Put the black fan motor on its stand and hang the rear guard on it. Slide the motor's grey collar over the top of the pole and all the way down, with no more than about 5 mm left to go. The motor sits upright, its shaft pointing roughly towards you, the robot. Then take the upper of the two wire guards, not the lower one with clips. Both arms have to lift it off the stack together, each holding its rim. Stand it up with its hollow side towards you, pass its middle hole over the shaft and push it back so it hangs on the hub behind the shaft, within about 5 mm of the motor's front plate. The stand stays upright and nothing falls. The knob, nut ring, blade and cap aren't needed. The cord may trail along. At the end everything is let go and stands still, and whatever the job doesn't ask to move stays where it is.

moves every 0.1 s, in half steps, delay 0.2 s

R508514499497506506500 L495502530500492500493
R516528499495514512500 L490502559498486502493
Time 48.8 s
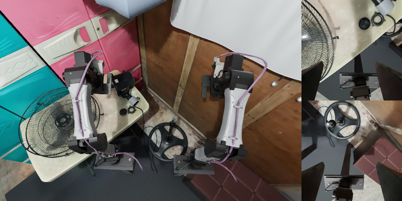C560 R574663347503588547600499496087 L436664353501589546600501496087

R520540498493518515500 L484500585500478502500
R512528503497514514500 L490492563504482502500
R512530501499514516500 L492490562508480503492
R514534501498516518500 L494488570510480503492
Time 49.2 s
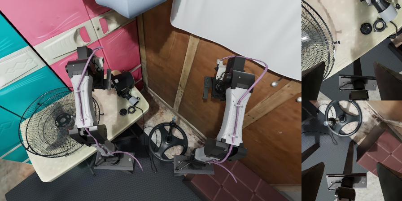C560 R578668346502590543599504487087 L434667362498591541600501503081

R518542498496520520500 L492496586510476503500
R508526499501514516500 L494500566508482503500
R508528497501516516500 L496504566508480503492
R513534495500518520500 L495500574512480503492
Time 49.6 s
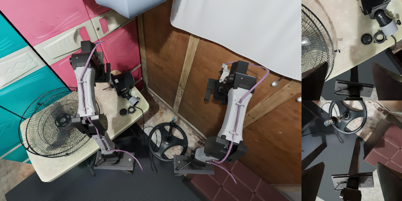C560 R581674345499592539597511476087 L433670373493591540599502512073

R515540491500522522500 L496506584512478505495
R515542489500524522500 L496520586510476505492
R513542487502526524500 L496526586510476505492
R509534487502524522500 L495518574512478503495
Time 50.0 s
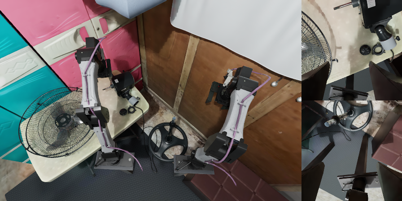C560 R585682344495593536591519464087 L432674384487591540598504521062

R509534485504526522500 L495522572512478503492
R510538483506528525500 L497524574514478503493
R505530484504522520500 L500518562512482503500
R504532482504524522500 L500524560510482503500
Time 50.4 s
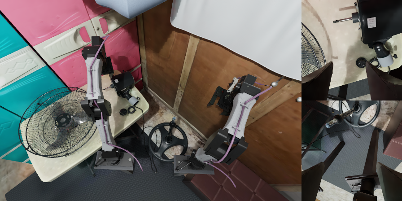C560 R588691340490593535582528449087 L431680395482590540595505531051

R506538482506528525500 L498528564512482505500
R506548474505536531500 L498536564512482505500
R503546472507536531500 L498540562512482505500
R496542474509536531500 L499536556510484503500
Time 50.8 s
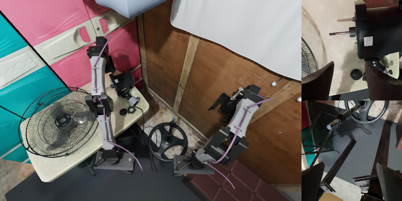C560 R591700336484592535568536436087 L431688404478589540592506538051

R494538475509536529500 L497532550510486503500
R493520487510524521500 L498516538510490503500
R491516489510522519500 L499512530510492503500
R493514491510522517500 L499508528510494503500
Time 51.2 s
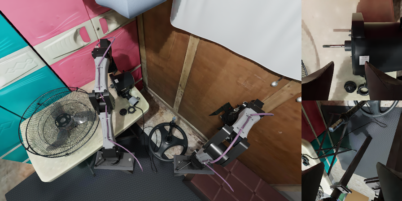C560 R591709330477590538547545424087 L430696410474588539590507544051

R493518487508522517500 L500516524506494503500
R494508495509516511500 L501514516
R494504497509514509500 L501518516
R494502499509512507500 L500514518
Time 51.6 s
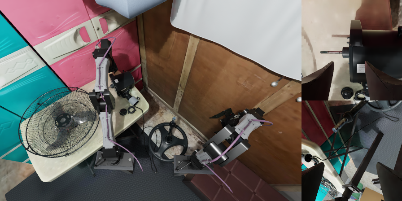C560 R591713327474587542533549419087 L429697413473587541589506546051

R494504497509512507500 L501508516506498503500
R494504497509512507500 L499510516506498503500
R496504496509512507500 L499512508
R496504498509512507500 L499496508
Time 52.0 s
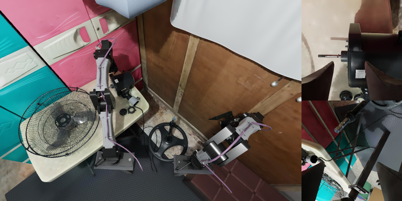C560 R590715325473585544525551418087 L429702415473587540588506546051

R496500500510510505500 L497488508506498503500
R496496504508506503500 L499482508508498503500
R499492506508502499500 L499482508508498503500
R499492506508500499500 L499482508508498503500
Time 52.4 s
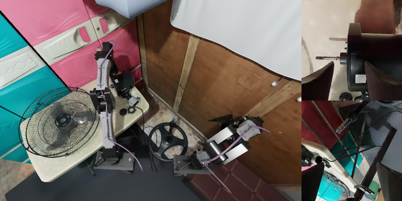C560 R589717324471584546518552417087 L429704415473588540588507546051

R499492506508500497500 L499482506506498503500
R501492506508500497500 L499482506506498503500
R500492504506500499500 L499480506508498501500
R500496502 L501482506506498501500
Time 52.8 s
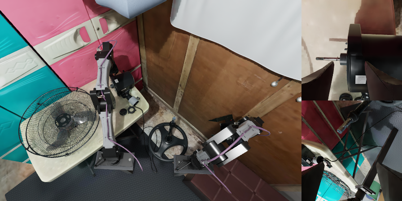C560 R589716325472583548518553417087 L429704415472587540588507547051

L502484504
L502484502
L502492500
hold
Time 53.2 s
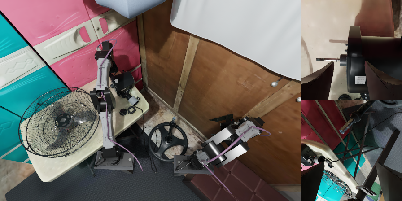C560 R589716325472582549518555418087 L429702416471586542588506548051

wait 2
L497520512500502500500
L492540523500502502500
L489558533
L487578531496504504500
L488578521492504503500
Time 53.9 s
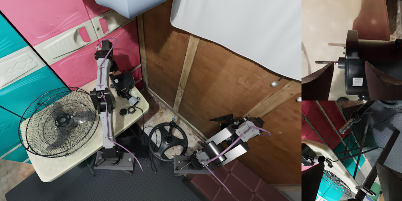C560 R589716325472582549518555418087 L429701419471584546588504548051

L485578513488504503500
L483574512490502503500
L482574516492502503500
L483568510490502503500
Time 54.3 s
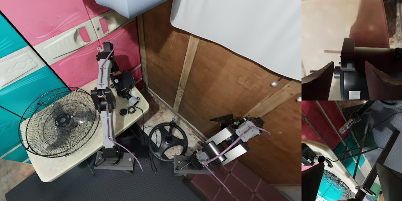C560 R589716325472582549518555418087 L428707423471583547588504547051

L484568504490502503500
L485564507490502503500
L484560504490502501500
L484558504490502501500
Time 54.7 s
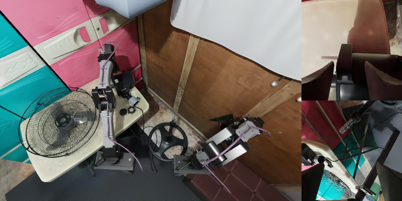C560 R589716325472582549518555418087 L428711425470583547588505547051

L484550504492502501500
L486540501494502501500
L488534497
L489534493494502501460
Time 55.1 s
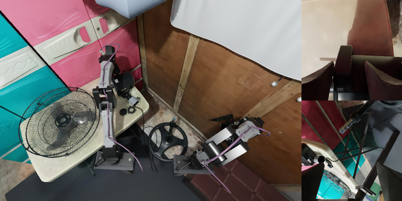C560 R589716325472582549518555418087 L428715426470584546588506546051

L489526491494502501460
L495518491494502497467
L499516492494504497477
L499516492496504498477
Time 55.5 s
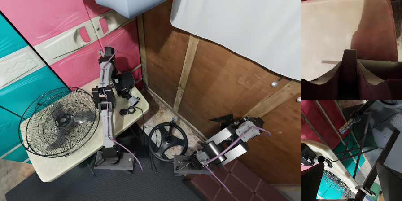C560 R589716325472582549518555418087 L426717426469584545588508547024

L499516492496504498477
L499518492494502497490
L501518492494502497490
L501516494494502499490
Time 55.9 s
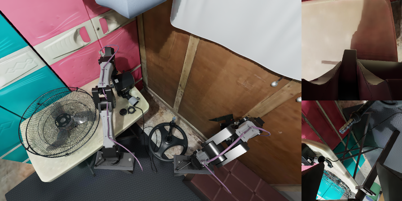C560 R589716325472582549518555418087 L426717426469583545588507547024

L501516494494502499490
L503516494
L502514496
L502514496
L500512498
L500512498
L502512498
L502512498
L502512498
L500512498
L500512498
L502512498
L502512498
L502512498
L500508502496502500514
L497504506496502500511
L497506510498502500510
L495512516
L495512512
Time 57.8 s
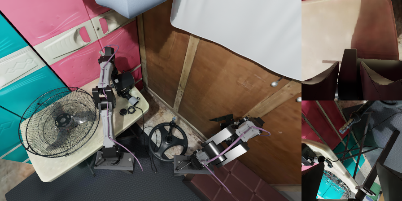C560 R589716325472582549518555418087 L426718425470585544589508545035

L495512510
L498512502
L500514498
L500508496500498498466
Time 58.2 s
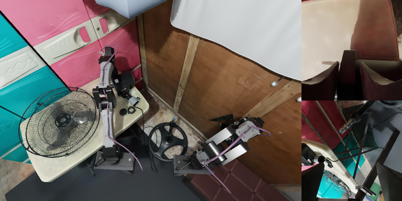C560 R589716325472582549518555418087 L425719426470584544589508545035

L501500492500498500466
L501494492500498500478
L501494490498498500477
L499494492498498500477
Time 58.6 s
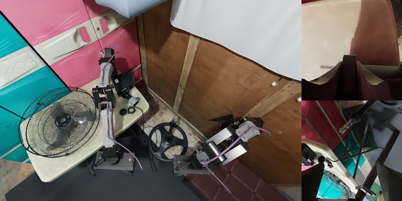C560 R589716325472582549518555418087 L425720427470584546589507545024

L499494492
L499494492
L501494492
L501494492
L499494494
L498494496
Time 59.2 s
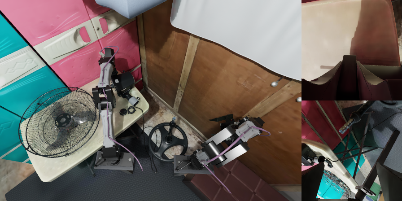C560 R589716325472582549518555418087 L425720427470584545589507546024

L498494496
L500494498
L500494498
L500494500
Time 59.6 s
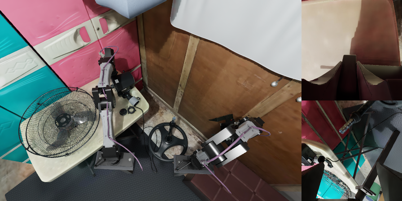C560 R589716325472582549518555418087 L425720426470584545588507547024

L500494500
L500494500
L500494500
L500496502
L500496502
L500496502
L502482502504502504490
L502470502507502507490
L504454504511504509490
L503440510515504513490
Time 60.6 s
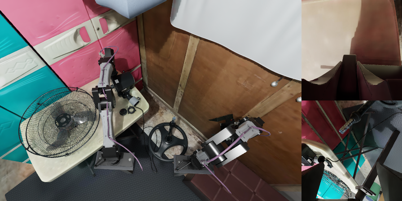C560 R589716325472582549518555418087 L425720425470585544588507547024

L506420517521504516490
L508404521524504518490
L510386523528504523490
L512370527532506523490
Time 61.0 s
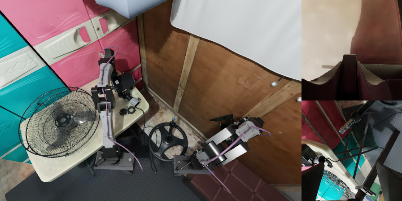C560 R589716325472582549518555418087 L425720423469585543588509546024

L514354527538504524490
L515340530544504524490
L507346531542502520490
L499354532541498516490
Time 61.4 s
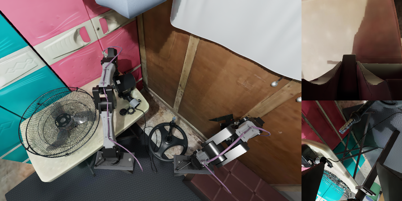C560 R589716325472582549518555418087 L429716422465582545590516541024

L489360533541494510490
L497336532545494512490
L495336532545494512490
L495338534547494510490
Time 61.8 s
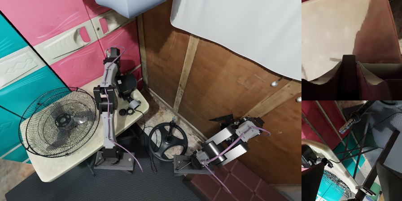C560 R589716325472582549518555418087 L430715422464581546591519538024

L493342535547494508490
L491344533548492506490
L489344533548492506490
L489344533546492506490
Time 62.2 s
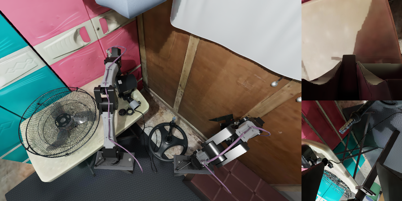C560 R589716325472582549518555418087 L431714422463581546591520537024

L487350533546492506490
L485358531544492502490
L500350524542494504490
L519348510536498505490
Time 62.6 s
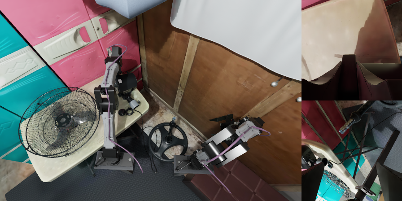C560 R589716325472582549518555418087 L432708424461576552590522537024

L532364499529502509490
L549384488527506511490
L553388487535508513490
L549394474539508516490
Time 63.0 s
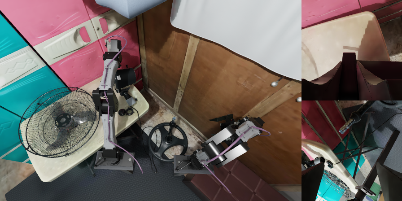C560 R589716325472582549518555418087 L436690425459567562590522537023

L540408458537508515490
L535434447533508517490
L535456445529510517490
L535472443527510517490
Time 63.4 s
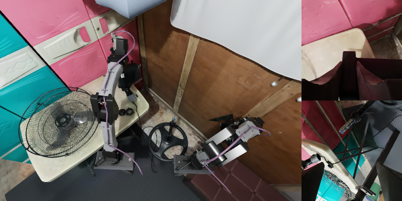C560 R589716325472582549518555418087 L446673421461546580592521533023

L538474441529512515490
L538472439531516513490
L536470437531518511490
L534472439529522509490
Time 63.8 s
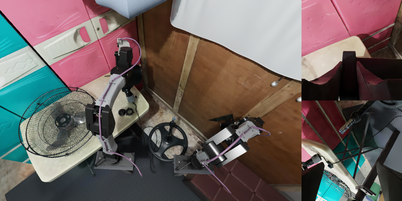C560 R589716325472582549518555418087 L453668411466530589593524527024

L535472443527526509490
L545464448526532506490
L557454451526538504490
L570452456524546502490
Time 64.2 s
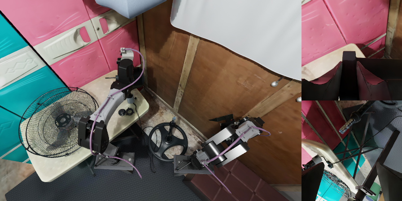C560 R589716325472582549518555418087 L457663400475514596594526521024

L584456462522552498490
L593470470518556496490
L603486475517560494490
L614500478513564493490
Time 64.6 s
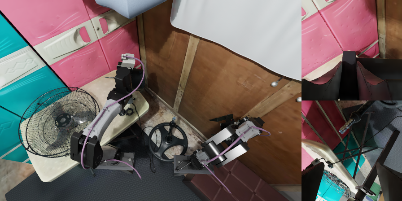C560 R589716325472582549518555418087 L463656391491504599596527508024

L623506475511566493490
L627506472509566493490
L630498466511566491490
L603490475511554489490
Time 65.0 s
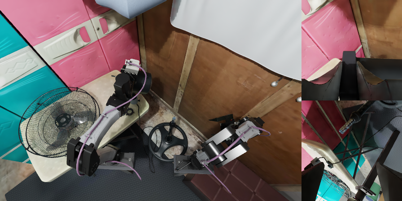C560 R589716325472582549518555418087 L475657387515502599595527486024

L599484471511552489490
L601484467511550487490
L589486472509544489490
L599490467507548489490
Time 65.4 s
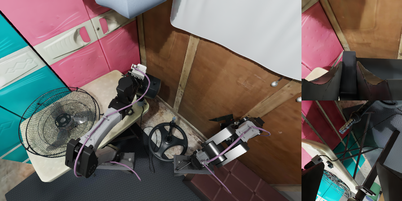C560 R589716325472582549518555418087 L487657383534499594591527468024

L608492462507550489490
L600494465505546488490
L608498462503550488490
L612500460503550488490
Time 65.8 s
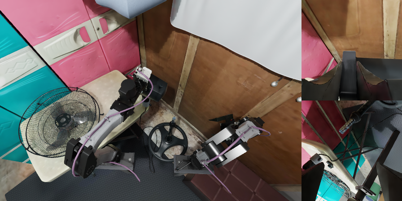C560 R589716325472582549518555418087 L498656378548497587585527454024

L610504462501548488490
L616514463499548490490
L620528465497546492490
L613538470495542493490
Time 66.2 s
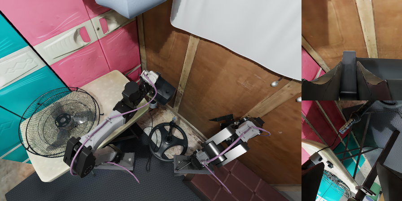C560 R589716325472582549518555418087 L509654371562493578576527441024

L611546470495542493490
L610548466495540493490
L599544469495536493490
L597550467493536493490
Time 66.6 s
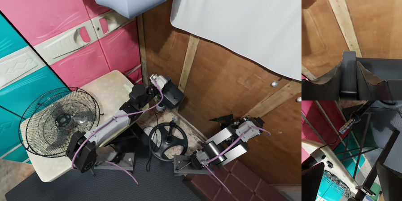C560 R589716325472582549518555418087 L522658367573493568567527431024

L591552468493534493490
L585552472492530495490
L571546474492526495490
L558546481492522495490
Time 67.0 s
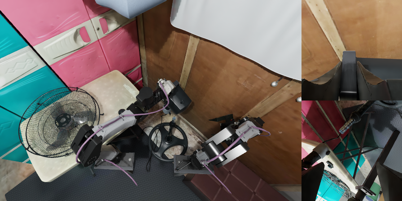C560 R589716325472582549518555418087 L532663363579493560560527424024

L550542485495518493490
L545542488495516493490
L543542488495514493490
L541544490492514495490
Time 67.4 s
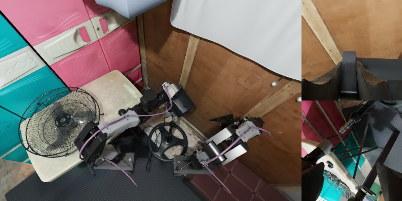C560 R589716325472582549518555418087 L536667361582493557557526422024

L539542490492514495490
L537540491493512493490
L535538491495512493490
L533534491495512493490
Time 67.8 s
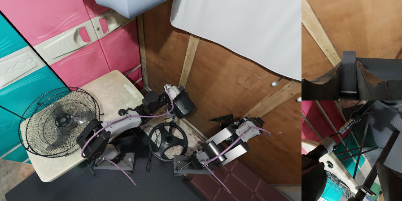C560 R589716325472582549518555418087 L539670361582494556556526421024

L531530491494512495490
L529526493492512495490
L527524492495512493490
L527522492495512493490
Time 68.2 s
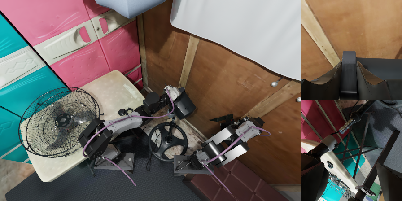C560 R589716325472582549518555418087 L539671360583493556556526421024

L527524492495512493490
L525522492492510495490
L519516490494510497490
L513504489496508498490
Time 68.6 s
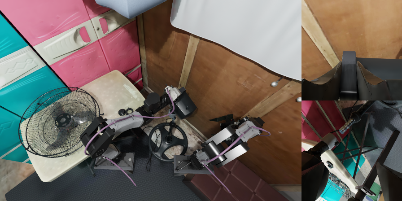C560 R589716325472582549518555418087 L541674361583493556556525421024

L507496493498506496490
L502492496
L500496498
hold
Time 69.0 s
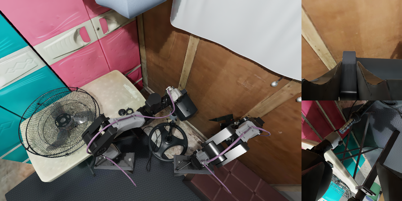C560 R589716325472582549518555418087 L543674360585493553553523418024

hold
hold
L502508498
L504514496
L506522497
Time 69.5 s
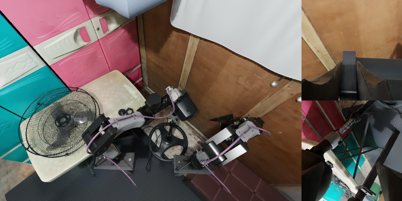C560 R589716325472582549518555418087 L543674360585492552553523418024

L508526497
L506526499
L504526500
L502526502
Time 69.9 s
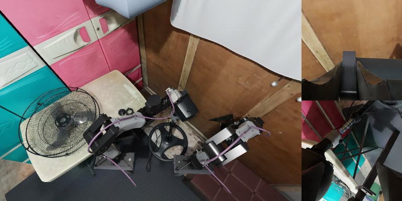C560 R589716325472582549518555418087 L544676359585491552552522418024

L500520502
L500520502
L498522504
L498518504
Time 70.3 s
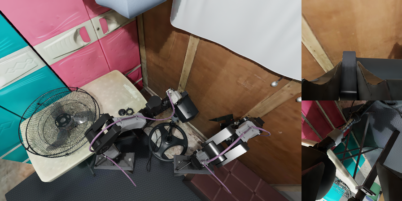C560 R589716325472582549518555418087 L544678358585491551552522417024

L498516504
L497514506
L497512506
L497512506
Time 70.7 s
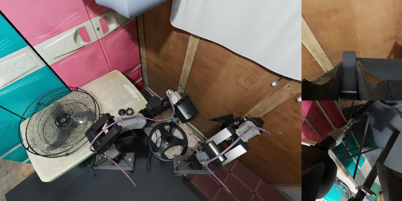C560 R589716325472582549518555418087 L544679358586491551552522417024

L498510504
L498508504
L498506504
L498504504
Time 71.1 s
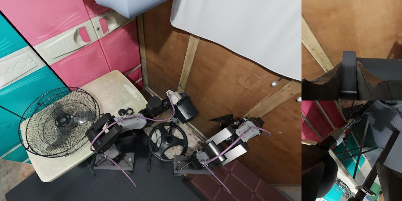C560 R589716325472582549518555418087 L544680358585492551552522417024

hold
hold
hold
hold
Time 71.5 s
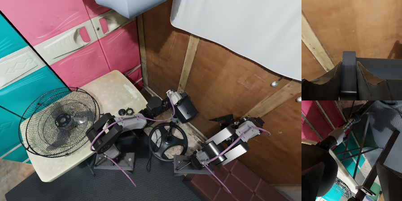C560 R589716325472582549518555418087 L544680359585492552553522418024

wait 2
L498504500
L496510502
L496514502
L498516502
L498510502
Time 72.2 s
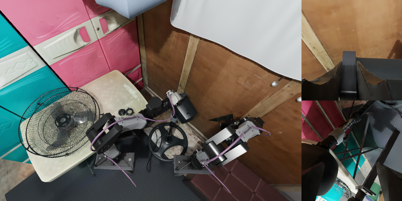C560 R589716325472582549518555418087 L544681359585493552552523418024

L498504502
hold
hold
hold
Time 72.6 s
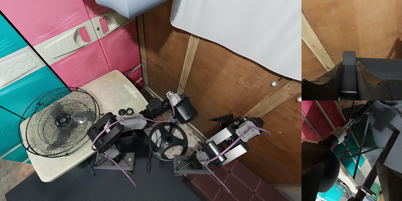C560 R589716325472582549518555418087 L544683359585493552552523418024

hold
L500500502
L502504500
L502506500
L502508500
L502510502
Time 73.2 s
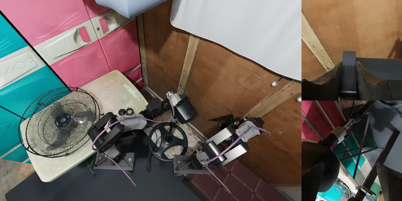C560 R589716325472582549518555418087 L544683359585492552553523418024

L500510502
L500508500
L500506500
L500506500
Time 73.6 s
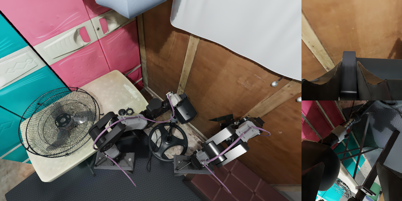C560 R589716325472582549518555418087 L544684359585492552553523418024

L500504500
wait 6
L500504498
L500504498
L500504498
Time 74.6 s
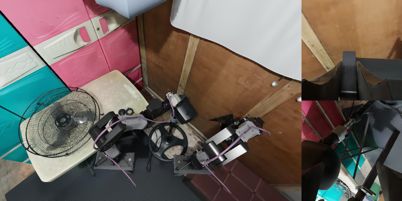C560 R589716325472582549518555418087 L544685359585493552553523418024

L502504498
L502502498
hold
hold
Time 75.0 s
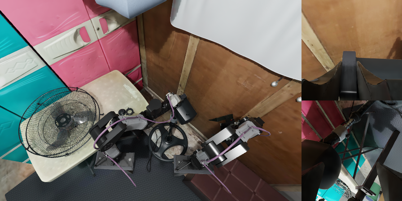C560 R589716325472582549518555418087 L544686359585493552552522418024

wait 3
L500504498
L500510500
L500516502
L500520504
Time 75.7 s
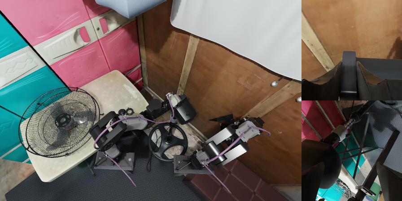C560 R589716325472582549518555418087 L544686359585492552553522418024

L498522504
L495522506498500500490
L495522506
L495524506
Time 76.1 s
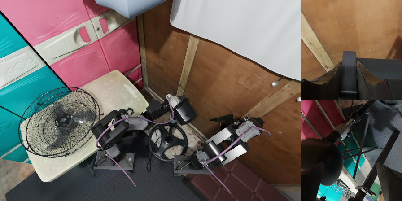C560 R589716325472582549518555418087 L544689359585492552553522418024

L496520504
L498522504
L496522504
L496522504
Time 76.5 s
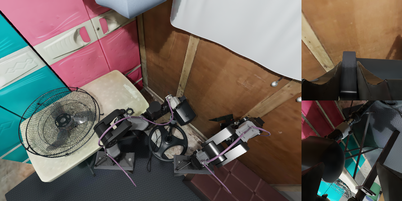C560 R589716325472582549518555418087 L544691359585492552553522418024

L496522504
L496524504
L496522504
L496520504
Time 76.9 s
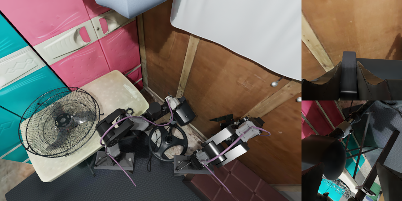C560 R589716325472582549518555418087 L544693359585491552553522418023

L496520504
L496520504
L496520504
L496520504
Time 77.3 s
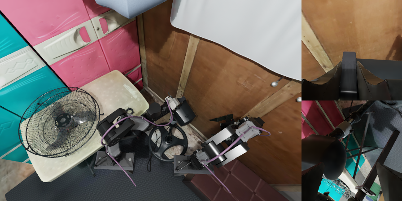C560 R589716325472582549518555418087 L544693359585490552553522418024

L496518504
L496518502
L496518502
L496518502
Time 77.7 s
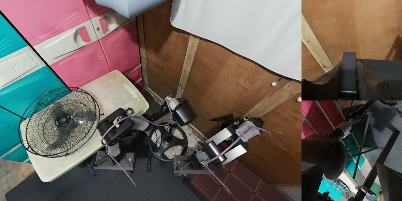C560 R589716325472582549518555418087 L544693359585490552553521418024

L496516502
L496516502
L496516502
L498516502
L498514502
L498514502
L498514502
L498514502
L498514500
L498512500
L498512500
L498512500
L498512500
L498512500
L498512500
L498510500
L498510500
L498510500
L498510500
L500510500
L500510500
L500508500
L500508500
L500508500
L500508500
L500508500
L500508500
L500508500
L500508500
L500508500
L500506500
L500500500498500502522
L500494500498500502522
L488464499500498498517
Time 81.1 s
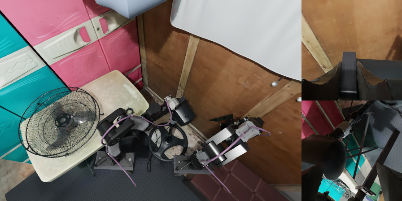C560 R589716325472582549518555418087 L544693359585490551552521418025

L480422494505498492500
L473386491509498487500
L479388492512500483500
L474382496514498481500
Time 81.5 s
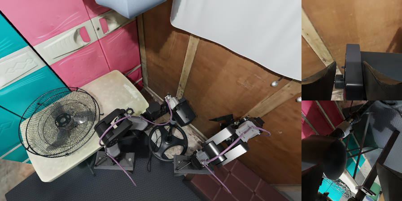C560 R589716325472582549518555418087 L541693359585497553552521417044

L466378501516494481500
L462368498516496479500
L472384495516498479500
L472386495516496479500
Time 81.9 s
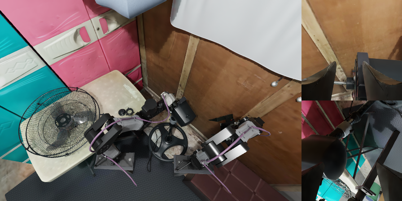C560 R589716325472582549518555418087 L536682360583491556556522420044

L468384495516496479500
L458370496520494478500
L468380495518496478500
L467380491520496480500
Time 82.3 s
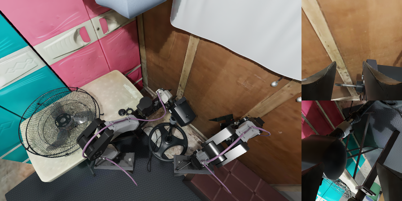C560 R589716325472582549518555418087 L530673362579485559561523424044

L463378493520496480500
L452360494524494476500
L465370489522496476500
L463374485522496478500
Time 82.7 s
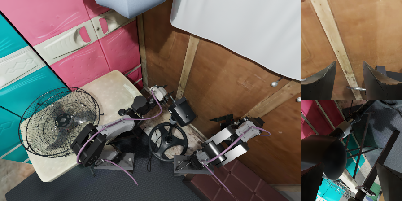C560 R589716325472582549518555418087 L523664363576478562565524428044

L455376484522496478500
L443364487526492476500
L457376482524496478500
L455382484522494480500
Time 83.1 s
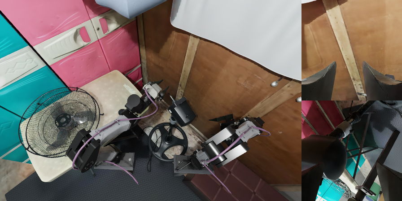C560 R589716325472582549518555418087 L517654364571469564571524433044

L445386489522492482500
L430378494522488482500
L447388485522494484500
R504486504505500492500 L447400491517492486495
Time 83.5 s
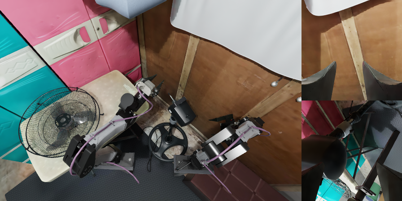C560 R589716325472582549518555418087 L508645366564463567577525441044

R507472507507500485500 L440412500513488489495
R511460509510498479500 L429410507513486491500
R511468509510500483500 L448410495515492489500
R513464511508500483495 L448418495515492491500
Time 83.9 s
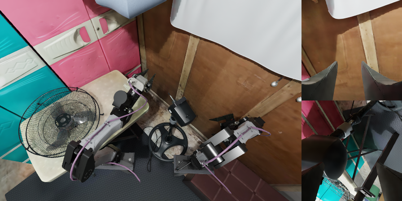C560 R590713325477582552521556420087 L497641371556462574583525450039

R511458513510498481495 L445430503509490495500
R513448515510498475500 L432436514504486496500
R511458513508498481500 L454430500511494495500
R507458511508498481500 L456434498509496495500
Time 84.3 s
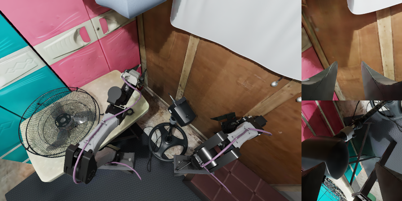C560 R591708326484581556527558423083 L486640377547465581588525459039

R503456510508500481500 L453446504504494496500
R501444512508498477500 L441450513500490496500
R503452512508500481500 L463446505505496494500
R499452510506500482491 L463454507502496496500
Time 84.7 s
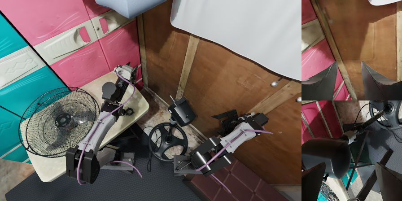C560 R591702327492580559534558426083 L475640382539470587591525468039

R493450509506500482491 L459466512498494496500
R491438511506500476495 L444472519494490497500
R493450507506502482500 L465462511
R487450507503504484494 L465462507501496494500
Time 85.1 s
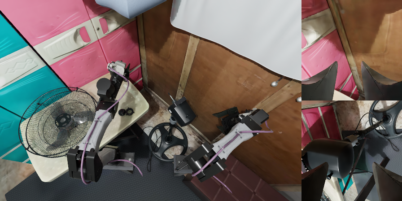C560 R590695329499578563541558429074 L465643387531477592594524475039

R479448506503506484494 L459468508499496494500
R475436508504506480500 L444474515494492495500
R484446504503508484500 L465466509499496494500
R482452504501510490492 L467466505501498494500
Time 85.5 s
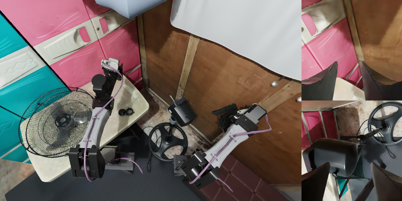C560 R586687330506575565547556432068 L454647390522486596596522481039

R473456506499514494492 L459468504499496494500
R467448507499516492500 L443476509495492493500
R482456504501516492500 L467470507499496494500
R487466505497520494493 L468470503501498494500
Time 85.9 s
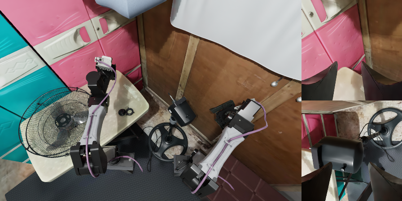C560 R580680332510574566550554432060 L443652393514495599597520488039

R483476506492522497493 L460472502499496492500
R477474510492524499500 L443478505495492491500
R491478509494524497500 L466470503499496492500
R495484512494526497500 L468470501501496492500
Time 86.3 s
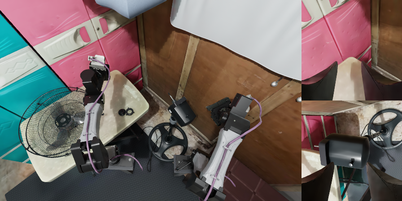C560 R574675333514575564549551429054 L432657394505504600598517494039

R491488515492528495500 L460470498499496492500
R486488521492528495500 L444478499497492492500
R499488516494526495500 L464470501501496492500
R498488518497528492500 L466470499501496492500
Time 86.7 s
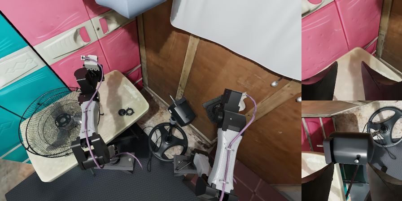C560 R569674334518578560545548425054 L422663393497513599599513501039

R488488523499524490500 L458470496501494490500
R481488528499524488500 L442476493499492490500
R496486522501524488500 L464470497503496492500
R490488525503522486500 L466470497503496490500
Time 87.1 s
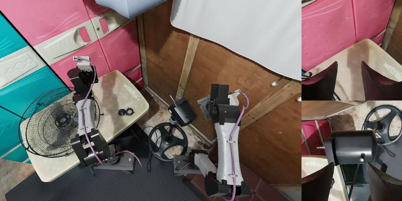C560 R564674338523580555542543420054 L411668391490521597599509508039

R479488530504520482500 L461470492501496490500
R466490537504518480500 L443474489499492488500
R485490531505518484500 L462468495503496492500
R483494529508516483500 L464468495505496490500
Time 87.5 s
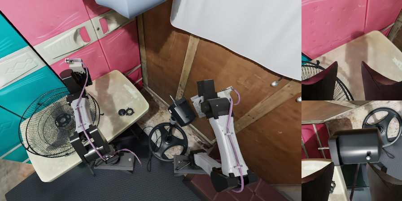C560 R557675341530580552542538418054 L401672388484530594599505516039

R475496530508510481500 L461470488503496490500
R461502535506506478500 L445474483501492488500
R477500528506508482500 L463468493505496490500
R478504526504506482500 L465468491507496491500
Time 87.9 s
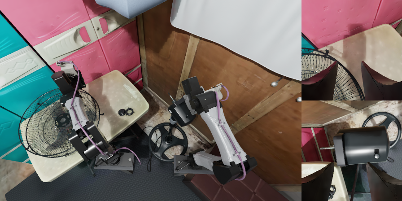C560 R551677345536577552544535417054 L391677383478537590597500523039

R472508523504504482500 L459470486505494488500
R459518526500500480500 L446474479503490486500
R472512522502500482500 L463468491507494491500
R476516522499500484500 L465466487509496491500
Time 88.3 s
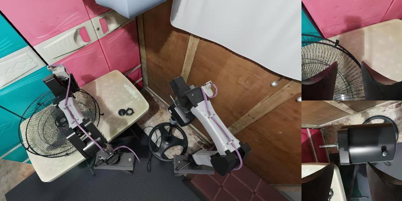C560 R544681348540576551548530417054 L381681378474544586595495531039

R474520520498498482500 L459466482507496489500
R466532521494494479500 L446470473507492487500
R476524516496496484500 L463466487509496491500
R491506511501500488500 L465466487509496491500
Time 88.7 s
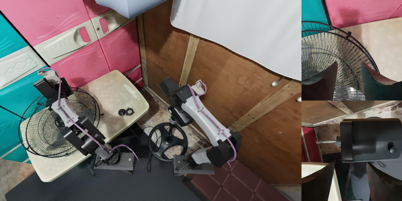C560 R538686350544576548552522418054 L372684371471549582591489539039

R501492510505502492500 L462466480511496489500
R501488510507502493500 L446470471511492487500
R503490510507502493500 L463468483511496491500
R503490510507502493500 L465466483511496491500
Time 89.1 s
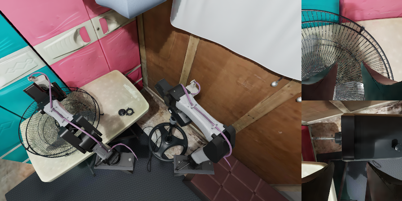C560 R537688351545576547553520418054 L364687364469553579587483546039

R503490508505500492500 L462464478513496491500
R501492508505500494500 L449464467513492489500
R502496504 L464464479513496491500
L466464481515496493500
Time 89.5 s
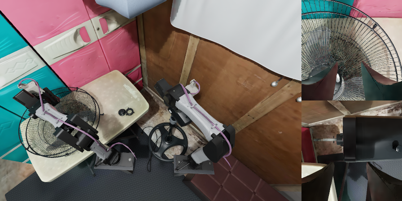C560 R537687352546574549554520418054 L356689356467556576582477552039

L462460476517496492500
L451462463517494490500
L462462476517496494500
L466462477518498496500
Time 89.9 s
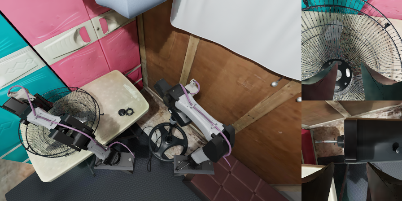C560 R537687352547573549554520418054 L348691348466557575576470558039

L464458473521498494500
L454458460521496494500
L464460475518498496500
L468460477518500498500
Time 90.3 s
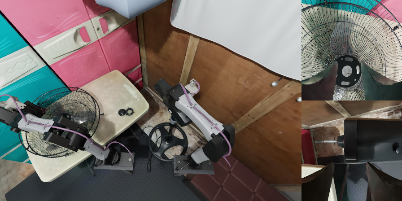C560 R537687352547573549554520418054 L341692338464556575570463561039

L466458473520500498500
L456458456522496496500
L467458469520498500500
L471462471520500500500
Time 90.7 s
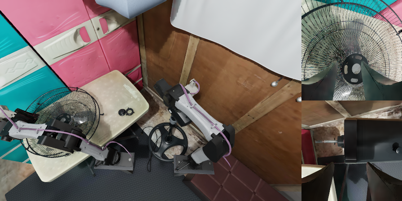C560 R537687352547573549554520418054 L335693329463554575564456563039

L469460469522500498500
L460462454524498498500
L469464467520500500500
L473466469520500500500
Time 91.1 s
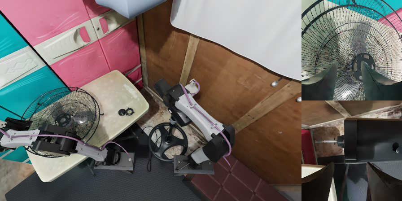C560 R537687352547573549554520418054 L329694319461551576558450564039

L471466467522500500500
L464470451524498500500
L473470463520500500500
L475478468520500500500
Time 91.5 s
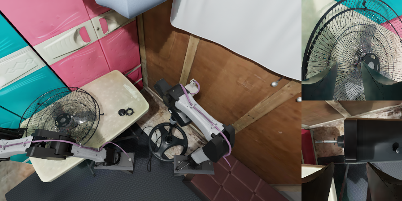C560 R537687352547573549554520418054 L324696309459548577553443563039

L473480469522500502500
L467484461522500500500
L471482467520500502500
L475486484516502501500
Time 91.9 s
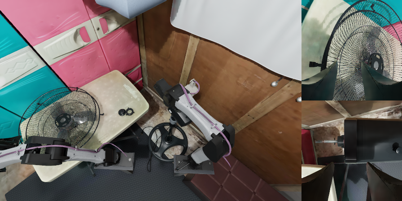C560 R537687352547573549554520418054 L320700300457545578547437562039

L480486502516506503500
L479486506514506503500
L481488506514506501500
L482484502512504503500
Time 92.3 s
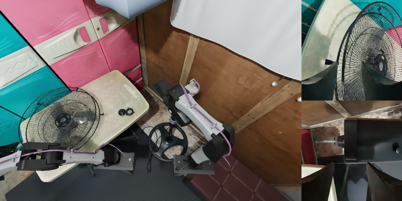C560 R537687352547573549554520418054 L317705296457543580544433560039

L484478504512504505500
L485474507512504505500
L485472507512504505500
L483474506510504505500
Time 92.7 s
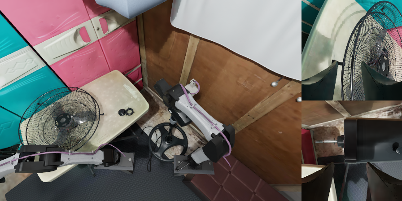C560 R537687352547573549554520418054 L316709294458543580541430559039

L483476506510504505500
L487472509510504505500
L491466511509506507500
L491462511509506507500
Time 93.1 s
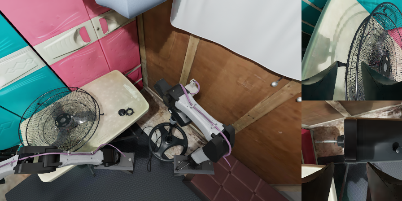C560 R537687352547573549554520418054 L314711293458542580540429558039

L491460511509506509500
L491464511507504509500
L493466511507504509500
L493468511505504507500
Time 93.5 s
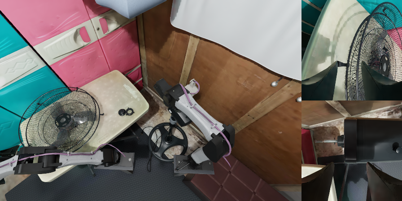C560 R537687352547573549554520418054 L314710294459541581541429557039

L493474509503504506500
L497484508
L503500508
L503504506
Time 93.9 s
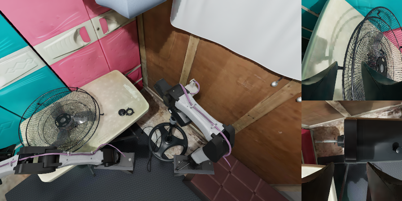C560 R537687352547573549554520418054 L313706294458538583545429555039

L504506504
L502504502
L502504502
L502504500
L500504500
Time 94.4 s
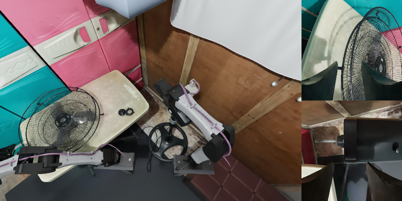C560 R537687352547573549554520418054 L313706294459538583544429555039

L500504500
L500504500
hold
L500504498
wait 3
R509516513
R516530524
R516526522
R522522518
R518520520
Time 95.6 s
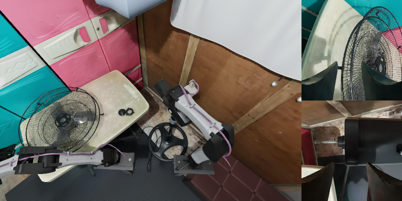C560 R538691354547573549554520418054 L313706294459538583544428554039

R520522520
R517514514
R515510511
R513508513
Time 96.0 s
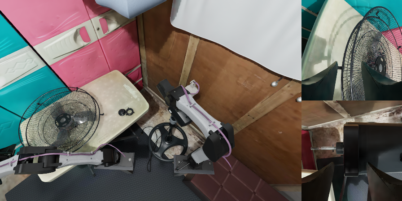C560 R540695356547573549554520418054 L313706294459538583544428554039

R515508513
R515510513
R515510513
R513506511
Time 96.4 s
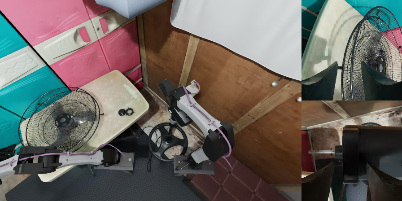C560 R542697358547574549554519418054 L313706294459538583544429555039

R509502509500498500460
R507498507500498500460
R505498507502500502465
R508502503500500500474
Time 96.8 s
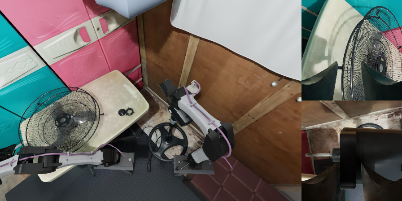C560 R542698359547573549555520419027 L313706294459538583544429555039

R508500503500500500474
R508502503500500500474
R508502501
R508500501
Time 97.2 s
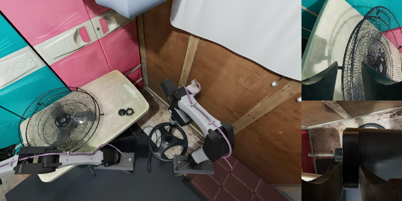C560 R542698359546574550555520419027 L313706294459538583544429555039

R506500499
R506500499
R506500501
R506500501
R506500501
R506500501
R506500501
R506500501
R506500501
R506500501
R504500500
R502500502498486498490
R502500504498470498490
R498500502498456496490
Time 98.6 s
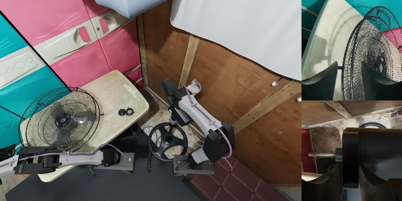C560 R542698359545574551556521420027 L313706294459538583544429555039

R496502500495448493477
R492502501495444493477
R492502501495442491477
R490502503495442491490
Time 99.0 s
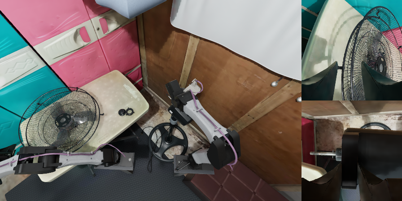C560 R542698360531574560571523434024 L313706294459538583544429555039

R488502503495440491490
R486502503497440492490
R482504502497438494490
R478504504499436494490
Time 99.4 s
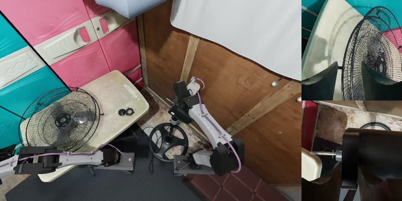C560 R543698360516574565585522453024 L313706294459538583544429555039

R476504504499434494490
R474504504498434496490
R472504501498432496490
R466502503500430498490
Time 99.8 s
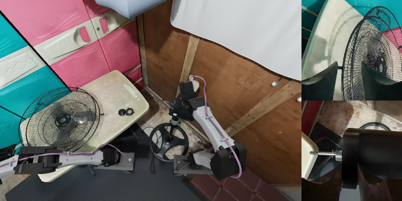C560 R543698360501575566594521474024 L313706294459538583544429555039

R460502502500426498490
R458502502502426500490
R458502502502426500490
R458502502502426500490
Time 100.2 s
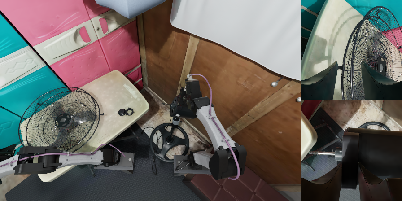C560 R543698359484575564598521500024 L313706294459538583544429555039

R456502502502426500490
R456502500502426502490
R456500500502424502490
R456500498504424504490
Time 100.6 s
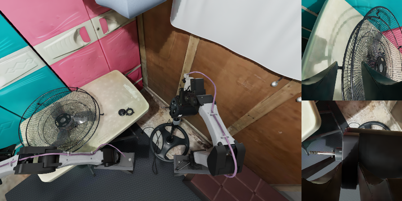C560 R542698359468576556595521525024 L313706294459538583544429555039

R456500498506424505490
R456500498505426507490
R458500498505426507490
R458500498505428507490
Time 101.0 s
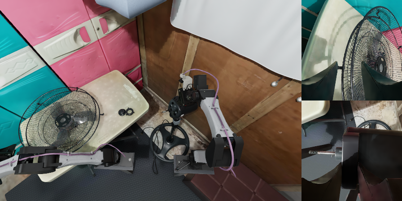C560 R541698358454577544584522550024 L313706294459538583544429555039

R458498498505428509490
R460498498507430509490
R460498500507430511490
R460498500507432513490
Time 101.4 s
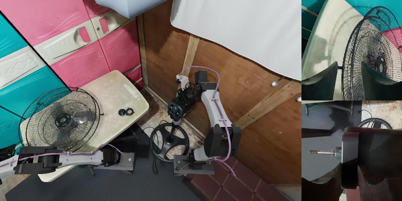C560 R541698357444579527566523571024 L313706294459538583544429555039

R460498502509432515490
R460498502507434515490
R460498502506436517490
R460498502506438517490
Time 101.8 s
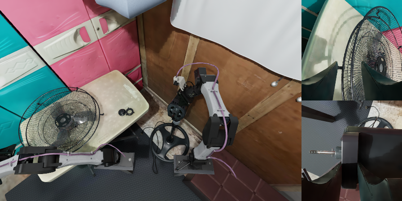C560 R541698356439579508543524587024 L313706294459538583544429555039

R460498502506438517490
R459498504504454516523
R457498506505472514523
R459498508505484513520
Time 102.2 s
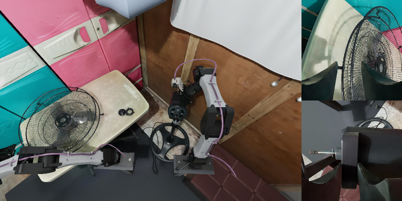C560 R541698355437577491517525595026 L313706294459538583544429555039

R461498508503490510500
R461498506501492510500
R461498506499494510500
R463498505497496510500
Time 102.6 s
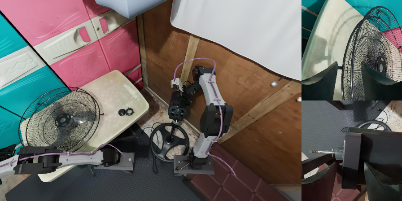C560 R540698355437577490512523597046 L313706294459538583544429555039

R470498503497498510500
R478498502497500510500
R488498501497502506500
R496496500
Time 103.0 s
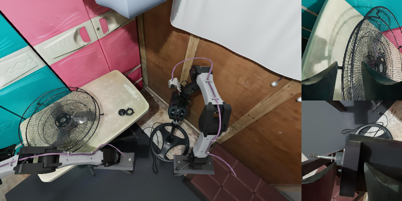C560 R537698355435575487508523597046 L313706294459538583544429555039

R498496500
hold
hold
hold
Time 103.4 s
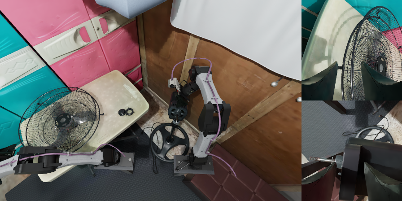C560 R536698355434574487508524597046 L313706294459538583544429555039

hold
R506496501500504500494
R512496499502508500494
R518494500502512500500
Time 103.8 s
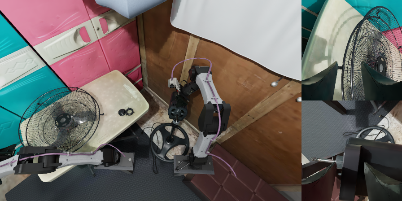C560 R536698355434574487509525596044 L313706294459538583544429555039

R522494496502516500500
R527492494502516498500
R525492492500512496460
R521494492500508496460
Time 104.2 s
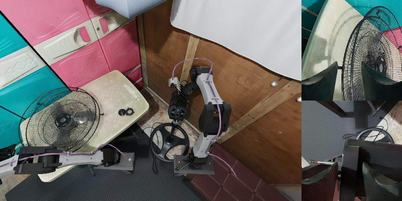C560 R536698356432573491513524596041 L313706294459538583544429555039

R519494492503504494477
R519496492503504494477
R519494492503504494477
R519494492503504494490
R516496496503504494490
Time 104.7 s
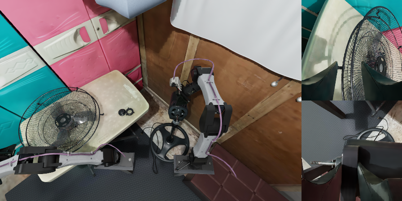C560 R537698356431572492515525596024 L313706294459538583544429555039

R514496497503502494490
R512496499
R510496499
R510496499
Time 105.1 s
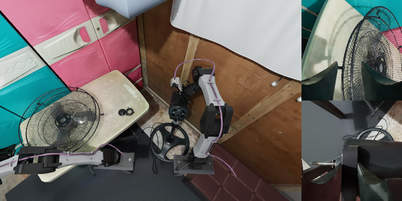C560 R537698355431572493516525596024 L313706294459538583544429555039

R510496499
R508496499
R508496501
R506496501
R506496501
R504496500
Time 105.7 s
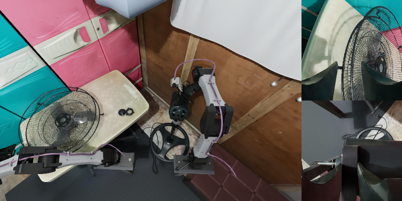C560 R538698355432573493516524596024 L313706294459538583544429555039

R504496500
hold
hold
hold
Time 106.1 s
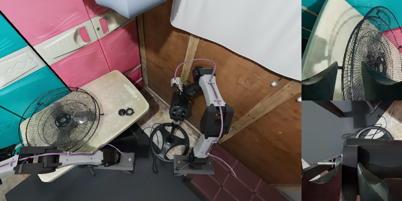C560 R539698355433574494517524596024 L313706294459538583544429555039

hold
R494498501
R489498505500496500490
R484498504
R479498506500494500490
R473498510502492502490
R469496513502492504490
R464496515501492506490
R460496516501490506490
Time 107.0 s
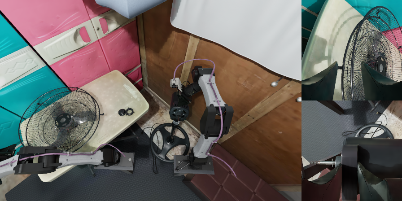C560 R538698355435576492516524596024 L313706294459538583544429555039

R462496517501492508490
R464496517503494510490
R466496515503494512490
R466496515503494512490
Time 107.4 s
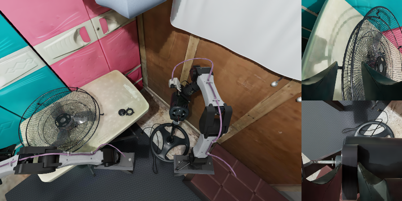C560 R538698355437577491515524596024 L313706294459538583544429555039

R466496515503494512490
R464496515503494512490
R470496515503496512490
R473496512503498512490
R475496510501498514490
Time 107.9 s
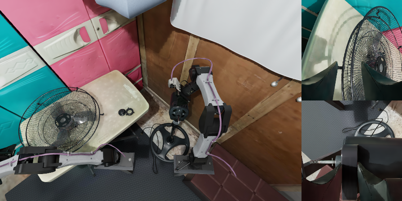C560 R537698355438578490515524596024 L313706294459538583544429555039

R477496508501498514490
R477496506503498514490
R480496504503498512490
R480496504501498512490
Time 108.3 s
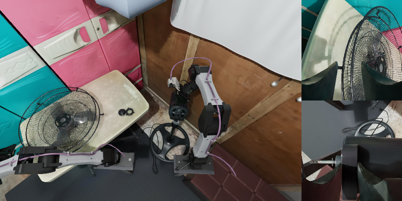C560 R537698356438578490515525596024 L313706294459538583544429555039

R482496502501498512490
R484496503501498510490
R486496501501498508490
R488496501501498508490
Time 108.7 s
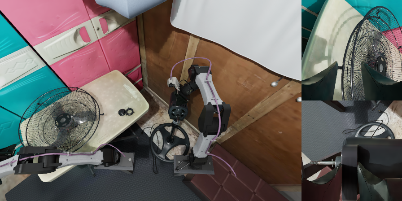C560 R536698356436576490514525596024 L313706294459538583544429555039

R490496501501498506490
R490496499501498506490
R492496499
R492498499
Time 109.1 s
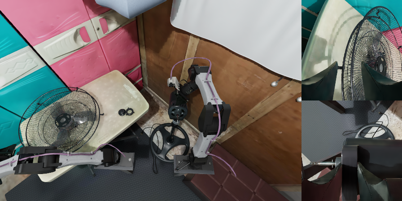C560 R536698356435576490514525596024 L313706294459538583544429555039

R494498499
R494498497
R496498498
R496498498
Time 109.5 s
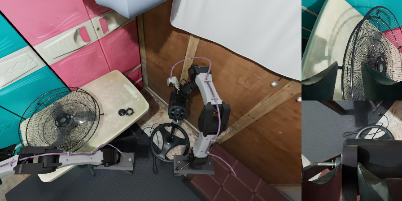C560 R535698356434575490514525596024 L313706294459538583544429555039

hold
hold
hold
R492498499
R486498503
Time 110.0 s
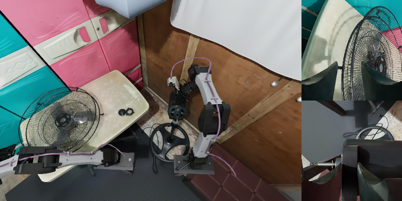C560 R535698356434574490514525596024 L313706294459538583544429555039

R482498504
R481500506
R489502507
R491502509499504494490
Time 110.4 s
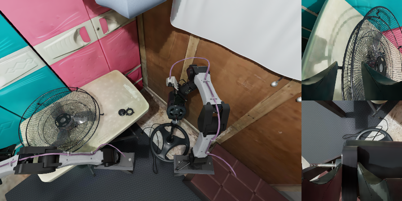C560 R532697357432573489511524596024 L313706294459538583544429555039

R493502509499504494490
R495504510499504494490
R499504508497504492490
R503504508497504492490
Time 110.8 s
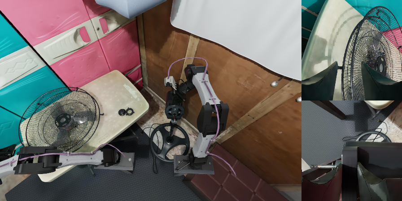C560 R529697357432572489510524597024 L313706294459538583544429555039

R505504509497504492490
R507506509499504492490
R509506507499504492490
R509506507497504492490
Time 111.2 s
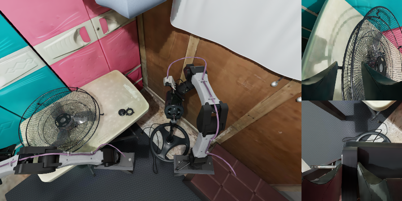C560 R529697357432572489510524597024 L313706294459538583544429555039

R509506507497504492490
R510506505499504492490
R512506503499504492490
R512506501499504492490
R512506501499502492490
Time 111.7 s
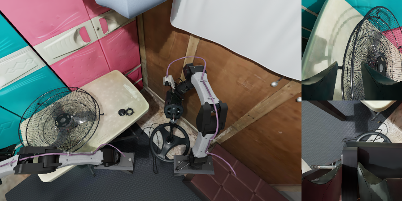C560 R528697358432572489511525596024 L313706294459538583544429555039

R512506501499502492490
R512506501499502492490
R515502507499502492490
R521500512501502494490
R531500517501502494490
R542500520503502494490
R547502516503500494490
R553502513505500494490
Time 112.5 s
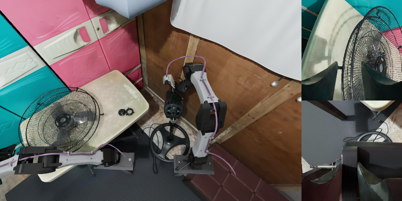C560 R529697360432572488511526596023 L313706294459538583544429555039

R541502510505502494490
R531502509505506494490
R523502508505508494490
R521502508505512494490
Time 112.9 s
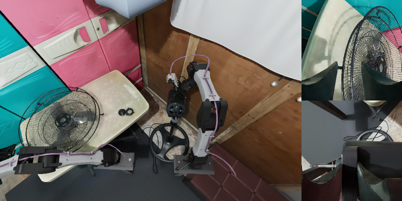C560 R533697361431572489513527595024 L313706294459538583544429555039

R521502508505514492490
R524504504505512492490
R519506492505508492490
R516508481505504490490
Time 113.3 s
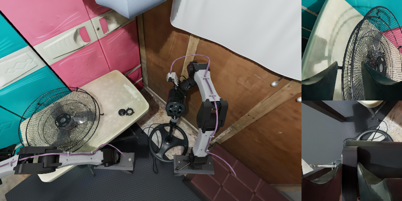C560 R532696362430571493519528594024 L313706294459538583544429555039

R514508479505502490490
R514508481505502490490
R514508481503502490490
R514508479503502490490
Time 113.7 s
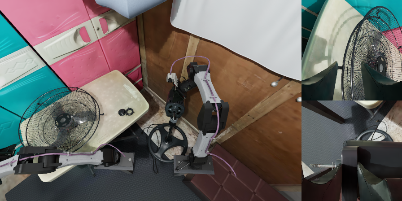C560 R531697361430571494520527594024 L313706294459538583544429555039

R514508479503502492490
R514508479503502492490
R516506483503502492490
R517506488501502492490
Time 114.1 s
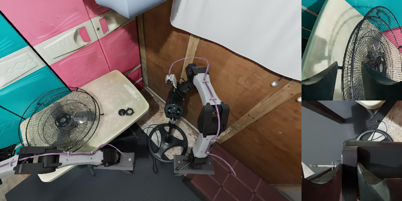C560 R530697359431572495520526594024 L313706294459538583544429555039

R517504490501502492490
R517504490501502492490
R517504490501502492490
R517504490501502492490
R517504492501502492490
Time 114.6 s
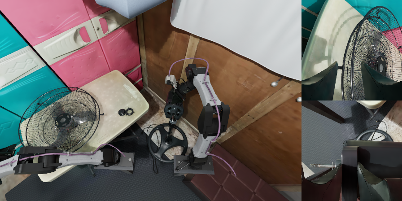C560 R530697358431572495520526594024 L313706294459538583544429555039

R516504496501502492490
R514502497503502494490
R510502499
R508502501
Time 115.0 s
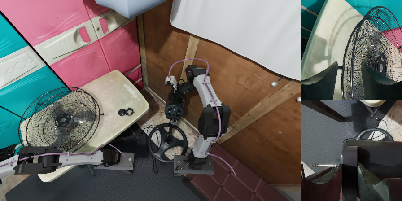C560 R530698357432573495520526595023 L313706294459538583544429555039

R508502503
R508502503
R508502503
R508500503
R506500503
R506500503
R506500503
R506500503
R506500503
R506500501
R504500502
R504500502
R504500500
R504500500
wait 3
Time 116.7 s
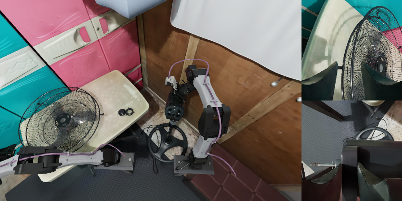C560 R531698357432573495521525595024 L313706294459538583544429555039

hold
R502500498500494500490
R501500494500488500490
R501500492500484500490
R497500494500480500490
R492500499502484502522
R489498505502488502522
R485500507500492504518
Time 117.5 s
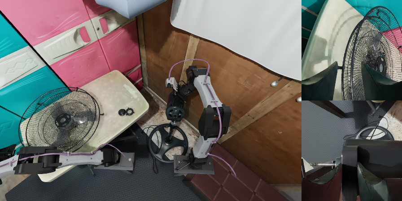C560 R532698355434575492516524596026 L313706294459538583544429555039

R475506492489494509500
R473506489489494509500
R473506491489494509500
R473506491489496509500
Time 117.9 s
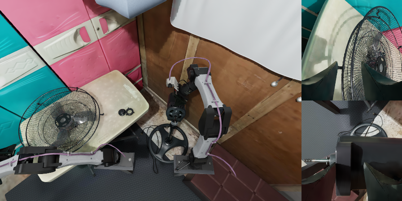C560 R534697357436577494514519597045 L313706294459538583544429555039

R476508494489498509500
R479508492489498509500
R483506492491500507500
R488502495495500506500
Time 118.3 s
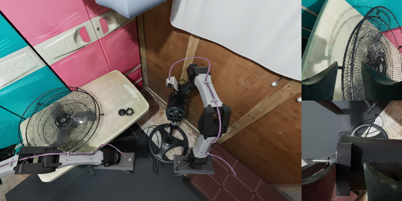C560 R533697357435576492513521597045 L313706294459538583544429555039

R492498495
R496500496
R500500496
R500502496
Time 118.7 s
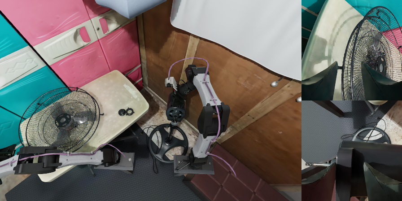C560 R531697357433574491512523597045 L313706294459538583544429555039

R502502496
R502502496
R502502496
hold
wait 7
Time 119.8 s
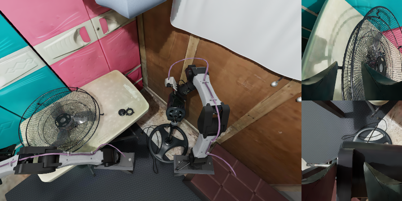C560 R531698356433574490512524596045 L313706294459538583544429555039

hold
R492468501508496501500
R482436502514494501500
R463418507532488503495
R449414509546482504495
R442418501550480507500
R442422503551480509500
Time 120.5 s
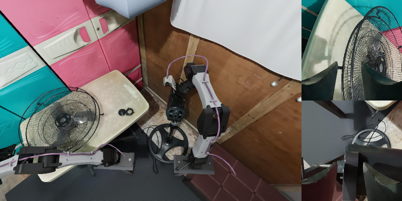C560 R527690354433574491506517598040 L313706294459538583544429555039

R435438512542494506500
R426458519528506503500
R428478519514516499500
R434496524498530496500
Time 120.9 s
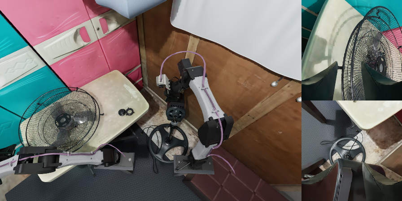C560 R514680357430571506498490599040 L313706294459538583544429555039

R439504532490542497500
R455506530488540497500
R452516536482544498500
R444522545482548500500
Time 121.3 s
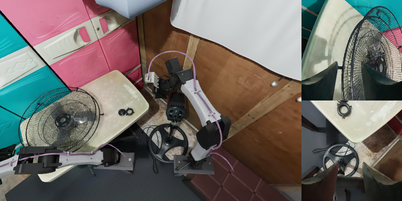C560 R502679360430570515510489599040 L313706294459538583544429555039

R456514538488538501500
R454508536488542503500
R446500545489546507500
R427504548487550511500
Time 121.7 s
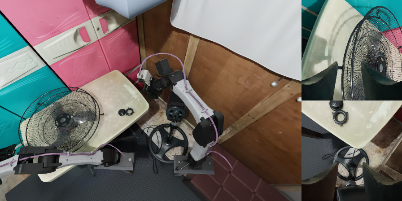C560 R495683364434572520527498596040 L313706294459538583544429555039

R426512545483552510500
R426512543481554514500
R424508543482556516500
R422506541484556519500
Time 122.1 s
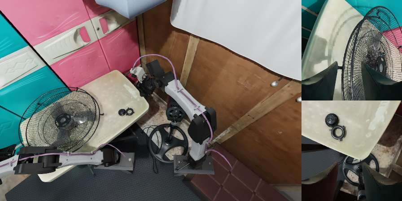C560 R482687369435571528547508588040 L313706294459538583544429555039

R418506541484554521500
R416506538486552523500
R414506536486552525500
R441500531490540519500
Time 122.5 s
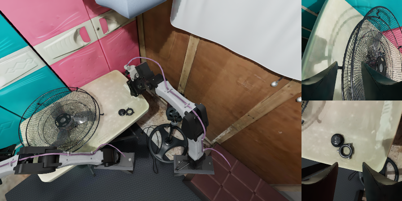C560 R469690372436568536564521574040 L313706294459538583544429555039

R439498529490538519500
R429494532492540523500
R435492528496534522500
R430500520492532521500
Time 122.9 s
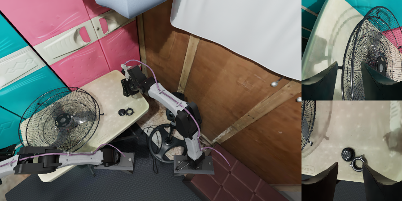C560 R458693374436564543573533560040 L313706294459538583544429555039

R426502523492534523500
R429500526494532524500
R426506517494530524500
R420504517494530526500
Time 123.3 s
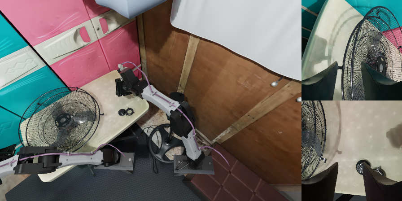C560 R447695374436561546576544548040 L313706294459538583544429555039

R418502517494530526500
R417508510494526526500
R417510508494524526500
R421512507496522524500
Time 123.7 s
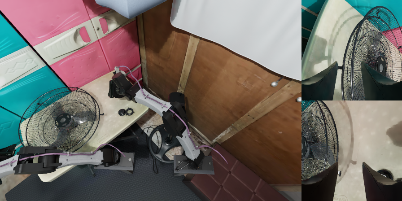C560 R434699373434556550575555537040 L313706294459538583544429555039

R439506508498520518500
R449504507501516514500
R455498512503512512500
R457498512505510513500
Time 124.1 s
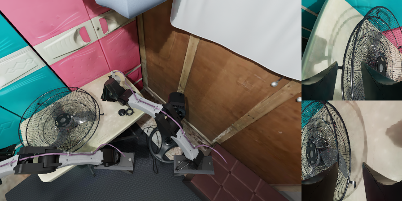C560 R424703370433554551572563530040 L313706294459538583544429555039

R463502511505508511500
R467502509505508509500
R471500509507508507500
R473494512507508507500
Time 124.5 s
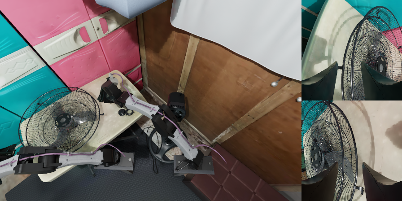C560 R419706369431552551570566528040 L313706294459538583544429555039

R473494512507506507500
R473494512507506507500
R475496512507506507500
R479496512508506505500
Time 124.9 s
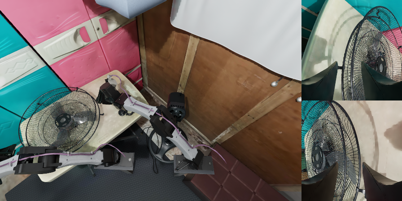C560 R416707369430550551569567528040 L313706294459538583544429555039

R483492514508506505500
R486488517508506505500
R488488517508508505500
R489488515508508505500
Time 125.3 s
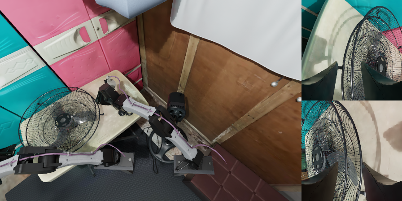C560 R415707368430550551568567528040 L313706294459538583544429555039

R490490517508506503500
R493492511506506503500
R495496508
R498498504
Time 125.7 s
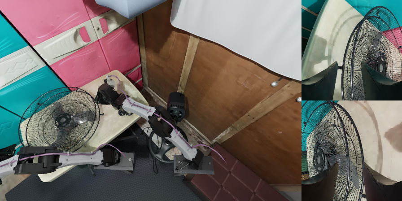C560 R414706370430548554568568528040 L313706294459538583544429555039

hold
hold
hold
hold
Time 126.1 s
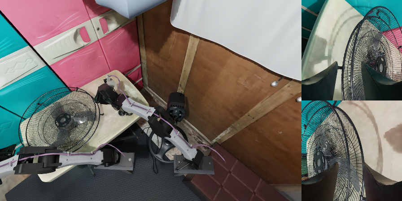C560 R414706370431547555568567528040 L313706294459538583544429555039

R482512494500498502494 L509508513500500502494
R465524489502498504494 L516516526499500506494
R457538482500498502493 L527520535500498502490
R462544478 L529500539500500502493
R475532486 L521478530
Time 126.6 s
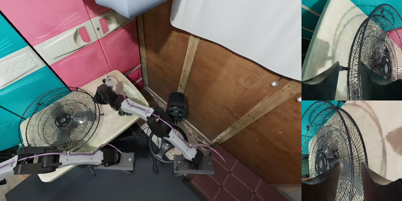C560 R409708369429545555566569530033 L314714296458538583544429555031

R484520495 L516474526
R488510497 L516480524
R488510497 L518482526
R489514491 L518482528500500502495
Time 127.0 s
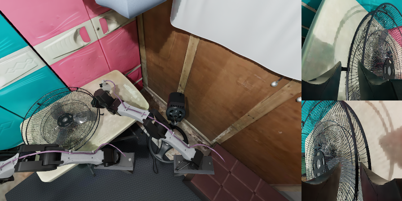C560 R405713368430545555567568529031 L316716298457538582544430556027

R487516485 L517480530500502502495
R486516483 L515478530
R488512483 L516480528
R492508483 L515484530
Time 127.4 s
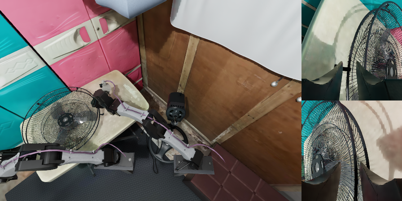C560 R405715369431545557568568528031 L318718299456539581543430557022

R492506483498496500470 L515484530
R492504481498496500470 L515484530
R488502475496492502487 L517480532504506500479
R484484474495492508491 L514474523504506502479
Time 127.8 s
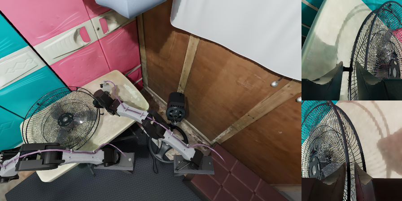C560 R406718370434546559571565528010 L318720300456539581543430558021

R488480479495492508492 L511472515504504504492
R492480483495494508492 L511472515502504504493
R492482483495494508492 L511472515502504504493
R493480487495496508492 L509476513
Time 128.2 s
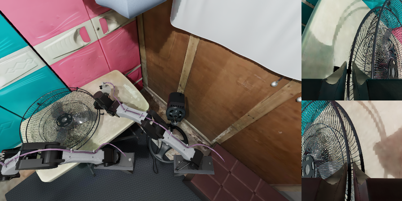C560 R405719368433547558570565529009 L319719301457539581543430557009

R496476496497498506493 L507484513
R498474498 L505490511
R500474500 L505494511
R500476502 L503494508
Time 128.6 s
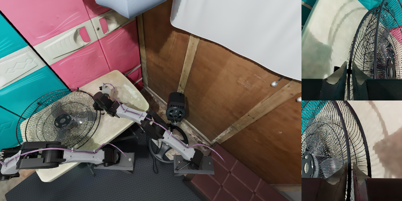C560 R404720367431547555569567528008 L319717302456539581544431557008

R500476502 L503496508
R500476500 L503496508
R498476500 L503496506
R498478500 L502496504
R496478498 L502496502
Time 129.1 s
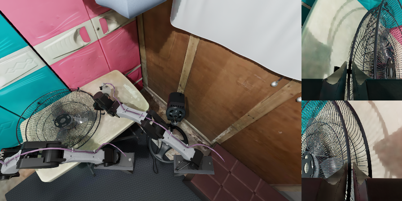C560 R404720367432548555569567527008 L319717302457538581545431557008

R496480498
R496480498
R496482498
R494486497
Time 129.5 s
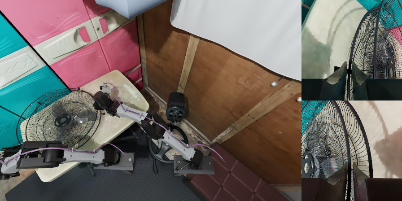C560 R404719367432547556569567528008 L319716303457538582545431556008

R494492497
R494492495
R494492495
R494494495
R494494497
R496494498
R494494497
R496496498
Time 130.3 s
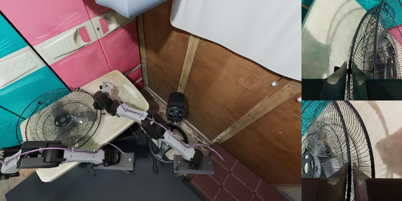C560 R405718368432547556569567528008 L320716303457538582545431556008

R496496496
R496498496
R496498496
R496498496
R496498496
R496498498
R496498498
R496498496
R496498498
R496498498
R496498498
R496498498 L496504498500500500514
R496498498 L493506493500500500508
R496500498 L487498485500500500505
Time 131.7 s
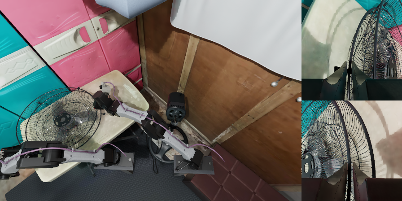C560 R405717368432547556569567528008 L320716303457538582545431556009

R497504492 L480492478
R499508492 L473486469
R501510494 L465488461
R504514498503498494493 L466494455
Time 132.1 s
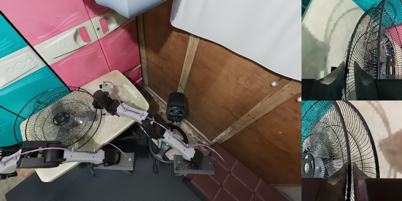C560 R403716367430545556567570527008 L319711303459537583546430554015

R510516505505498490493 L464500451
R513516511507500491493 L466500455498494502522
R517516516507502491493 L468496459498494504522
R516518518507502489493 L475504466498494502513
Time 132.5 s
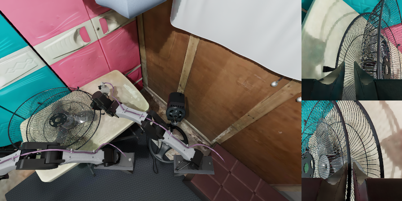C560 R402715365428545554564572526008 L317706300459537584546429554023

R516528518507502487493 L478512474
R516534518507504487493 L478520474
R517534516507504487493 L480522474498494500500
R515532515505504488493 L480520474498494500500
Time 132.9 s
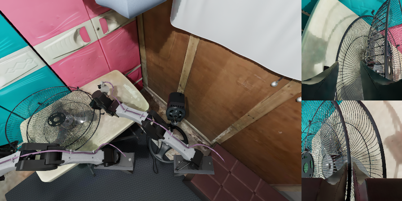C560 R402713365428543554564572528008 L316704298459537584547430554035

R513532513503504490493 L480518474498494500500
R513530511501504492493 L484516478
R511530509499504494493 L490510483
R507524507496504496493 L493504485
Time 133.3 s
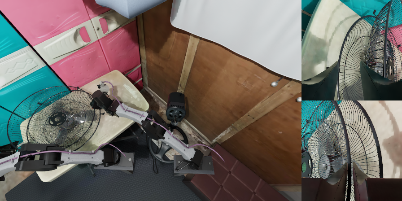C560 R402714366429544555566569531009 L315706298459537584547430554036

R502510504496504502493 L495502493
R496502500493504505493 L500504500
R494500499491506509493 L500508500
R494494503489508511493 L500510500
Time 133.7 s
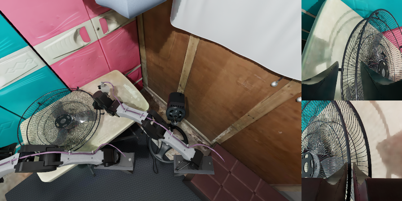C560 R405717366431547555570563534008 L314705296458537583546430555036

R495494506489508511493 L500510498
R495494508491508511493 L500510498
R495494508493506509493 L500510498
R497496508495504508493 L500510500
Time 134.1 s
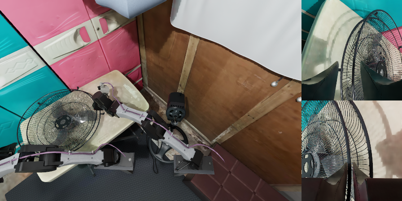C560 R404717366431547555569565532008 L314705296458537583546430554036

R499496508498504504493 L500508500
R499492506 L500508498
R498488504 L500508498
R498486504 L500508498
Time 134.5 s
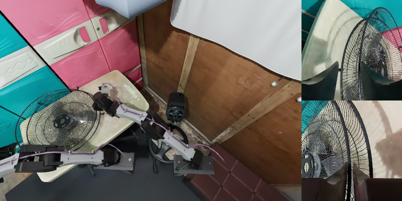C560 R404719366431547555569567529008 L314705296458537583546430554036

R498486504 L500506498
R498486504 L513482493490498503500
R498486504 L525456486479498508500
R498486502 L527454492473498514500
R498486500 L518442500470500525500
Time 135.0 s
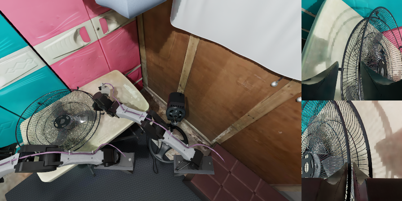C560 R404719366431547555569566529009 L315707296459540582543429556036

R498490500 L517456508476500524500
R500494500 L519478516484500517500
R500496500 L520496520491502509500
R500496498 L522502522495502506500
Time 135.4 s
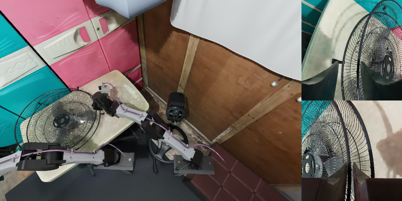C560 R403717366431546556568567529009 L317704295454546576548440564036

R498496496 L520496520497502506500
R498494496 L520488520497502506494
R495494491 L518480522497502506494
R495494489 L518478522
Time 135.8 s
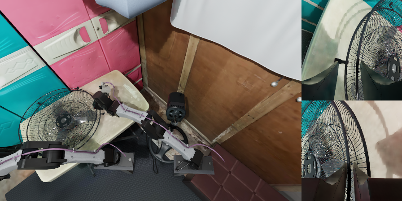C560 R404718368432546557569566529010 L319710296454547576547441565034

R495494489 L516476522
R495494489 L518480524
R495494489 L520484526
R495496491 L520484526
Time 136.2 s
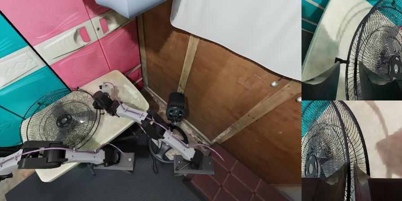C560 R405718368432546557569566528011 L319711296453547575548443566031

R495496489 L520484526502504500494
R495496491 L520484524502504498494
R495496491 L520484524
R495496491 L518484522
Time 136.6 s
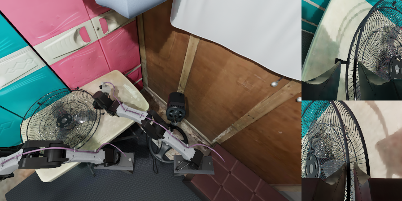C560 R404717368432546557569566528011 L319711297452547575548443566026

R495496491 L518484522
R495496491 L516484522
R497498494 L512484517502504500476
R505498507506500497490 L500474498501500506476
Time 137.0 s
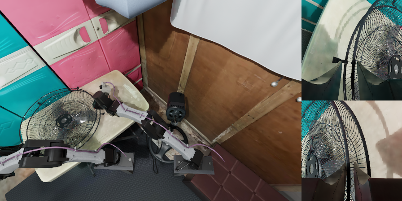C560 R403717366430546554567570527011 L321713300455548575548442566025

R511500515509502495490 L499474494503500506490
R511504515507502493490 L500478496506498501492
R513506513507502493490 L502484498508498499492
R513506513507502493490 L502486500508500497492
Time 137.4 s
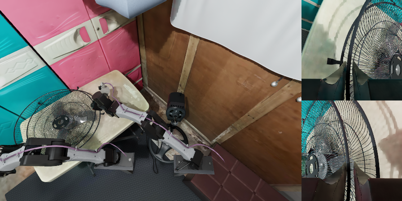C560 R402716365429545554565571527011 L321711300454548575551446567009

R513510513507502493490 L502490502506500497492
R511510511505502494490 L502490502506500497492
R511512511503504494491 L502490502506500497492
R509512509 L500490500506500497492
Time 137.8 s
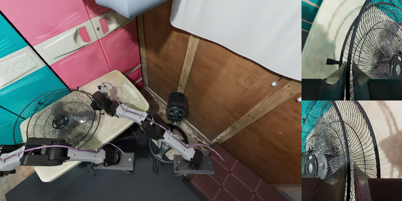C560 R402716365429545554566569529010 L321711300454548575551445566009

R507514507 L500492500
R508514505 L498492500
R506516503 L498492500
R506518503 L496492500
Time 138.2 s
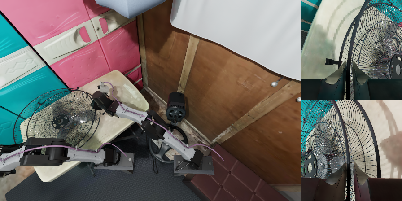C560 R402715365429544554566569530010 L321710300454547575551445566009

R506518503 L498494500
R506520503
R506522503
R504520500
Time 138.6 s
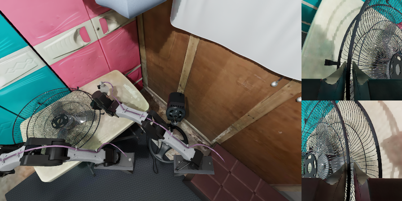C560 R402714365429544555566569530010 L321709300455546576552444565010

R504518500
R504516500 L498504498
R502514500 L498504496
R502512500 L498504496
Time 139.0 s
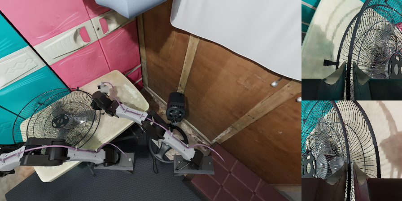C560 R403715365429545555567568530009 L321709301455546577552444564010

R502510500 L498504496
R502510502 L496504496
R502510502 L496504498
R500508502 L496504498
R502508502 L498506498
R500506502 L498506498
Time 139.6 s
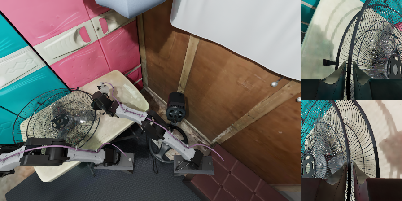C560 R403716365430545555567568529009 L321709301455546577551443564011

R500506502 L498506498
R500506502 L498506498
R500506502 L498506498
R500504502 L498506498
R500504502 L498506498
R500504502 L498506498
R500504502 L498506498
R500504502 L498506498
R500504502 L498504498
L498504498
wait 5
R499506508502500500492 L498512504
R497512512 L497522508502498500490
R499512512504500498492 L499524510
R503512516 L503530512
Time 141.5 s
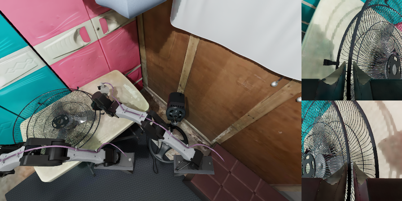C560 R402716365429545555567568530009 L321709301455546576551443564011

R506510519 L507534515
R506510521506500497492 L506536517502502496490
R508508521 L508534519
R508508523 L508532521
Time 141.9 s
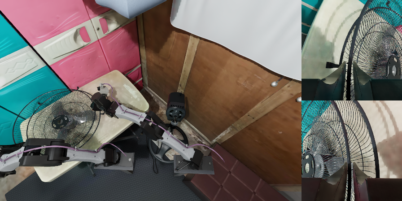C560 R401718365429545555567568531009 L320712301454545577550442564011

R508510523 L508532521500502496490
R508512523 L508534521
R508512519 L510534517
R510510517 L511532515
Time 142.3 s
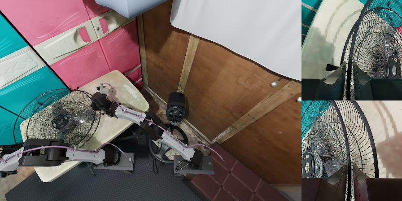C560 R400719367429544555567567532009 L319713302454543577550441563011

R511510515 L513528513
R511510515 L513528513
R511510515 L511528513
R511510515 L511528513
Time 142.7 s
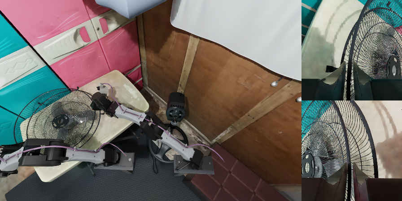C560 R400719367429544555567567532009 L319713302454543578550441563011

R509508511 L509524511
R505506507 L508520505
R504506504 L506516501
R504506502 L506514501
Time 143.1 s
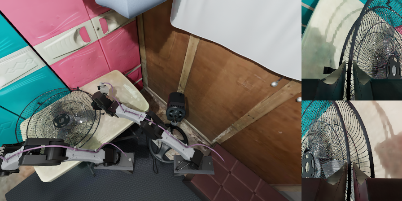C560 R401719368429544555567567533009 L320715304455543578550440562011

R502506502 L504514500
R502506500 L504512498
R502506500 L502510498
R502506500 L502510498
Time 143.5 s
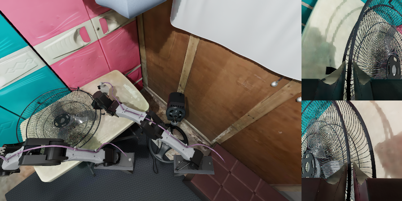C560 R401719369429544555567566533009 L320715304455543578550439562011

R502506500 L502510498
R502506500 L502508498
R502506500 L502508498
R502506500 L500508498
R502506500 L500506498
R502506498 L500506498
R502506498 L500504498
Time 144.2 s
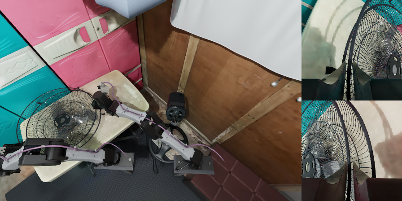C560 R401719369429544555567566533009 L320716304455543578550440562011

R502508498
R502506498
R502508498
R502484498 L500480498
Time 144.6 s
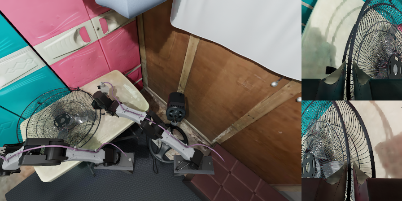C560 R401719369429544555567567533009 L320716304455543578551440562011

R504460496 L502458498
R506440497500504500492 L502434500
R507422495 L498406504501500506491
R507406495501504508492 L495380510503502512491
R509390495505504513492 L495358514505502514491
R514376495506506517492 L496338522506506519491
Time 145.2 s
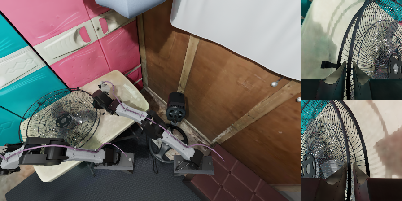C560 R404719369432549555570565528009 L323716304458550576548441565011

R510378497508504517492 L492346521512504521491
R502380502512502517492 L488360521516504522490
R508372503514504519492 L496348526518506522490
R506374501514504519492 L494352524518504522490
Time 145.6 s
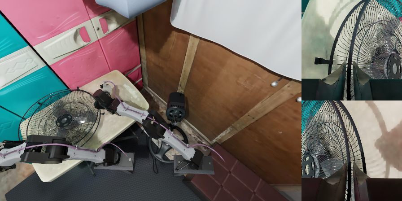C560 R407718368434552554571566524009 L324711305460554574549445567011

R504372502514502517492 L490356519518504522490
R512372503514506521492 L499342532518508526490
R512376503514506521492 L497348530518506526490
R508378505514504519492 L496356526518504524490
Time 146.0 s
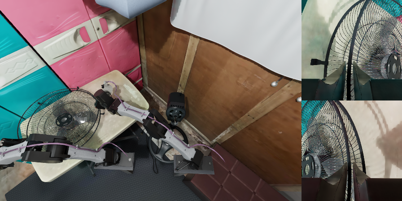C560 R408717367434551555570568522009 L324708306461554574552446566011

R514376505512508523492 L503342534518508526490
R512380503512506521492 L499348530518508526490
R508380505512506519492 L498354524518506524490
R516386505512510525492 L507344537518510528490
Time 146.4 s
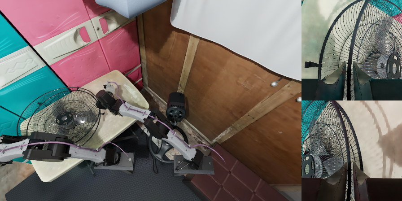C560 R411716367434550557569570519009 L326703309462554575556449565011

R514392505514508523492 L505352533518508528490
R509390507512508519492 L503358528518506526490
R517392508512510523492 L511348537518510528490
R516392505512510523492 L509354533518508526490
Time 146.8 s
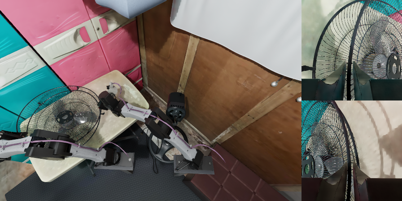C560 R413716367434548558567572516009 L326699312463554575560452564011

R511392507512508521492 L507358529518506524490
R505392509512506517492 L504366522518504522490
R514400505510510523492 L513354537516510528490
R513400507510510523492 L511356535518510526490
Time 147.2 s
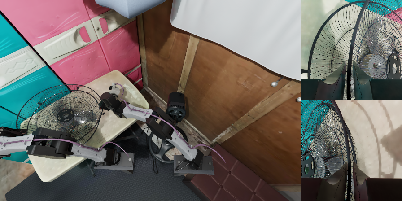C560 R415716366435546560565575514009 L327696315463553576563454563011

R509398509510508521492 L509360529518506526490
R513402507510510523492 L517352536516508528490
R511406507510508521492 L515360532516508526490
R515408507508510523492 L517356536516510528490
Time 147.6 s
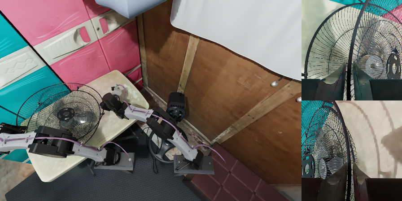C560 R418716366435544562562578511009 L329692318464553577567457560011

R515412507506512527492 L524346542513512529490
R511412507506510523492 L521354536514510527490
R513414509506512527492 L526344543511510533490
R509410509508508523492 L521356530514508527490
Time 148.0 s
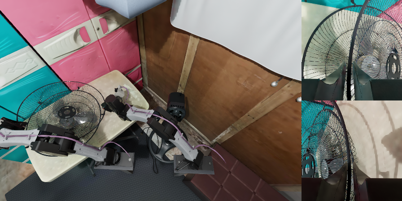C560 R420717366435542564558581505009 L331686323466553578572463558011

R509414507506510523492 L523356532513508529490
R511416509506510527492 L531348539511510531490
R509418509506510523492 L529358533513508529490
R509420509504510526492 L535346539511508533490
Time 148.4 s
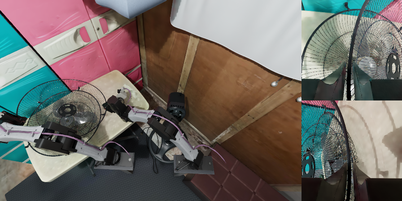C560 R422717366436540566553585501009 L333681327466553578577468555012

R505414509506508523492 L528360525513506529490
R505418507506508523492 L530356527511506531490
R509420507504510526492 L539348534511508533490
R507418507506510525492 L535356529513508531490
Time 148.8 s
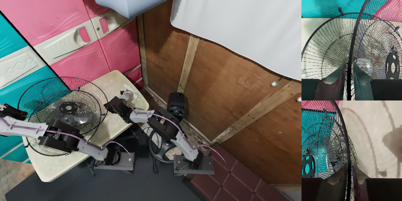C560 R424718366436538567548588496009 L336676332466554577580474554012

R509420507504510526492 L543348534511510535490
R510420505504510524492 L545350532511510535490
R507422507506508523492 L538362524513508531490
R508422505506510525492 L546356526513508533490
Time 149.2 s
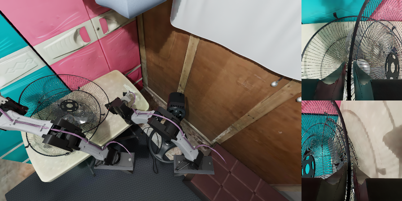C560 R426719366436536568541591491009 L340669337466554577584481550012

R512424503504512526492 L557348531513510537490
R508424505506510525492 L550358525513510535490
R506422505506508523492 L548358521513508535490
R506424501504510526492 L556354521513510537490
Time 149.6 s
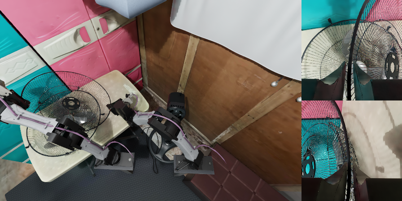C560 R428720365437533570534593487009 L345663342466554577587488547012

R504424500506510523492 L551362517515508536490
R504426498506512527492 L560352520514510539490
R500422500508508523492 L549362511515508536490
R500426498506510525492 L553360513515510538490
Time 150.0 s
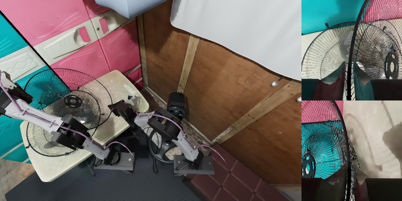C560 R430720365437531571528595483009 L349658346466555576589494545012

R499426494503510528514 L563356514512512541490
R499428494506510525500 L555364509515510538490
R495430489504510524500 L569356512514512543490
R484434478508500517489 L565360514516516540490
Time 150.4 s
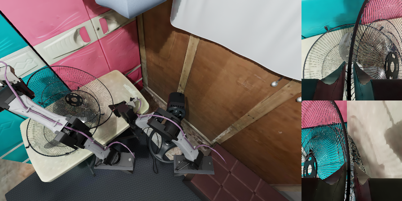C560 R433720366440527575516596478022 L353654347463556574590501544011

R478438474511494509488 L561364514521518536491
R475440468511492509493 L565360514523518536491
R475444468512492505519 L561368512523518534491
R474444459509492507519 L581354518520520542491
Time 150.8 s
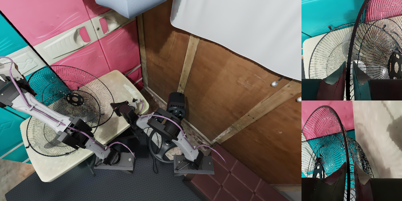C560 R434719367442525578508597475012 L355651349461557572590507543010

R469440461511490507511 L575358513520520540492
R467438463512488505500 L569364510523520536493
R464436454511488507500 L579358511523520538493
R464438454512488505500 L573368511521520536493
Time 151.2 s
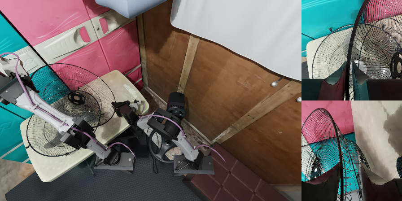C560 R436720367445525579505596473030 L360647350459556572590514540009

R464438456514488503500 L567372510523520532493
R462432454514486503500 L570368506523520534493
R457438444512486503500 L588358506520522540493
R459438446512486503500 L586362506523522538493
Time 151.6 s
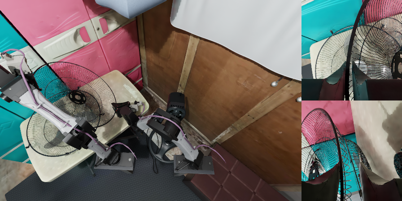C560 R436720366446525580503596472030 L362645351458556572590518538008

R456432450514486503500 L576366503525520534494
R455434446512486503500 L586364500525520536494
R457434448514484501500 L578376503523520532494
R455436446512484501500 L580376501523522532494
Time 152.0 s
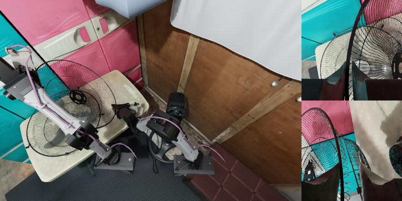C560 R436721364447526580502595470030 L367640352456554572590527535008

R448434435512484503500 L595368497523524536494
R449434439512484503500 L587376496523522534494
R444432433512484503500 L603364493522526540494
R449432441512484503500 L587376490523522532494
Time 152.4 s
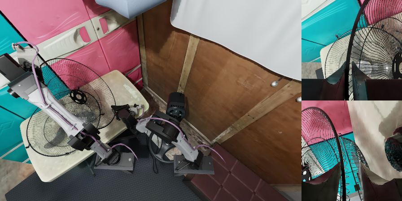C560 R435722362447527581502595469030 L373636354455552573589535530008

R451430445512484503500 L579384491523520528494
R447428441512486503500 L586384486523522530494
R442428434512486503500 L598382485523524534494
R441422438514484505500 L590384482525522532494
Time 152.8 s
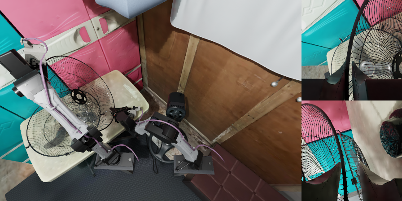C560 R434723359448529580503595468030 L378632354454550573587542526008

R441418442513484507500 L589384476525520530494
R444418451513484507500 L572398479524518524494
R444420449514484505500 L570404480524518524494
R441418448514484505500 L572404479524520524494
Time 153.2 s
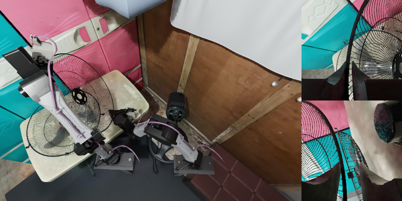C560 R432724355448529580502594467031 L384627353453546575584550522008

R439416448514484505500 L574400477524520526494
R441416448513484507500 L571404474524518524494
R442418450513484507500 L566410478524518522494
R442418452514484505500 L564412478524518520494
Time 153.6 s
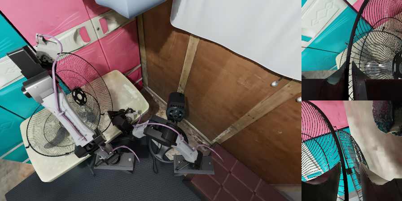C560 R431723353449530581503594467031 L388624353452544576582554520008

R442420452514484505500 L562414478522518520494
R442420450514484505500 L562416478522518520494
R444422453513484507500 L558418477522516518494
R446422457513484507500 L554418477525516516494
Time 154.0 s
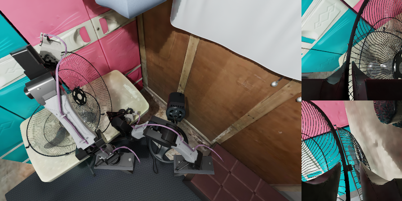C560 R430723351449530581503594467031 L391622353452543577580558517008

R448424459513484507500 L550418477525514514494
R450424459514482505500 L548420478525516514494
R450426459514482505500 L548420478525516514494
R450426459514482505500 L548420480527516513494
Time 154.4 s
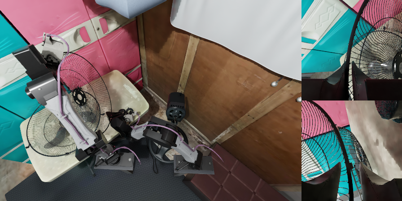C560 R429722351450529581502594467031 L392622352452543577579559517008

R455434464512484503500 L546426482525514510494
R471448471510486501500 L539444492522512506494
R484464482506490501500 L524470504514510499494
R491482489504492498500 L509494515507506495494
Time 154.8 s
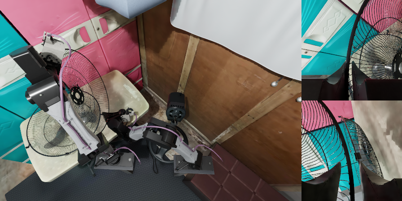C560 R424715348446524580501596471031 L396613348452533581575564519008

R493498489502494498500 L501506516503504492494
R493502491 L497510516501502492494
R495504491 L497510514501502492494
R495502493 L499508510501500494494
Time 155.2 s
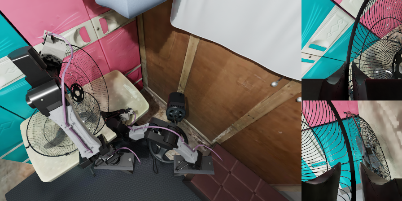C560 R424713347445523580502596474031 L398611348454530583575564518008

R495502493 L500504504
R497502494
R496502496
R498502496
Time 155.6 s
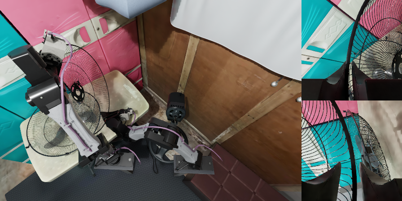C560 R423713347444523580502596474031 L397612350455531584576563517008

hold
hold
hold
hold
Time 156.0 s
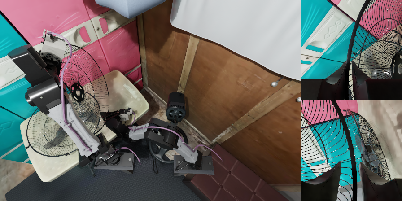C560 R423713347444523579502596474031 L397612350455531584576562518008

hold
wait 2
R528504501
R554502501
R582504502
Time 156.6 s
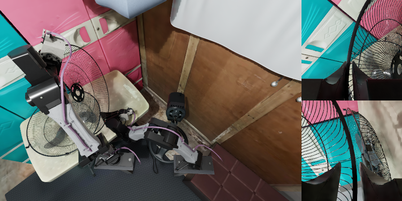C560 R423713346442522579501597474031 L397612350455531584577562519009

R596504507
R589508514498506496500 L494496499497502508493
R578490529501508492500 L488494495497500512493
R572470543503508490500 L486494495495498514494
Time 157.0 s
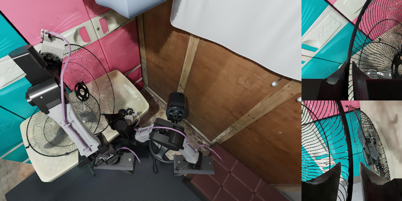C560 R433710342439521577500596474031 L399613350458532585580556519008

R570454551507508491500 L487494493495498514494
R565440556509510489500 L487496493495498514494
R559432560511512491500 L487500493493498511494
R556410563514512495500 L491502493493498511494
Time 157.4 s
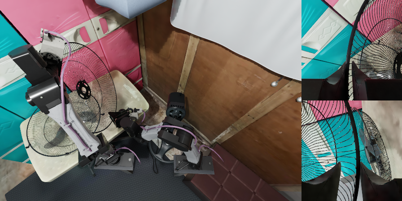C560 R439705344437523574504596473031 L399612351458530585580556520008

R547418559514514499500 L493506491491498509494
R549398561516516503500 L493508493491500509494
R550374563519516508500 L495508493491500509493
R546374565519518512500 L495508493491500507493
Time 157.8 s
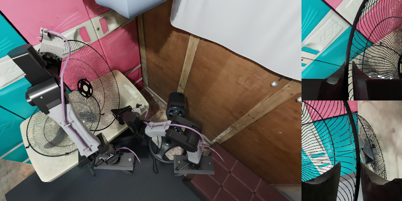C560 R443703346437529573514596474031 L399611351457529586580557520008

R546354569523518516500 L492508495491500507493
R538360564520520520500 L490510499491500507492
R534362561520522522500 L490512501491500505492
R527366559520522524500 L492512501494498503491
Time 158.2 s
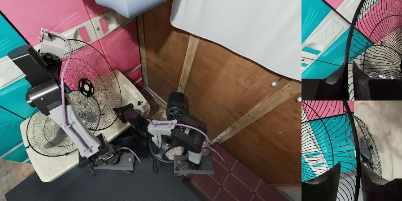C560 R447701347438532571521595475032 L399610350457528586578559520011

R525368559522522526500 L494510501
R525366561522522526500 L496508502
R525364561522524528500
R523368552520522528500 L502504502
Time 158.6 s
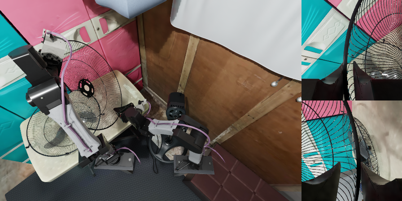C560 R448701348438533571522594475032 L398611350456530585577561519012

R530360547520516522500 L504508502498502496488
R535356537518508518500 L505514507497504494487
R537346536519504514500 L505518511495506493486
R518360520518500518500 L505516514495506493484
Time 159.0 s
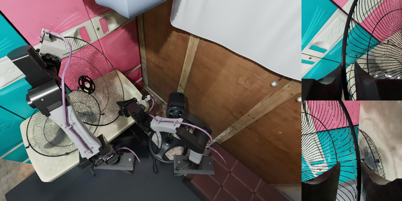C560 R454694357446530579520595477033 L397609349453527584575563522017

R519370514517494516500 L506516517497506494482
R521380508513490511500 L506520519497508492480
R533374513513490509500 L506524519495508491480
R516388505513488513500 L508524519493508491479
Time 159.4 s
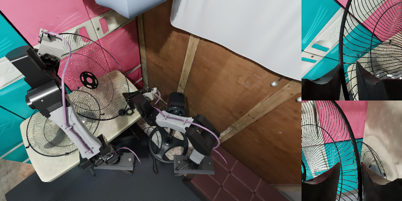C560 R464685365452529583523595480033 L397609348451526583574563524022

R516402503511488511500 L524520520493514493477
R520418502505486507500 L538516524494520497476
R535418507504488504500 L554514527494528499476
R520426502505488509500 L552512527494528499475
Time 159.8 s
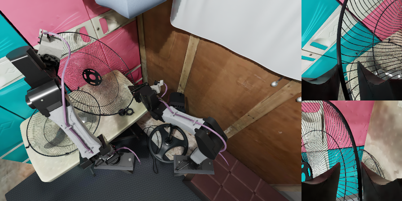C560 R472676371455528585527595483033 L397610347451528583575562523027

R522438504503488508500 L562508522494532501473
R528464505498488502500 L576504523496538502472
R541468510494488497500 L588502522495544506472
R526472506498490500500 L581500518495540506471
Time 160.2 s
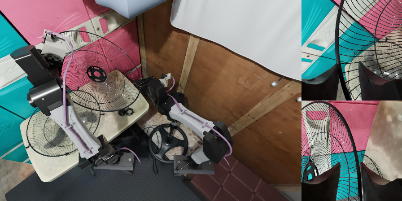C560 R482669374456528585529594484033 L399611349454529584576562520030

R533482511496494498500 L589500514495544506470
R543502514490496495500 L599500515495550508469
R560502520489498493500 L611502516493558509469
R548504523492500495500 L601502513493556511490
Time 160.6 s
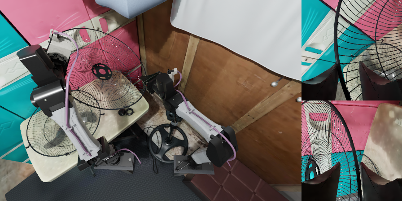C560 R490663375454530584531594484033 L405611350457529585577562517032

R556514525493504491500 L608502508491562515490
R564534526485506489500 L620500509493568513467
R576540525481506486500 L632500510495574514466
R552536523485504491500 L619496511497568512466
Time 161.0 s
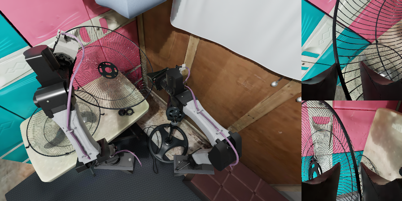C560 R501659377456531584533593483032 L410612351463531587577563510035

R550538519485502491500 L624496505499570510490
R557544515481502490500 L632500506497574510490
R575544515479506490500 L646502507495580510490
R540544506481498492500 L628502506498568500490
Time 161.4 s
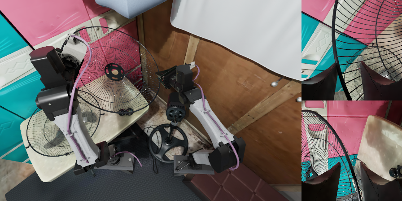C560 R514658379463536586536591478032 L418611351472531591574568499037

R537588493469494489500 L600486501509548489477
R544632498455494486500 L569472492513528487489
R532644505453494486500 L565474490512524479493
R534632501455492488500 L580470487515526467493
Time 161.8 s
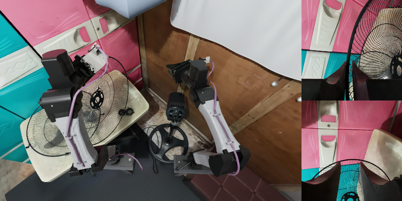C560 R526647379468531590534592481031 L432616353498540592560574469008

R518620502459490490500 L566468484515518467494
R534622497457492492500 L574470481513522469494
R545626490454494494500 L582470479511524469494
R562630486450496495500 L590472478509530469494
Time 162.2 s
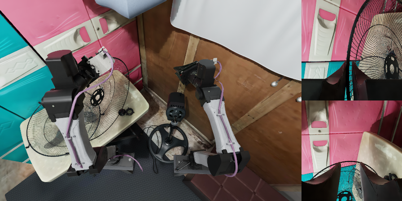C560 R534650378471536588536590475031 L439616353509540591557573463008

R537620489456494498500 L572474479509522469494
R535616487456492502500 L571472474509522469494
R542622480451494506500 L577472471507524469494
R559626475447496507500 L585470470507530467494
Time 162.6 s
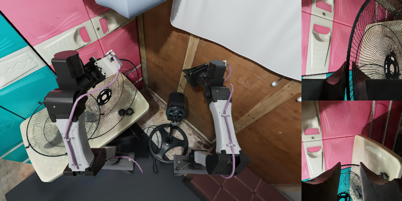C560 R545653376475544586536587466031 L448617352521540589552573455008

R534616483455494506500 L569470474505522466494
R532614481455492510500 L569472470503522466494
R539620473450494515500 L575472467503526466494
R555626467448498519500 L584472462501530466494
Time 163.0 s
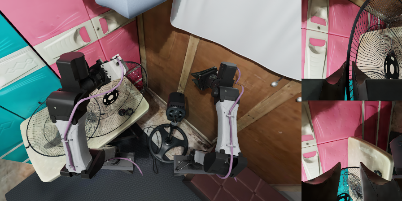C560 R555656372479551583534584457031 L456617351533540586546572449008

R532618479454494520500 L567470466501522466494
R528618477454494524500 L568468462499524466494
R535620469449498531500 L572470458497526466494
R548622464447502535500 L580470455497530466494
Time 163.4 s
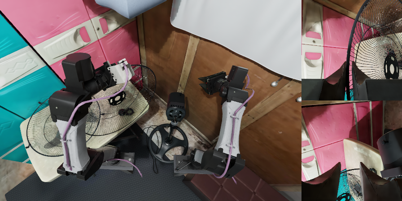C560 R565660367481557580529581449031 L465617349544540580540572443008

R548618462450502540500 L589466446495534463494
R546614458452502544500 L592464442493536463494
R531606465458500542500 L577464447491530463494
R530600463461502549500 L578456441490530461494
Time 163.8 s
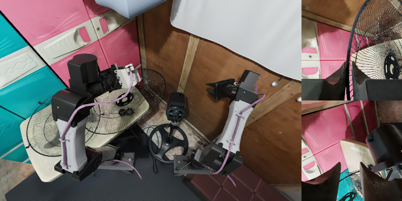C560 R577666359483566573515575436031 L476617345558540571530571436008

R530598457461504555500 L584450435488534459494
R519590466465502551500 L570450442488528461494
R515584469471502552500 L575454447484526460494
R515578465473504558500 L587458450481526464494
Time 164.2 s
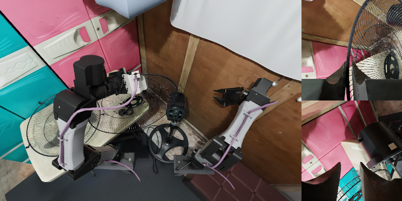C560 R586670353480571568500569428031 L486616339570538560521570431008

R513576469473504556500 L580460457481522464494
R513574473477504556500 L575462471481514466494
R509568473481506556500 L568466478483508468494
R509564473481506556500 L568470478479508470494
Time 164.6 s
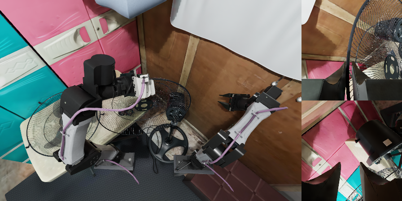C560 R592673348476571566487565425031 L497615336579537549513569428008

R498562482483502553500 L554476483477506472494
R495560486485500551500 L548482484474504474494
R493556487487502551500 L544482480476502474494
R495556487487502551500 L544480478476502474494
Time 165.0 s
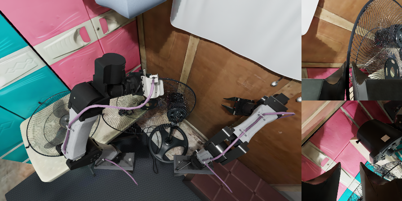C560 R596674344473570566476562425031 L504615337581537546510569428008

R491556489487502549500 L540484480476502474494
R489556491487500549500 L540486484474502474494
R489554491487500549500 L538490483474502476494
R489556491487500551500 L538490481474502476494
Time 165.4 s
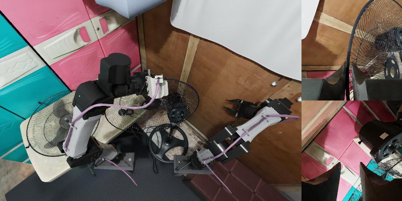C560 R598675342473569568471561426031 L507615337582536545509569429008

R491554491487502549500 L540492482474502478494
R486552495488500545500 L534492483474500478494
R482550498490498543500 L528490482474500478494
R480550500490496543500 L524490482474500478494
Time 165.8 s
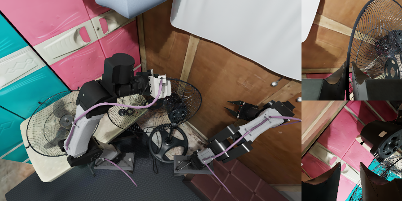C560 R600676340472568568466559427031 L510616337583535544508570429008

R480550500488496543500 L524488482474500478494
R480552500488496543500 L524488480474500478494
R482552500488496543500 L524488480474500478494
R486546501491498535500 L520488480474498478494
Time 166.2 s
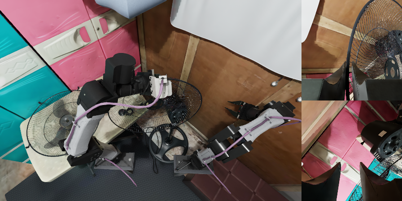C560 R599676340469567567464557426031 L510616337583535544508569429008

R488538501491498527500 L514490481474498479494
R492522499495500516500 L508490481476498482494
R496512500497500508500 L503492484479498486494
R496506500 L501490488485498489494
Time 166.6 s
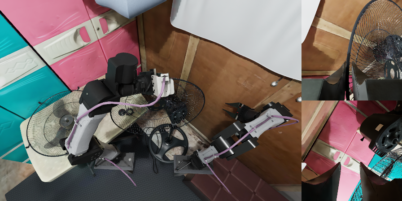C560 R598681340460565565458550424031 L513616336584534542511565425008

R498504500 L495488493491496491494
L492492497495494493494
L492496499498496496494
L492498501
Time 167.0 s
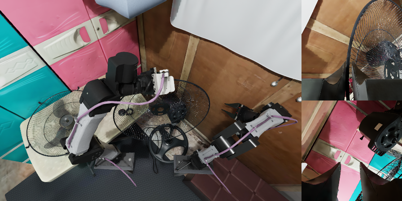C560 R597681340459565564457549424031 L514615335586533539513560421008

L492498501
L492500499
L492500499
L494502501
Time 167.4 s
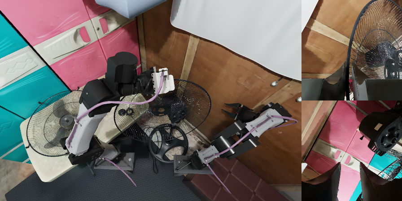C560 R597682340459564564457549424031 L514614334586532539514559421008

L498504504
L500504504
L500502504
hold
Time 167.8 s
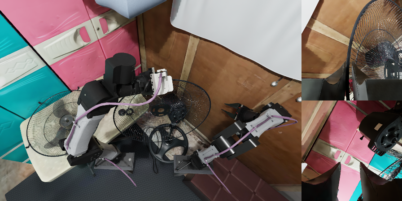C560 R597682340459564564457549424031 L513615334586532540515559421008

hold
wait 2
R479522506494494501494 L488500497500504502494
R459542512488488503494 L476498494500508502494
R443556513484484503490 L465496487500512500494
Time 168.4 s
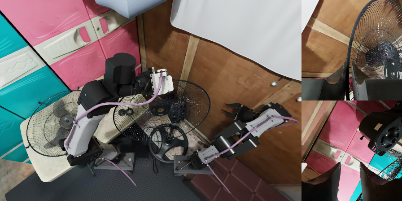C560 R597682340458564564457548423028 L513615334586532540515560421008

R439558510482482498493 L462488480502516498494
R455540504486488497500 L470482473503518494494
R454536502487490493492 L475486470503520494494
R450538499487490491493 L477486470503522494494
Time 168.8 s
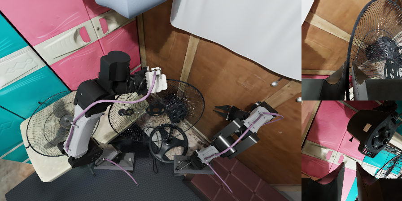C560 R586692342448567553463538415019 L507616335586534539513559420008

R450534497489490491500 L478494472500520498494
R448534493489490491495 L482500474500522498494
R445538491489488491495 L484494476500522496494
R447534491489490491500 L484492476502522496494
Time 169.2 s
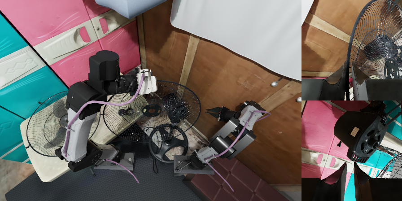C560 R578699342445571545469532411008 L502616334588534534509558419008

R447536487489490491496 L484496472502522496494
R445536483489492489500 L486490473503522494494
R447532483491492489500 L488488473503522494494
R448530479493494489500 L489492471502522496494
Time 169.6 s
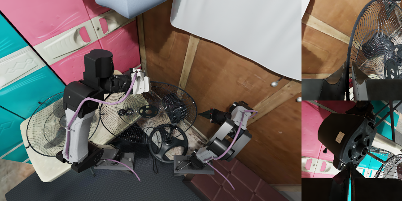C560 R567707339442574535477526406000 L498617334589533530505558419008

R444532477493494489500 L490488475503522494494
R454526480495496491500 L496492482503520494494
R458522480497500492500 L503492488501518494494
R458522478499502492500 L509494493501516494494
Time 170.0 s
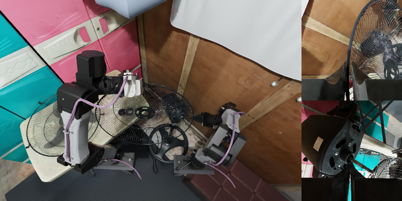C560 R557712335442576528483522404000 L494616331591533526502559419008

R469514483501502492500 L511496493496512496494
R477504490501504494500 L511498495496510496494
R476500496503504494500 L509498495496510496494
R472498495503502494500 L509500495494510495494
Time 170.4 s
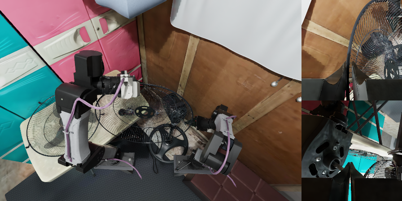C560 R550716331442577526483520404000 L494616331591532525500560420008

R474496498503502494500 L508500497496508498494
R470494497 L506498497496504498494
R466492499 L502498496
R472488501 L500498496
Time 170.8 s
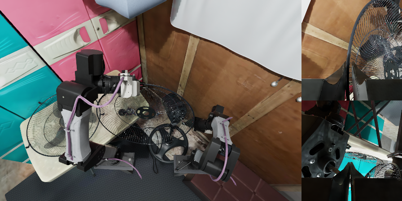C560 R547717329446580526484521403000 L495616331593531521498559419008

R474486504
R475486508506502503500
R473486506506500505500
R475484506505500507500
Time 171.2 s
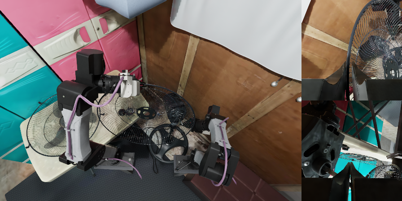C560 R544717329447581525484520403000 L495616330593531520498559419008

R473482508507500507500
R471480509509500507500
R473480510509500507500
R481478510507500507500
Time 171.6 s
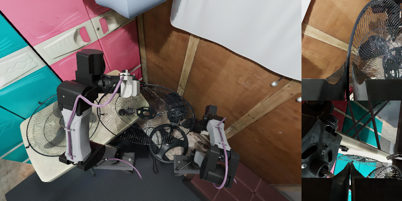C560 R542718328448582525484519403000 L495616330593531520498559419008

R485478511507500507500
R487480509509498507500
R487480509510498505500
R487478509510498505500
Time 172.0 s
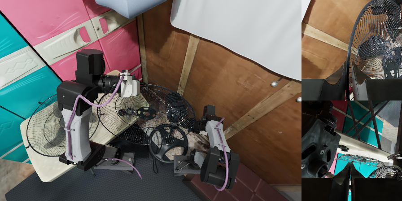C560 R541718328448582525483518403000 L495616330593531520498558419008

R487480509510498505500
R489480509509498507500
R489480509509498507500
R489482507507496507500
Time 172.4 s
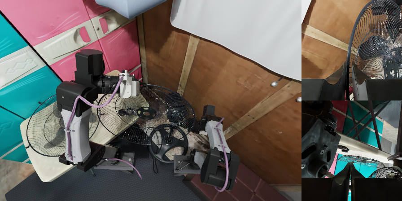C560 R541718329449582525483519403000 L495616330593531520498559419008

R489482505507496507500
R491484505505498507500
R491484505505498507500
R491486505505498507500
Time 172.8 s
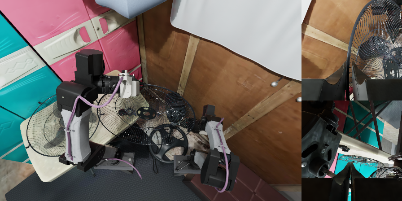C560 R540717329449582526483520404000 L495616330593531520498559419008

R494488503503498506500
R496492504
R500496504
R502498502
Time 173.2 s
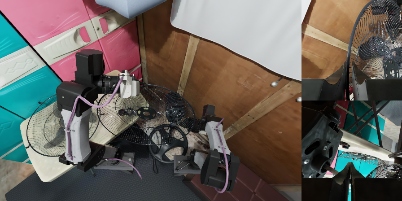C560 R539716329445579527483521404000 L495616330593531520498559419008

R504498502
R504498502
R502498502
hold
R504498502
R504498502
R502498502
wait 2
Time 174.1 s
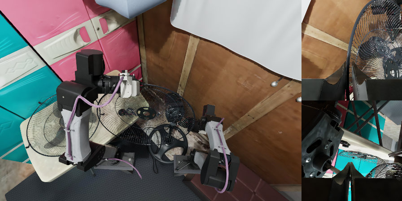C560 R539716329445579528483522404000 L495616330593531520498559419008

hold
R508502501
R512502501
R518504500
R520506498
R526510496
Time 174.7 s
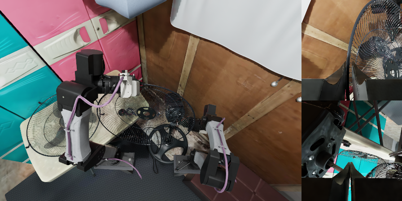C560 R540714330445579529483523404000 L495616330593531520498559419008

R533514495
R527520492494498495500
R529532487491498489500
R532542483485500487500
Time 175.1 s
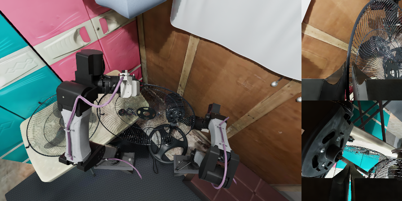C560 R543710333441573533482528406000 L495616330593531520498559419008

R536546483483502484500
R536548483484502482500
R536548481482502482500
R536550481482500482500
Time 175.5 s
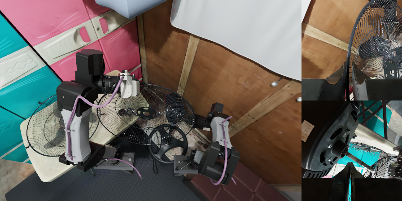C560 R545709334439572534482529406000 L495616330593531520498559419008

R534550479482500482500
R526550476481500484500
R520548476481502484500
R518548476479502484500
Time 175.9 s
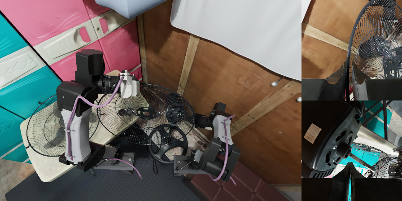C560 R547709334440572534483530406000 L495616330593531520498559419008

R518548476479502484500
R518548476479502484500
R518546476479502484500
R516544477481502484500
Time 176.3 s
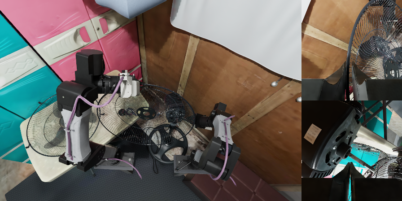C560 R548710334439572533483529406000 L495616330593531520498559419008

R514538479485502485500
R512530483489502487500
R509520489493500489500
R507510495497500494500
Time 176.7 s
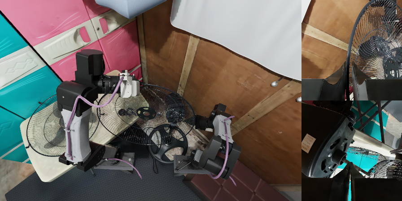C560 R549714332443577529483524404000 L495616330593531520498559419008

R504504498
hold
hold
hold
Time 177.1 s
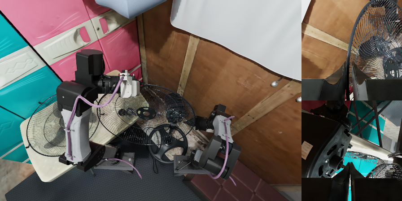C560 R550715331445579528484523404000 L495616330593531520498559419008

hold
R525504512500500502522
R552510523498500504522
R556506527500498502515
R559510540506492503526
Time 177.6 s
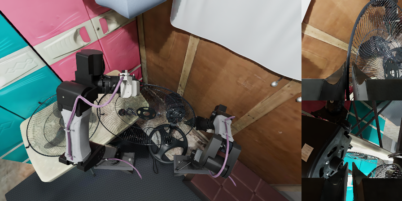C560 R553717331444579526481518403022 L495616330593531520498559419008

R560518544505490507525
R560526544503492510514
R548538545505492513524
R538546548504492516523
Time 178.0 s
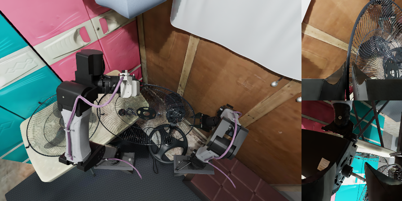C560 R563722336440577522482514403047 L495616330593531520498559419008

R533554551504492520513
R526534545509496515500
R516540542509498513510
R510548543507498515510
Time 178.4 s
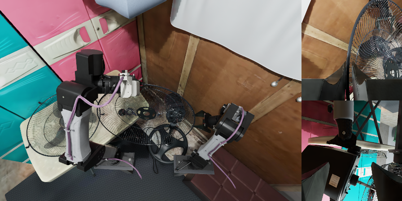C560 R568732341432571516485508401070 L495616330593531520498559419008

R506568545502498520506
R503548536504500516500
R497548534505500514500
R493554535505500514500
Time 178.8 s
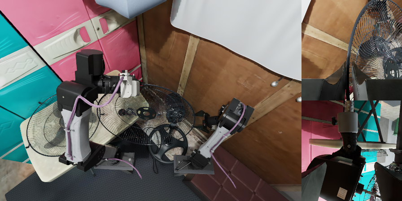C560 R569743344426566514485504401080 L495616330593531520498559419008

R487574535503500516500
R483552527503500514500
R482550524503500512500
R481556526505500513500
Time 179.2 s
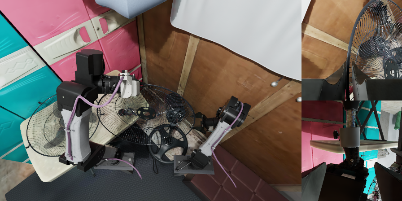C560 R568754346422561512485500401080 L495616330593531520498559419008

R474574526503500514500
R474552518501500512500
R472548516503502510500
R474552520503504508500
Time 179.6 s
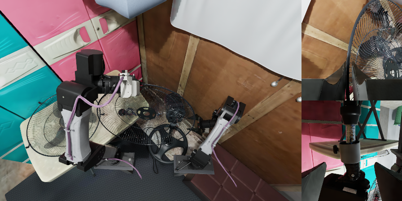C560 R564764347418557510486498401080 L495616330593531520498559419008

R468560517501504510500
R471544511497504512500
R475534514499504510500
R480528518501504506500
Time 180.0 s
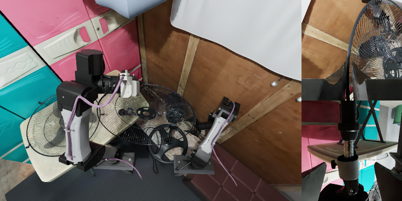C560 R560773346417555510487498401080 L495616330593531520498559419008

R478528516501504506500
R477524512499504506500
R481520512499504506500
R483516512499504506500
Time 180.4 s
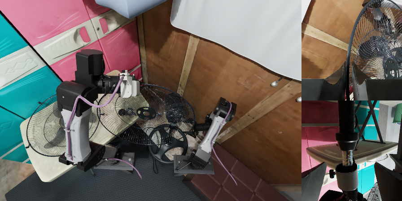C560 R558778347417555510487499401080 L495616330593531520498559419008

R483516510499504506500
R483516512499504506500
R483516512499504506500
R485512513499504506500
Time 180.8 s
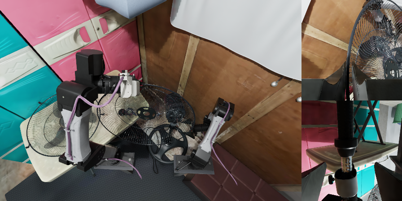C560 R557781346417554510487499401080 L495616330593531520498559419008

R489508513499504506500
R493504513499504506500
R493502513
R493502513
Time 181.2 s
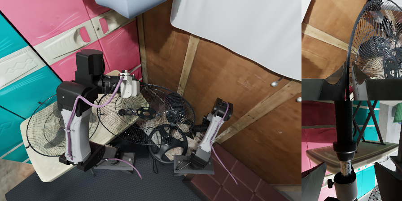C560 R556782346416554510487498401080 L495616330593531520498559419008

R493500511
R493500509
R495500506
R500500504
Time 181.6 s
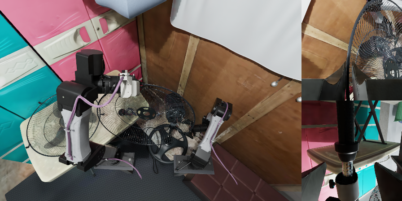C560 R555782347416552511486498401080 L495616330593531520498559419008

hold
hold
hold
hold
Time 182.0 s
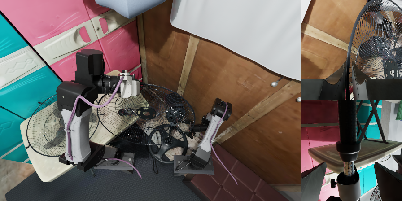C560 R555782348415552512485498401080 L495616330593531520498559419008

R490522503500500498490
R481542508500500498490
R471552509498500500485
R465550509494500501490
R465544511494502501492
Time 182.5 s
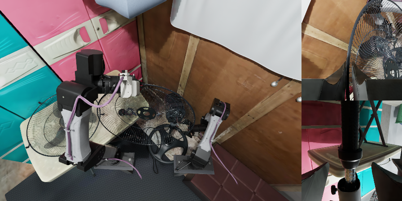C560 R552788349416553512486501401067 L495616330593531520498559419008

R467540511496504502500
R477524508496504504500
R478516504494504503500
R477516506
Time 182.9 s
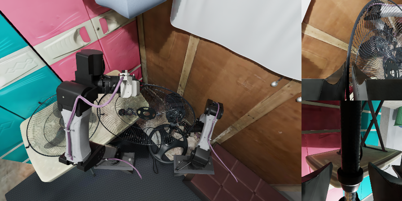C560 R547796350416553512486500401059 L495616330593531520498559419008

R475516506
R480510500494502503500
R484508499494502503500
R488506503
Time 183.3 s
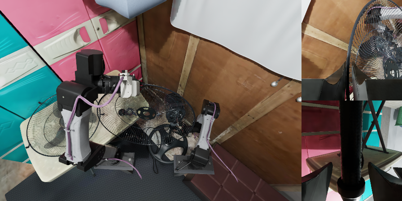C560 R543799351416553511486499401059 L495616330593531520498559419008

R486506505
R484506503
R484508501
R486506497
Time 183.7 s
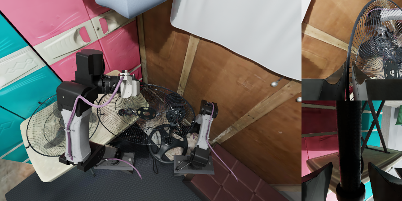C560 R541800352416553512486499401059 L495616330593531520498559419008

R490502495496502502460
R494500497498502502460
R498498498498500502460
R498498500498500502466
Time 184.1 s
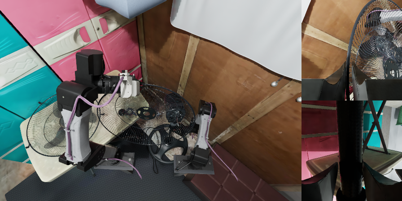C560 R540801352416553512485499401035 L495616330593531520498559419008

R498498500500500502466
R498498500500500502466
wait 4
R494498499500500500490
R492496501
R488494501498500498490
R484492504
R481492506498498496490
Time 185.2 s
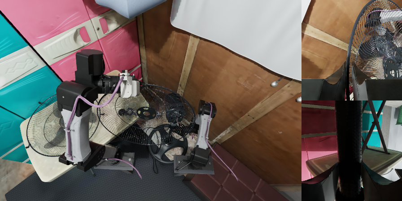C560 R540801352416553512485499401035 L495616330593531520498559419008

R481490510497496494490
R483490512497494494490
R487490515497492494490
R488490519499490494490
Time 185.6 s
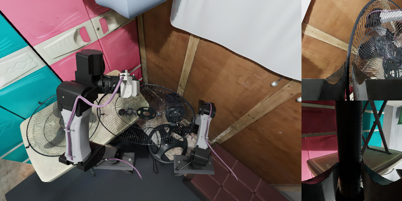C560 R539801352416553513484499401036 L495616330593531520498559419008

R488490517499488494490
R492492517498490496490
R499494514500492498490
R503494512
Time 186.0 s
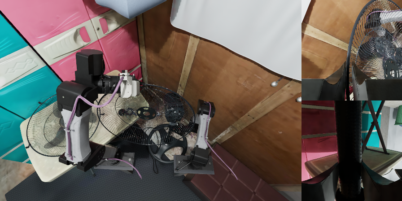C560 R538801353416554509488498401036 L495616330593531520498559419008

R507496513
R511498511504500502490
R515498511
R513498511
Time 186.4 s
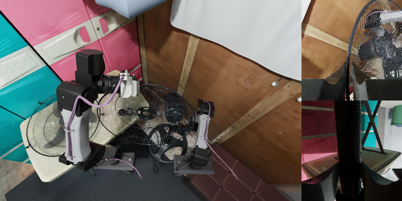C560 R538801353416553506491497400036 L495616330593531520498559419008

R511498509
R511498509
R511498509
R511498511
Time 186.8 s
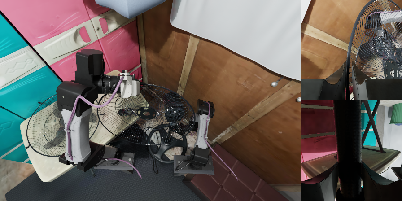C560 R538801353415552506491497400036 L495616330593531520498559419008

R511498511
R511498509
R511500509
R509500509
R509498509
R509498509
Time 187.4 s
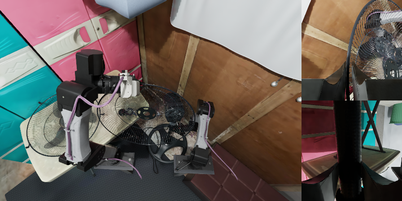C560 R538801352415552505492497400036 L495616330593531520498559419008

R509498509
R509498509
R509496513
R511492515
R512490519502504498490
R514490523502506498490
R514490527502508498490
R515490532502510498490
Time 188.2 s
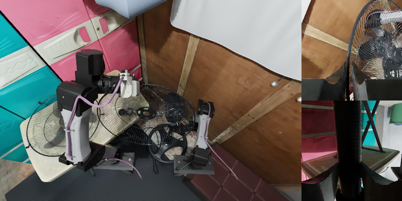C560 R538801352415552505492497400036 L495616330593531520498559419008

R517488534502510500490
R519488538500512500490
R518488540502512500490
R520488542502514500490
R520488542500514500490
R518488542500514500490
R518488542500514500490
R518488542500514500490
R518488542500514500490
R518488542500514500490
R518488540500514500490
R518488540500514500490
R518488542500512500490
R518488540500514500490
R518488542500514500490
R518488540500514500490
R518488540500512500490
R500500500500500500490
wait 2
R502500504
R509500509
R517498512
R517498514
R521500516
R524498518
R524498518
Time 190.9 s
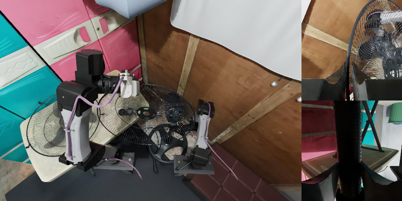C560 R539801352414552504493497400036 L495616330593531520498559419008

R524498518
R524498518
R526498519502506496490
R528498519500506496490
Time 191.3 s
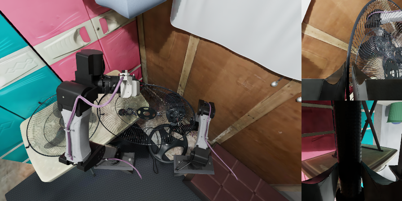C560 R540801352414551503494497400036 L495616330593531520498559419008

R529498517500506496490
R531498517500506496490
R527498517500506498490
R525498516500506498490
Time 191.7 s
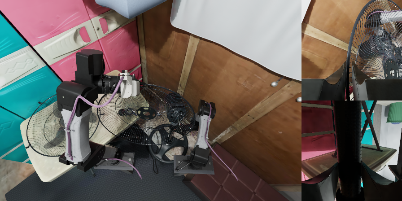C560 R541801352414551503495497400036 L495616330593531520498559419008

R523498516500506498490
R521498516500506496490
R519498516500506496490
R519498516500508496490
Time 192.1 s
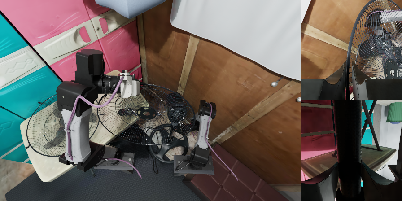C560 R542801352414551503495497400036 L495616330593531520498559419008

R519498516500506496490
R517498514498506498490
R517498514500506498490
R519498516500506496490
R519498516500506496490
R519498516500506496490
R519498516500506496490
R510498519500508496490
R504498520500508496490
R502498518498508498490
R504498524498508498490
R503498528496508496490
R501498532496510496490
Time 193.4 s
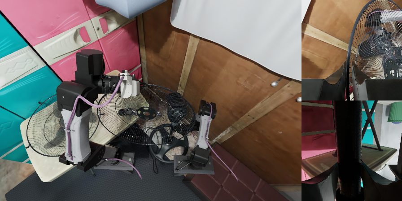C560 R542801352414551504494498400036 L495616330593531520498559419008

R499498534496512496490
R499498536496512496490
R496498538496510496490
R496498538495508493490
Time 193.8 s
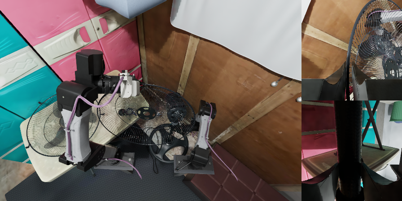C560 R541801353413549507491498400036 L495616330593531520498559419008

R496498538495508493490
R497498536495508493490
R499498534495506491490
R499498530495504491490
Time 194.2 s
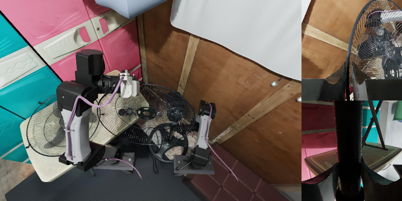C560 R541801354413549509488499401036 L495616330593531520498559419008

R499498530495504491490
R499498530495504491490
R501498528495504491490
R501498530495504491490
R499498528495504491490
R499498528495504491490
R499498528495504491490
R501498528495504491490
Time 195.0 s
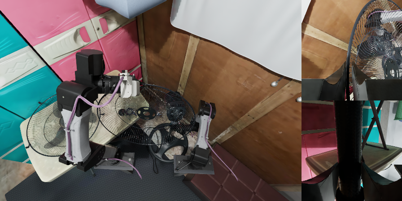C560 R541801355413549510488499401036 L495616330593531520498559419008

R501498528495504491490
R501498528495504491490
R501498516498502496490
R502500502502500500490
R502500502502500500532
R502500504502500498532
R502500504502500498527
R487500487
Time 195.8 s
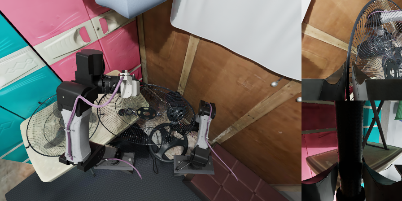C560 R543801357414549513486500401065 L495616330593531520498559419008

R481500484498494500500
R479500484498494500500
R483500484
R510482483496498502500
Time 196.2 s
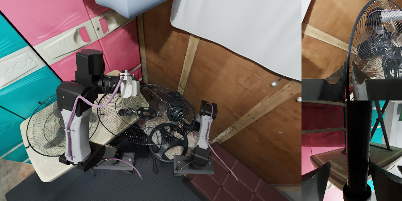C560 R544801357414549514485501401067 L495616330593531520498559419008

R538464481494500501500
R543464490
R556454497506502497500
R557442491504502496500
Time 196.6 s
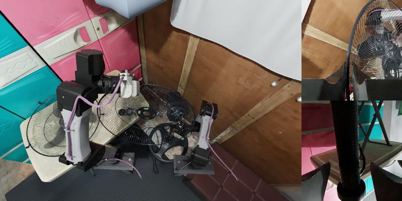C560 R546798353412546511483492402067 L495616330593531520498559419008

R558434481500502498500
R543456486
R536456483504500498500
R531444473498502502500
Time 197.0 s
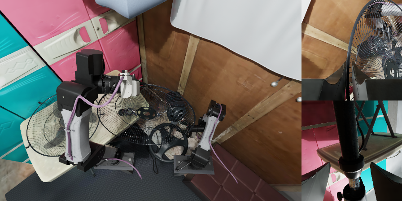C560 R554789352412545515479489403067 L495616330593531520498559419008

R531428465493506505500
R532446477
R528446477500504502500
R523438470495506506500
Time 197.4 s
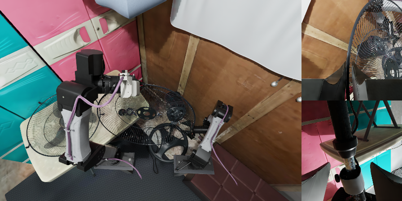C560 R558779348410541517474483405067 L495616330593531520498559419008

R520424460491508509500
R521444472496506504500
R522444476498506502500
R521434472498506504500
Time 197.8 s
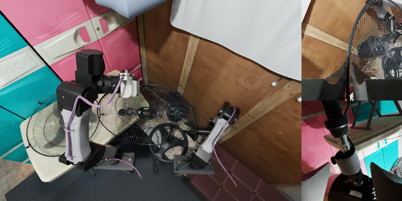C560 R561769343409536521469476408067 L495616330593531520498559419008

R519420466493510507500
R518444476498506502500
R524446482502506500500
R530438483504508498500
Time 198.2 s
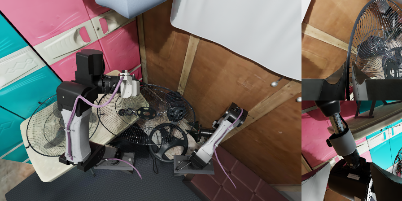C560 R564758340409532527464470412067 L495616330593531520498559419008

R538424481504512498500
R531444487507508495500
R533448489509506491500
R537442487509506491500
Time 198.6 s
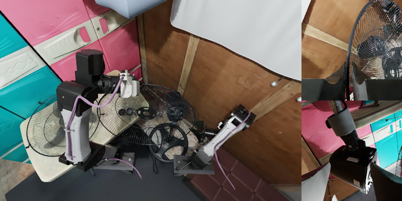C560 R570748339411530535457471415067 L495616330593531520498559419008

R547430486511510489500
R537450489511506487500
R537452487511506485500 L510498499
R539448486509506485500 L520498498500502500494
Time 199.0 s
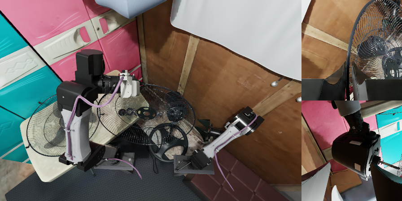C560 R577738339416532543449476417067 L495616330593531520498559419008

R549436487512508481500 L526500498500502500494
R539452488512506481500 L518506500
R541454488512504479500 L520506500494498501494
R545446486512506477500 L526504498
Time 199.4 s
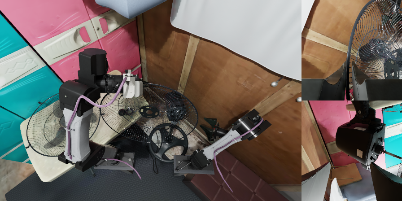C560 R583729338421534550442483420067 L499615330594530518496560420008

R557436487515508471500 L534502501496500502494
R543452490513504473500 L520508504496496504494
R539452488513504473500 L527506509496496504494
R540444482511504473500 L539502512
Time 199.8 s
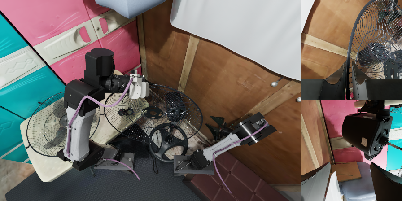C560 R591720337428538558436494424067 L504615329594530515494560420008

R550434481513508467500 L547502512
R552428479514508461500 L549502515496492502494
R546428476514508461500 L551502517496490502494
R538434475511506465500 L547500518498490502494
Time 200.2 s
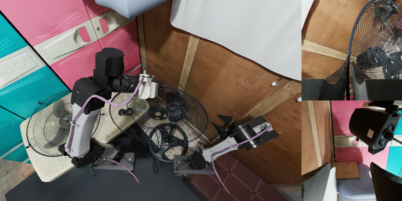C560 R598711335437543564431507428067 L512615328594531513491560420008

R536434475509506463500 L545500516500488500494
R530436475507504465500 L537494513502486498494
R528438475507504465500 L531494509502486498494
R520456480505502472500 L521506510498486502494
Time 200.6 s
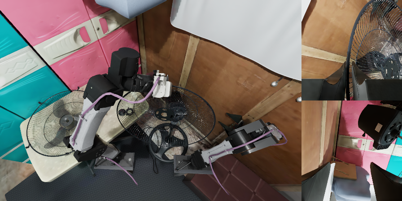C560 R604700332448548571429522433067 L521616329594531513491560421008

R511476485502500480500 L525510512498486502494
R505490490499498488500 L529512515498486502494
R503494490499496492500 L529514513498488502494
R503494492499496492500 L523514514498488504494
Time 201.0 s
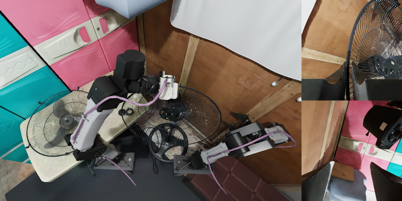C560 R606695331454550573429530436067 L525616328594531515493560421008

R503494492499496490500 L519512514498488504494
R505496492499498490500 L517508512498488502494
R503496492499498492500 L517504510500490500494
R501496494 L517502508500490498494
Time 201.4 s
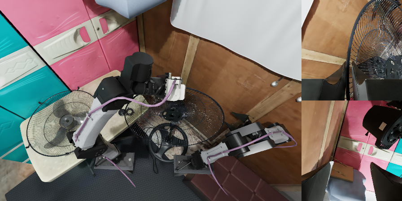C560 R606695330454551573430531435067 L528618328593533516493559420008

L517508510500490500494
L511510509500490502494
L505506511500490502494
L503502512500490500494
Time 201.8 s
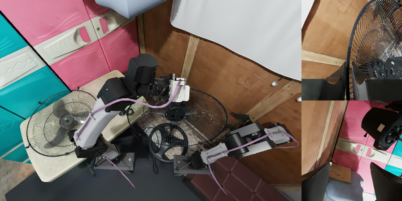C560 R606694330455553572432532434067 L531618327593532517494559420008

L503502512500492500494
L503502510500492500494
L503502508500494500494
L503502508
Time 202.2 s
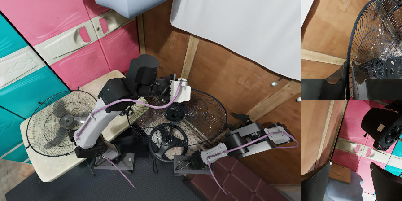C560 R606694330455553572432532434067 L531618328593532518495559420008

L501502506
L502502504
hold
hold
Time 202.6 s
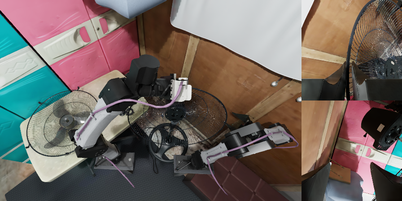C560 R606694330455553572432532434067 L531619329592532521497559420008

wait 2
L507506495
L511514489
L511522487
L503518484
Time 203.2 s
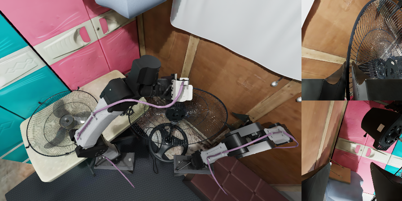C560 R606694330455553572432532434067 L534620329592532520496559420008

L492508483502500496494
L484498480505500492494
L478498482505500492494
L477504484505498494494
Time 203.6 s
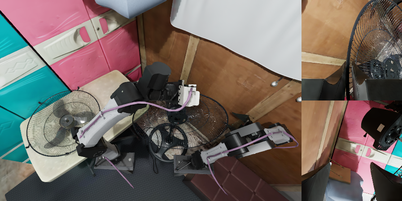C560 R606694330455553572432532434067 L538628328592535519494558419008

L479512488503498494494
L481514490503496494494
L481516488502492496494
L479514484502490496494
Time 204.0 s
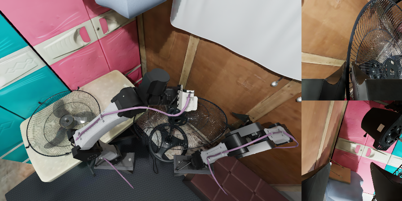C560 R606694330455553572432532434067 L538634327592535519495558419008

L480512482503486494494
L479510484503482494494
L479510486503480494494
L481510490503478494494
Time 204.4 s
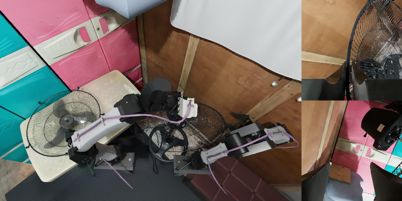C560 R606694330455553572432532434067 L539640324591535522497559419008

L484512497505476494494
L488512499505476494494
L491510505503478494494
L495508510503482494494
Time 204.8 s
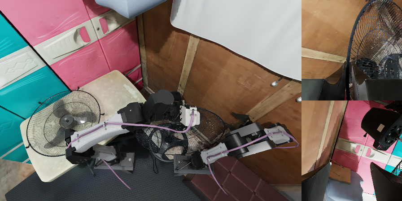C560 R606694330455553572432532434067 L540647321589535529503559419008

L491496509503486494494
L493494511503490494494
L495496512502492496494
L499498510502494496494
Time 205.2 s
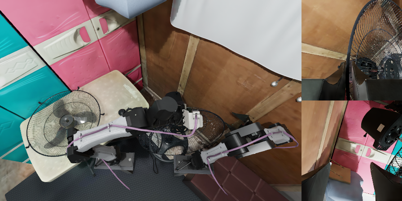C560 R606694330455553572432532434067 L542650321587534534508560420008

L497498510502494498494
L499502510
L501504514
L503508516502498498494
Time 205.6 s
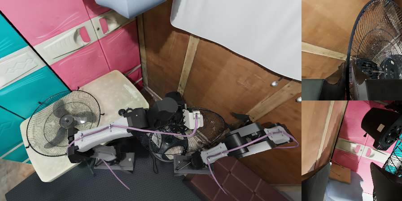C560 R606694330455553572432532434067 L542650322587533536510560421008

L503510516
L501506512
L497500512
L495496512
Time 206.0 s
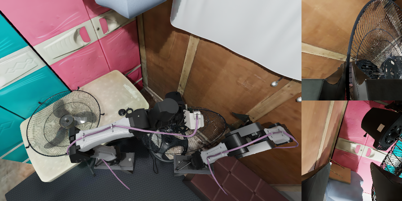C560 R606694330455553572432532434067 L544652323588532536510560421008

L495494512
L495494512
L495494512
L495494510
L497494506
L498494502
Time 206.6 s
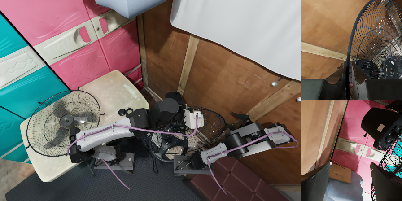C560 R606694330455553572432532434067 L543653324587533537511560421008

L498496500
L498494500
L498496500
L498496500
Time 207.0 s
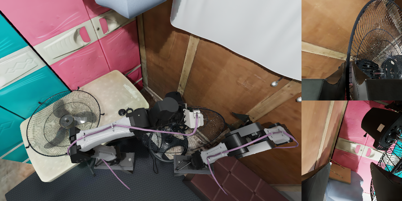C560 R606694330455553572432532434067 L543653324587532537511560421008

L498496500
L498496500
L498496500
hold
L498496500
L497498512
L498500524
L497502536500502500494
L498506540
L502512540
L509514537500506502494
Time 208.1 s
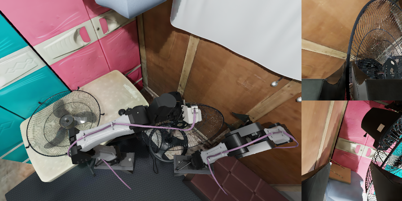C560 R606694330455553572432532434067 L541652330587532538513560421008

L512516523498506502494
L510516519498506504494
L510514517498506502494
L510512519
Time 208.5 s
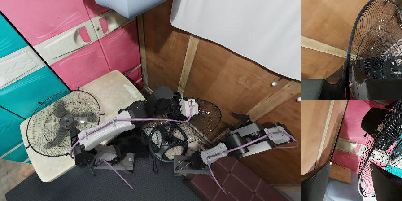C560 R606694330455553572432532434067 L541653336587532538512560421008

L509512513
L509512511
L509514511
L509516515
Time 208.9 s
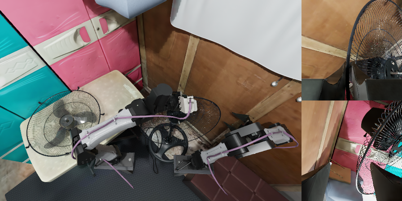C560 R606694330455553572432532434067 L541653339588531537512560421008

L508518517
L509514511
L510514505
L510512501
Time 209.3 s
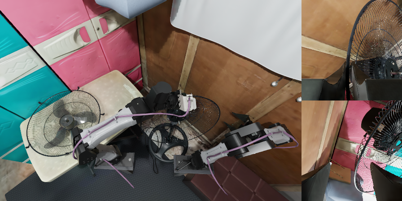C560 R606694330455553572432532434067 L540654341587531537512560421008

L510512501
L510512501
L508512503
L506510501
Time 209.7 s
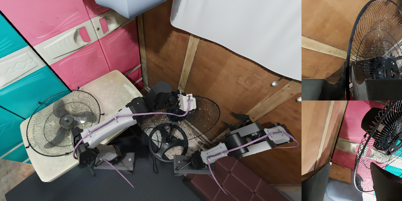C560 R606694330455553572432532434067 L541654341588531536511560421008

L504504500
hold
hold
hold
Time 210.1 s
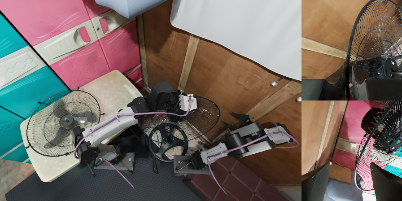C560 R606694330455553572432532434067 L542656341588532536510560420008

hold
L500500504
L499502510
L499502514
L499504516
L499504514
L499500512
L499500512
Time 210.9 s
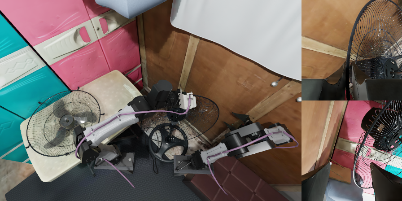C560 R606694330455553572432532434067 L541657344587533536511559420008

L499500512
L501500512
L501500512
L501498512
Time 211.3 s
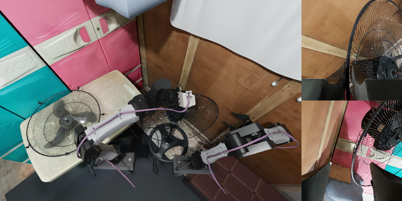C560 R606694330455553572432532434067 L541657346587533536511559420008

L499498512
L499494506
L500494502
L502492498
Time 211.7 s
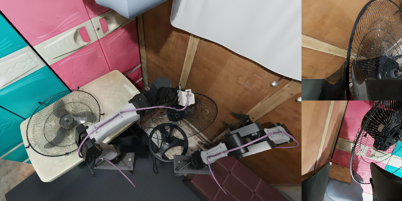C560 R606694330455553572432532434067 L541658348587533536511559420008

L502492500
L502492500
L500492500
L500492500
L500492500
L500492500
L500492500
L500492500
L500494500
L500496500
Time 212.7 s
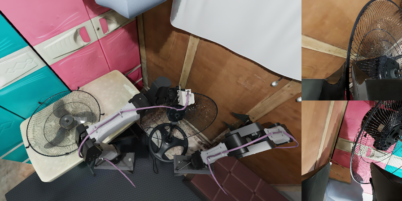C560 R606694330455553572432532434067 L541658348588533535510559420008

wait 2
L500498502
L499500506
L499500506
L499500508
L499500506
L500500504
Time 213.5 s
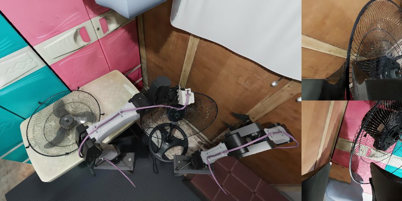C560 R606694330455553572432532434067 L541658349588533535510559420008

hold
hold
L500500502502500500514
L500500500502500500508
L500500500500500500521
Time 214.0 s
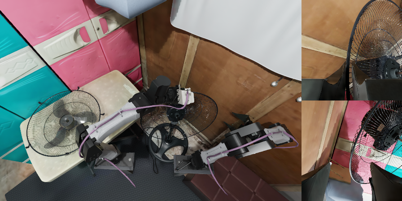C560 R606694330455553572432532434067 L541658349588532535510559420009

L496518498495500506513
L496520498495500506508
L496522496495500506500
L498522496495500506500
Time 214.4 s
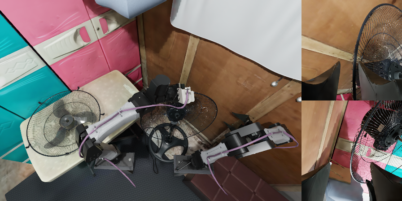C560 R606694330455553572432532434067 L541655350589529536512561421030

L498520496495500506500
L499514494498500504512
L501508494498500502512
L499492484498500502507
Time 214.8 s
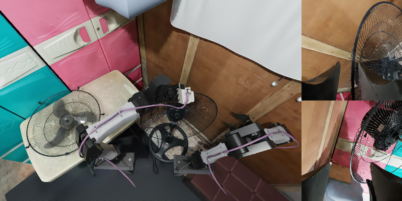C560 R606694330455553572432532434067 L541656349588531535511560421035

L498478476
L491454469
L485430462505498494500
L472426459505498492500
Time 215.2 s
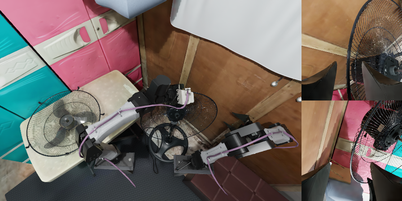C560 R606694330455553572432532434067 L540657348587536535509558419042

L460420458505498490500
L461434466505498490500
L472448475505498492500
L482466482
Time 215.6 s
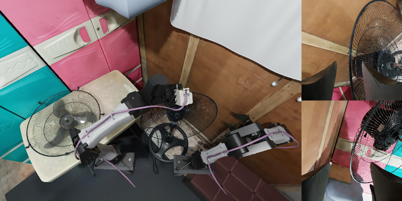C560 R606694330455553572432532434067 L534648343587534535509559420042

L485476487
L483476486
L481470486
L481468486503500494500
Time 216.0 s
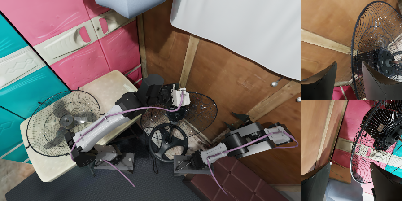C560 R606694330455553572432532434067 L532647341587535535509559420042

L487470489503500494500
L493474489503500494500
L495478491
L495480491
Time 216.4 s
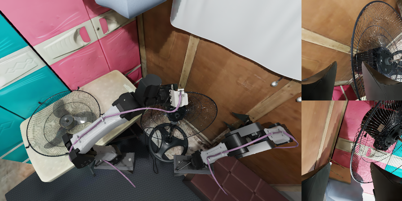C560 R606694330455553572432532434067 L530645340587534536509559420042

L495480491
L495480491
L497482492
L498488496
L500496498
hold
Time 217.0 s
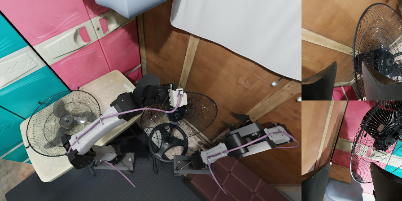C560 R606694330455553572432532434067 L529642339588532536511560421042

hold
hold
hold
hold
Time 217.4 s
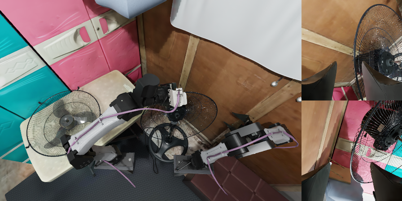C560 R606694330455553572432532434067 L529642339588532536511560421042

hold
hold
hold
hold
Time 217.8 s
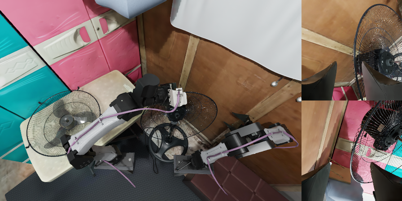C560 R606694330455553572432532434067 L529642339588532536511560421042

hold
hold
hold
hold
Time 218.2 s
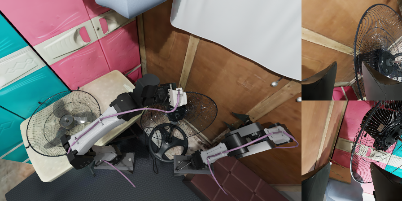C560 R606694330455553572432532434067 L529642339588532537511560421042

done
